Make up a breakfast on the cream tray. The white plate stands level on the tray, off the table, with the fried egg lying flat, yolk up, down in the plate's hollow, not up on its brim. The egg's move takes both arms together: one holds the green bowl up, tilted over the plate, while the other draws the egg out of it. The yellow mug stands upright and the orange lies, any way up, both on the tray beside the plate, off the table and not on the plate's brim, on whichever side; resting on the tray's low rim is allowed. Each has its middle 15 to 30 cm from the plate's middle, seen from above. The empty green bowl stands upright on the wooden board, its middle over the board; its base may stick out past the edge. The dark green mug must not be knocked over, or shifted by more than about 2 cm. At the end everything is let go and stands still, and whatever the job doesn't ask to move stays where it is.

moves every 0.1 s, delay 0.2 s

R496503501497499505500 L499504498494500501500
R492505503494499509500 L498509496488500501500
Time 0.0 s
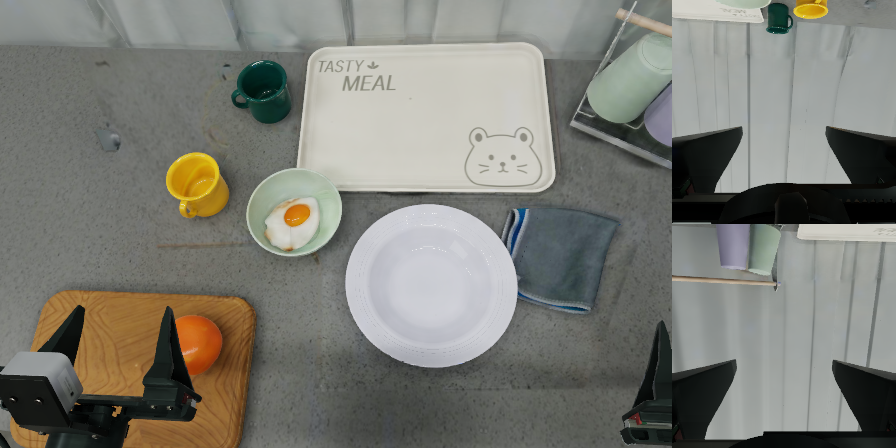C566 R566617275505511599400501505086 L442611281505511599400504504086

R488507504491498514500 L497517495482501502500
R487509504490499517500 L498521494481501502500
R486511504490498517500 L498529494481502502500
R487513504491498516500 L498532495483502502500
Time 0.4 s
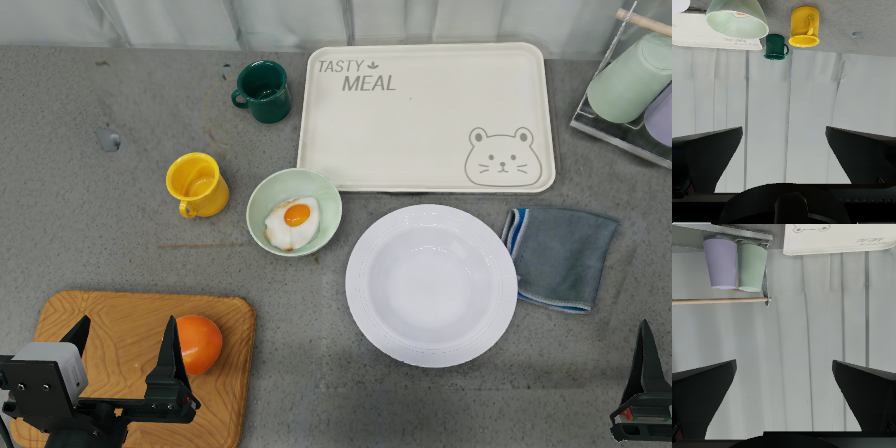C566 R561621276499524597401485502086 L440622279504536593400503503086

R490509504494499512500 L499522497489502502500
R489508504494499513500 L499522497489502502500
R488510505494498514500 L498526497487501502500
R489509504495498512500 L499522499489501502500
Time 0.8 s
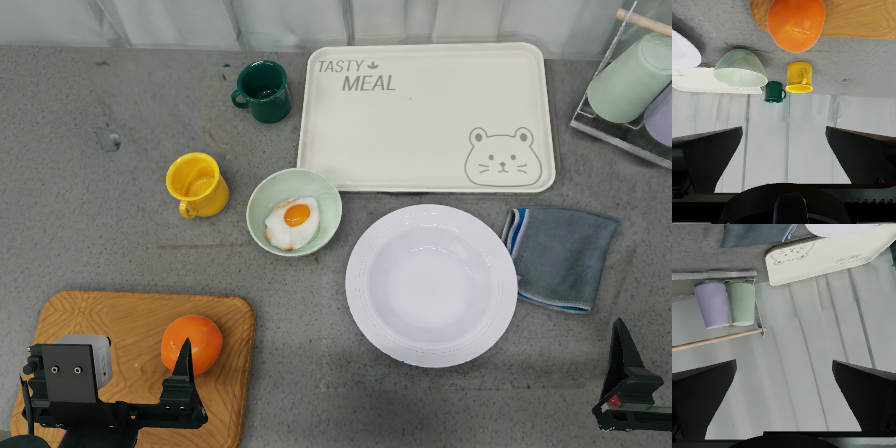C566 R557625277494533594404471504086 L439633277504551586400502503086

R488511504495498512500 L498522500490501502500
R488515504493498513500 L497525501489501502500
R489513504494498512500 L497521501490501502500
R488514504494498514500 L497516503492500502500
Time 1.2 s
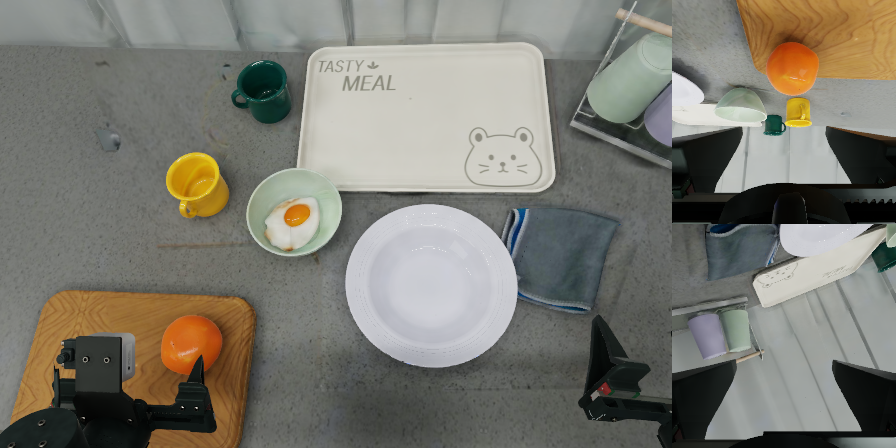C566 R553631278486541590410457506086 L439646275504568573400501504086

R486519505493498516500 L497517503492500502500
R484522506491498517500 L498509505496501502500
R484521507491498518500 L498498508
R484519508492498518500 L499493508
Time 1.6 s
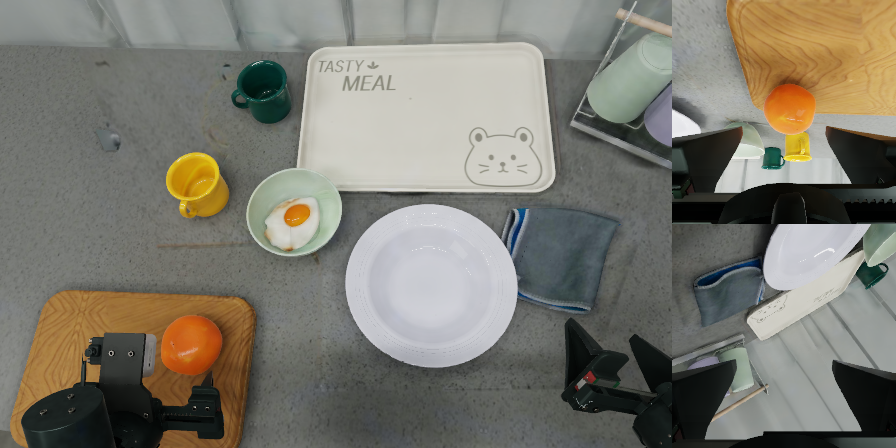C566 R547642279474551582420441512086 L438655273503577564400500504086

R483519507492498518500 L499494506
R483519507492498518495 L500494506
R484519507492498518495 L500494506
R484519507492498518500 L500496504
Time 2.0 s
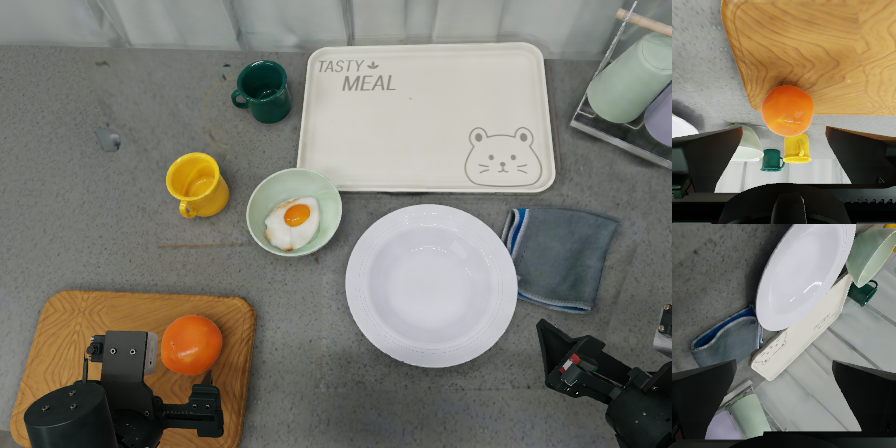C566 R542650280462555574433428519084 L438654274502577564400499504086

R484518506493498517500 L500498502
R489510504496498512500 L500499502
R491508503496499510500
R492510502495499509500
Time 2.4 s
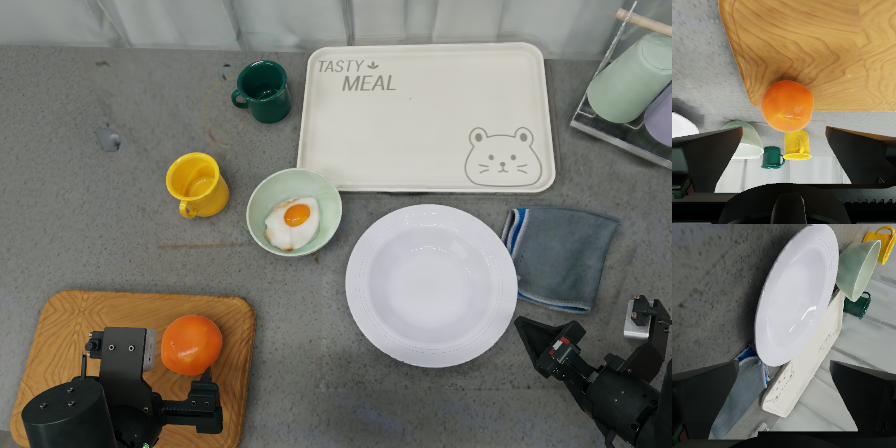C566 R537657282450554567448419526082 L438654275502576565400499505086

R492512500495499509500
R493509500496499508500
R496505500497499505500
R497505499498499504500
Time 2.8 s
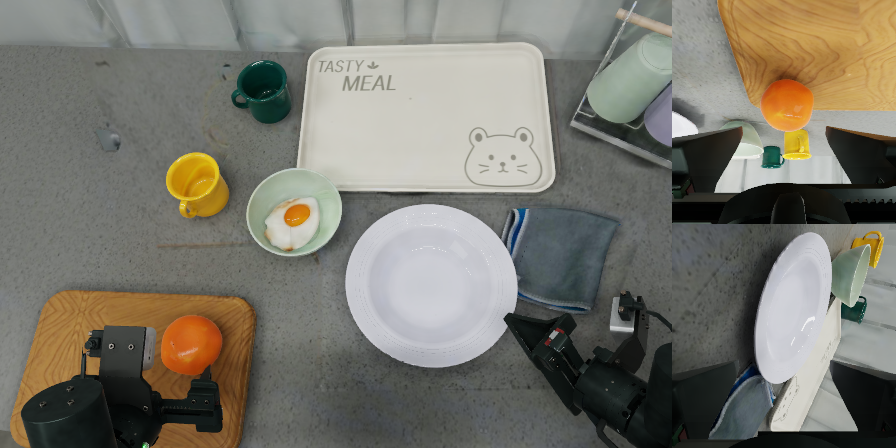C566 R534661283443552564457415531082 L438653275502576565400499505086

R496507498497499504500
R495508497496499505500
R495507499497499505500
R496507498497499505500
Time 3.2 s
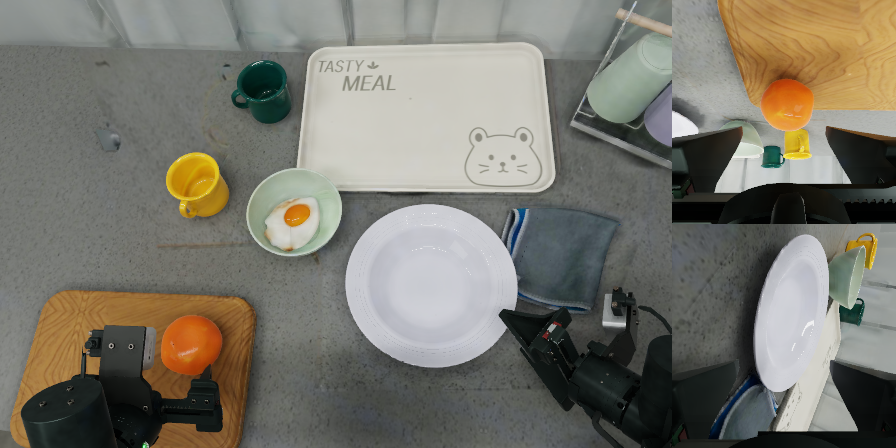C566 R533662284440551562461414532082 L438653275503576565400499505086

R498503498498500503500
R499501497
R499501497
R499501497
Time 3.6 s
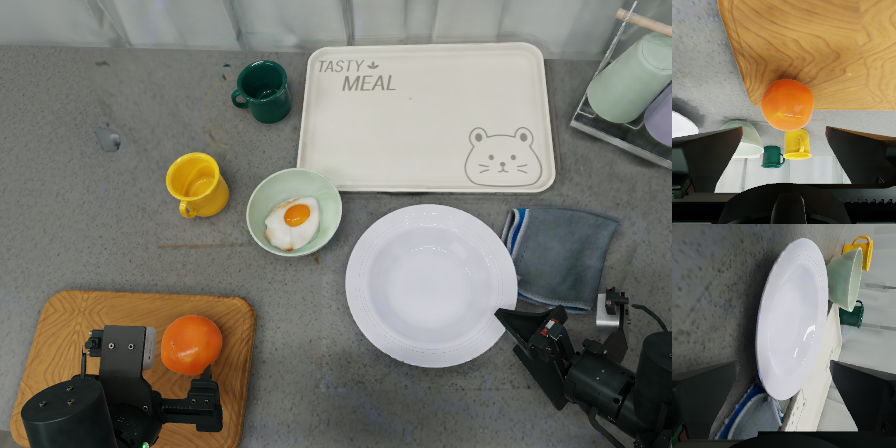C566 R532664284438550561464413534082 L438653275503576565400499505086

R500502497
R501502498
hold
hold
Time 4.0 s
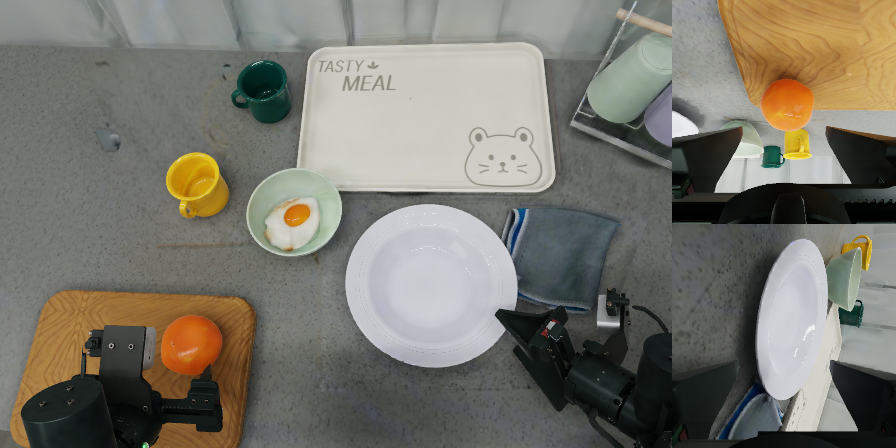C566 R532664284438550561464413534082 L438653275503576565400499505086

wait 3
R490506507 L500512508
R481511515 L500524517
R480509518500500500493 L500524522
R484505518500501500493 L499519524504499500500
R490503512500502500477 L499516524504498500500
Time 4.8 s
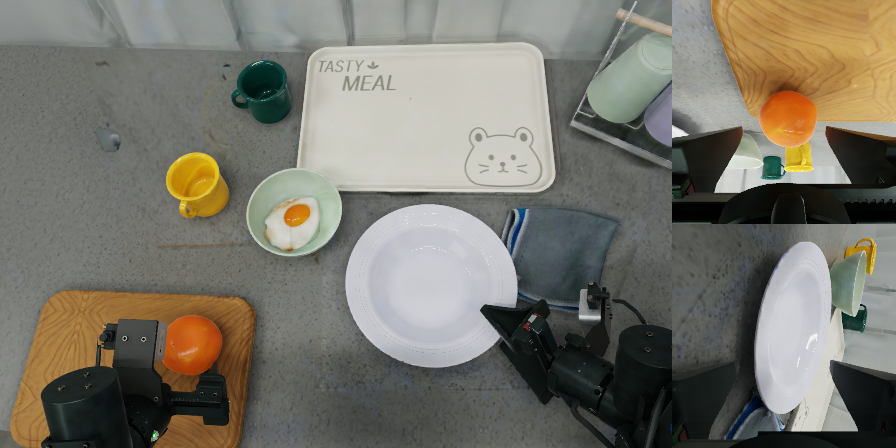C566 R527667288437550560464413534079 L438662278503578562400500506086

R495502506499502500480 L499516521503499500500
R499500503499501500471 L499509513502499501460
R499498503500501500480 L499502505502499501460
R500496502500501500471 L499487499501499500460
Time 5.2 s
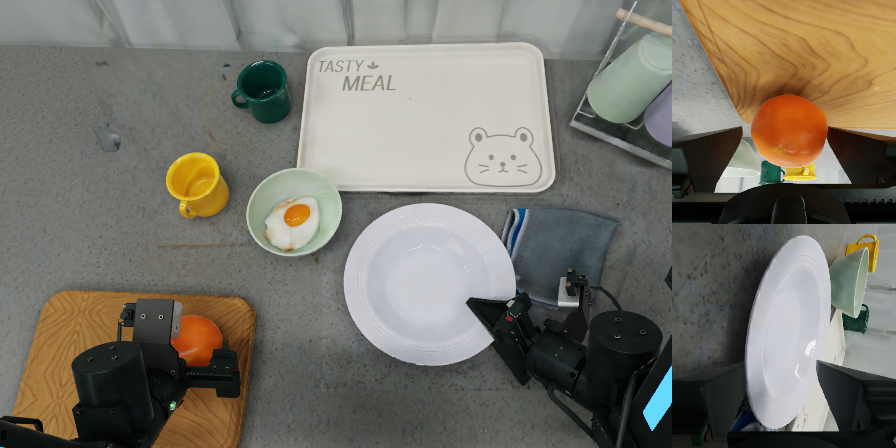C566 R524668291438551560464414536043 L438668286503576565400500505073

R500495502501500500480 L499474498500499500460
R501495501501500500471 L500471495498499500460
R501496500501500500480 L500476491495499500460
R501496501501500500493 L500489491495499500490
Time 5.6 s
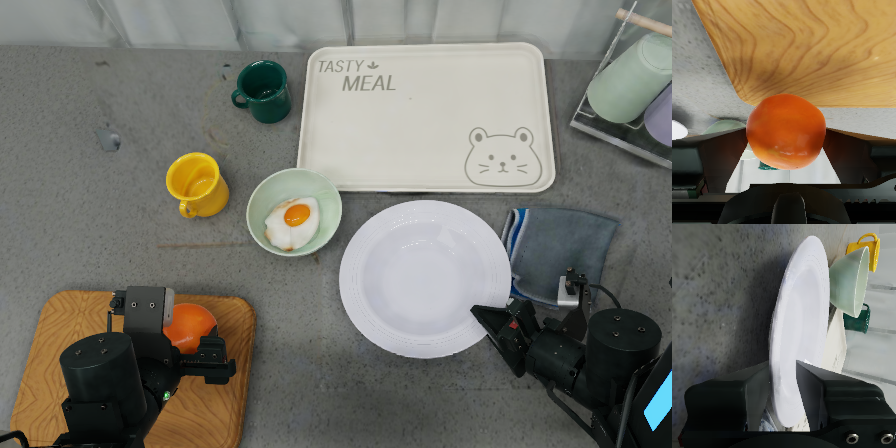C566 R524668291438551560464414536007 L438658288503573568400499505071

R501498501501500500495 L500500493496499500490
R500489501503500502495 L499504495
R500480502505500504495 L499501498
R499481503504500504495 L499501498
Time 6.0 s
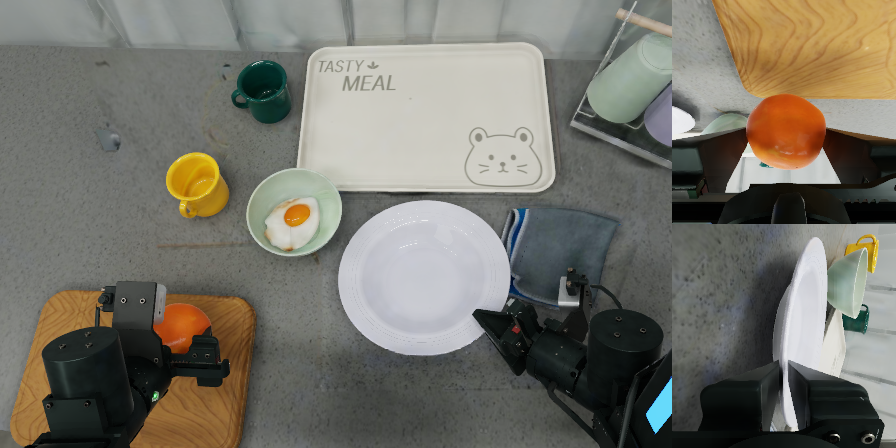C566 R524666289438551560464414537005 L438655286503576565400499505071

R497479505505499504495 L499501498
R497478504506499504495
R498479503505499505495
R498484503505499504495
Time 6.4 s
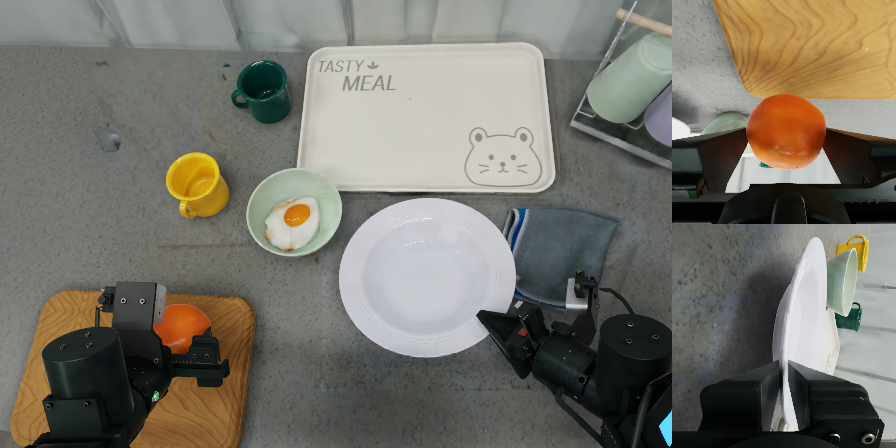C566 R525662289437548561466413535005 L438655286503576565400500505071

R498484505505499503495
R497484504505499503495
R497483504505499504495
R498484503504499504495
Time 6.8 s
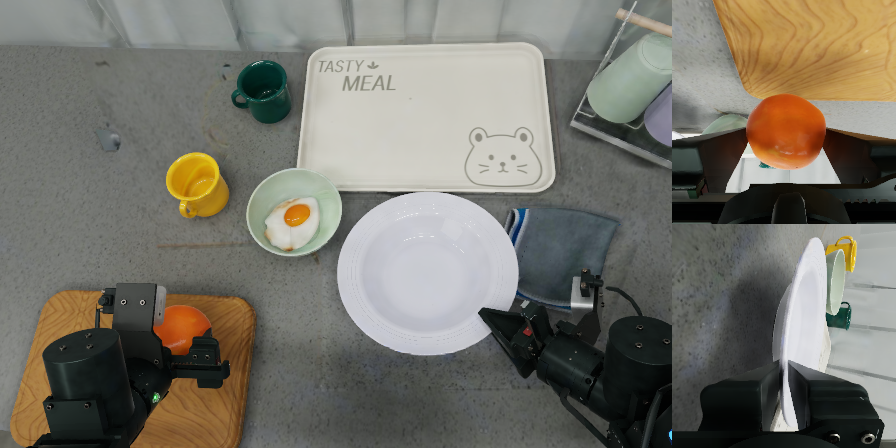C566 R525659289436546562468411533005 L438655286503576565400500505071

R498483504505499504495
R498485504505499503495
R498489504504499502495
R498490504504499502495
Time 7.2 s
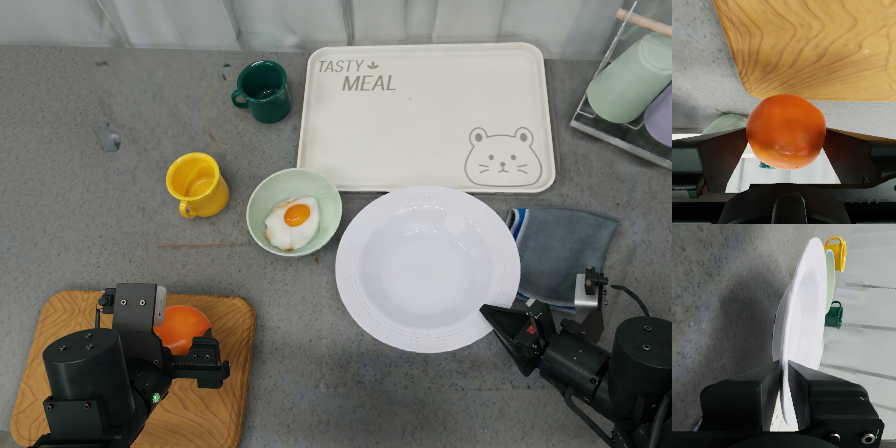C566 R525656289435543563471410532005 L438655286503576565400500505071

R498491504504499502495
R498491503503499502495
R498491504504499501495
R498494503503499501495
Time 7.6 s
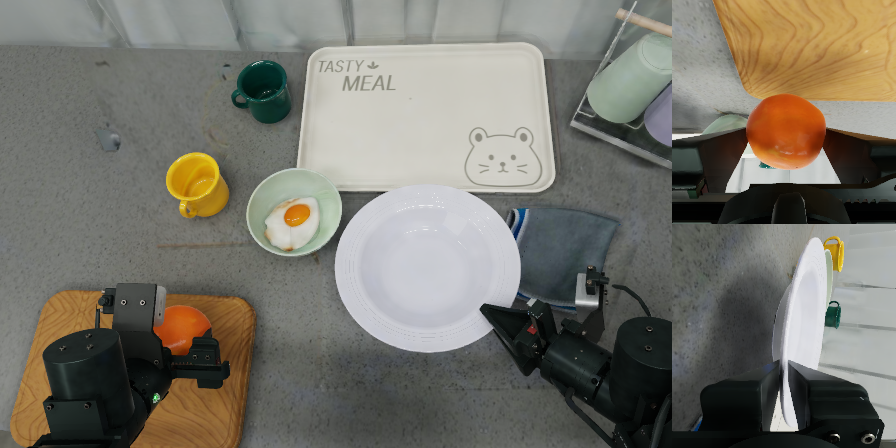C566 R524655290435542563471409531005 L438655286503576565400500505071

R499496502
R499498500
hold
hold
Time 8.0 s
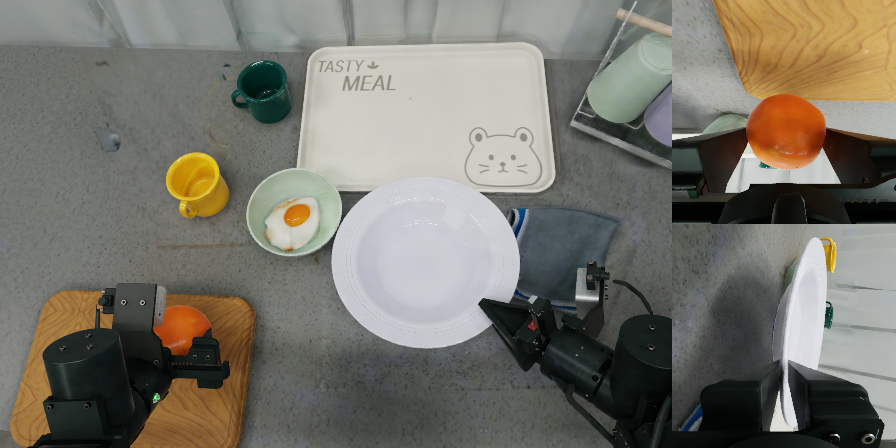C566 R524654290434540564472408529005 L438655286503576565400500505071

hold
R501495512499505500495 L506499514
R502490523499510499495 L513498527
R503491522498510499495 L512496527
R503497521497511499495 L511496528
R503500523496512499495 L513498531
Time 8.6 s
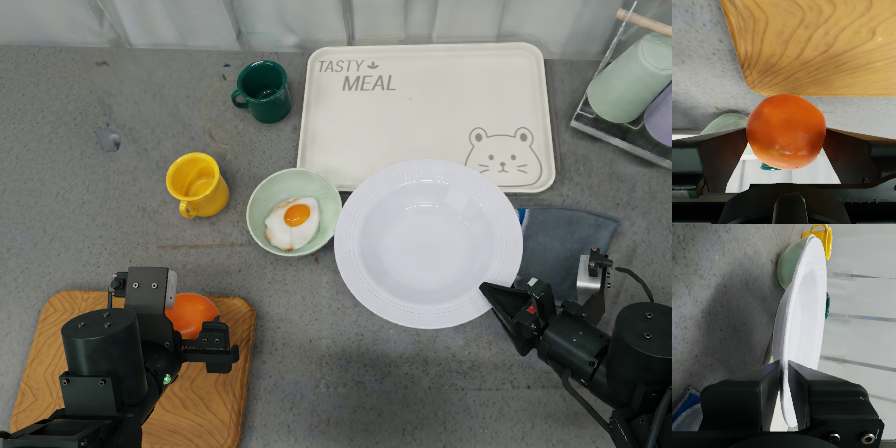C566 R524650297440539569474408530005 L442655292503577564400500506071

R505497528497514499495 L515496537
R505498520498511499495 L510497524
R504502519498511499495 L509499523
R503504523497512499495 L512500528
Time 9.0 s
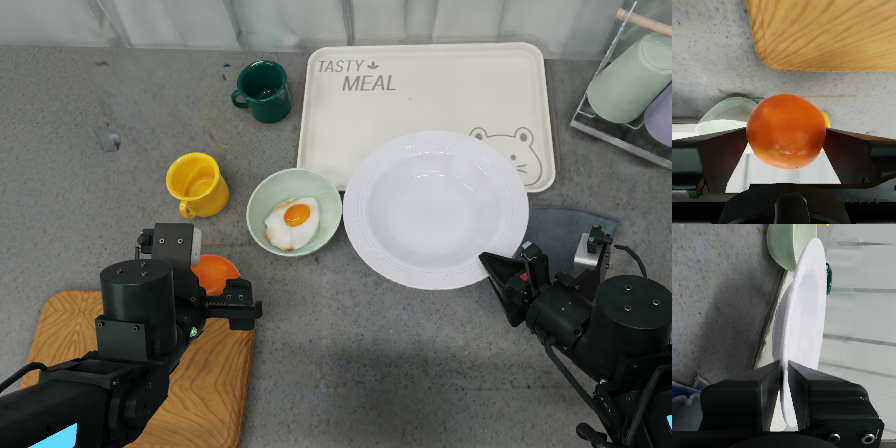C566 R525649306451542576478409536005 L448654305503576565400500505071

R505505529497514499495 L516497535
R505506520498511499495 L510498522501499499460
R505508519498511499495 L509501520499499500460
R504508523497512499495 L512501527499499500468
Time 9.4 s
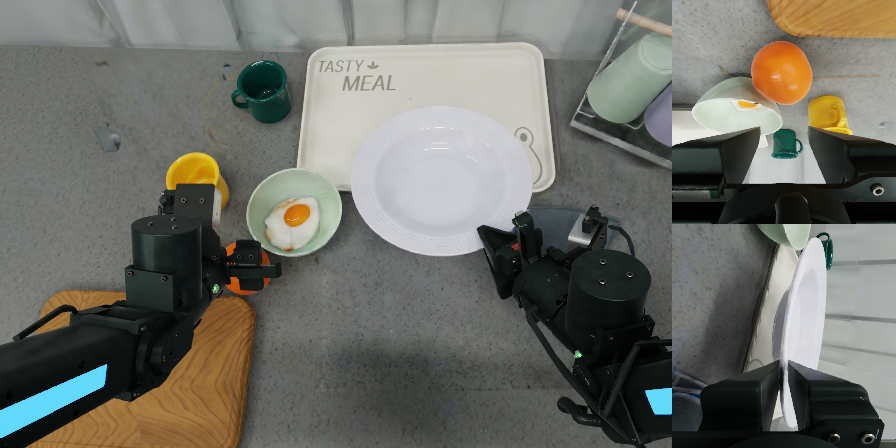C566 R526650315461544581482410540005 L453654315503576565400500505026

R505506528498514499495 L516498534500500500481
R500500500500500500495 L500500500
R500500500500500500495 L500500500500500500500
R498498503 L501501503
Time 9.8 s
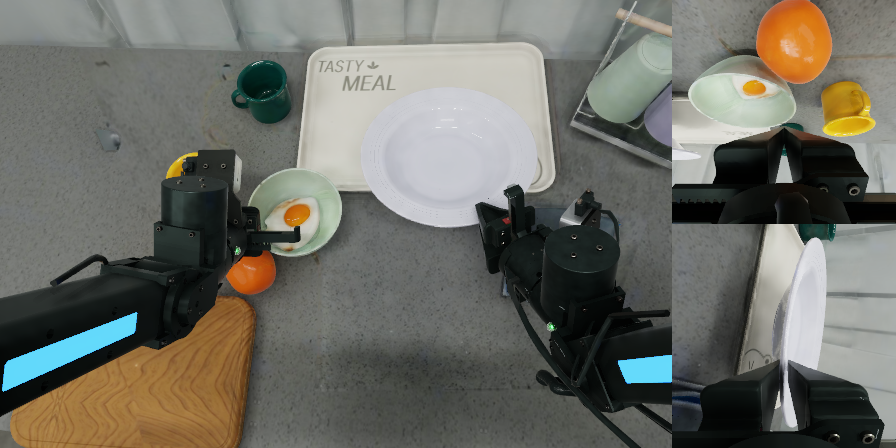C566 R526652320467545583486411543005 L456653322503576565400500505000

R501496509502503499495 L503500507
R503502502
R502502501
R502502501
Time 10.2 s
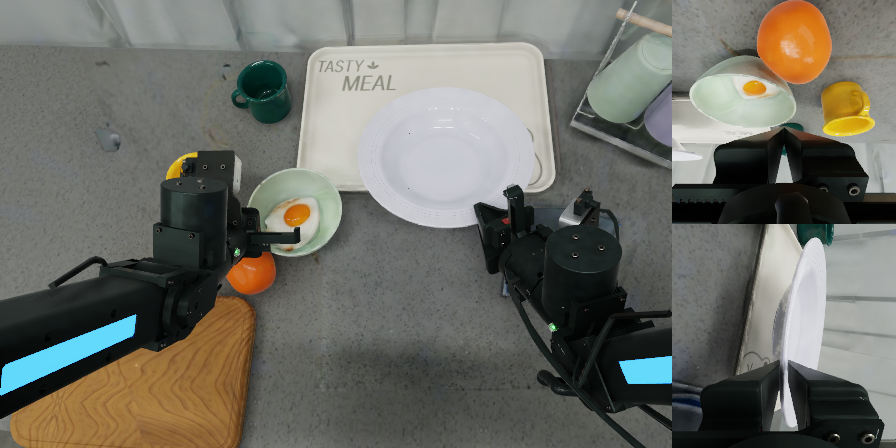C566 R525650321466544583486410542005 L457653323504576565400501505000

R502502501
R502501501
hold
hold
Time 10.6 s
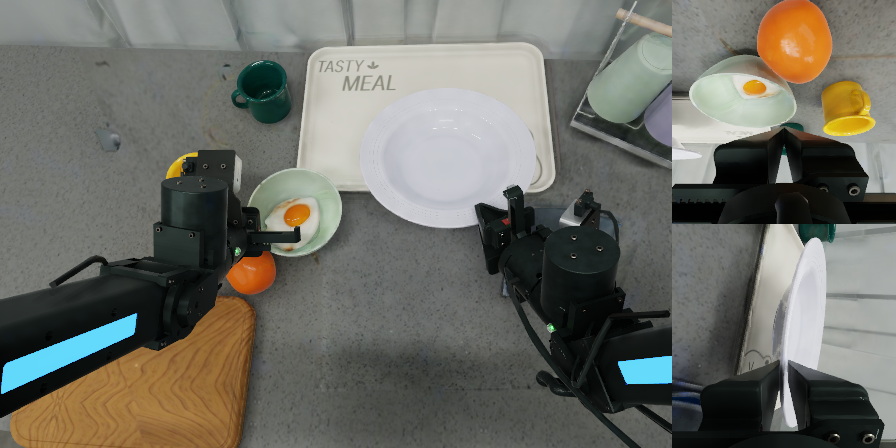C566 R525651321467545583486411542005 L457653323504576565400501505000

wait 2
R501493512499505500495 L497491493500506500516
R502486523498511499495 L494483485500511500516
R504493532498516499495 L494489479499515501531
R506504535498518499495 L495501476498518501521
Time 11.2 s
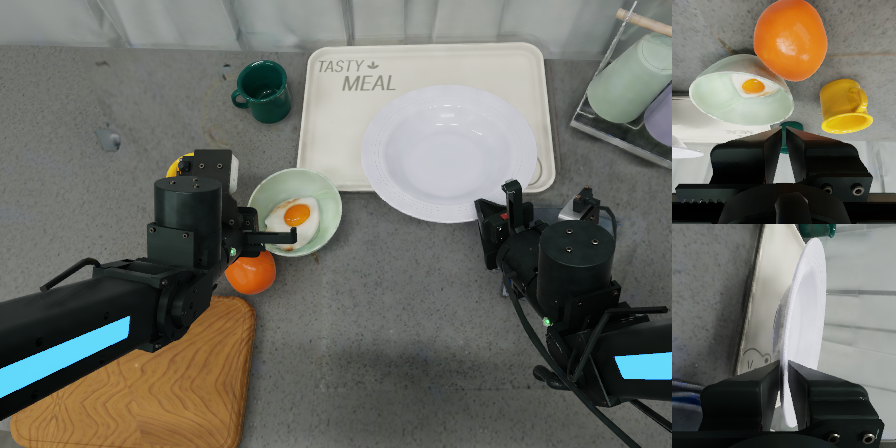C566 R525649325472546585487411544005 L455649321507575566400500510014

R506511522497513499495 L498506482498514501511
R506516520496513499495 L498505484499513501521
R505516528497515499495 L497506482500515501520
R505514523497513499495 L497505484500512500511
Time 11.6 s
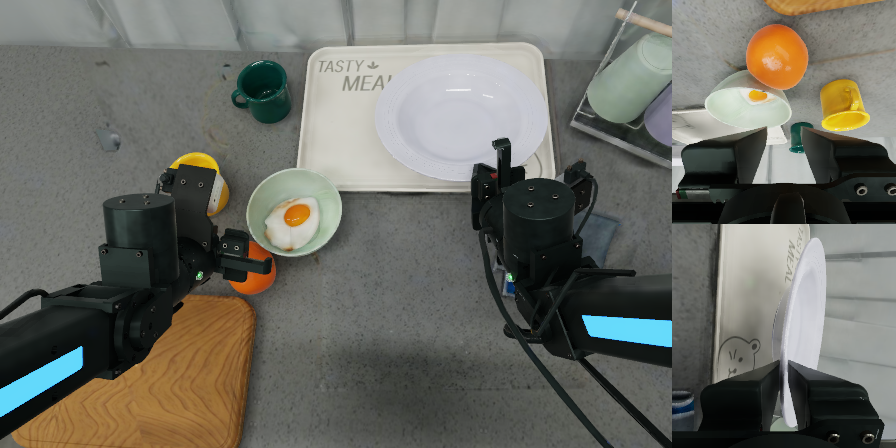C566 R526651337488547587495412547005 L453649314517576563404500526043

R506517520497513498495 L498507485500513500520
R506519520497512498495 L498508484500514500519
R505519518498511499495 L497509484500513500511
R505517509498507499495 L500511487501511500515
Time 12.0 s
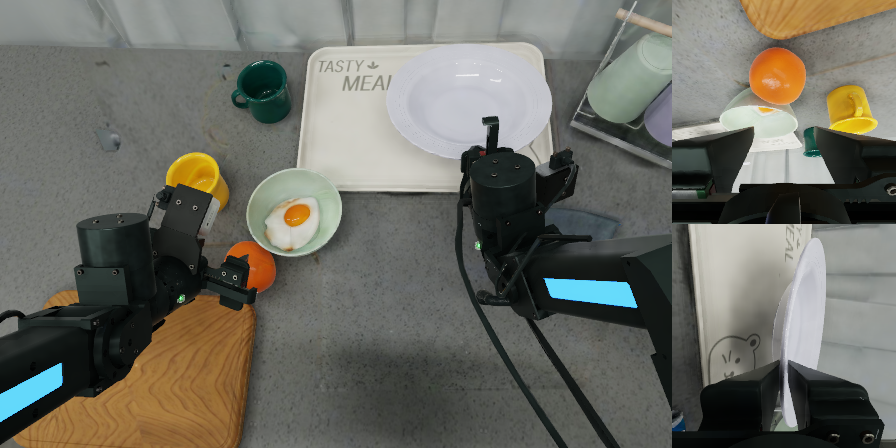C566 R527656347503549587501413549005 L450652308525577559408500540071

R504515502499504499495 L501512491501509500514
R503512499 L501511492500507499507
R502509500 L501508494501506499500
R502506501 L502507494501505499500
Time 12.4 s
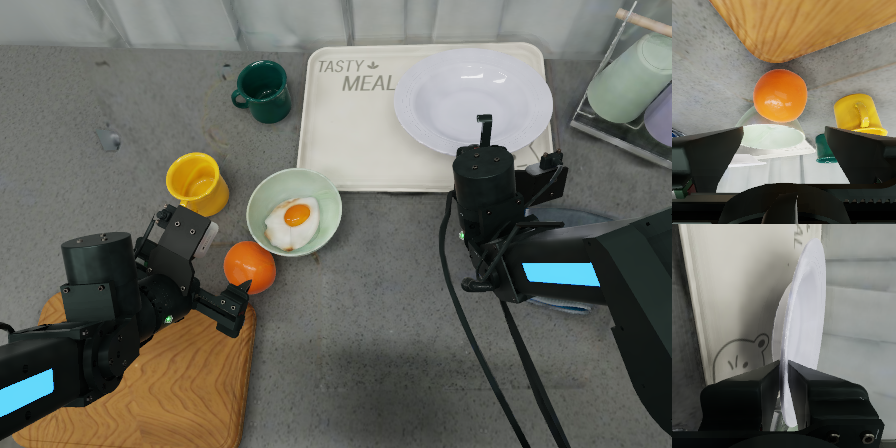C566 R528663349508551586503414551005 L449656303531577556413499549085

R503506501 L502507495500505499500
R503505501 L502504496500504499500
R503505501 L502502497
R503507501 L503500498
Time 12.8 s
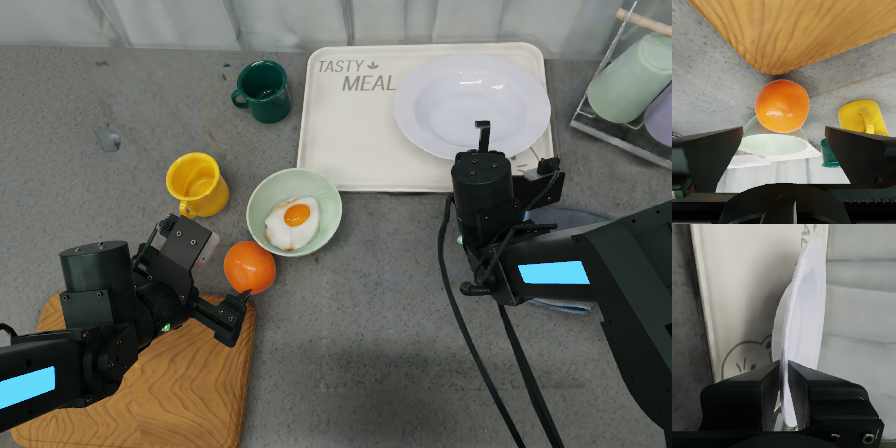C566 R528664349508551586503414551005 L449659302533577555415499552085

R503507501 L503499498
R503504500500501499540 L503499498
R503501500500501499540 L503500498
R504503499499501499540 L502501498
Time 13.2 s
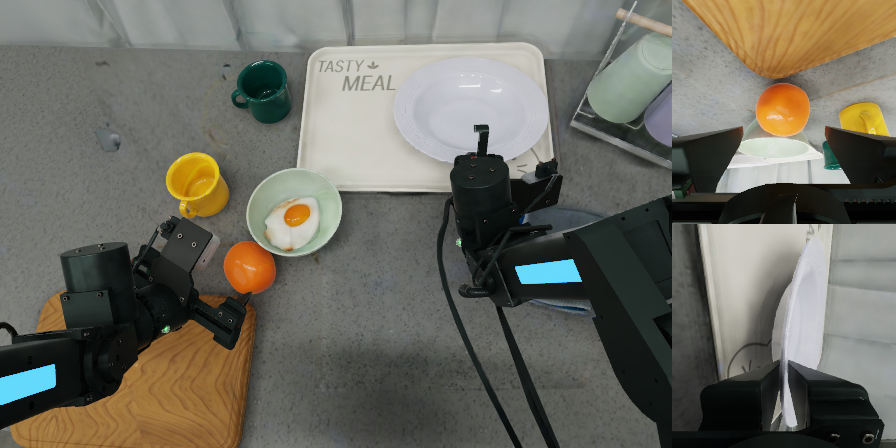C566 R528665349507550586504413550014 L449659302534577555415500553085

R504505498498501499540
R504505498498501499527
R503505497498501499511
R502504498
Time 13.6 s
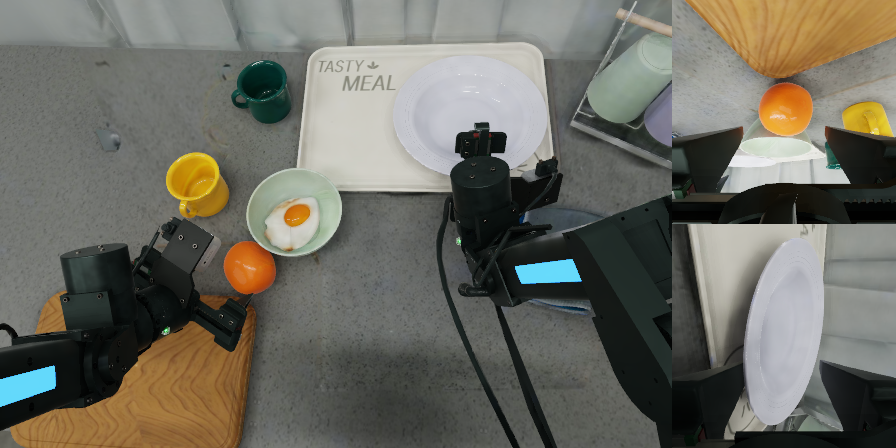C566 R528665350508549587504413549073 L449659301535576554416500554085

R502504498
R501503499
R500503499
R500502499
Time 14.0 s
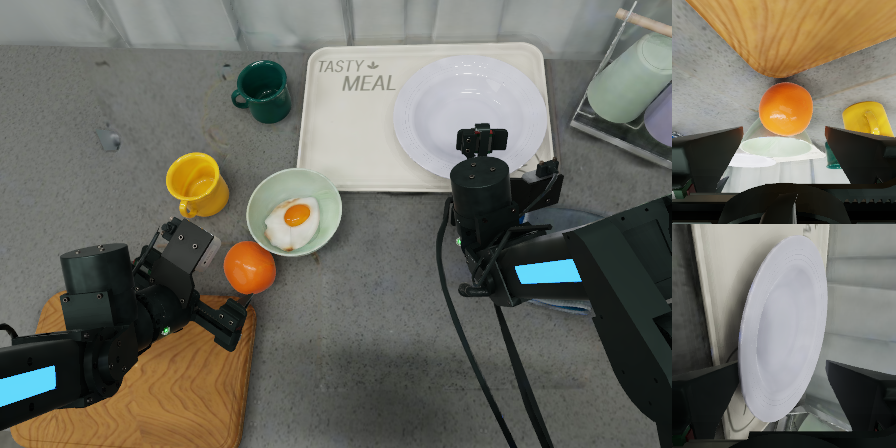C566 R528666349509550586504413550074 L449659302535576554416500554085

hold
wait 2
R499498488 L504509507
R499497477 L508519513
R499489472 L509521517
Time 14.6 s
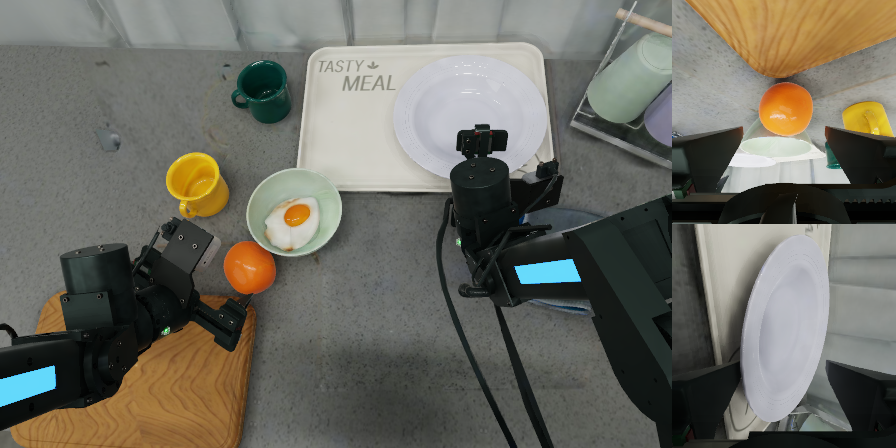C566 R529667347509551585503414551074 L449660302535576555416500554085

R497485471502498501500 L507518517
R506474485503494502487 L505513516
R515466500503489504487 L504511513
R516467507503489504493 L503509510
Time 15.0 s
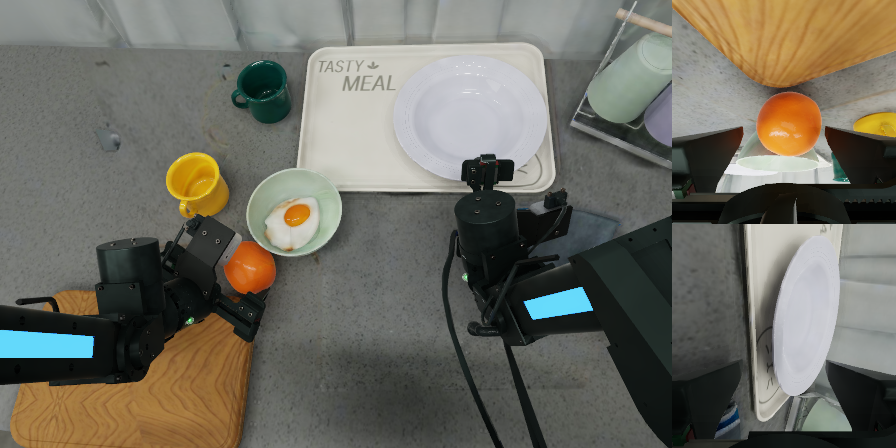C566 R530662336504552585502415552066 L454669307536577553417501555085

R516471508503487503487 L503509510
R513472507502485503487 L503510510
R513471509502485503493 L503509509
R516469510502486502486 L501505506500498501460
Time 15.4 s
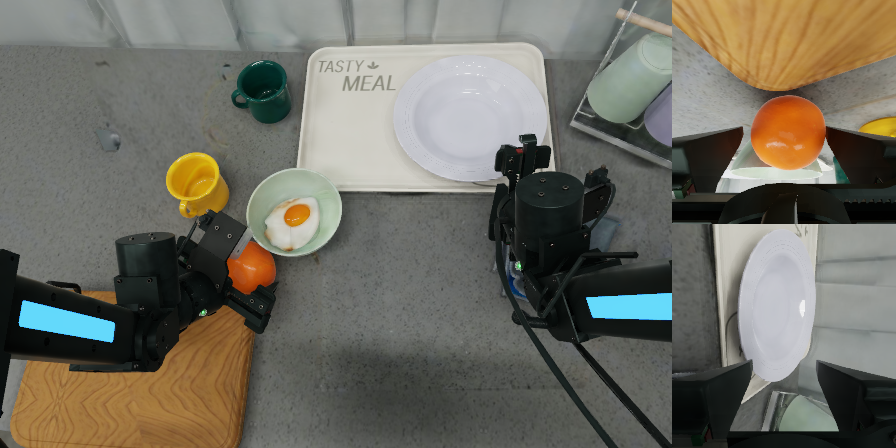C566 R537653339491550586501414550050 L455672310536576553416501555085

R516469509502484503487 L500502503500498501460
R514470508502485503493 L499501502500499501460
R518466509503483503486 L499489502500499500460
R522461511503481504486 L499477501500499500460
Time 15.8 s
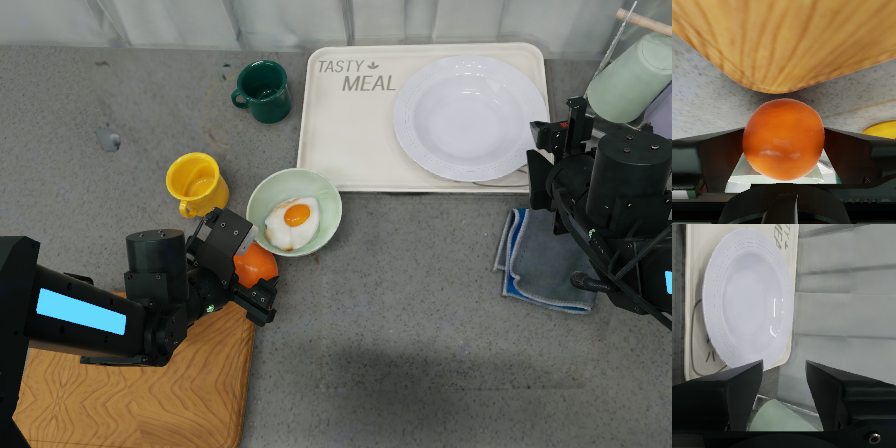C566 R546641343474548584497413549034 L456673311535577554416501554071

R519462510503482504485 L499469501500499500460
R515468507502485503492 L499469500
R503482501501489501500 L500478499
R497491499502494500500 L500486500
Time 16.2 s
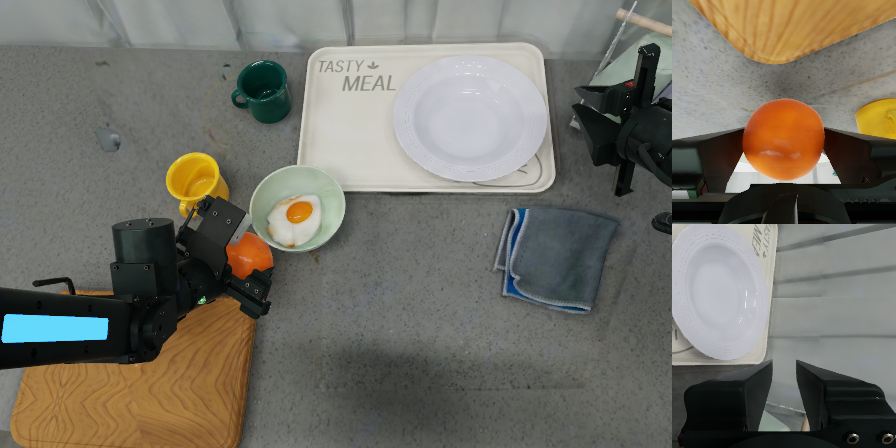C566 R555631347459544580494411546017 L456663311535576554416500554071

R496496498501497500500 L500492499
R497494500 L499492500
R497494500502498500500 L499491502
R497493501503498500500 L500491502
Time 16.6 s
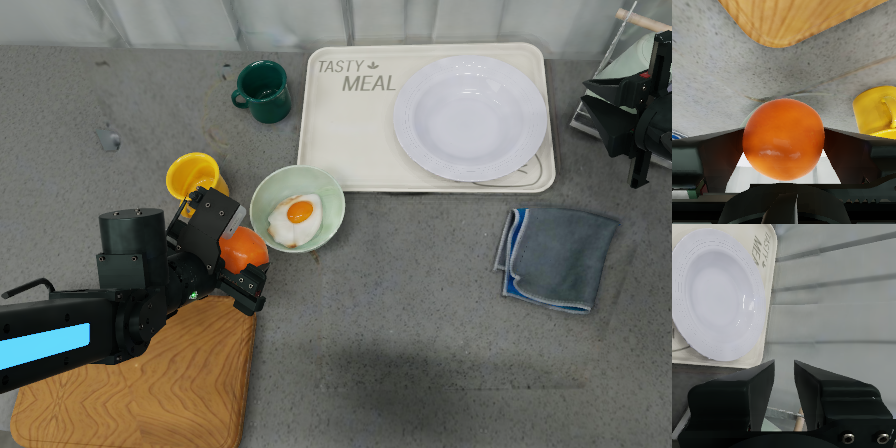C566 R555630347456545578493412547017 L456659311535577554416501554071

R498494501 L500492502
R499495501 L500495502
R499497501 L500498502
R500498500 L500498503
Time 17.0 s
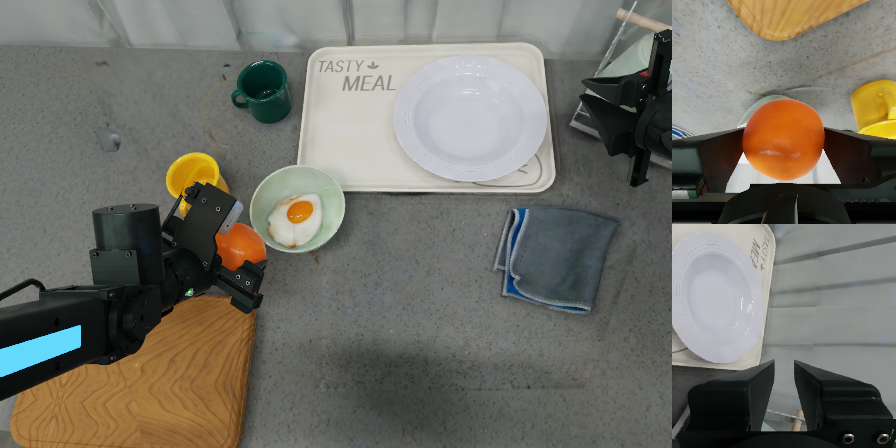C566 R555629347455543578492411545017 L455656311535577554416501554071

L500498503
L500499502
hold
hold
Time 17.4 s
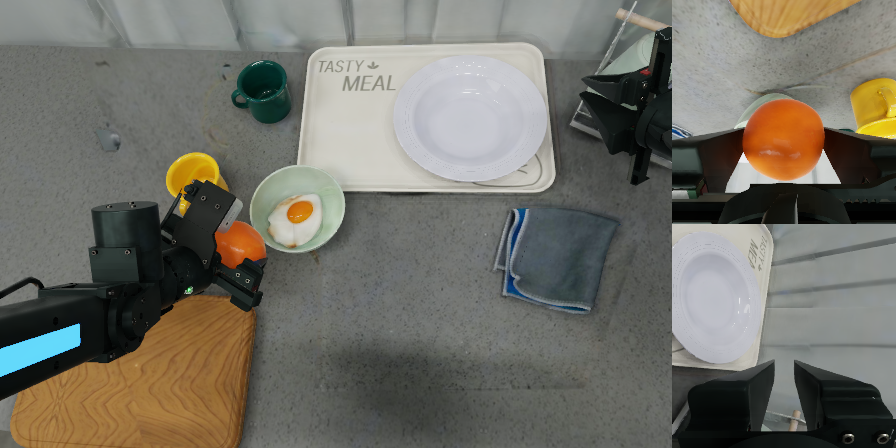C566 R554628347454543578492411544017 L455656311535577554416501554071

L505491513501497501490
L510482525501495500490
L513481533502493500490
L512487532501492499490
L511490531500492500490
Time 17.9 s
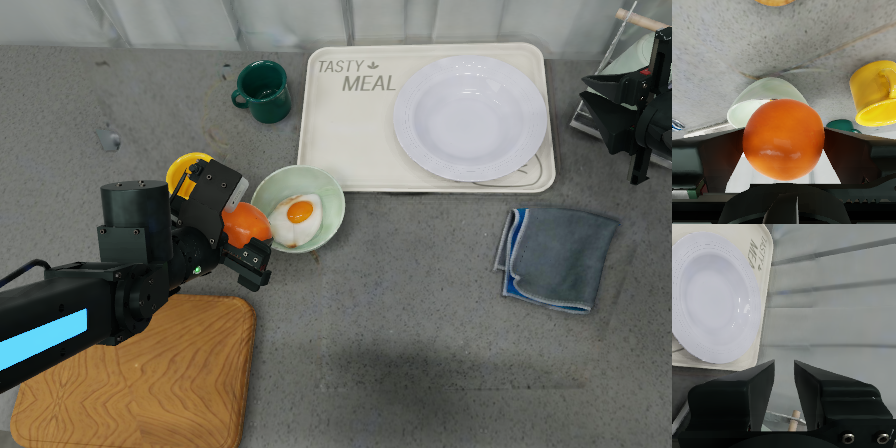C566 R554628347454543578492411544017 L460650322532575558413499549071

L512494532500492500490
L512499534500491500490
L512504533500491499490
L512506533501492499490
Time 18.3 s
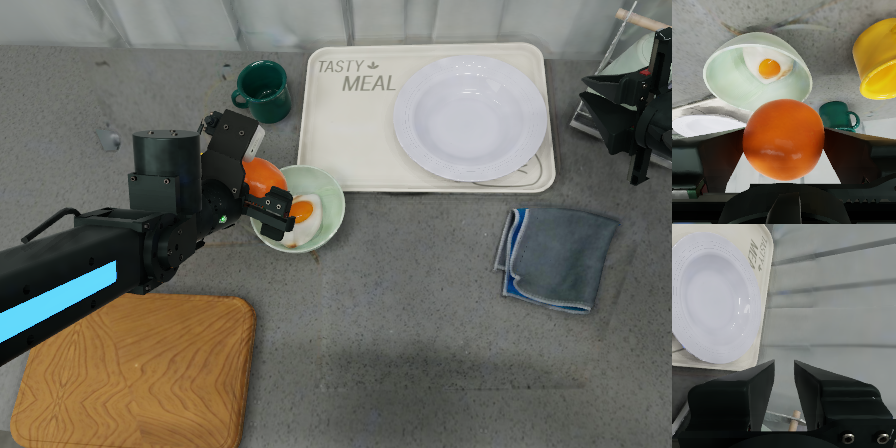C566 R554628347454543578492411544017 L464648333527575561409499541071

L512508534501492500490
L511510534501492500490
L511510534501491500490
L512511534501491500490
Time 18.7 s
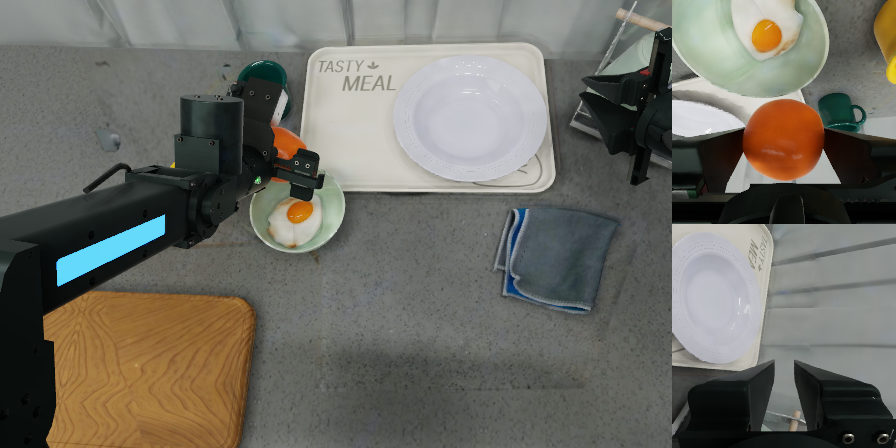C566 R554628347454543578492411544017 L470651347522574564406499533071

L512511533501492500490
L511511533501492500490
L511511533501492500490
L510511533501491500490
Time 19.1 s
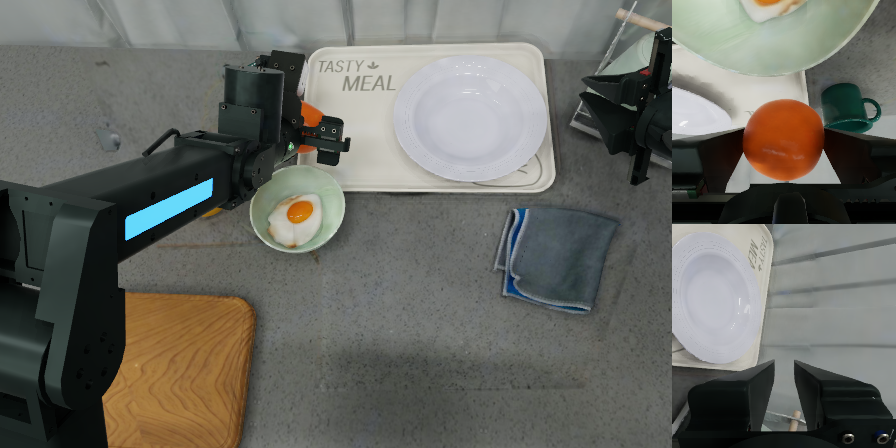C566 R554628347454543578492411544017 L477655362516572567403500524071

L510512532501491500490
L510513533501491500490
L510513532500492500490
L510515529500492501490
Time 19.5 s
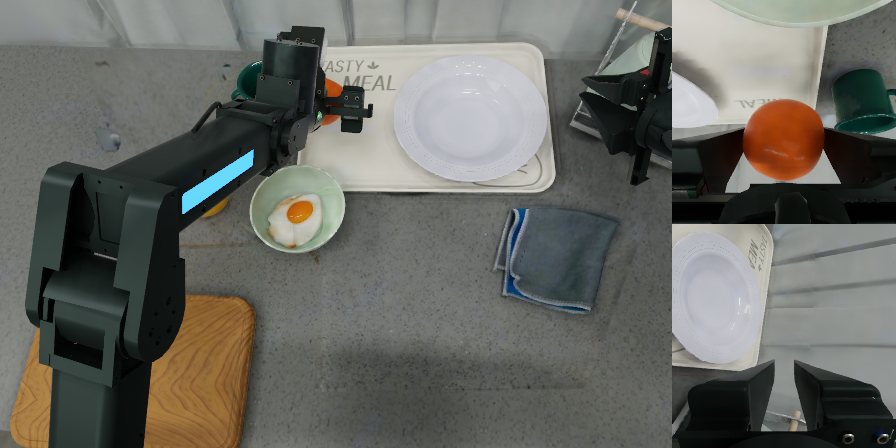C566 R554628347454543578492411544017 L481658374511571570401500515071

L508516524500493501490
L505517519499494501490
L503514513499495501490
L499515506499496501490
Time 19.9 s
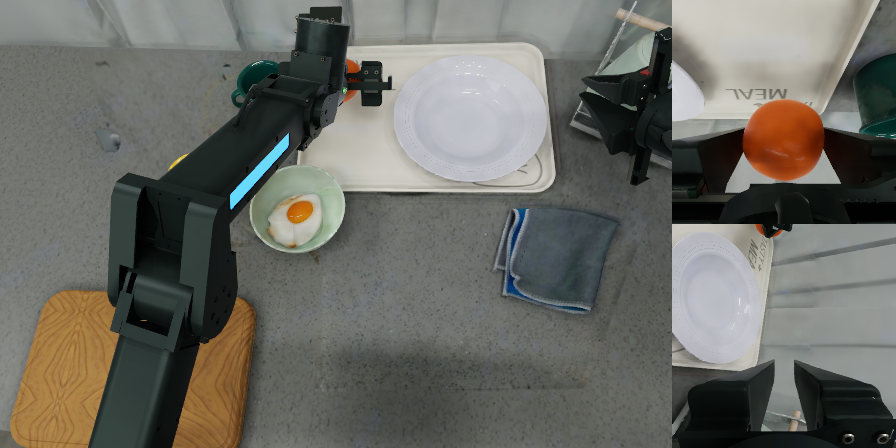C566 R554628347454543578492411544017 L486663385506570571400501508071

L497516502
L497515501
L497512501
L497510501
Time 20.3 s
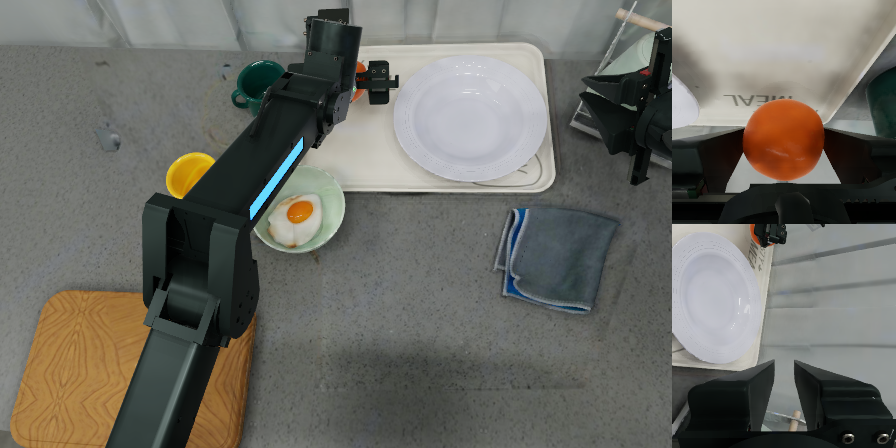C566 R554628347454543578492411544017 L487668386504571570400501506071

L497508502
L497508502
L497509501
L497508502
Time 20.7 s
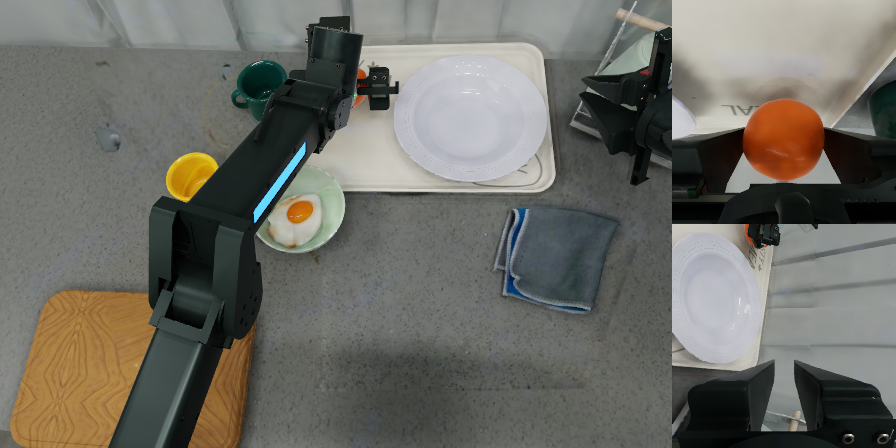C566 R554628347454543578492411544017 L487670386504571570400501506071

L497506501501499501516
L497505501500499501516
L497502501501499501513
L497503500
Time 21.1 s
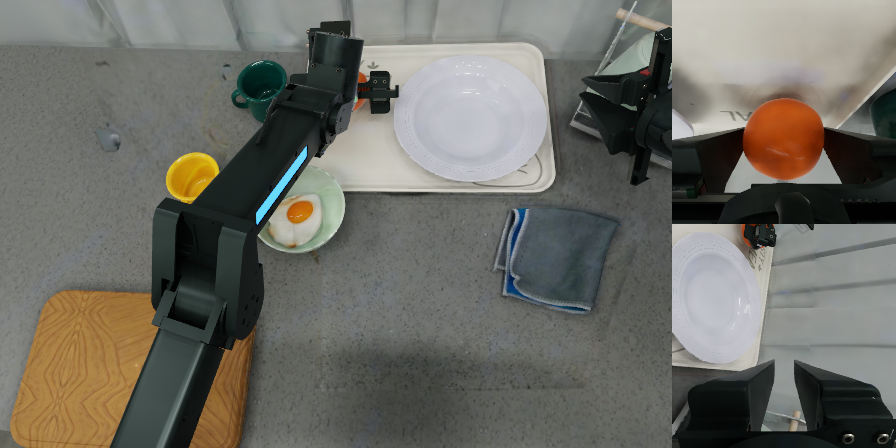C566 R554628347454543578492411544017 L487671386505571571400501506083

L496505499
L497503500
L498503500
L498502500
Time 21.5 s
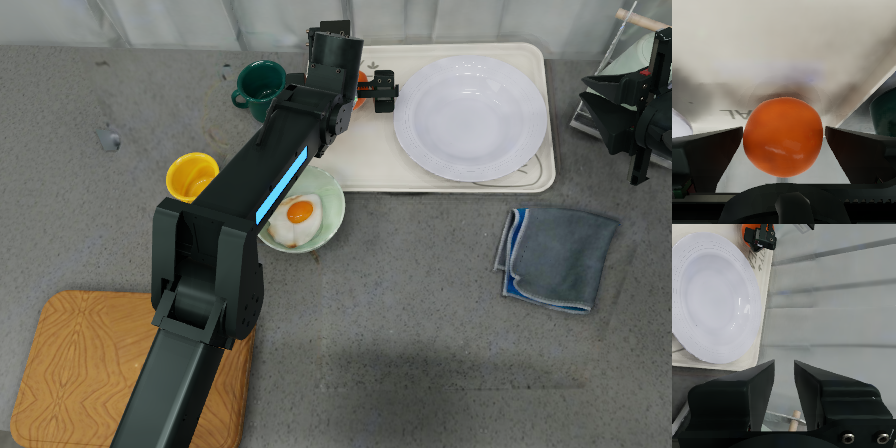C566 R554628347454543578492411544017 L486672387504570571400500505085

L499502500
hold
hold
hold
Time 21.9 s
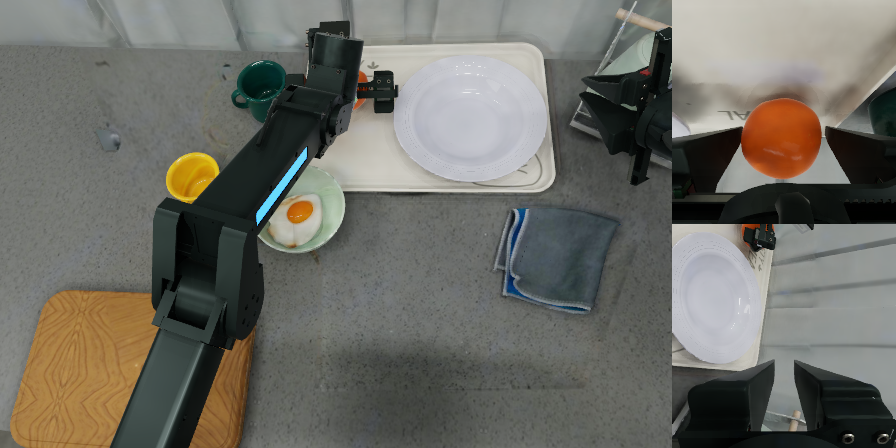C566 R554628347454543578492411544017 L486672387503570571400500505085

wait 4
L499490493
L498478486
L494465483501501499500
L490460482502501498500
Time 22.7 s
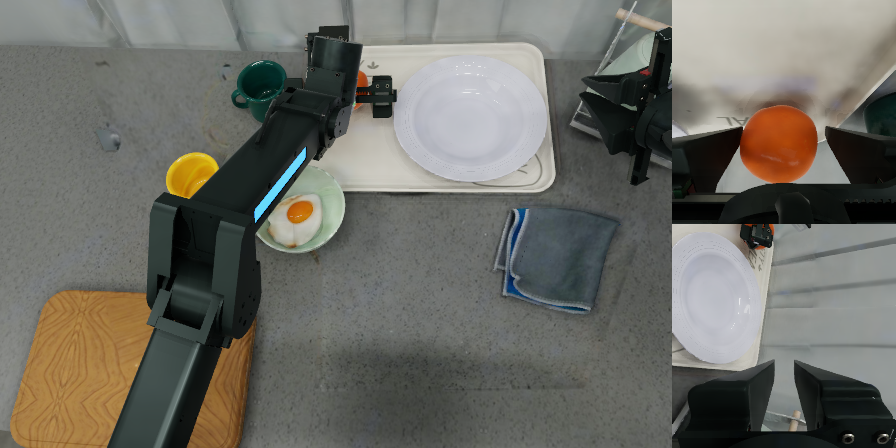C566 R554628347454543578492411544017 L485671383502573569400499505085

L483471480501502497492
L475482479499503497492
L476488483499503497495
L475489484499503497492
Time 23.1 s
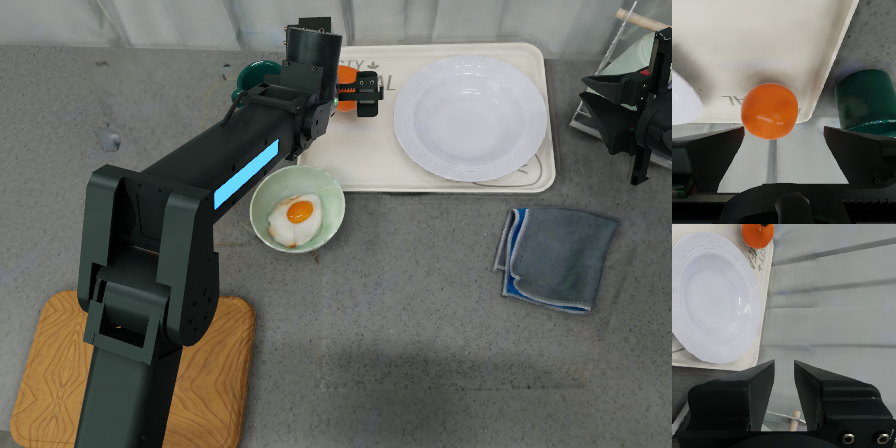C566 R554628347454543578492411544017 L478660375504572569400500506079

L475490483499504497493
L475491483499505497500
L472491483499504497492
L471491482499504496492
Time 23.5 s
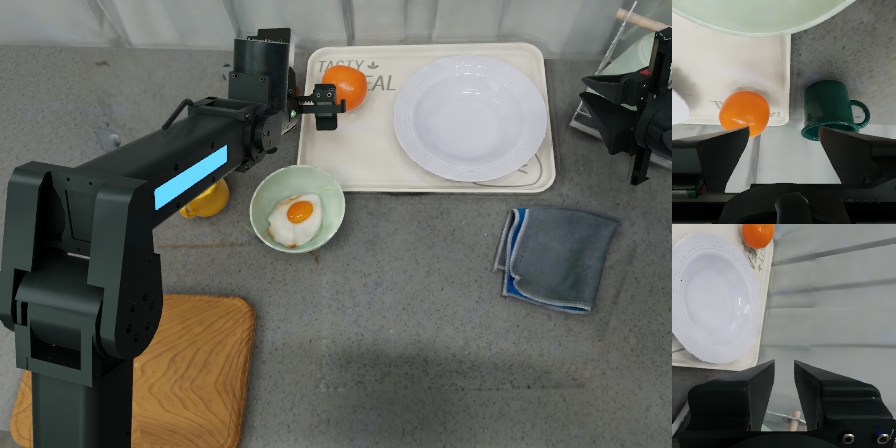C566 R554628347454543578492411544017 L466657368508574567400503508071

L474491483499504496500
L474491483499505497492
L473491481499505497493
L474492481499505497500
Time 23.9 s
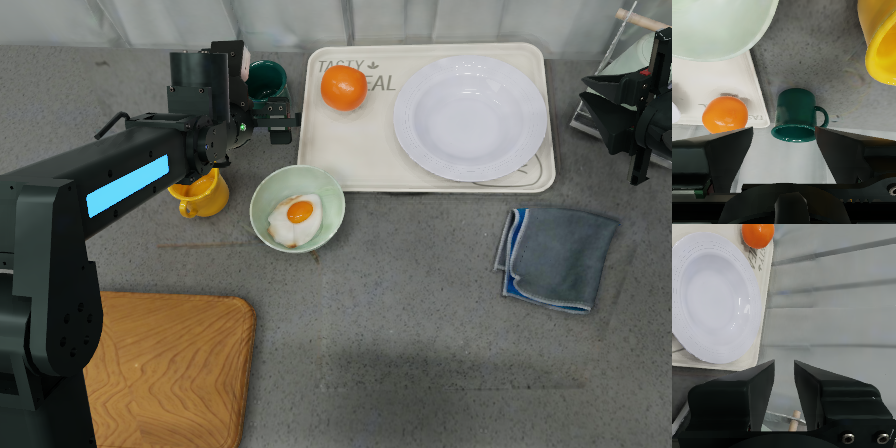C566 R554628347454543578492411544017 L453654361513576564401507511059

L473493481499505496492
L473494481499505496492
L473495481499505497495
L474499480498505497492
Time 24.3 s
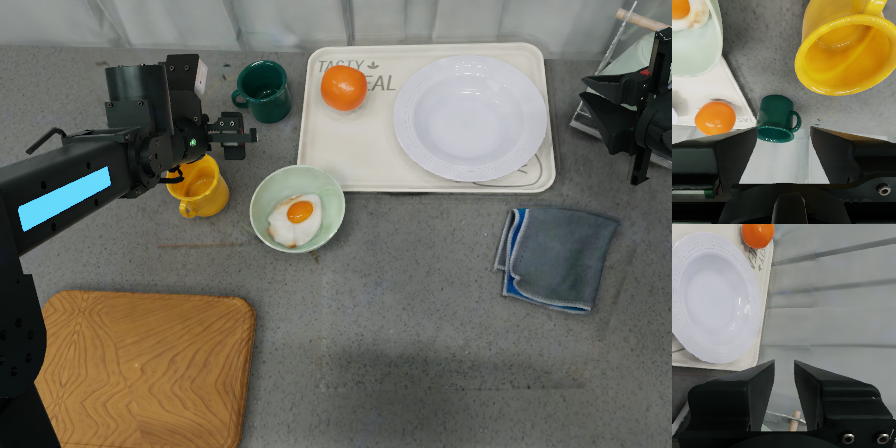C566 R554628347454543578492411544017 L442652355517576562402511514051

L478502481498505497493
L482504483498504497500
L487502487499504497500
L495499492500504497500
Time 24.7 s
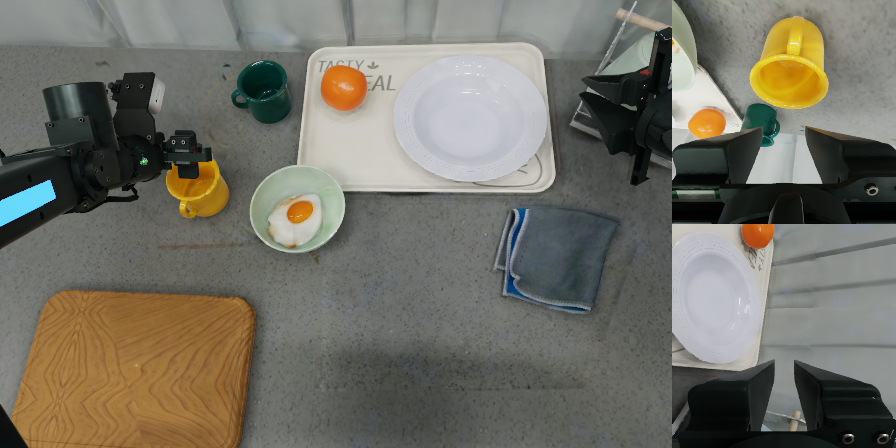C566 R554628347454543578492411544017 L430654348521578559402513517043

L496500493500503498495
L497501493500503498495
L496501492500502498500
L496501493500502498500
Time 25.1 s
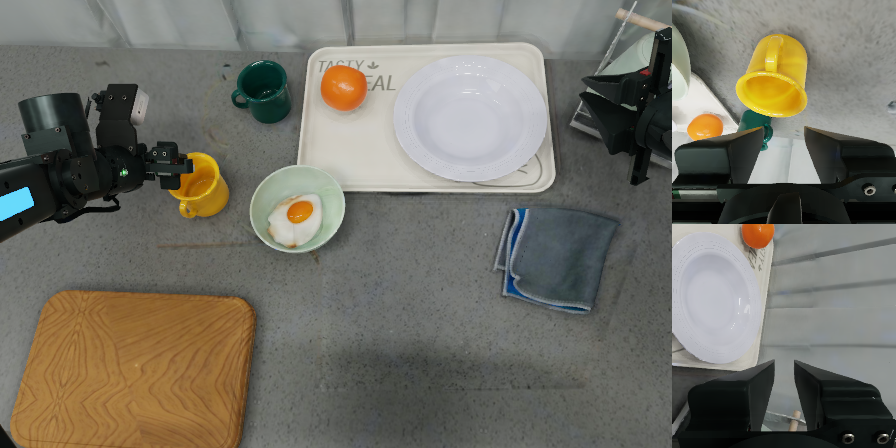C566 R554628347454543578492411544017 L427654346523578559403514519039

L498501495500502498500
L498500495500503498500
L498501495499502497500
L498501495499502497500
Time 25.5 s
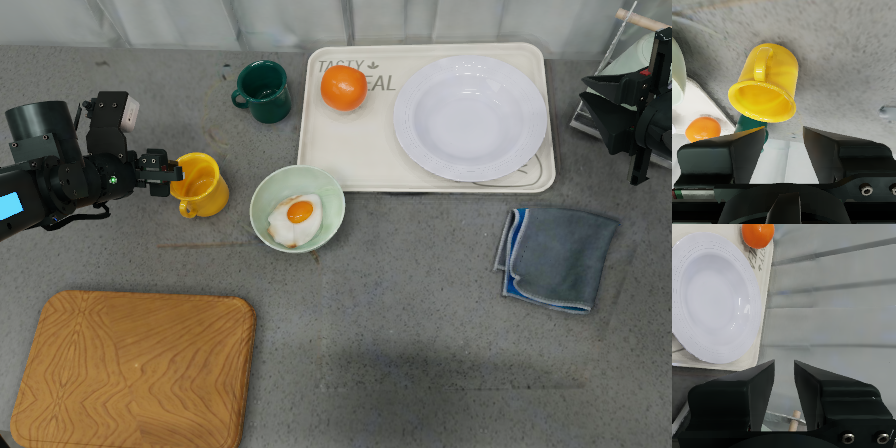C566 R554628347454543578492411544017 L424655344524578558403515520039

L501500497
L504498499
L505497499
L505497499
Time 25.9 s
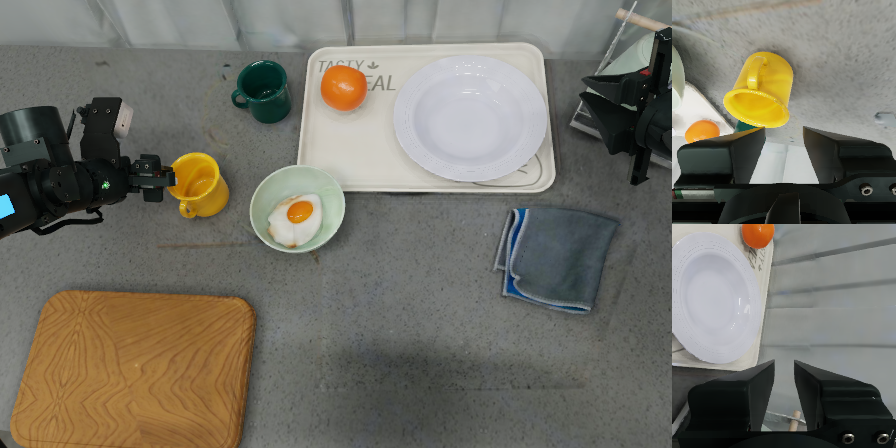C566 R554628347454543578492411544017 L422656343525578557403516520039

L505497500
L505497500
L504498499
L502498499
hold
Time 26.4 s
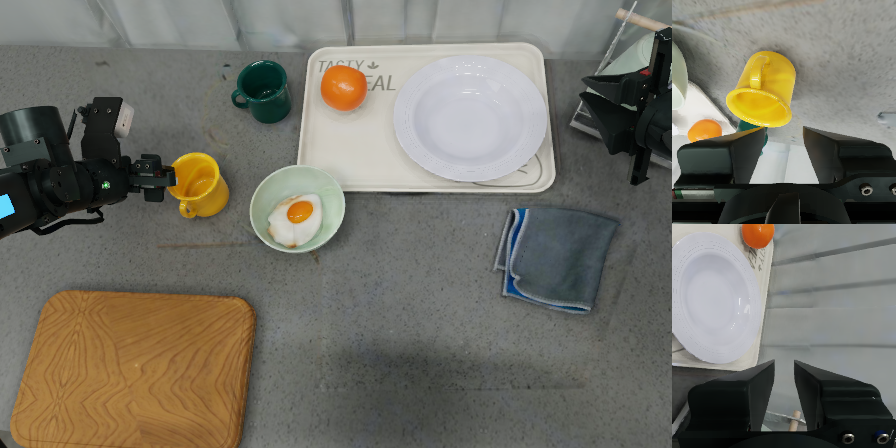C566 R554628347454543578492411544017 L423656343526578557404517521039

hold
hold
L501510504
L503519508
L504522509
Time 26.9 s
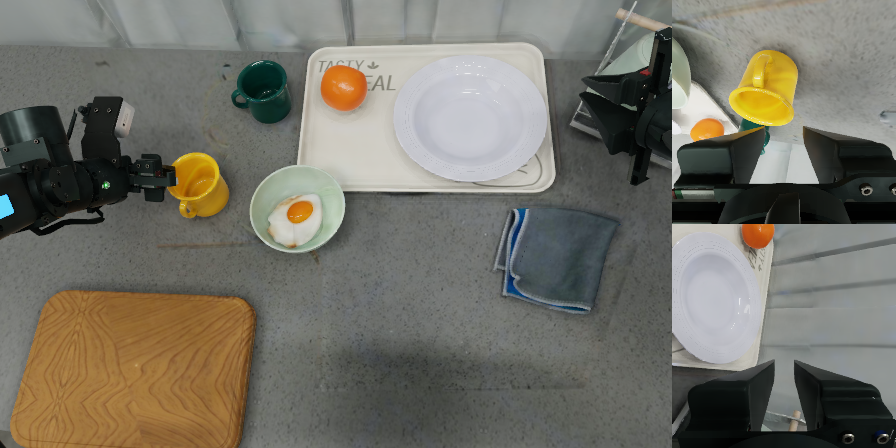C566 R554628347454543578492411544017 L424656343527578557404518521039

L502518510
L500515511
L500515511
L500510507501499501461
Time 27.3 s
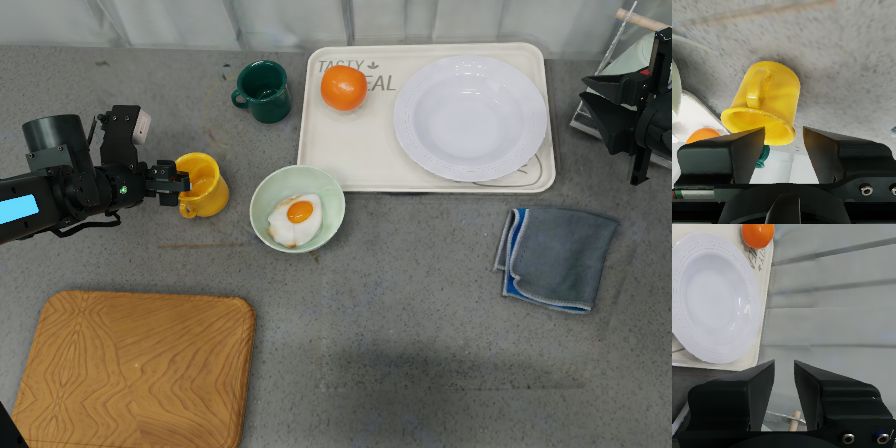C566 R554628347454543578492411544017 L426665346528578556404519522039

L499503504501499501461
L497500503501498501476
L497502501500498501491
L498501501500499501491
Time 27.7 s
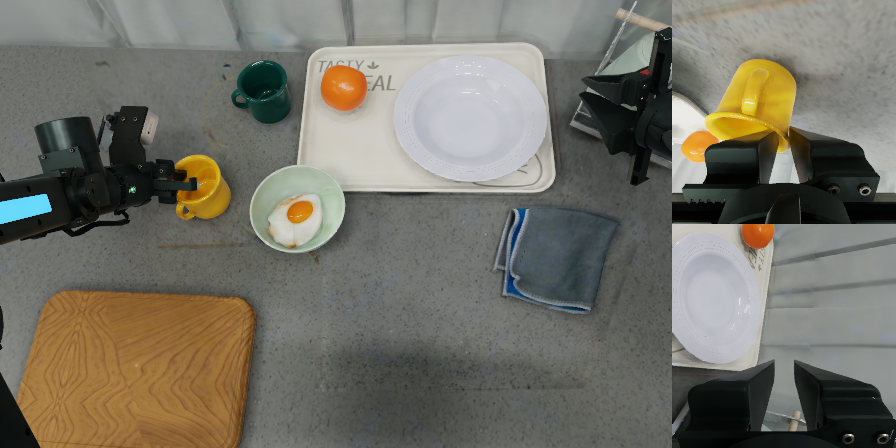C566 R554628347454543578492411544017 L426666347528577557404518522010

L498501501500499501491
L499493501
L499484501
L499477500
L500473501
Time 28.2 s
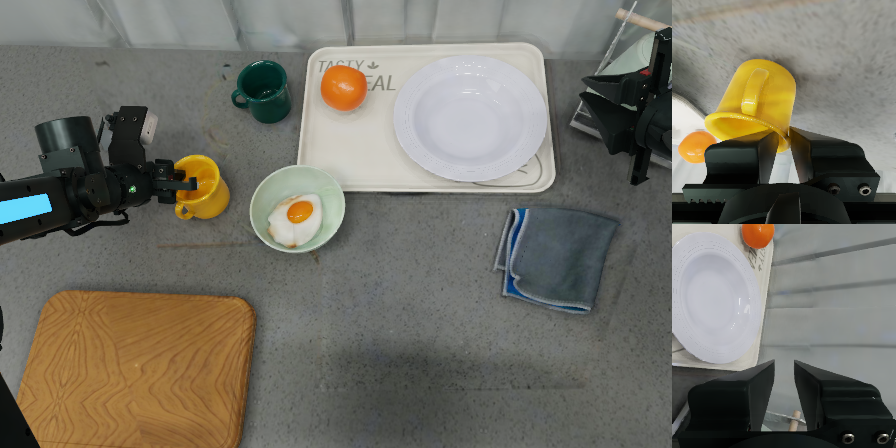C566 R554628347454543578492411544017 L426665347526578557404517521010

L500475501
L500476501
L499484501
L499491501
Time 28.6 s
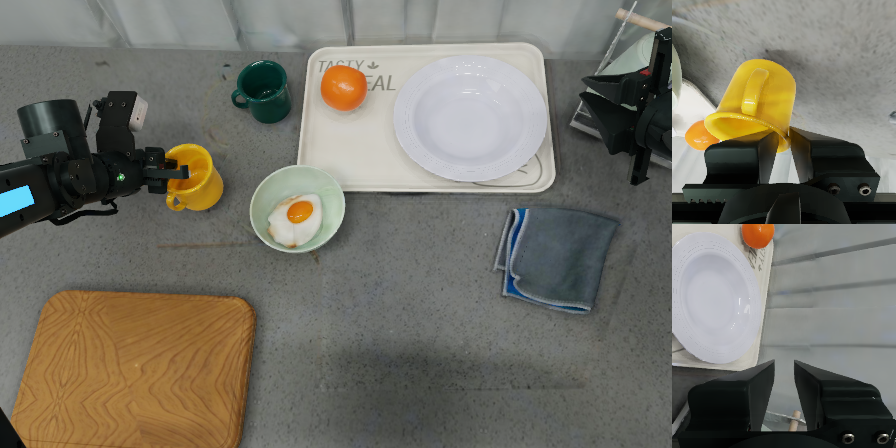C566 R554628347454543578492411544017 L426657347526578557404517521010

L499496501
L500496502
L499496502
L499496502
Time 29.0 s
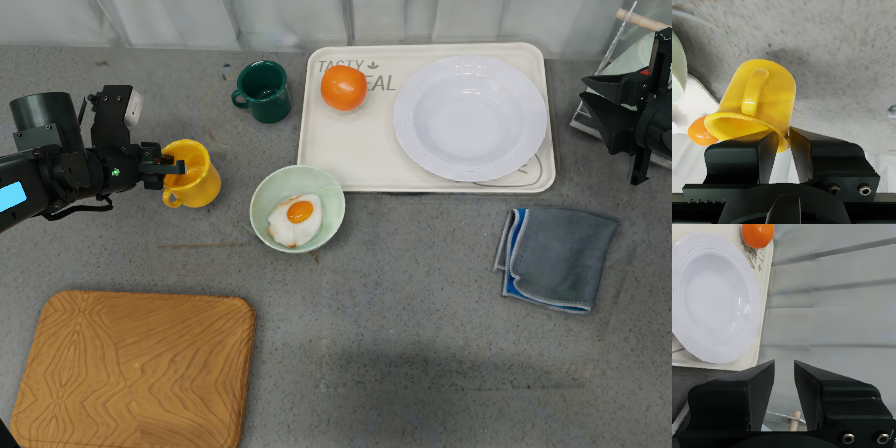C566 R554628347454543578492411544017 L426655347526578557404517521010

L500497501
L500497501
L501498501
hold
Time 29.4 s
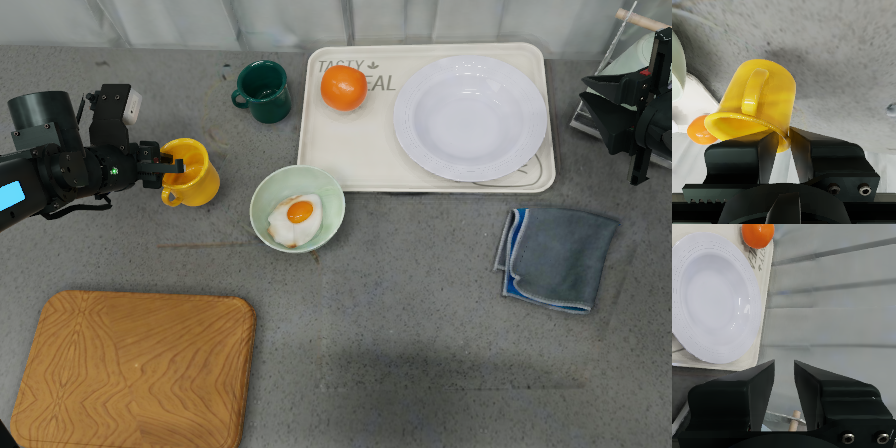C566 R554628347454543578492411544017 L425655347526578557404517521010

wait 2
L503482501
L506466502
L518467507
L530480509
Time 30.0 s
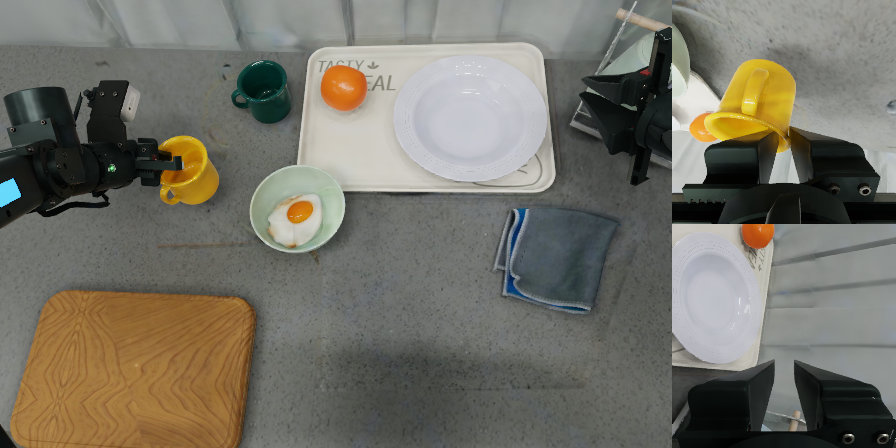C566 R554628347454543578492411544017 L427646348526577558404517522010

L534493507
L534498508499499501491
L531499512
L532501513
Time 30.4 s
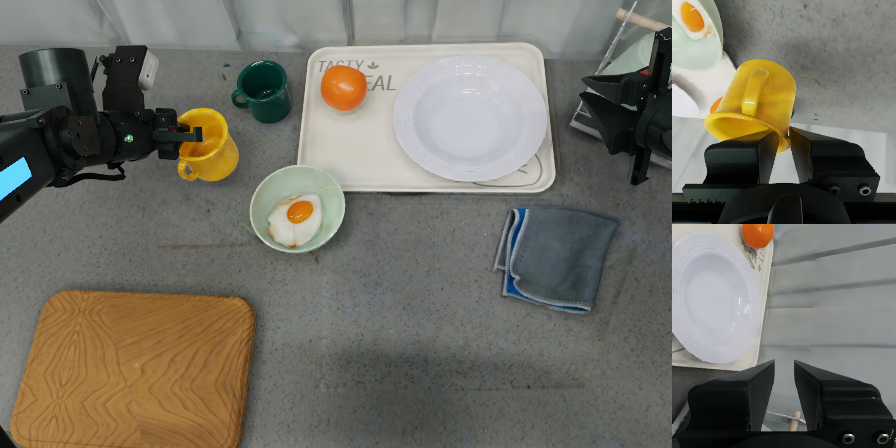C566 R554628347454543578492411544017 L439642351528577557404517523010

L520502509
L520503509500498502491
L523503512501498503491
L533503513
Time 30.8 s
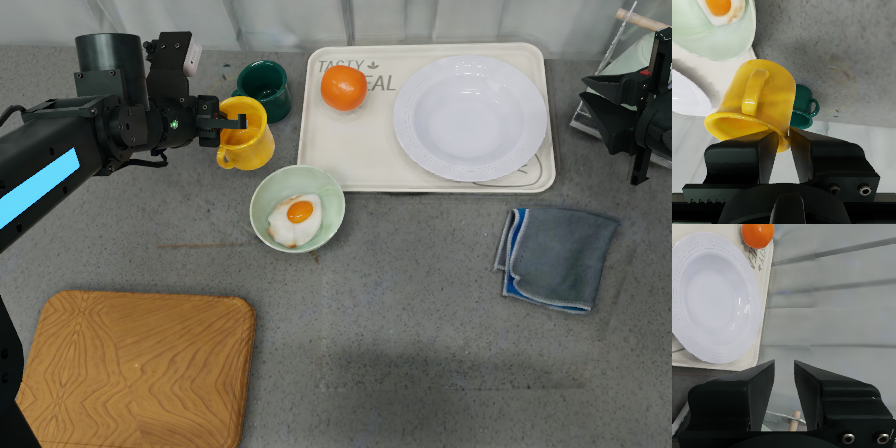C566 R554628347454543578492411544017 L449642355527577558404516523010

L524503508
L521503509
L522503513500497502491
L532503513
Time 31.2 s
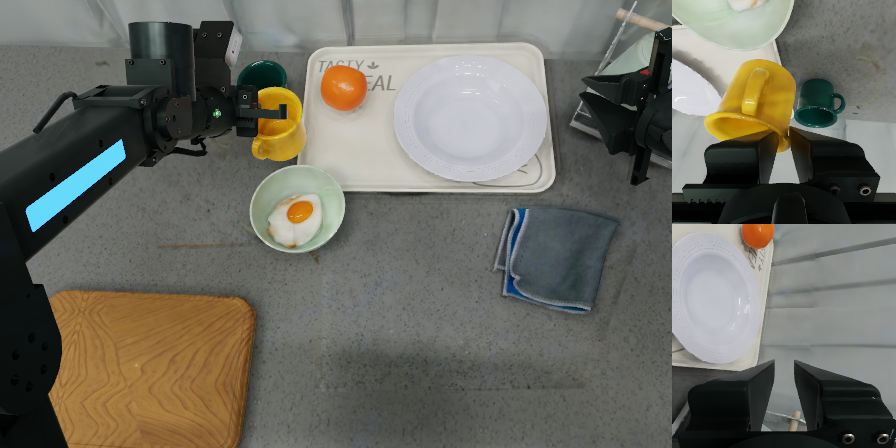C566 R554628347454543578492411544017 L460642358526577558404515524010

L524504506
L519510507
L519515511500497502491
L525517511501498503491
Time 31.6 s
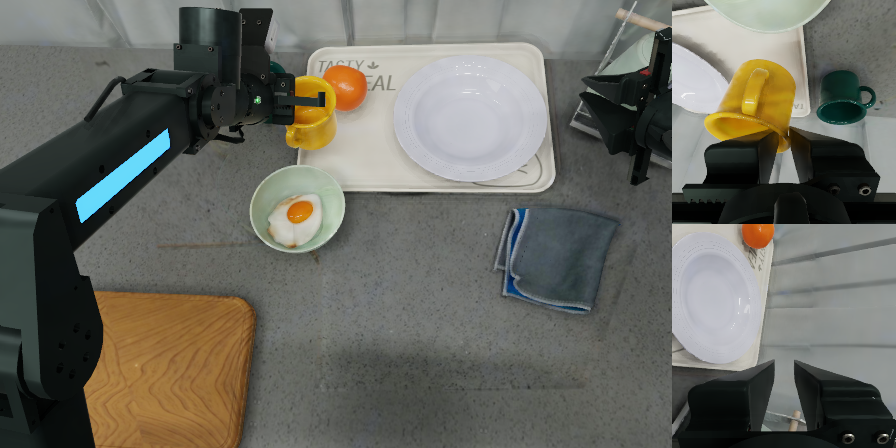C566 R554628347454543578492411544017 L472644362526577558404514524010

L520524506
L506528505
L495530504
L494525502
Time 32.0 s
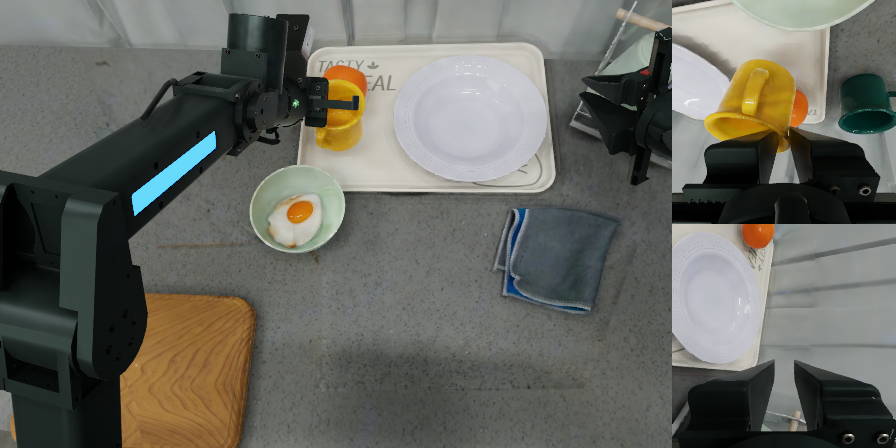C566 R554628347454543578492411544017 L480651364526577558404513525010

L497520502
L497516503
L497515502
L497514500
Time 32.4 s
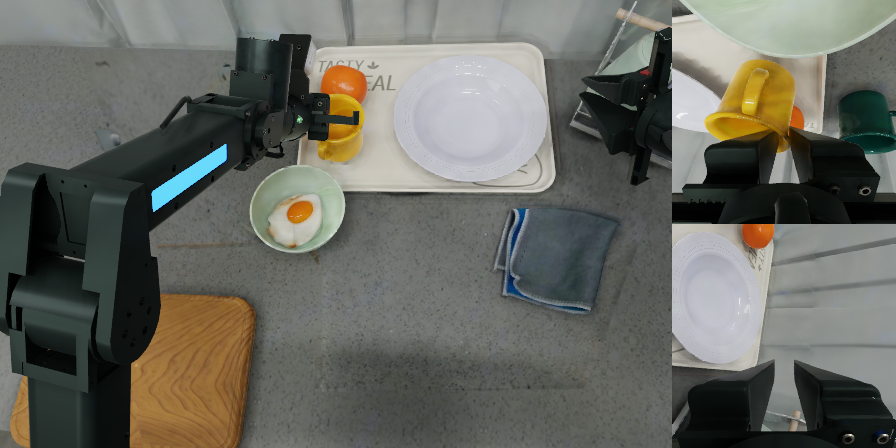C566 R554628347454543578492411544017 L479659364525577559404513524010

L497513500
L497511501
L497511501
L497511500
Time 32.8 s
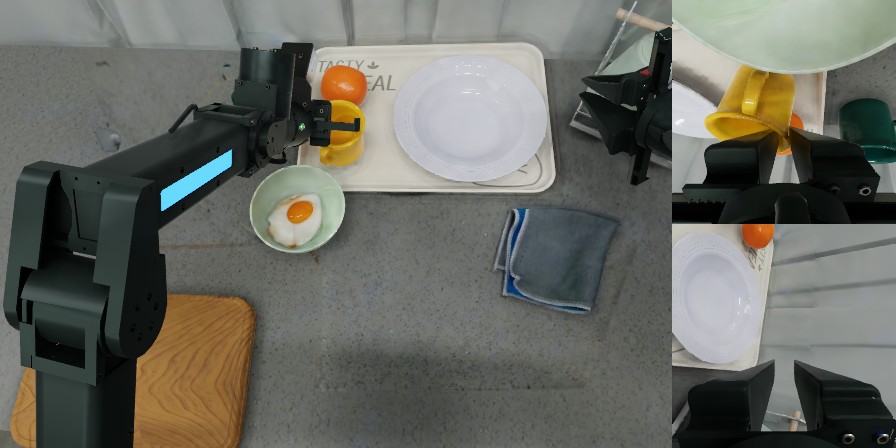C566 R554628347454543578492411544017 L479662364525577559404513524010

L497510501
L497508500500499501525
L497506500500499501525
L497504500500499501518
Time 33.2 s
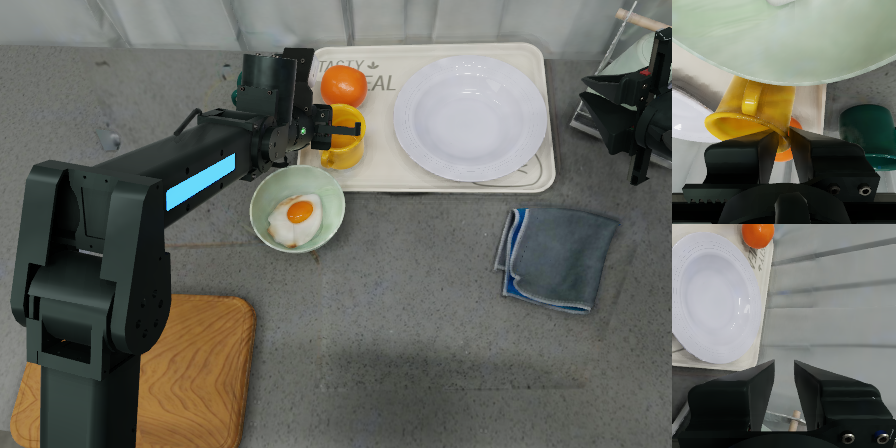C566 R554628347454543578492411544017 L479664364525577559404513524023

L497505499
L497505499
L497505499
L497505499
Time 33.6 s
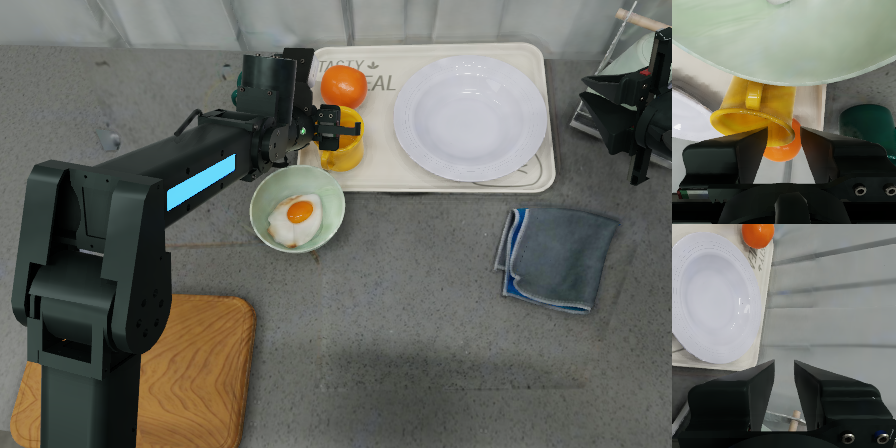C566 R554628347454543578492411544017 L479664365525577559404513524033

L497504499
L498502500
hold
hold
hold
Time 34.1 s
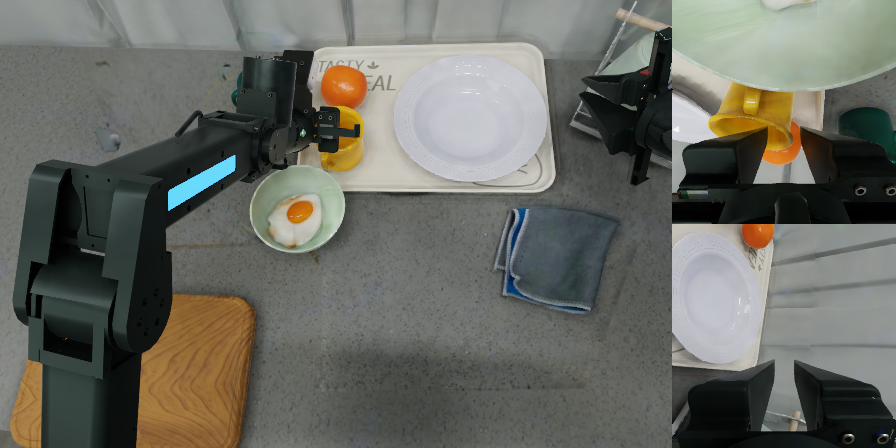C566 R554628347454543578492411544017 L478665364525577559404513524033

hold
L498488494
L495477488500499500500
L491468481502497499500
L488467476503494498500
L485477472504491497500
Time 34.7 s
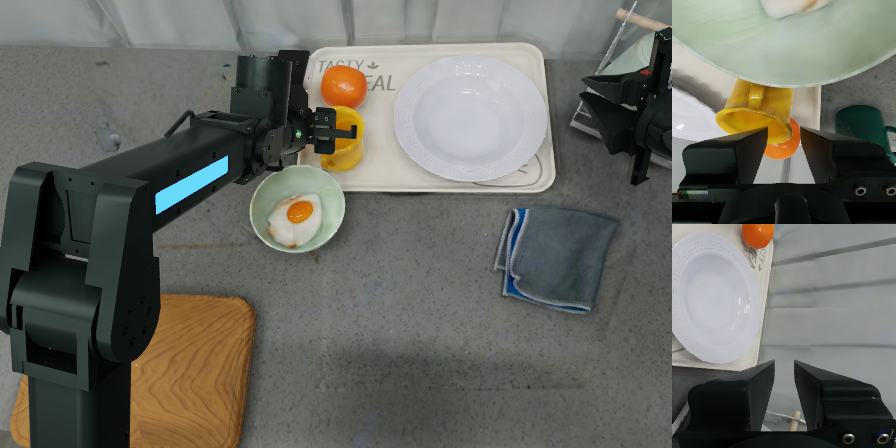C566 R554628347454543578492411544017 L476658360524577559403512523033

L483483471505489497500
L484487474505490497500
L483491475506489496500
L482494473507488496500
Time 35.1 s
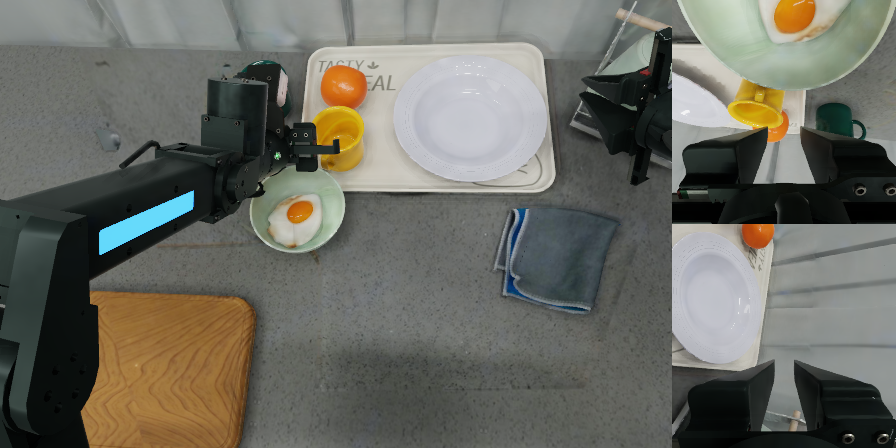C566 R554628347454543578492411544017 L470652348519574564402514512033

L483497473506488496500
L484499475507488496500
L486502478507490496500
L488503481506491497500
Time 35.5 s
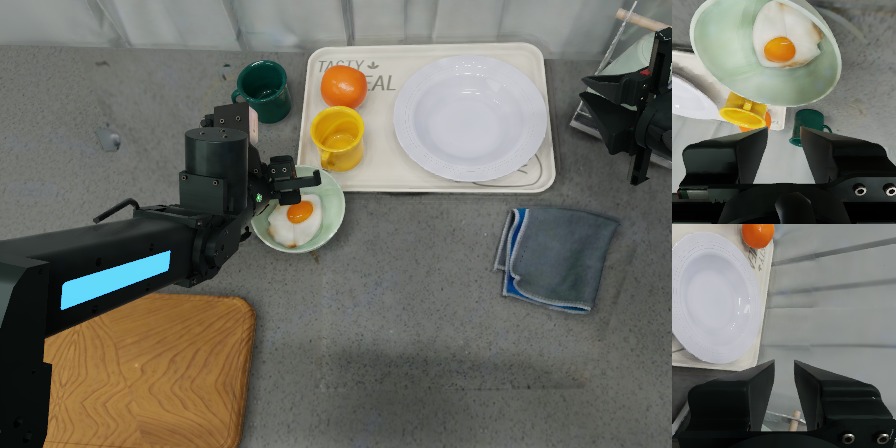C566 R554628347454543578492411544017 L462653336511569572402518498033

L490501486505493498500
L494498492504495498500
L495498493503496498505
L495499493503496498505
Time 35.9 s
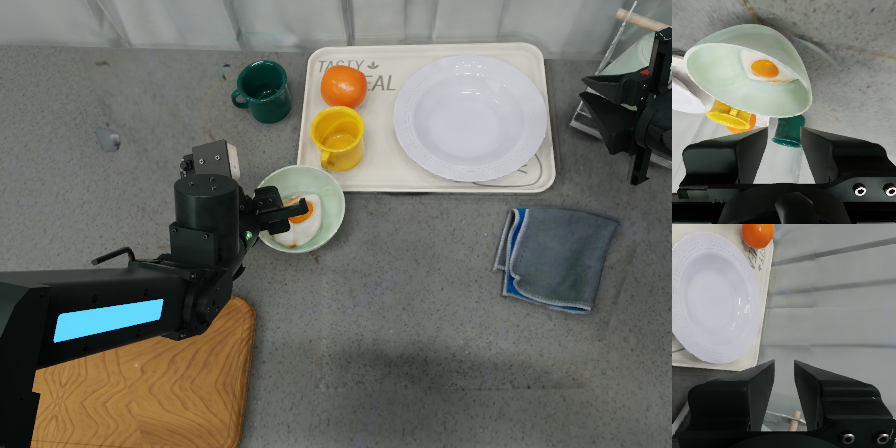C566 R554628347454543578492411544017 L459654331507566575402520491033

L495500493503496499500
L496500494502497499500
L496500494502497499500
L497500494502497499500
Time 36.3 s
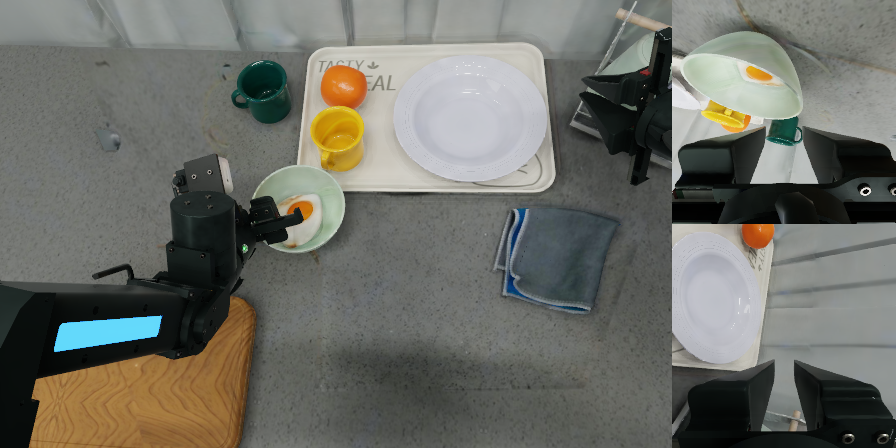C566 R554628347454543578492411544017 L457655328505564576403522488038

L496499494502497499500
L497499495502498499500
L499498497
L500497500
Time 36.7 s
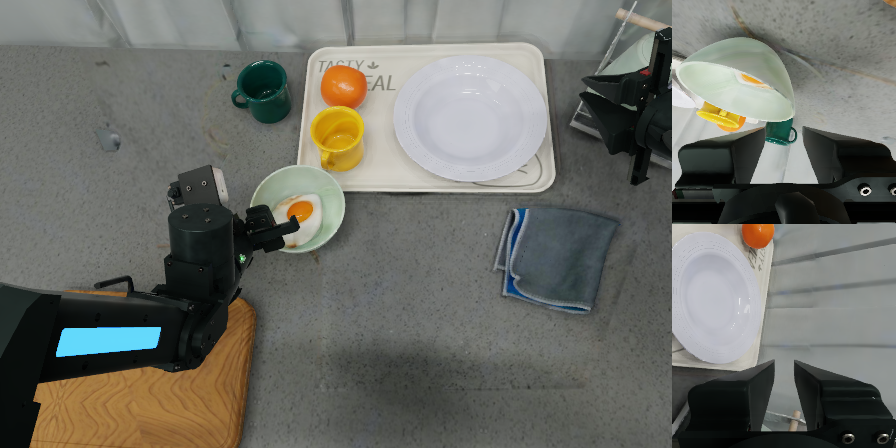C566 R554628347454543578492411544017 L456656326503564577404523485038

L500498500
L500498500
L500498500
hold
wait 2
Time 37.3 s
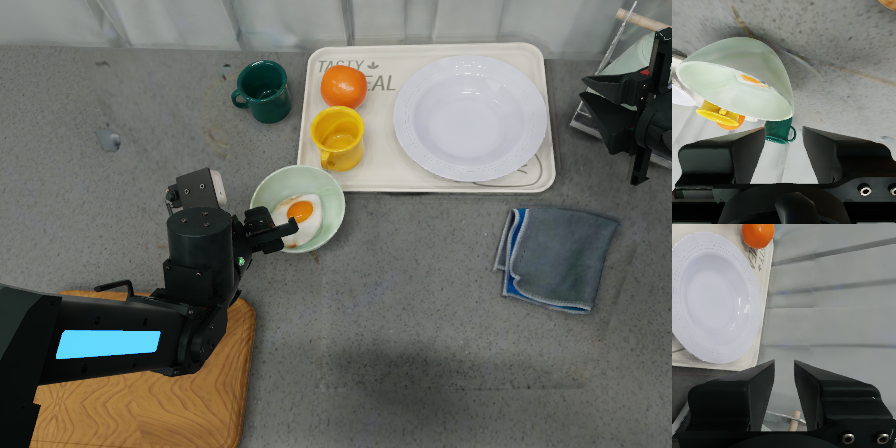C566 R554628347454543578492411544017 L455656326503563578404523485038

hold
L500509506
L501519513
L501521515
L500517515
L500515514
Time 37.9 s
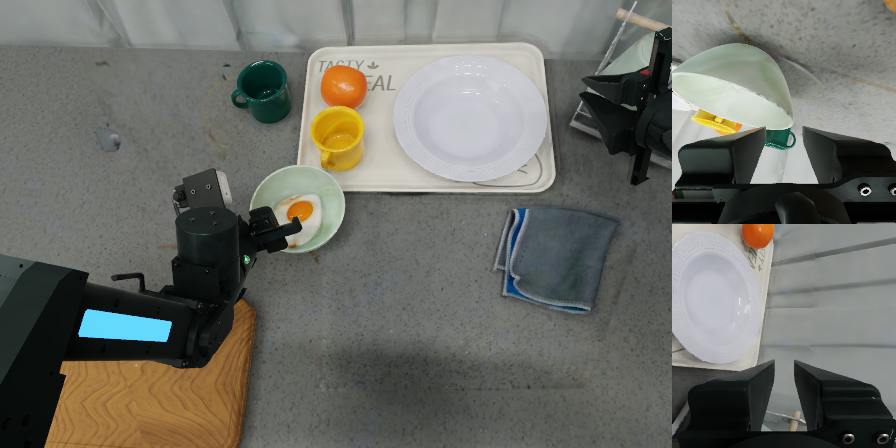C566 R554628347454543578492411544017 L456662328502563577404523484038

L500516512
L501509508500501500462
L501503504500501500462
L501500502500501500476
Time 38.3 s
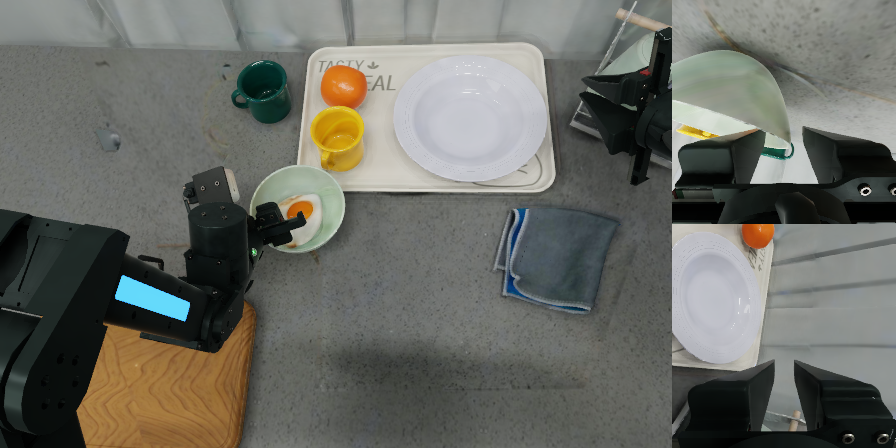C566 R554628347454543578492411544017 L456667332502563578404523484024

L501501500500501500493
L501501500500501500493
L501501500500501500493
L500492500
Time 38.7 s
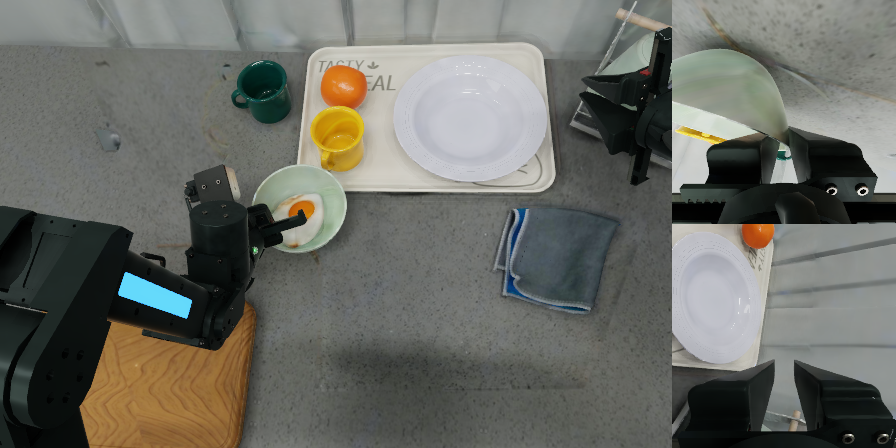C566 R554628347454543578492411544017 L456667333502563578404523484008

L500484500
L500477501
L500476500
L500479499
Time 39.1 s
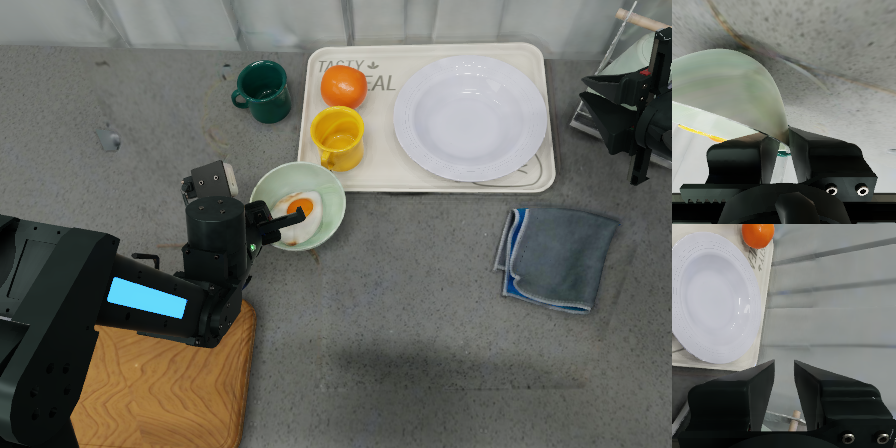C566 R554628347454543578492411544017 L456661333502562578404523484008

L500480499
L500488499
L500495500
hold
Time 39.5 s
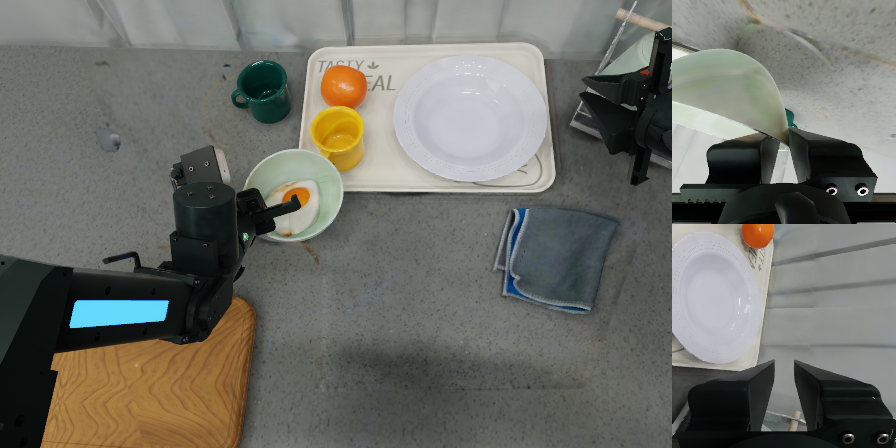C566 R554628347454543578492411544017 L456655333502563578404523484008

L500498501
L500498501
L501498501
L500498501
L500498501
L500498501
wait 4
R492503506 L510489506503502502493
R485506512 L519478512505505503493
R484507513 L521477513506506504493
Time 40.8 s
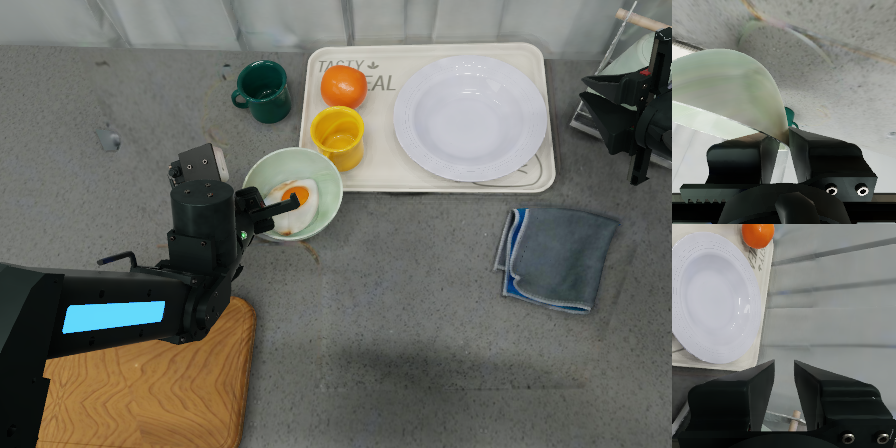C566 R554628347454543578492411544017 L456654333502562578404523485008

R484509514 L521481513506506505493
R483509516 L522484513506506506493
R481511518 L526480516507507506493
R485508512 L519486511505506505493
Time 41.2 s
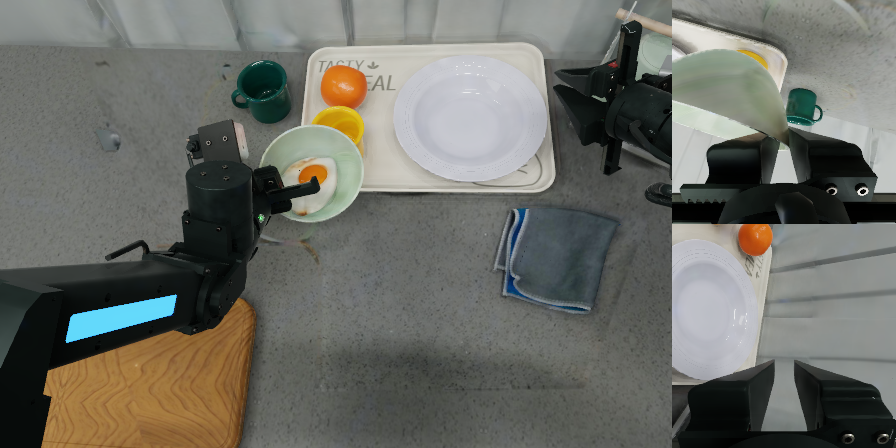C566 R547631353454542578492410544017 L465645339507555583402519495008

R489506510 L520490512505506506493
R490506510 L525493516506507506493
R490508511 L532490519509509507493
R492507507 L522492513507506505493
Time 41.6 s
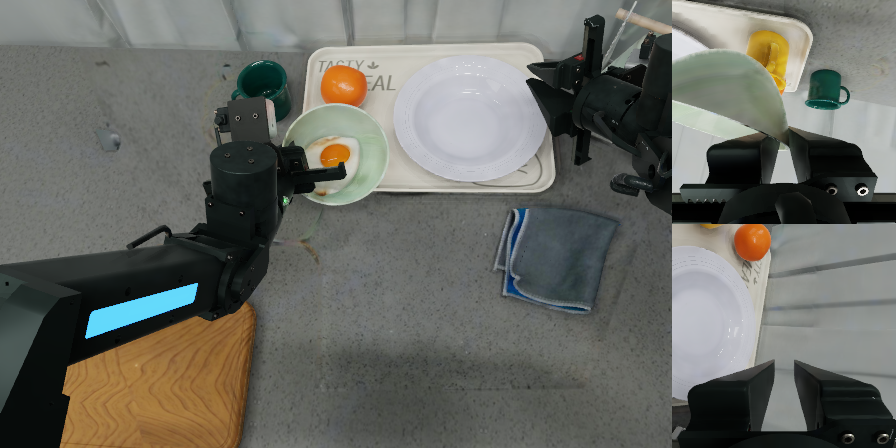C566 R541633358454542578492410544017 L476640344513549587401512507008

R496504503 L521495513507506505493
R500502502 L526497518508507506493
R501502501 L532497520509508506493
R501503501 L535496519510510507493
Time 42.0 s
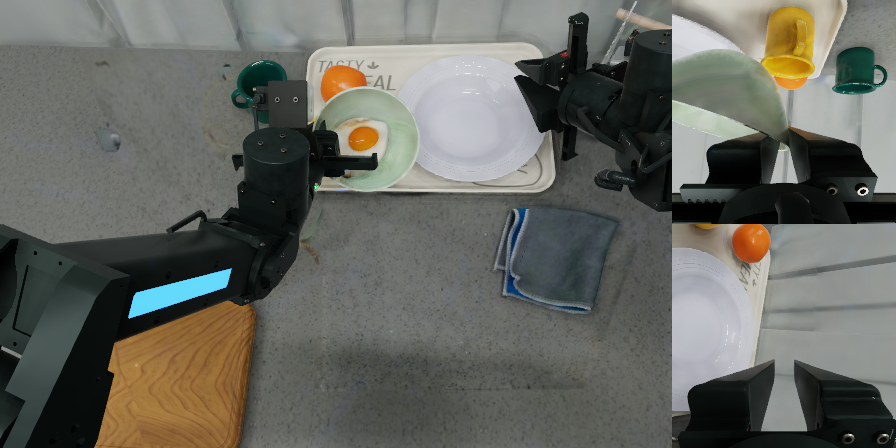C566 R539634359453542578491410544017 L484639349517542589402506516008

R501503501 L534497520510510507493
R501503501 L534498520510510507493
R500501500 L534498519509510507493
L535498519510510507493
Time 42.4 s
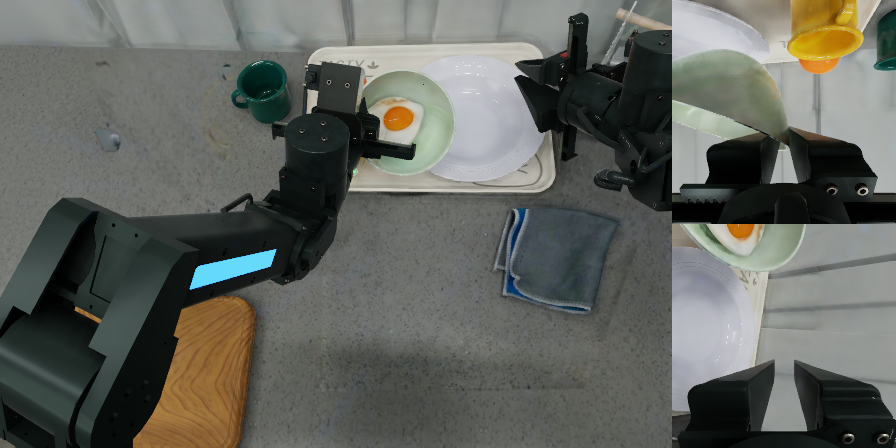C566 R539634359454543578492411544017 L497638356525533591404496528008

L536498518510510506493
L535499518509510506493
L532499517508509506493
L527500514507508506493
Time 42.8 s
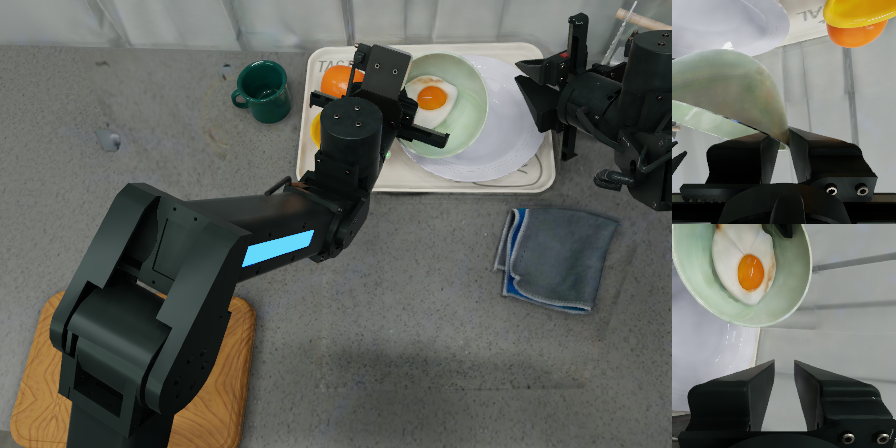C566 R539634359454543578492411544017 L510638364534524591409485538008

L523503510505507505493
L515504505503505504493
L512504504502504503493
L512503505502503502493
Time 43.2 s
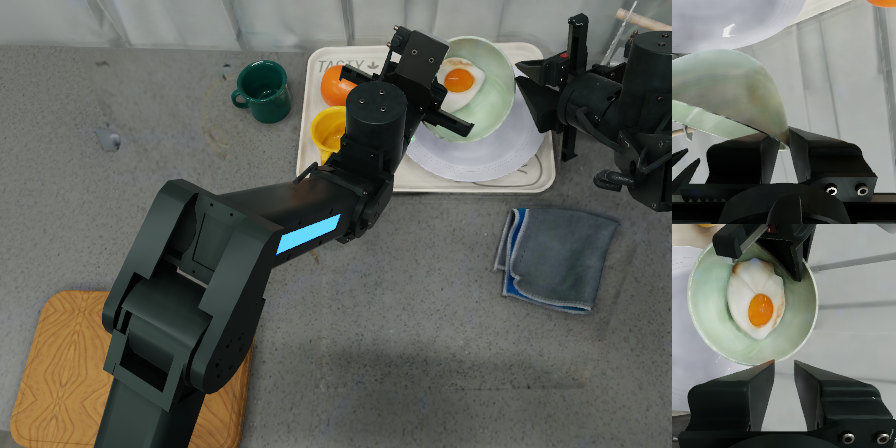C566 R539635359454543578492411544017 L518638368541519589413477544008

L512503505502503502493
L511504503502503502493
L510504503501503502493
L509504503501503502493
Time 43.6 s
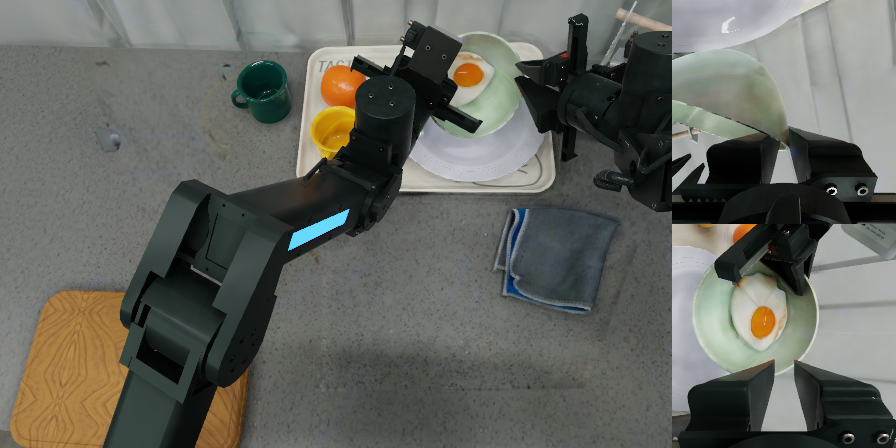C566 R539635359454543578492411544017 L522637370543517589415473546008

L510503503501503502493
L510504502501503502493
L507504500
L504505499
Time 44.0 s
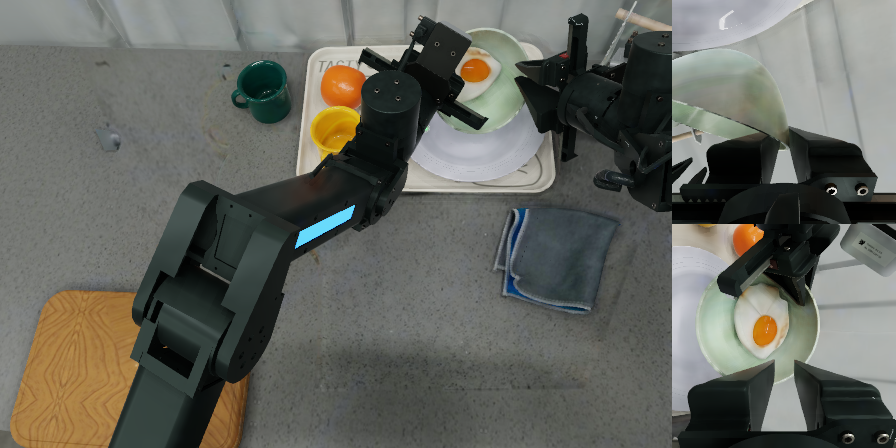C566 R539635359454543578492411544017 L524637371545515588417471548008

L502504499
L502504500
L502504500
L502504499
L502503499
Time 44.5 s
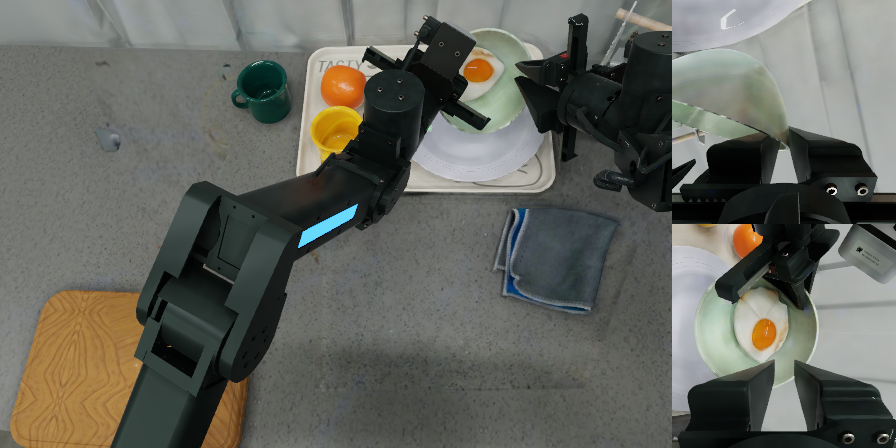C566 R539635359454543578492411544017 L525638371546516588418470548008

hold
hold
hold
hold
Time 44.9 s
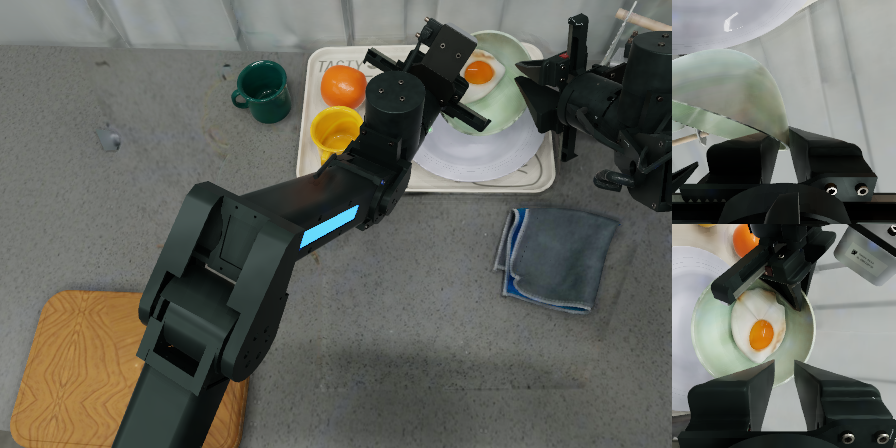C566 R539635359454543578492411544017 L525638371546516587418470549008

hold
R494500510500504496492
R487500520500509493492
R481505528499512491487
R480512529498512490492
R491513518497509493500
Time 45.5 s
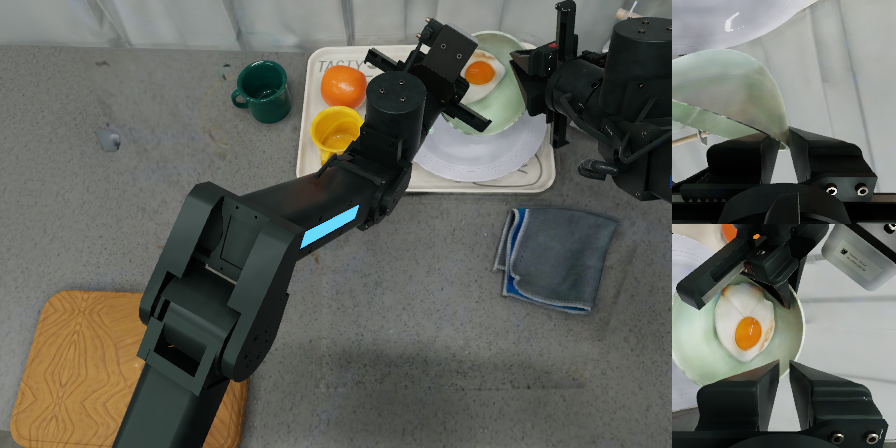C566 R535633366464544582489410543000 L525638371546516587418470549008

R496516513498506496500
R496518516499505498500
R497520515499504498500
R496519510
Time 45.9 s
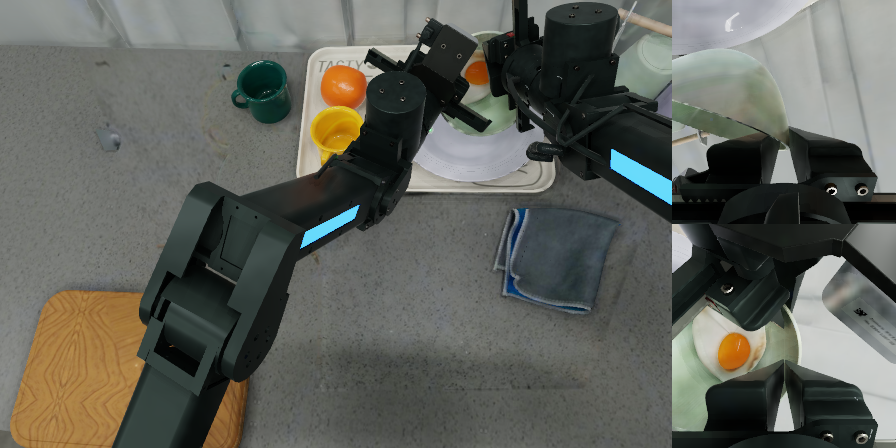C566 R531639374475547585487412545000 L525638371546516587418470549008

R497517507496501499500
R500517507494502498500
R501517504492502497500
R503518503490502497500 L502500498
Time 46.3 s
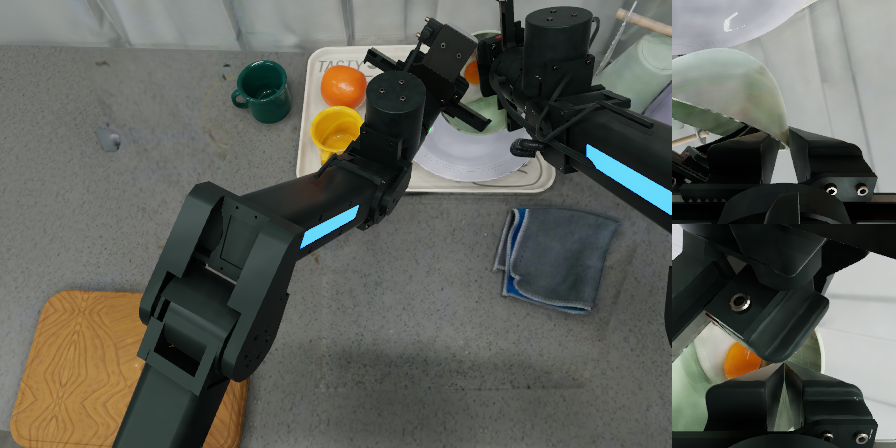C566 R529643377475550583486414548000 L525638372545516588417470548007

R505519500489501497500 L502500498
R506519498490501497500 L502500499
R507520496490501498500 L502500499
R506519494490500498500
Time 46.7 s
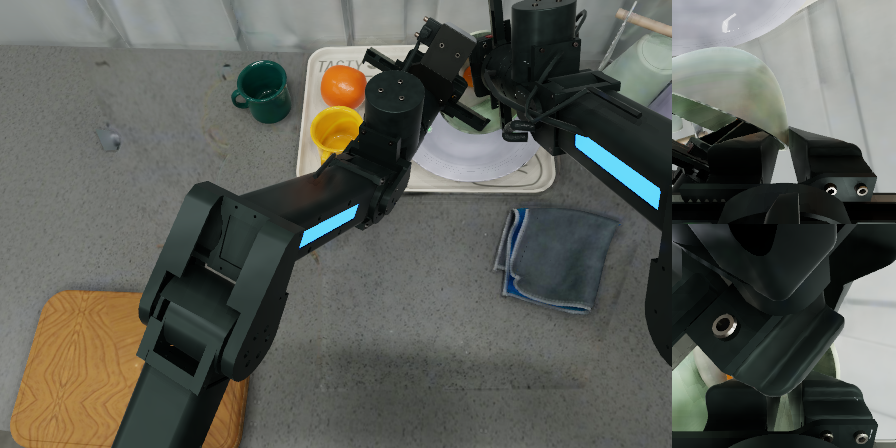C566 R528648377477560576484420558000 L525638371546516587418470549007

R506519492490500497500
R506520490489500497500 L497499501
R505520489488501496500 L496499502
R505518488488502495500 L497499502
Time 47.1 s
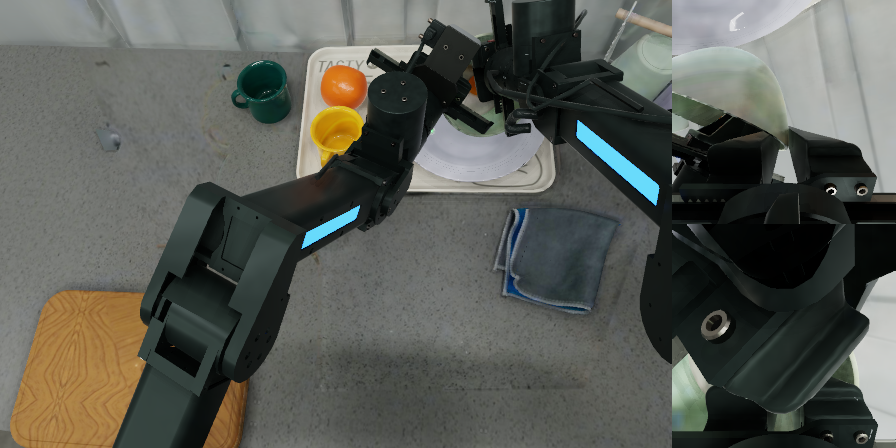C566 R530652376478567570483426565000 L526639371547516587419470550007

R506518488488503494500 L498498502
R507519488489503494500 L498499501
R506520487490502495500 L499498501
R505519486491501496500 L499498501
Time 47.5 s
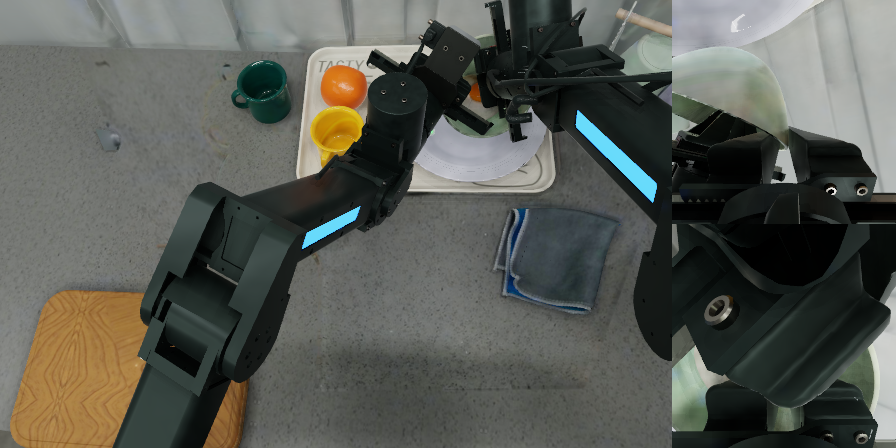C566 R532654373483575563482434573000 L526639370547517587419470550007

R505518486491501497500 L499498501
R506519485490501497500 L500497501
R506518484489500499500 L500497501
R506517483488498500500 L499497501
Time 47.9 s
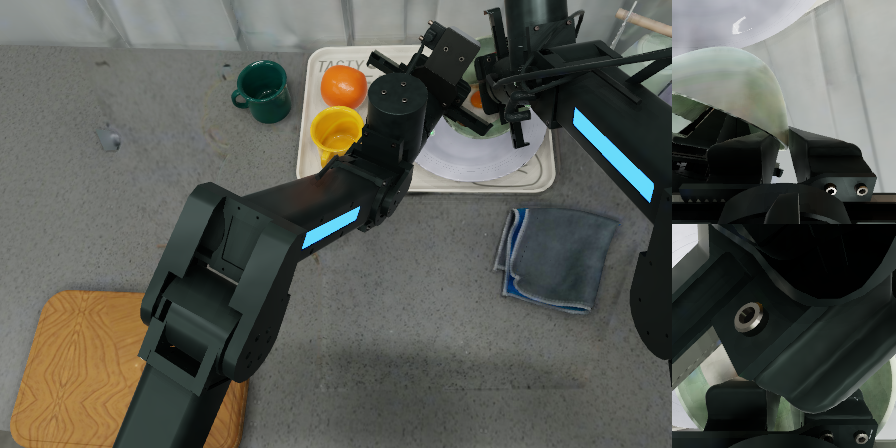C566 R532656371485580558481440578000 L526639370547517587419470550007

R504516482488497502500 L500497501
R504513482488496502500
R503513481487497502500 L498499501
R503512481487497502500 L498499501
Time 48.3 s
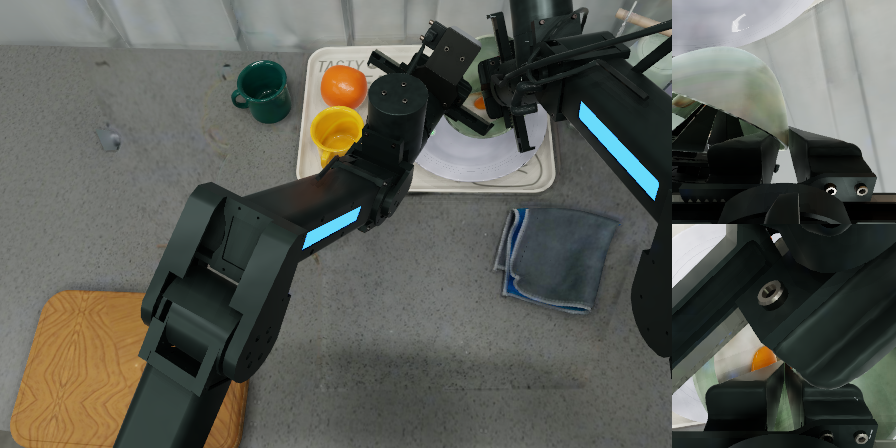C566 R533657368482583552481445581000 L527639370548516586419470550007

R503512481488497501500 L498500501
R503511481489498500500
R503511485492499500500
R502511488494499499500
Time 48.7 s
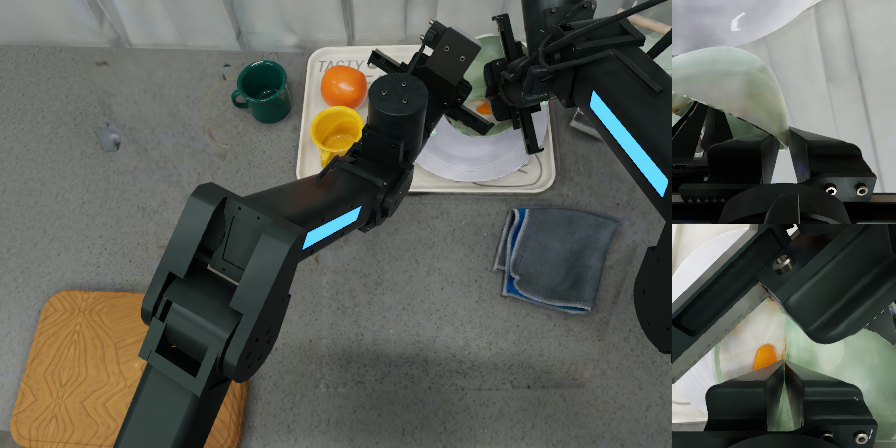C566 R534657365478587544480452585000 L527639370547516587419470550007

R502511490494499499500
R502510490494499499500 L499498501
R502508492496499500500
R501506494497499501500
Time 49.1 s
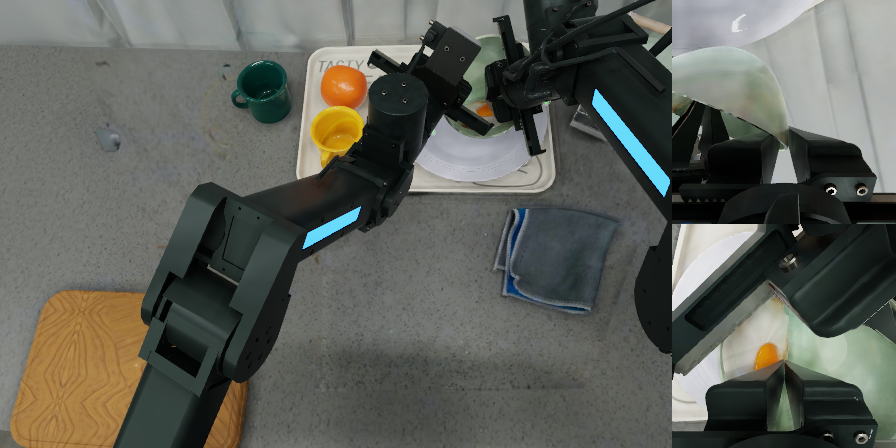C566 R534657364478587543479453586000 L526639370547516587419470550007

R501501497498499502500 L499498501
R501498499499499502500 L499497501
R502494500503498503500
R502490501507498503500
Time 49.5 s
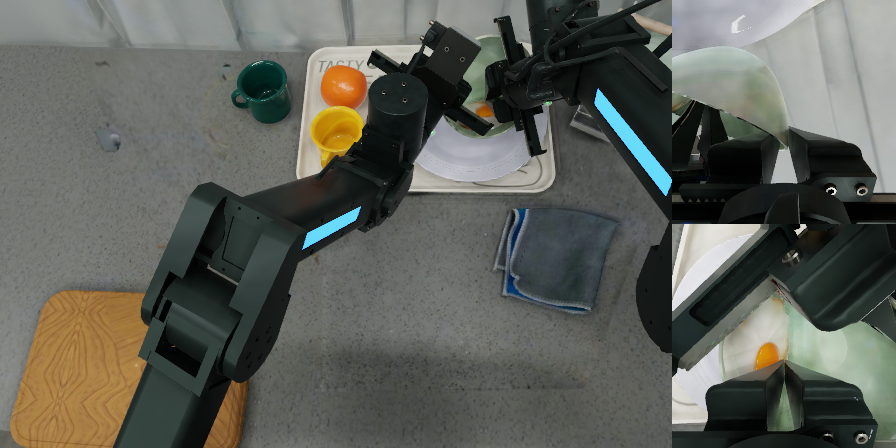C566 R533656364474586543480451585000 L526639371547516587419470550007

R507480498510497505500
R511471498513497506500
R514466490516497508514 L501503499
R513465483518497510509 L505505496
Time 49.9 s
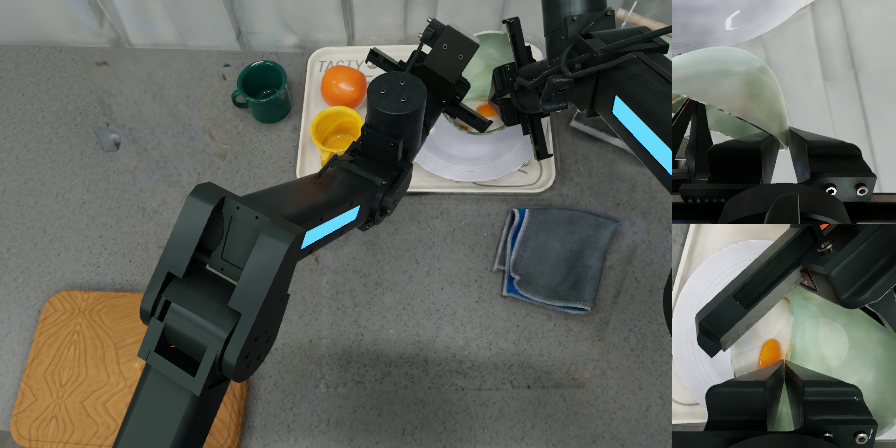C566 R536652362468581549481444581000 L525637372546515588418470548007

R508471479520495510511 L506506496
R505478481520494508505 L506506496
R503485489515495505500 L504505497
R501490493513494502506 L502504498
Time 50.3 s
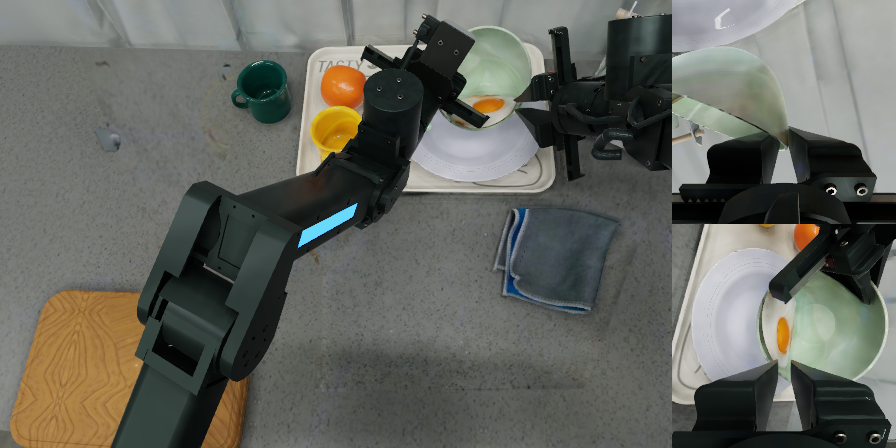C566 R541645351459567562486428568014 L525637372545515588418470548007

R500494493513494500506 L500503499
R500497492512494499500 L500503499
R500495495511495499500 L500503499
R500492499509496499500 L500502500
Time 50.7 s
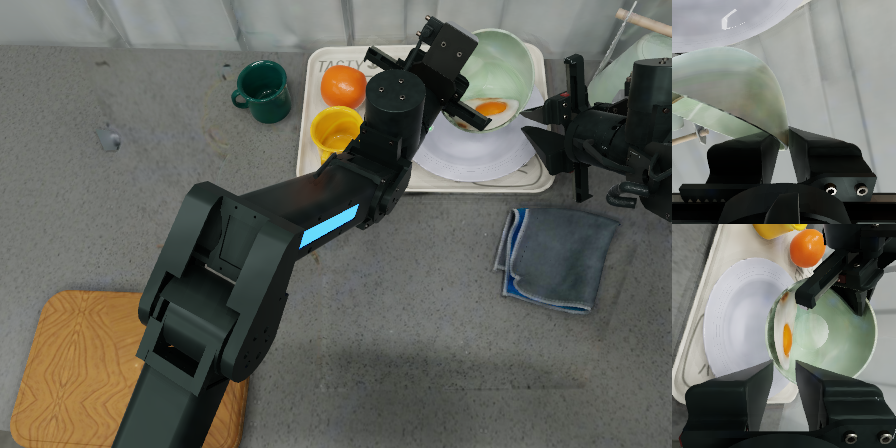C566 R541646346454559566483421558019 L525638371546516587418470549007

R500493500508496500500
R500494498508496500500
R500495497508496500500
R500495497508496499500
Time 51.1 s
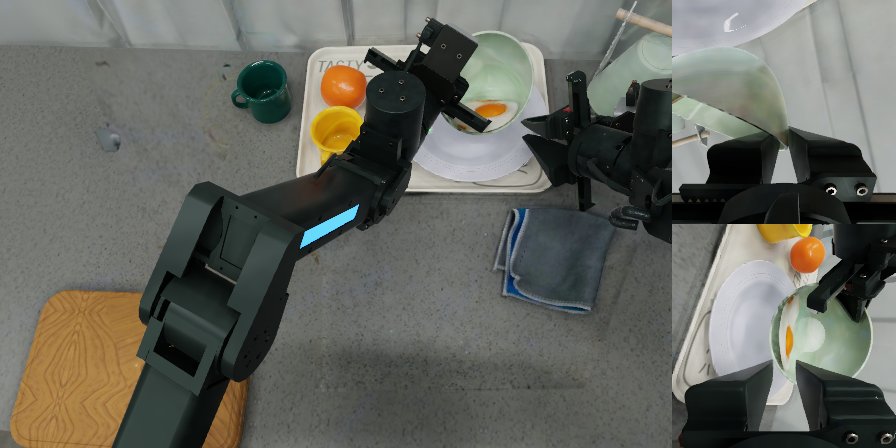C566 R542646344451554569481417552019 L525638371546516587418470549007

R500494499507496499500
R499493501505498500500
R499493502504499500500
R499493502503499500500
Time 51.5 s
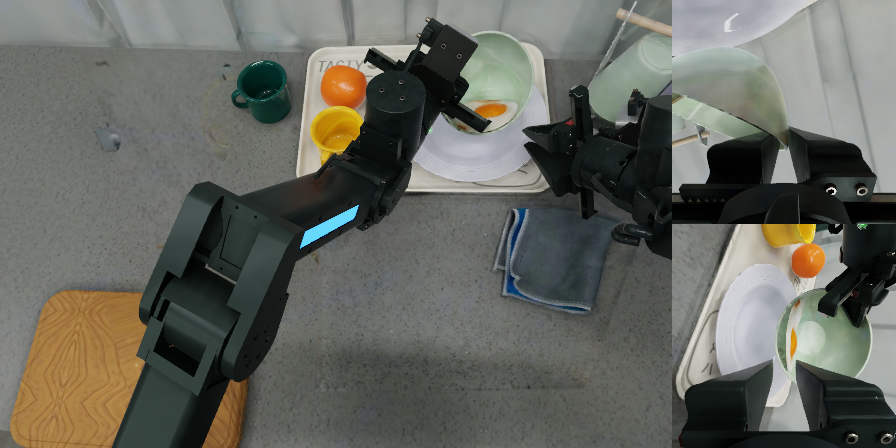C566 R542647343449551570479414547019 L525638371546516587418470549007

R499493503
R499493503
R499493503
R499494502
R499496502
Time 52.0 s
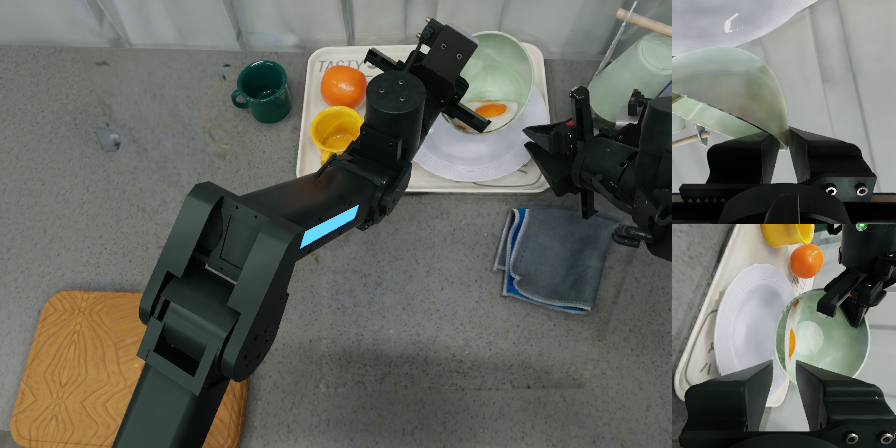C566 R542647343449550570479414546019 L525638371546516587418470549007

R500498501
hold
hold
hold
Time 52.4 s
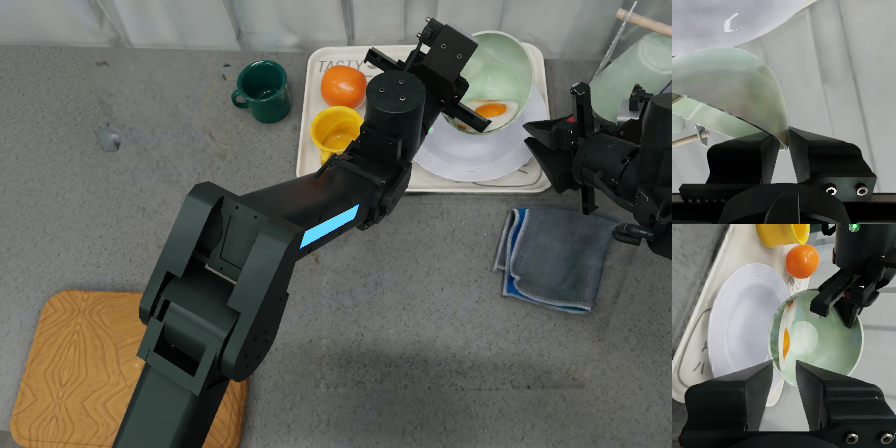C566 R541645344448548571478413544019 L525638371546516587418470549007

R496506505503496502500
R493513510506492504500
R491517511505493503500
R490515510502496502500
R493507508
R496504502
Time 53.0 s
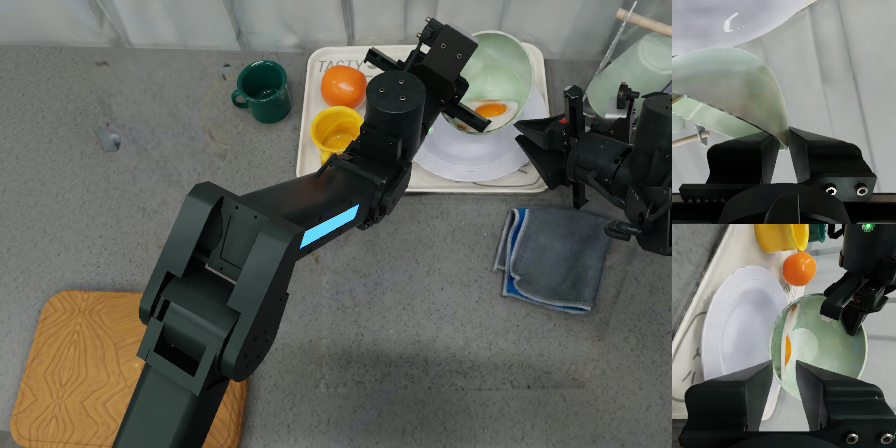C566 R540649347442543570479410538019 L525638371546516587418470549007

R498504499
R499504499
R499504499
R498505500
R497505502
R496505503
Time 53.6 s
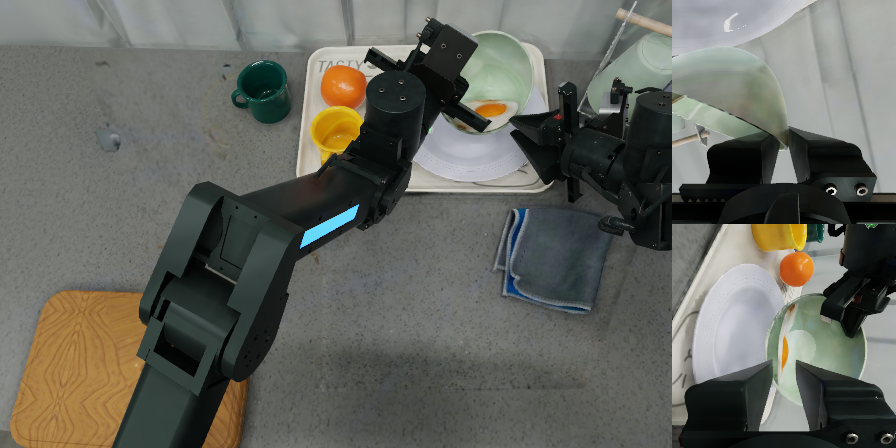C566 R539650348442542570479409537019 L525638371546516587418470549007

R496504503
R497504504
R497504505
R496504505
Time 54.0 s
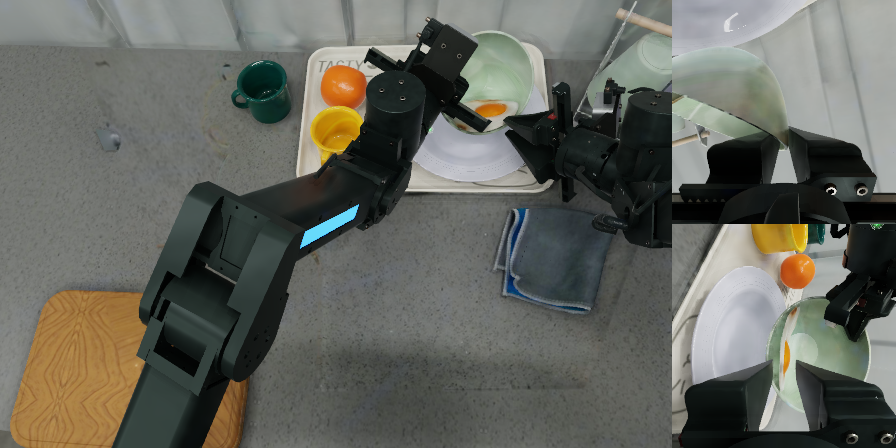C566 R537651350441542569479409536019 L525638371546516587418470549007

R495504505
R496503505
R497502505
R497503505
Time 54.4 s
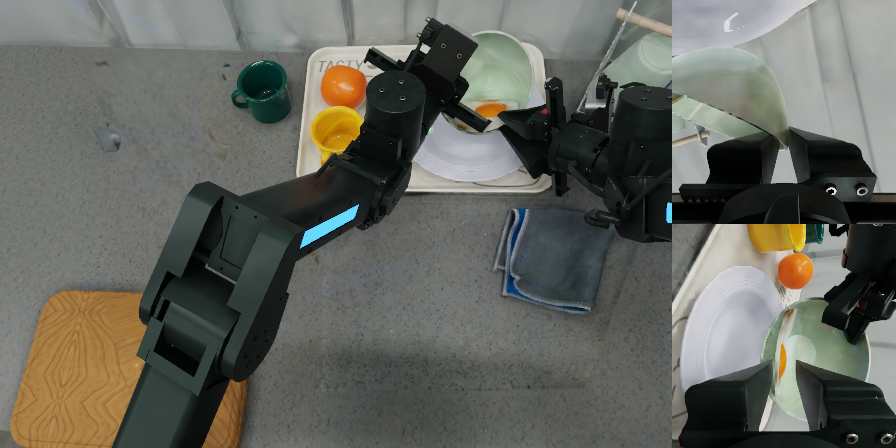C566 R535651352441541569479409536019 L525638371546516587418470549007

R496503504
R498503502
R499503500
R500504500
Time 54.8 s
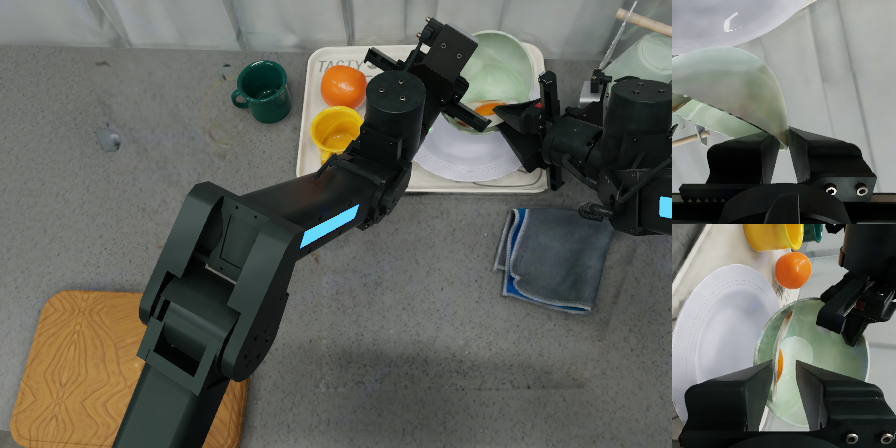C566 R534650353441541569479409536020 L525638371546516587418470549007

R501504500
R501503500
R501503500
R501503500
R500502500
hold
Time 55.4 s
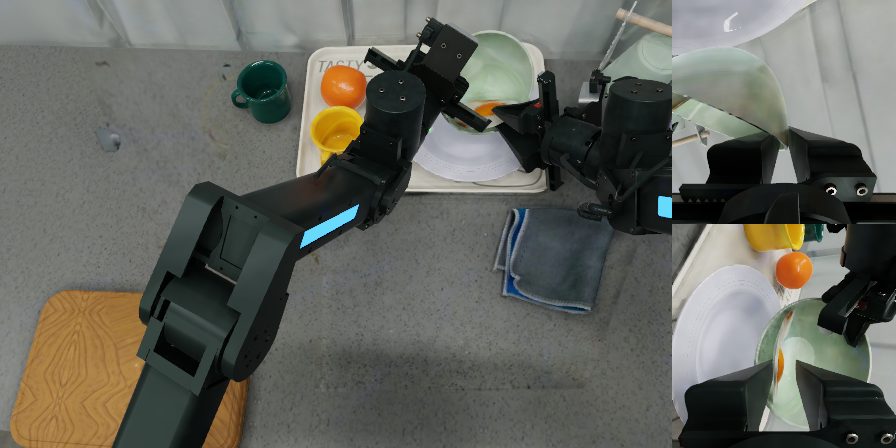C566 R534651353441542569479410537020 L525638371546516587418470549007

hold
R500501499503500501492
R501503498505500502492
R501504498507499502489
R501502498507499502493
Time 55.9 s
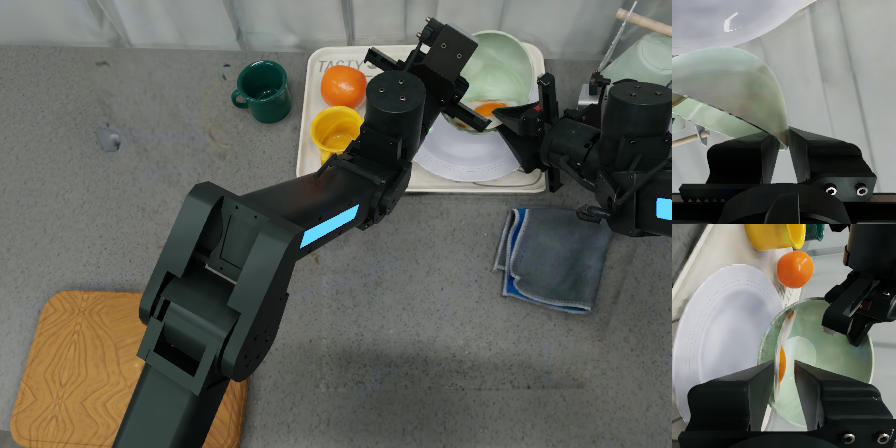C566 R534652353442540570480409536013 L525638371546516587418470549007

R500499499505499502492
R501498499503499501500
R500498499
R500498499
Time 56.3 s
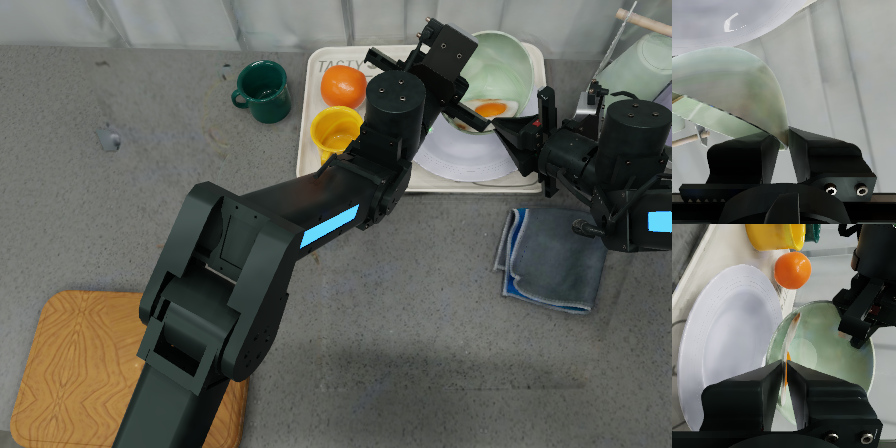C566 R534653352440536572481407530004 L525638371546516587418470549007

R500498499
R502494495
R504490491
R507488486
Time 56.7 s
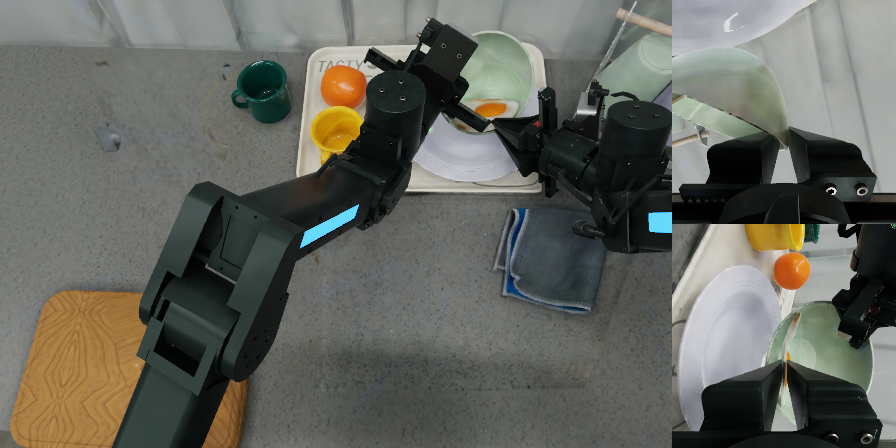C566 R534653352440535572481407530004 L525638371546516587418470549007

R509488484
R511489483
R510490484
R508490487
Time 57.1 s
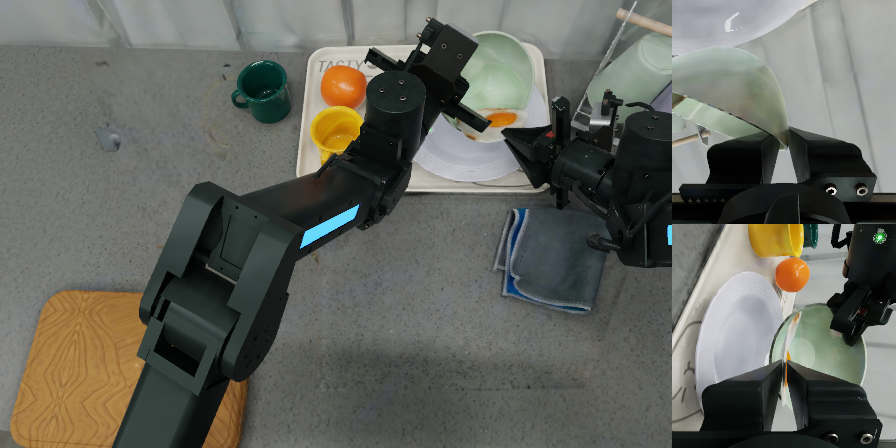C566 R537651345440536572482407531004 L526638371546516587418470549007

R505492493
R504492494
R504492494
R505492494
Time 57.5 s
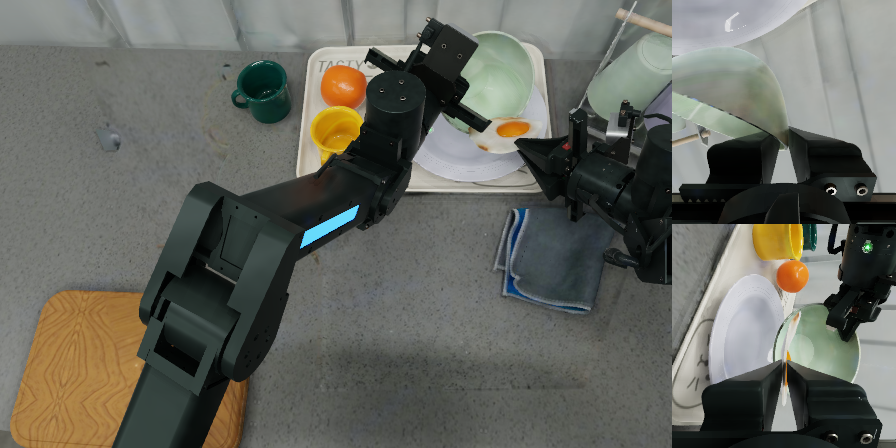C566 R540650341440536572482407531004 L526638371546516587418470549007

R505493494
R504493494
R504493495
R503493496
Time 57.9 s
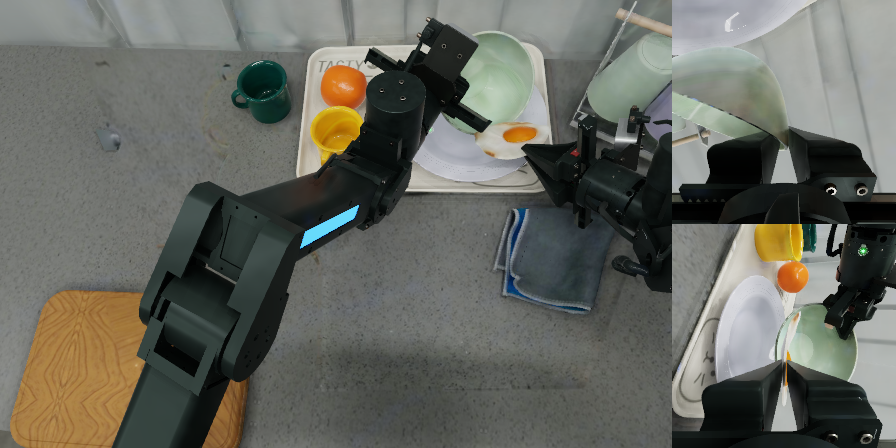C566 R542649338440536572482407531004 L526638371546516587418470549007

R502494498
R500494500
R500494500
R500495500
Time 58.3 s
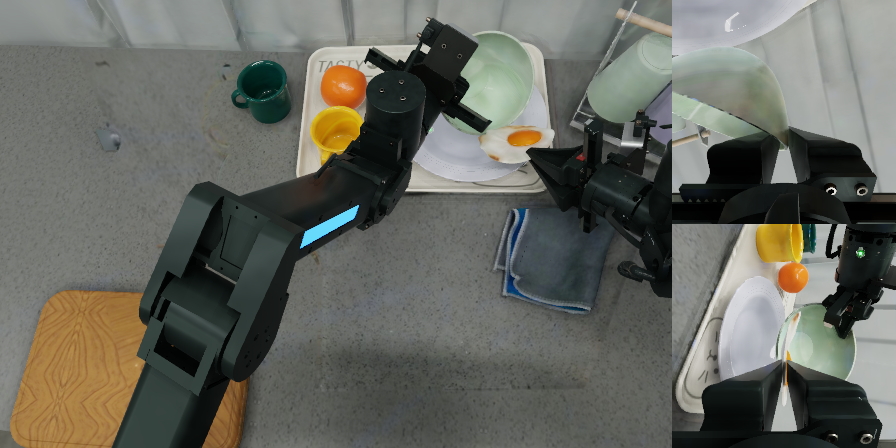C566 R542648337440535572482407531003 L526638371546516587418470549007

R500495500
R500496501
R500498500
hold
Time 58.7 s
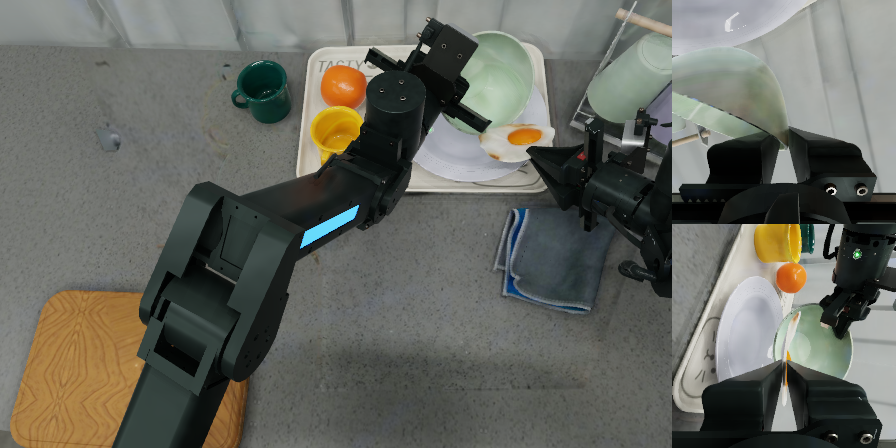C566 R542647337440535572481406530003 L526638371546516587418470549007

hold
L487493500
L473487500
L474485501
R497504509497500497497 L471487497500499499494
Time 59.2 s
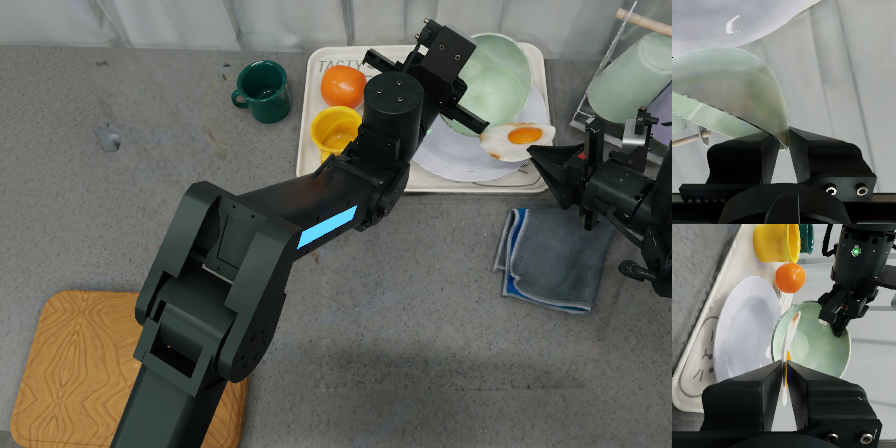C566 R542647337440535572481406529003 L522637370546517587418470550007

R495509518494500494497 L471494488497500499494
R494515522492500492497 L470495484496500498494
R494518510492500495497 L480494490
R494521513491501494497 L480499487498499498494
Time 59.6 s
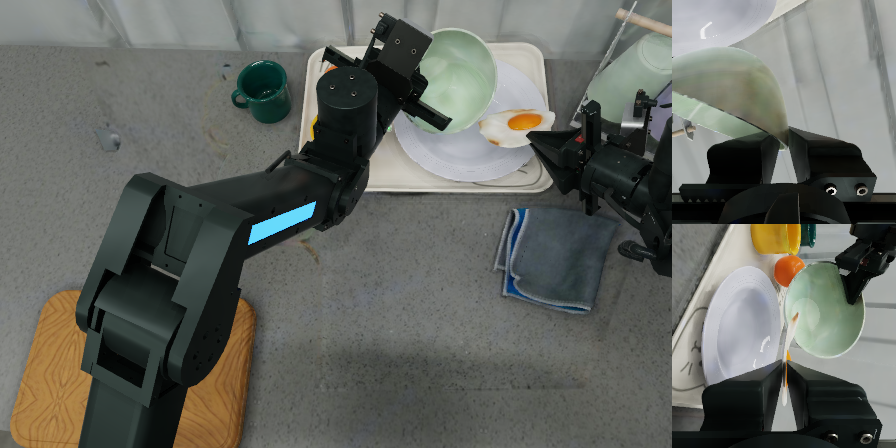C566 R541648344442541570475409532003 L508633368544519588417472548007

R492522522490501492497 L478506478495499497494
R491524527489501489497 L476508473494499497494
R493521515490500492497 L483502483496499497494
R494522514490500492497 L482502484496499497494
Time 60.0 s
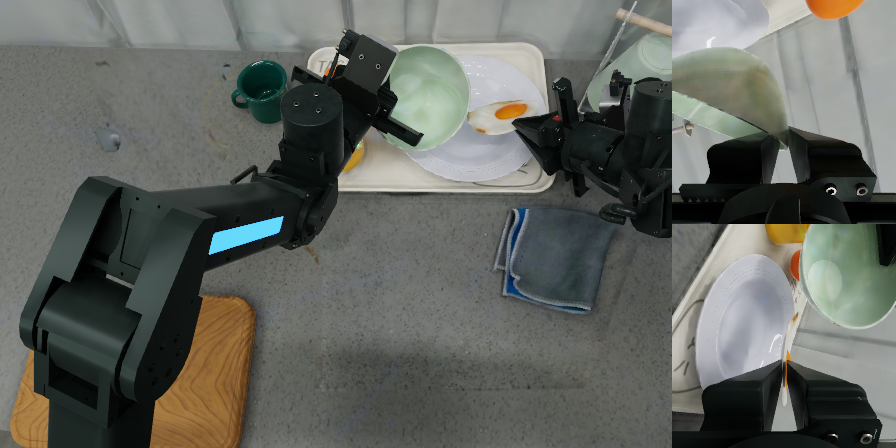C566 R538652353446551567468414539003 L501635361543523588415476547007

R493523520489500491497 L478505478495499497494
R493525525488501489497 L475507473494498497494
R493522513490500492497 L482504483496498497494
R495522504492500495497 L483503483496499497494
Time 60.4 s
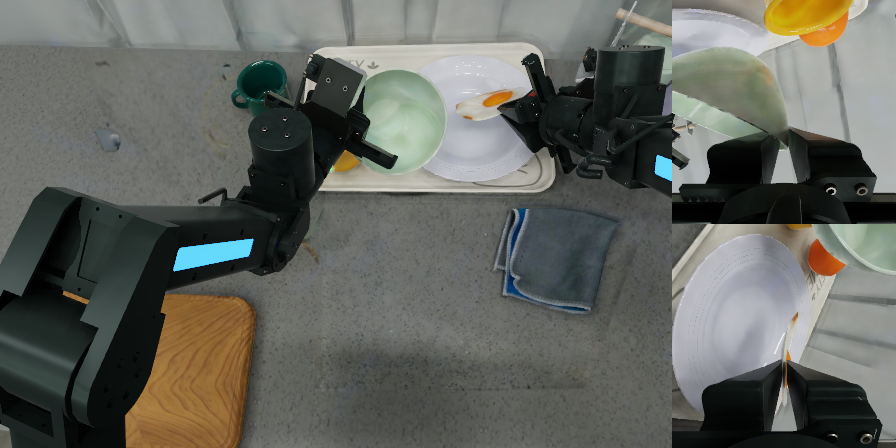C566 R535657363452563561458423548003 L491637353540527588413482545007

R497523504494501496497 L479505477495499497494
R497523508494501496497 L474507473494498497494
R499519505495501497497 L482504482496499497494
R497516500496500498497 L484503482496499497494
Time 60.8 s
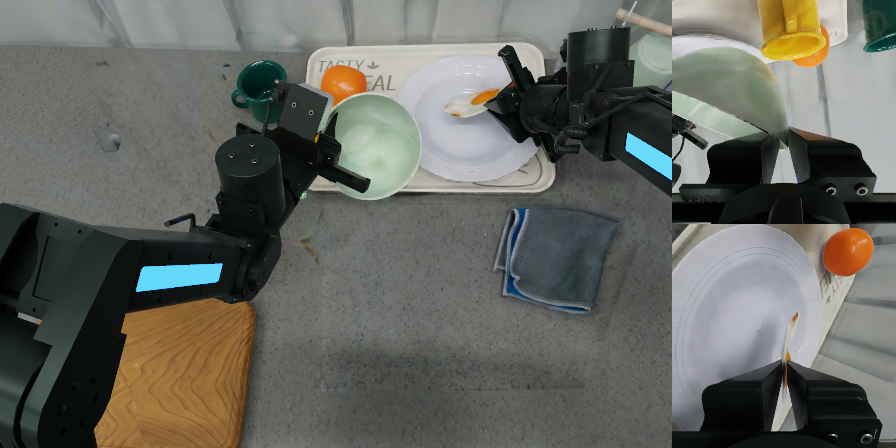C566 R534662366454568558455427551003 L483639346538532587411488543007

R498516499 L480505477495499497494
R498517500 L474507474494498497494
R499515499 L482504482496499497494
R499512499499501499514 L483504481496499497494
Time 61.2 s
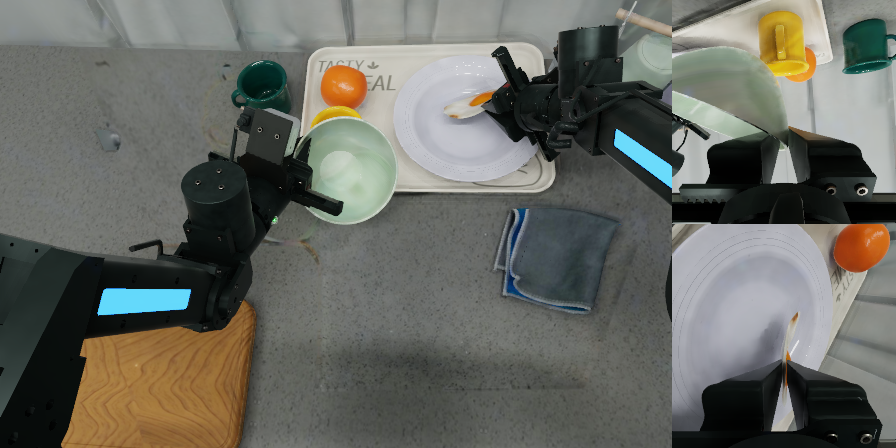C566 R533666366455570556454428553003 L474641338536537586409494540007

R499509500499501499513 L480505476495499497494
R499509499499501499509 L474507473494498497494
R499510498 L483505482496499497494
R499510498498501500520 L484505481496499497494
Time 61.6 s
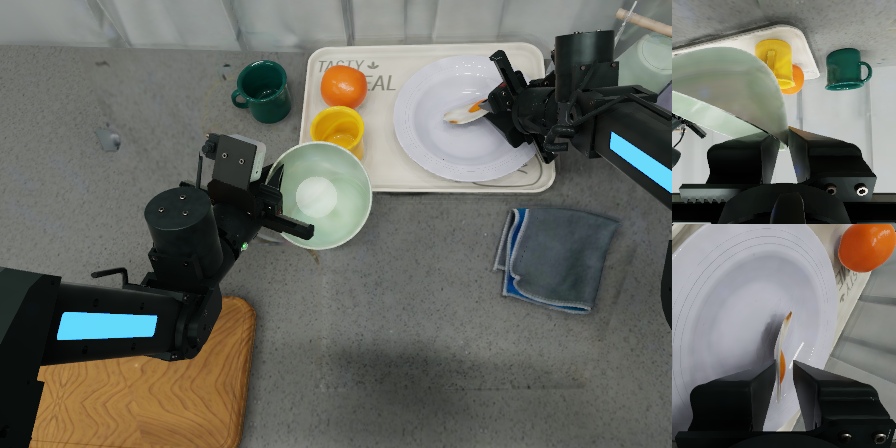C566 R533666367455569556454428552015 L466643331534540585407499537007

R499509498498501500520 L480505476495499497494
R499509498497501500511 L474507472493498497494
R499508498 L484506481495499497494
R499507497498501499520 L485507480495500497494
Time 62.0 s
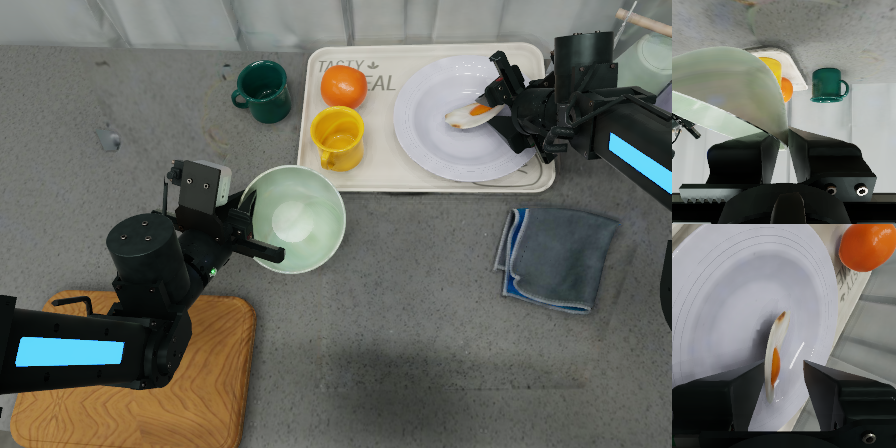C566 R533667367455569557455428552034 L457644324532544584406504534007

R500504499499500499520 L481508475494500497494
R500502500499500500511 L475508471493499497494
L485507479495500498494
L485507479495500498494
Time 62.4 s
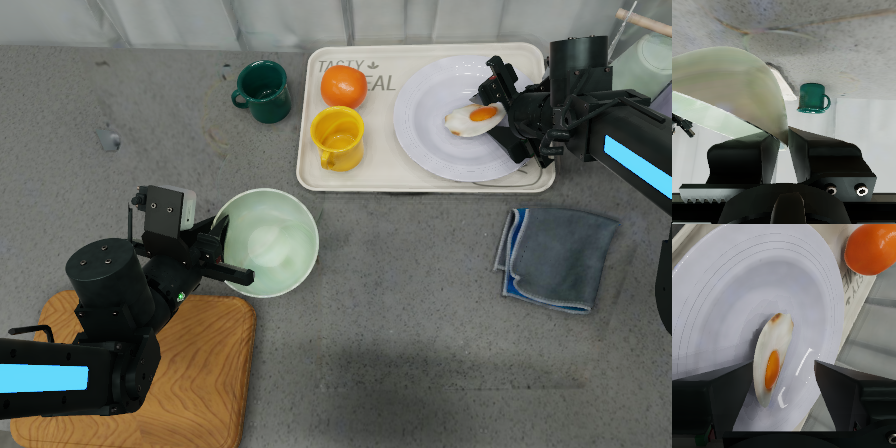C566 R532668366455570555454429553054 L448646316531549582405510530007

L481507475494500497494
L476509470493499497494
L486508478495500498494
R504497496 L487508478495501497494
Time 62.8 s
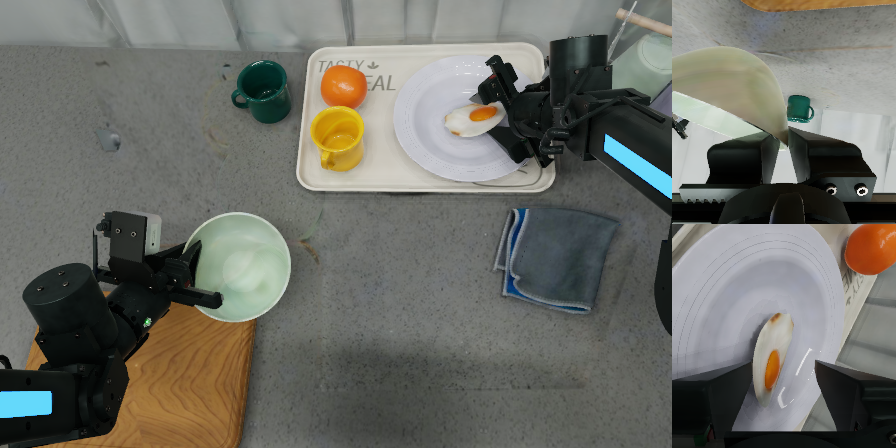C566 R532669366455570555454429554054 L440648309529553580404514525007

R507494493 L482507475494501497494
R508489492 L477509469492499497494
R507486498503500500500 L488507477495501497494
R507485496503499500500 L489509477495501496494
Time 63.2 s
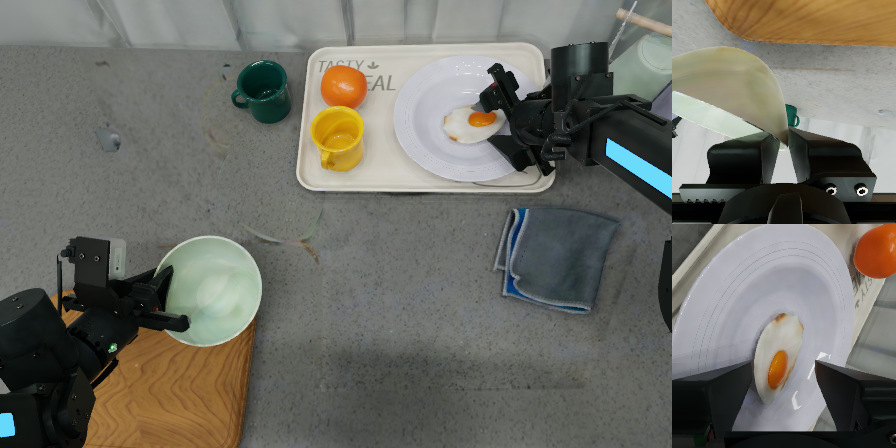C566 R535669363456572554455430556054 L430651300527557577404518520007

R508486491 L485509475495501496494
R509484489 L481511471493500496494
R515478486505499502500 L491516480495502497494
R518474481506499503500 L501520489498503498494
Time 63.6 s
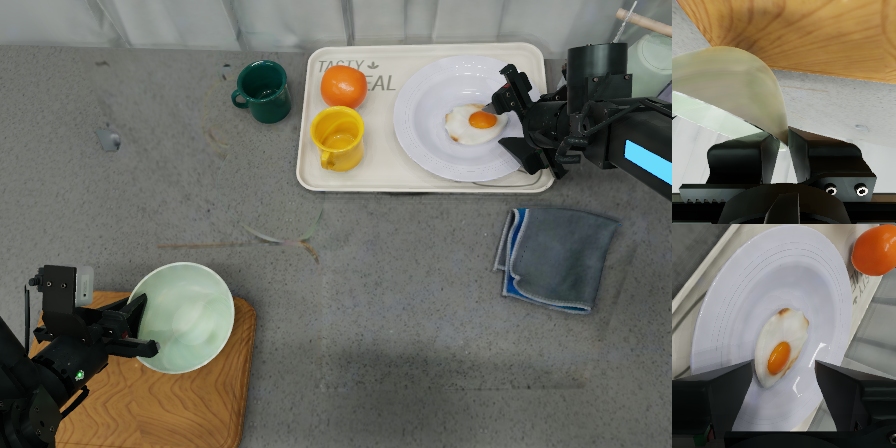C566 R538665358456572554455430555054 L422655293526562574404522516007

R518473483506499503500 L505519495500503498494
R517473484507499503500 L504510498502502499494
R515476484506499503500 L504505499502502499494
R513478485506498503500 L504503498
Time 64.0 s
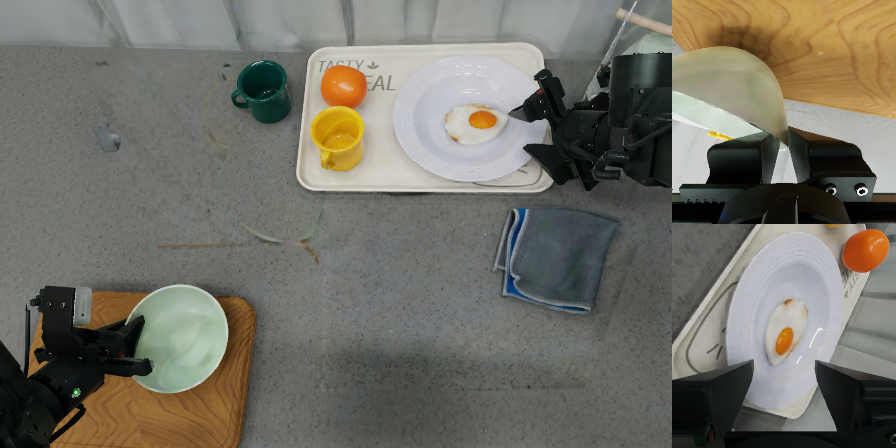C566 R545658351453567557458426553054 L421661291528563573404524516007

R511480489505498502500 L504504497
R506485493504498502500 L503504496
R504487494504499501500 L503503496499501500528
R504488494504499501500 L503503495498500500528
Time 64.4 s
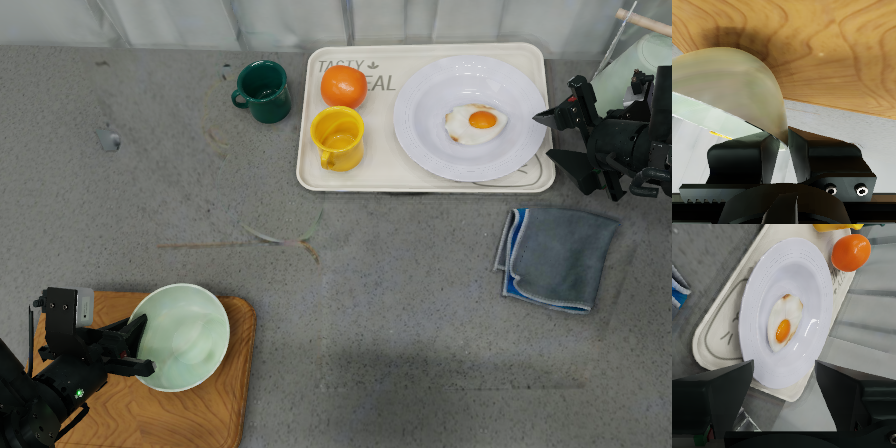C566 R550654346451564559460423550054 L421661292529561574405524518010

R505487495504499501500 L503502496498501500520
R504487496504498501500 L504502496
R503489496503498501500 L503502497
R503489496503499501500 L502500498
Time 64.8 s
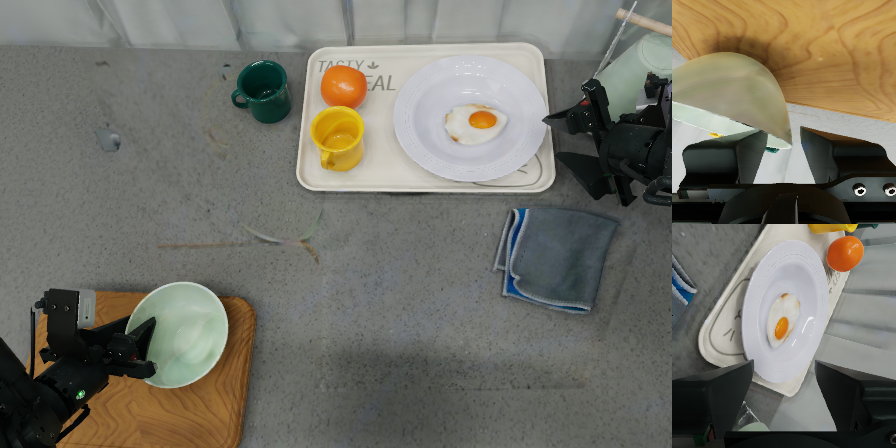C566 R551651344451562561461422549054 L422662291529562573405524518033

R503489496503499501500 L502500499
R502489497503499501500
R501491499503499500500
R499493500
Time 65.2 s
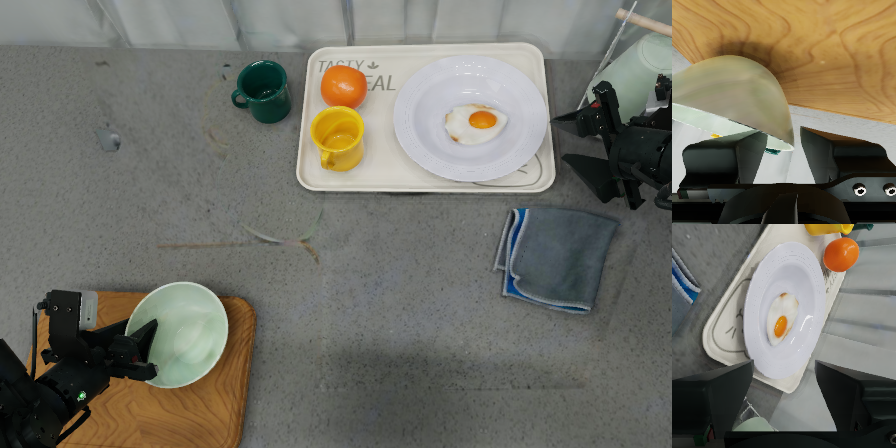C566 R553650342450561561462421548054 L422662291529562572405524518033

R499494501
R499494501
R499493501
R499495501
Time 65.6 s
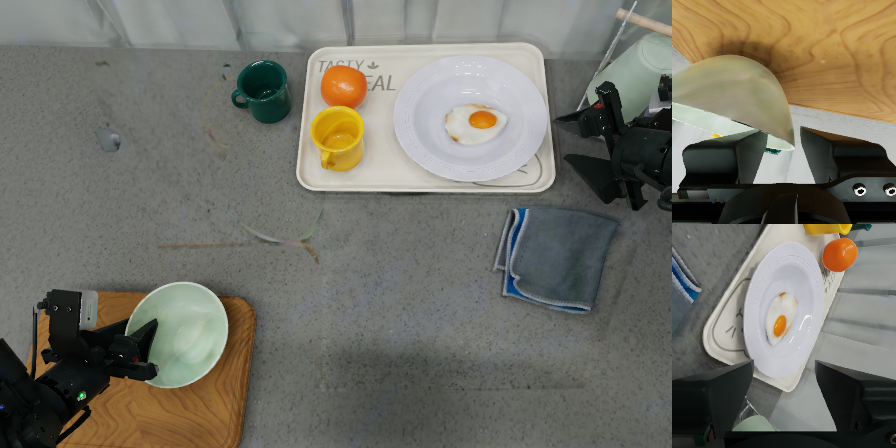C566 R553649342450561562462421547054 L422662291529562572405524518033

R499497500
hold
L497489494
L495478487
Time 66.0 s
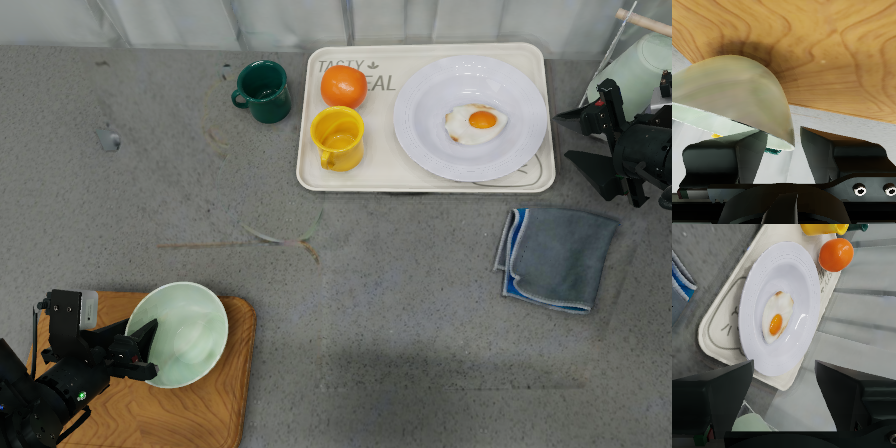C566 R553648343450560562461420546054 L422662291529562572405524518033

L494469483
L495466481
L496462480
L497458480
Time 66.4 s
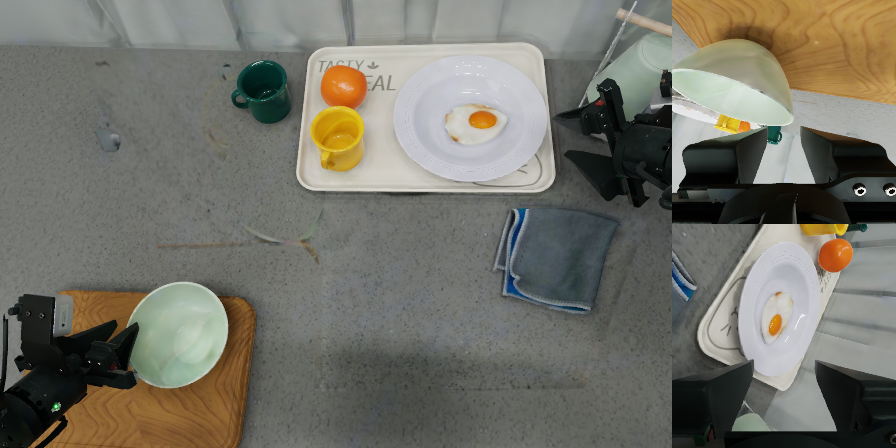C566 R553648343450560562461420546054 L419651286528562573404523518033

L499462482
L500467485
L501482492
L502493497
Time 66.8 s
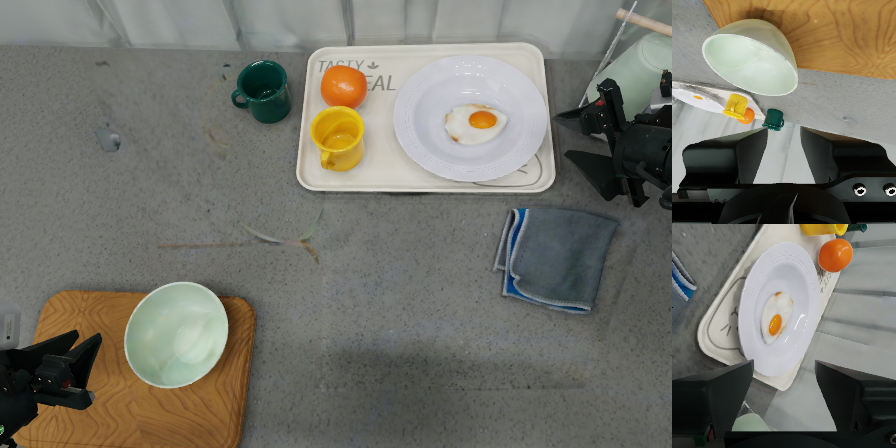C566 R553648343450560562461420546054 L417636280528562573404523517033

L501498499
L499497501
L499497501
L499497501
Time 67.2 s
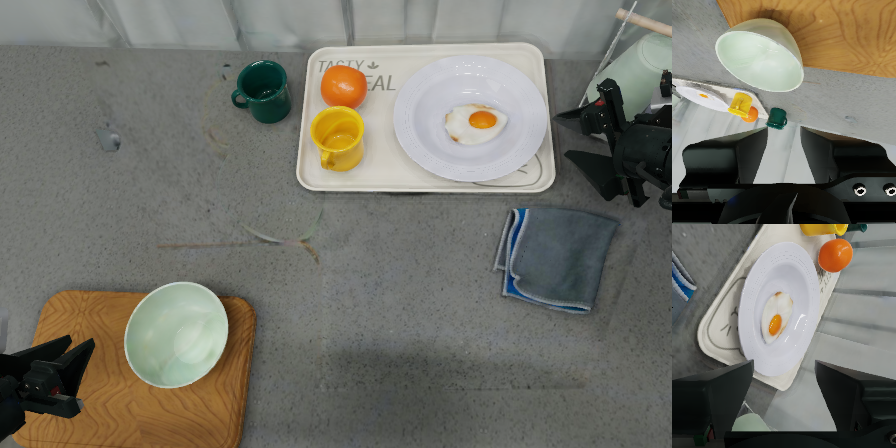C566 R553648343450560562461420546054 L418635279530563572405525518033

L499498501
L499498501
hold
hold
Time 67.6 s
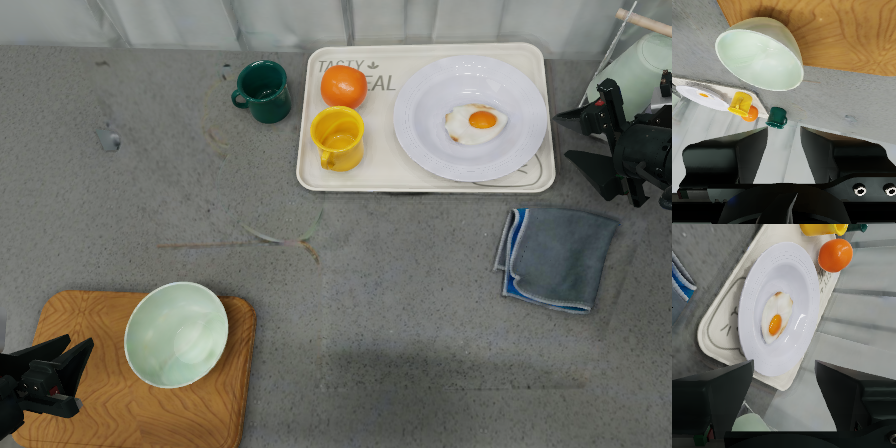C566 R553648343450560562461420546054 L417634279530562572405524518033

hold
hold
hold
hold
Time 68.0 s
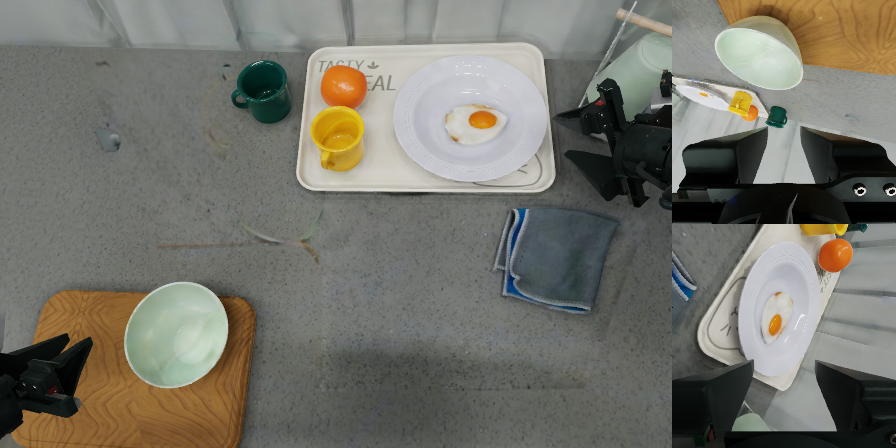C566 R553648343450560562461420546054 L417634279530562572405524518033

hold
hold
hold
hold
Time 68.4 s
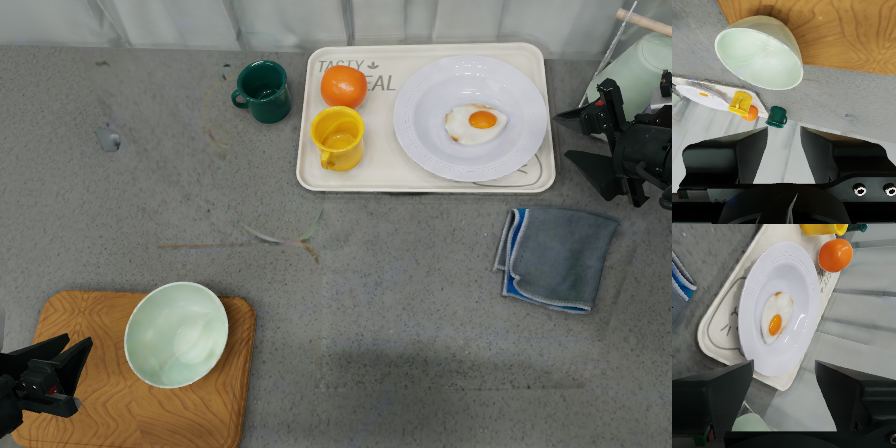C566 R553648343450560562461420546054 L417634279530562572405524518033

hold
hold
hold
hold
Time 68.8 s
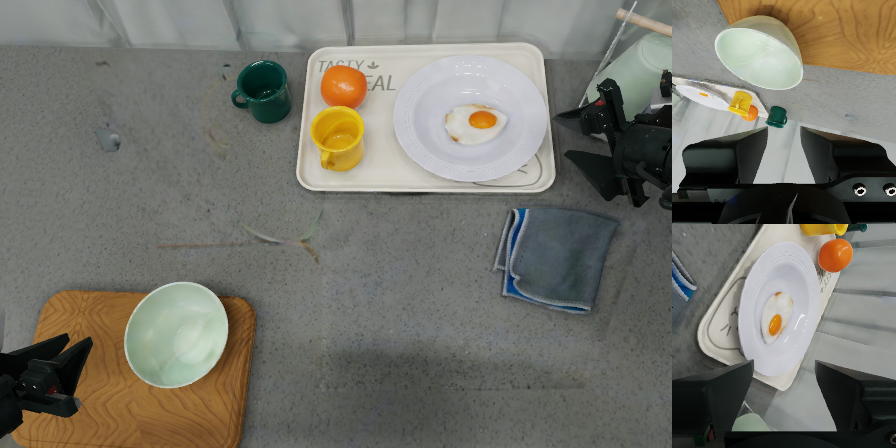C566 R553648343450560562461420546054 L417634279530562572405524518033

done
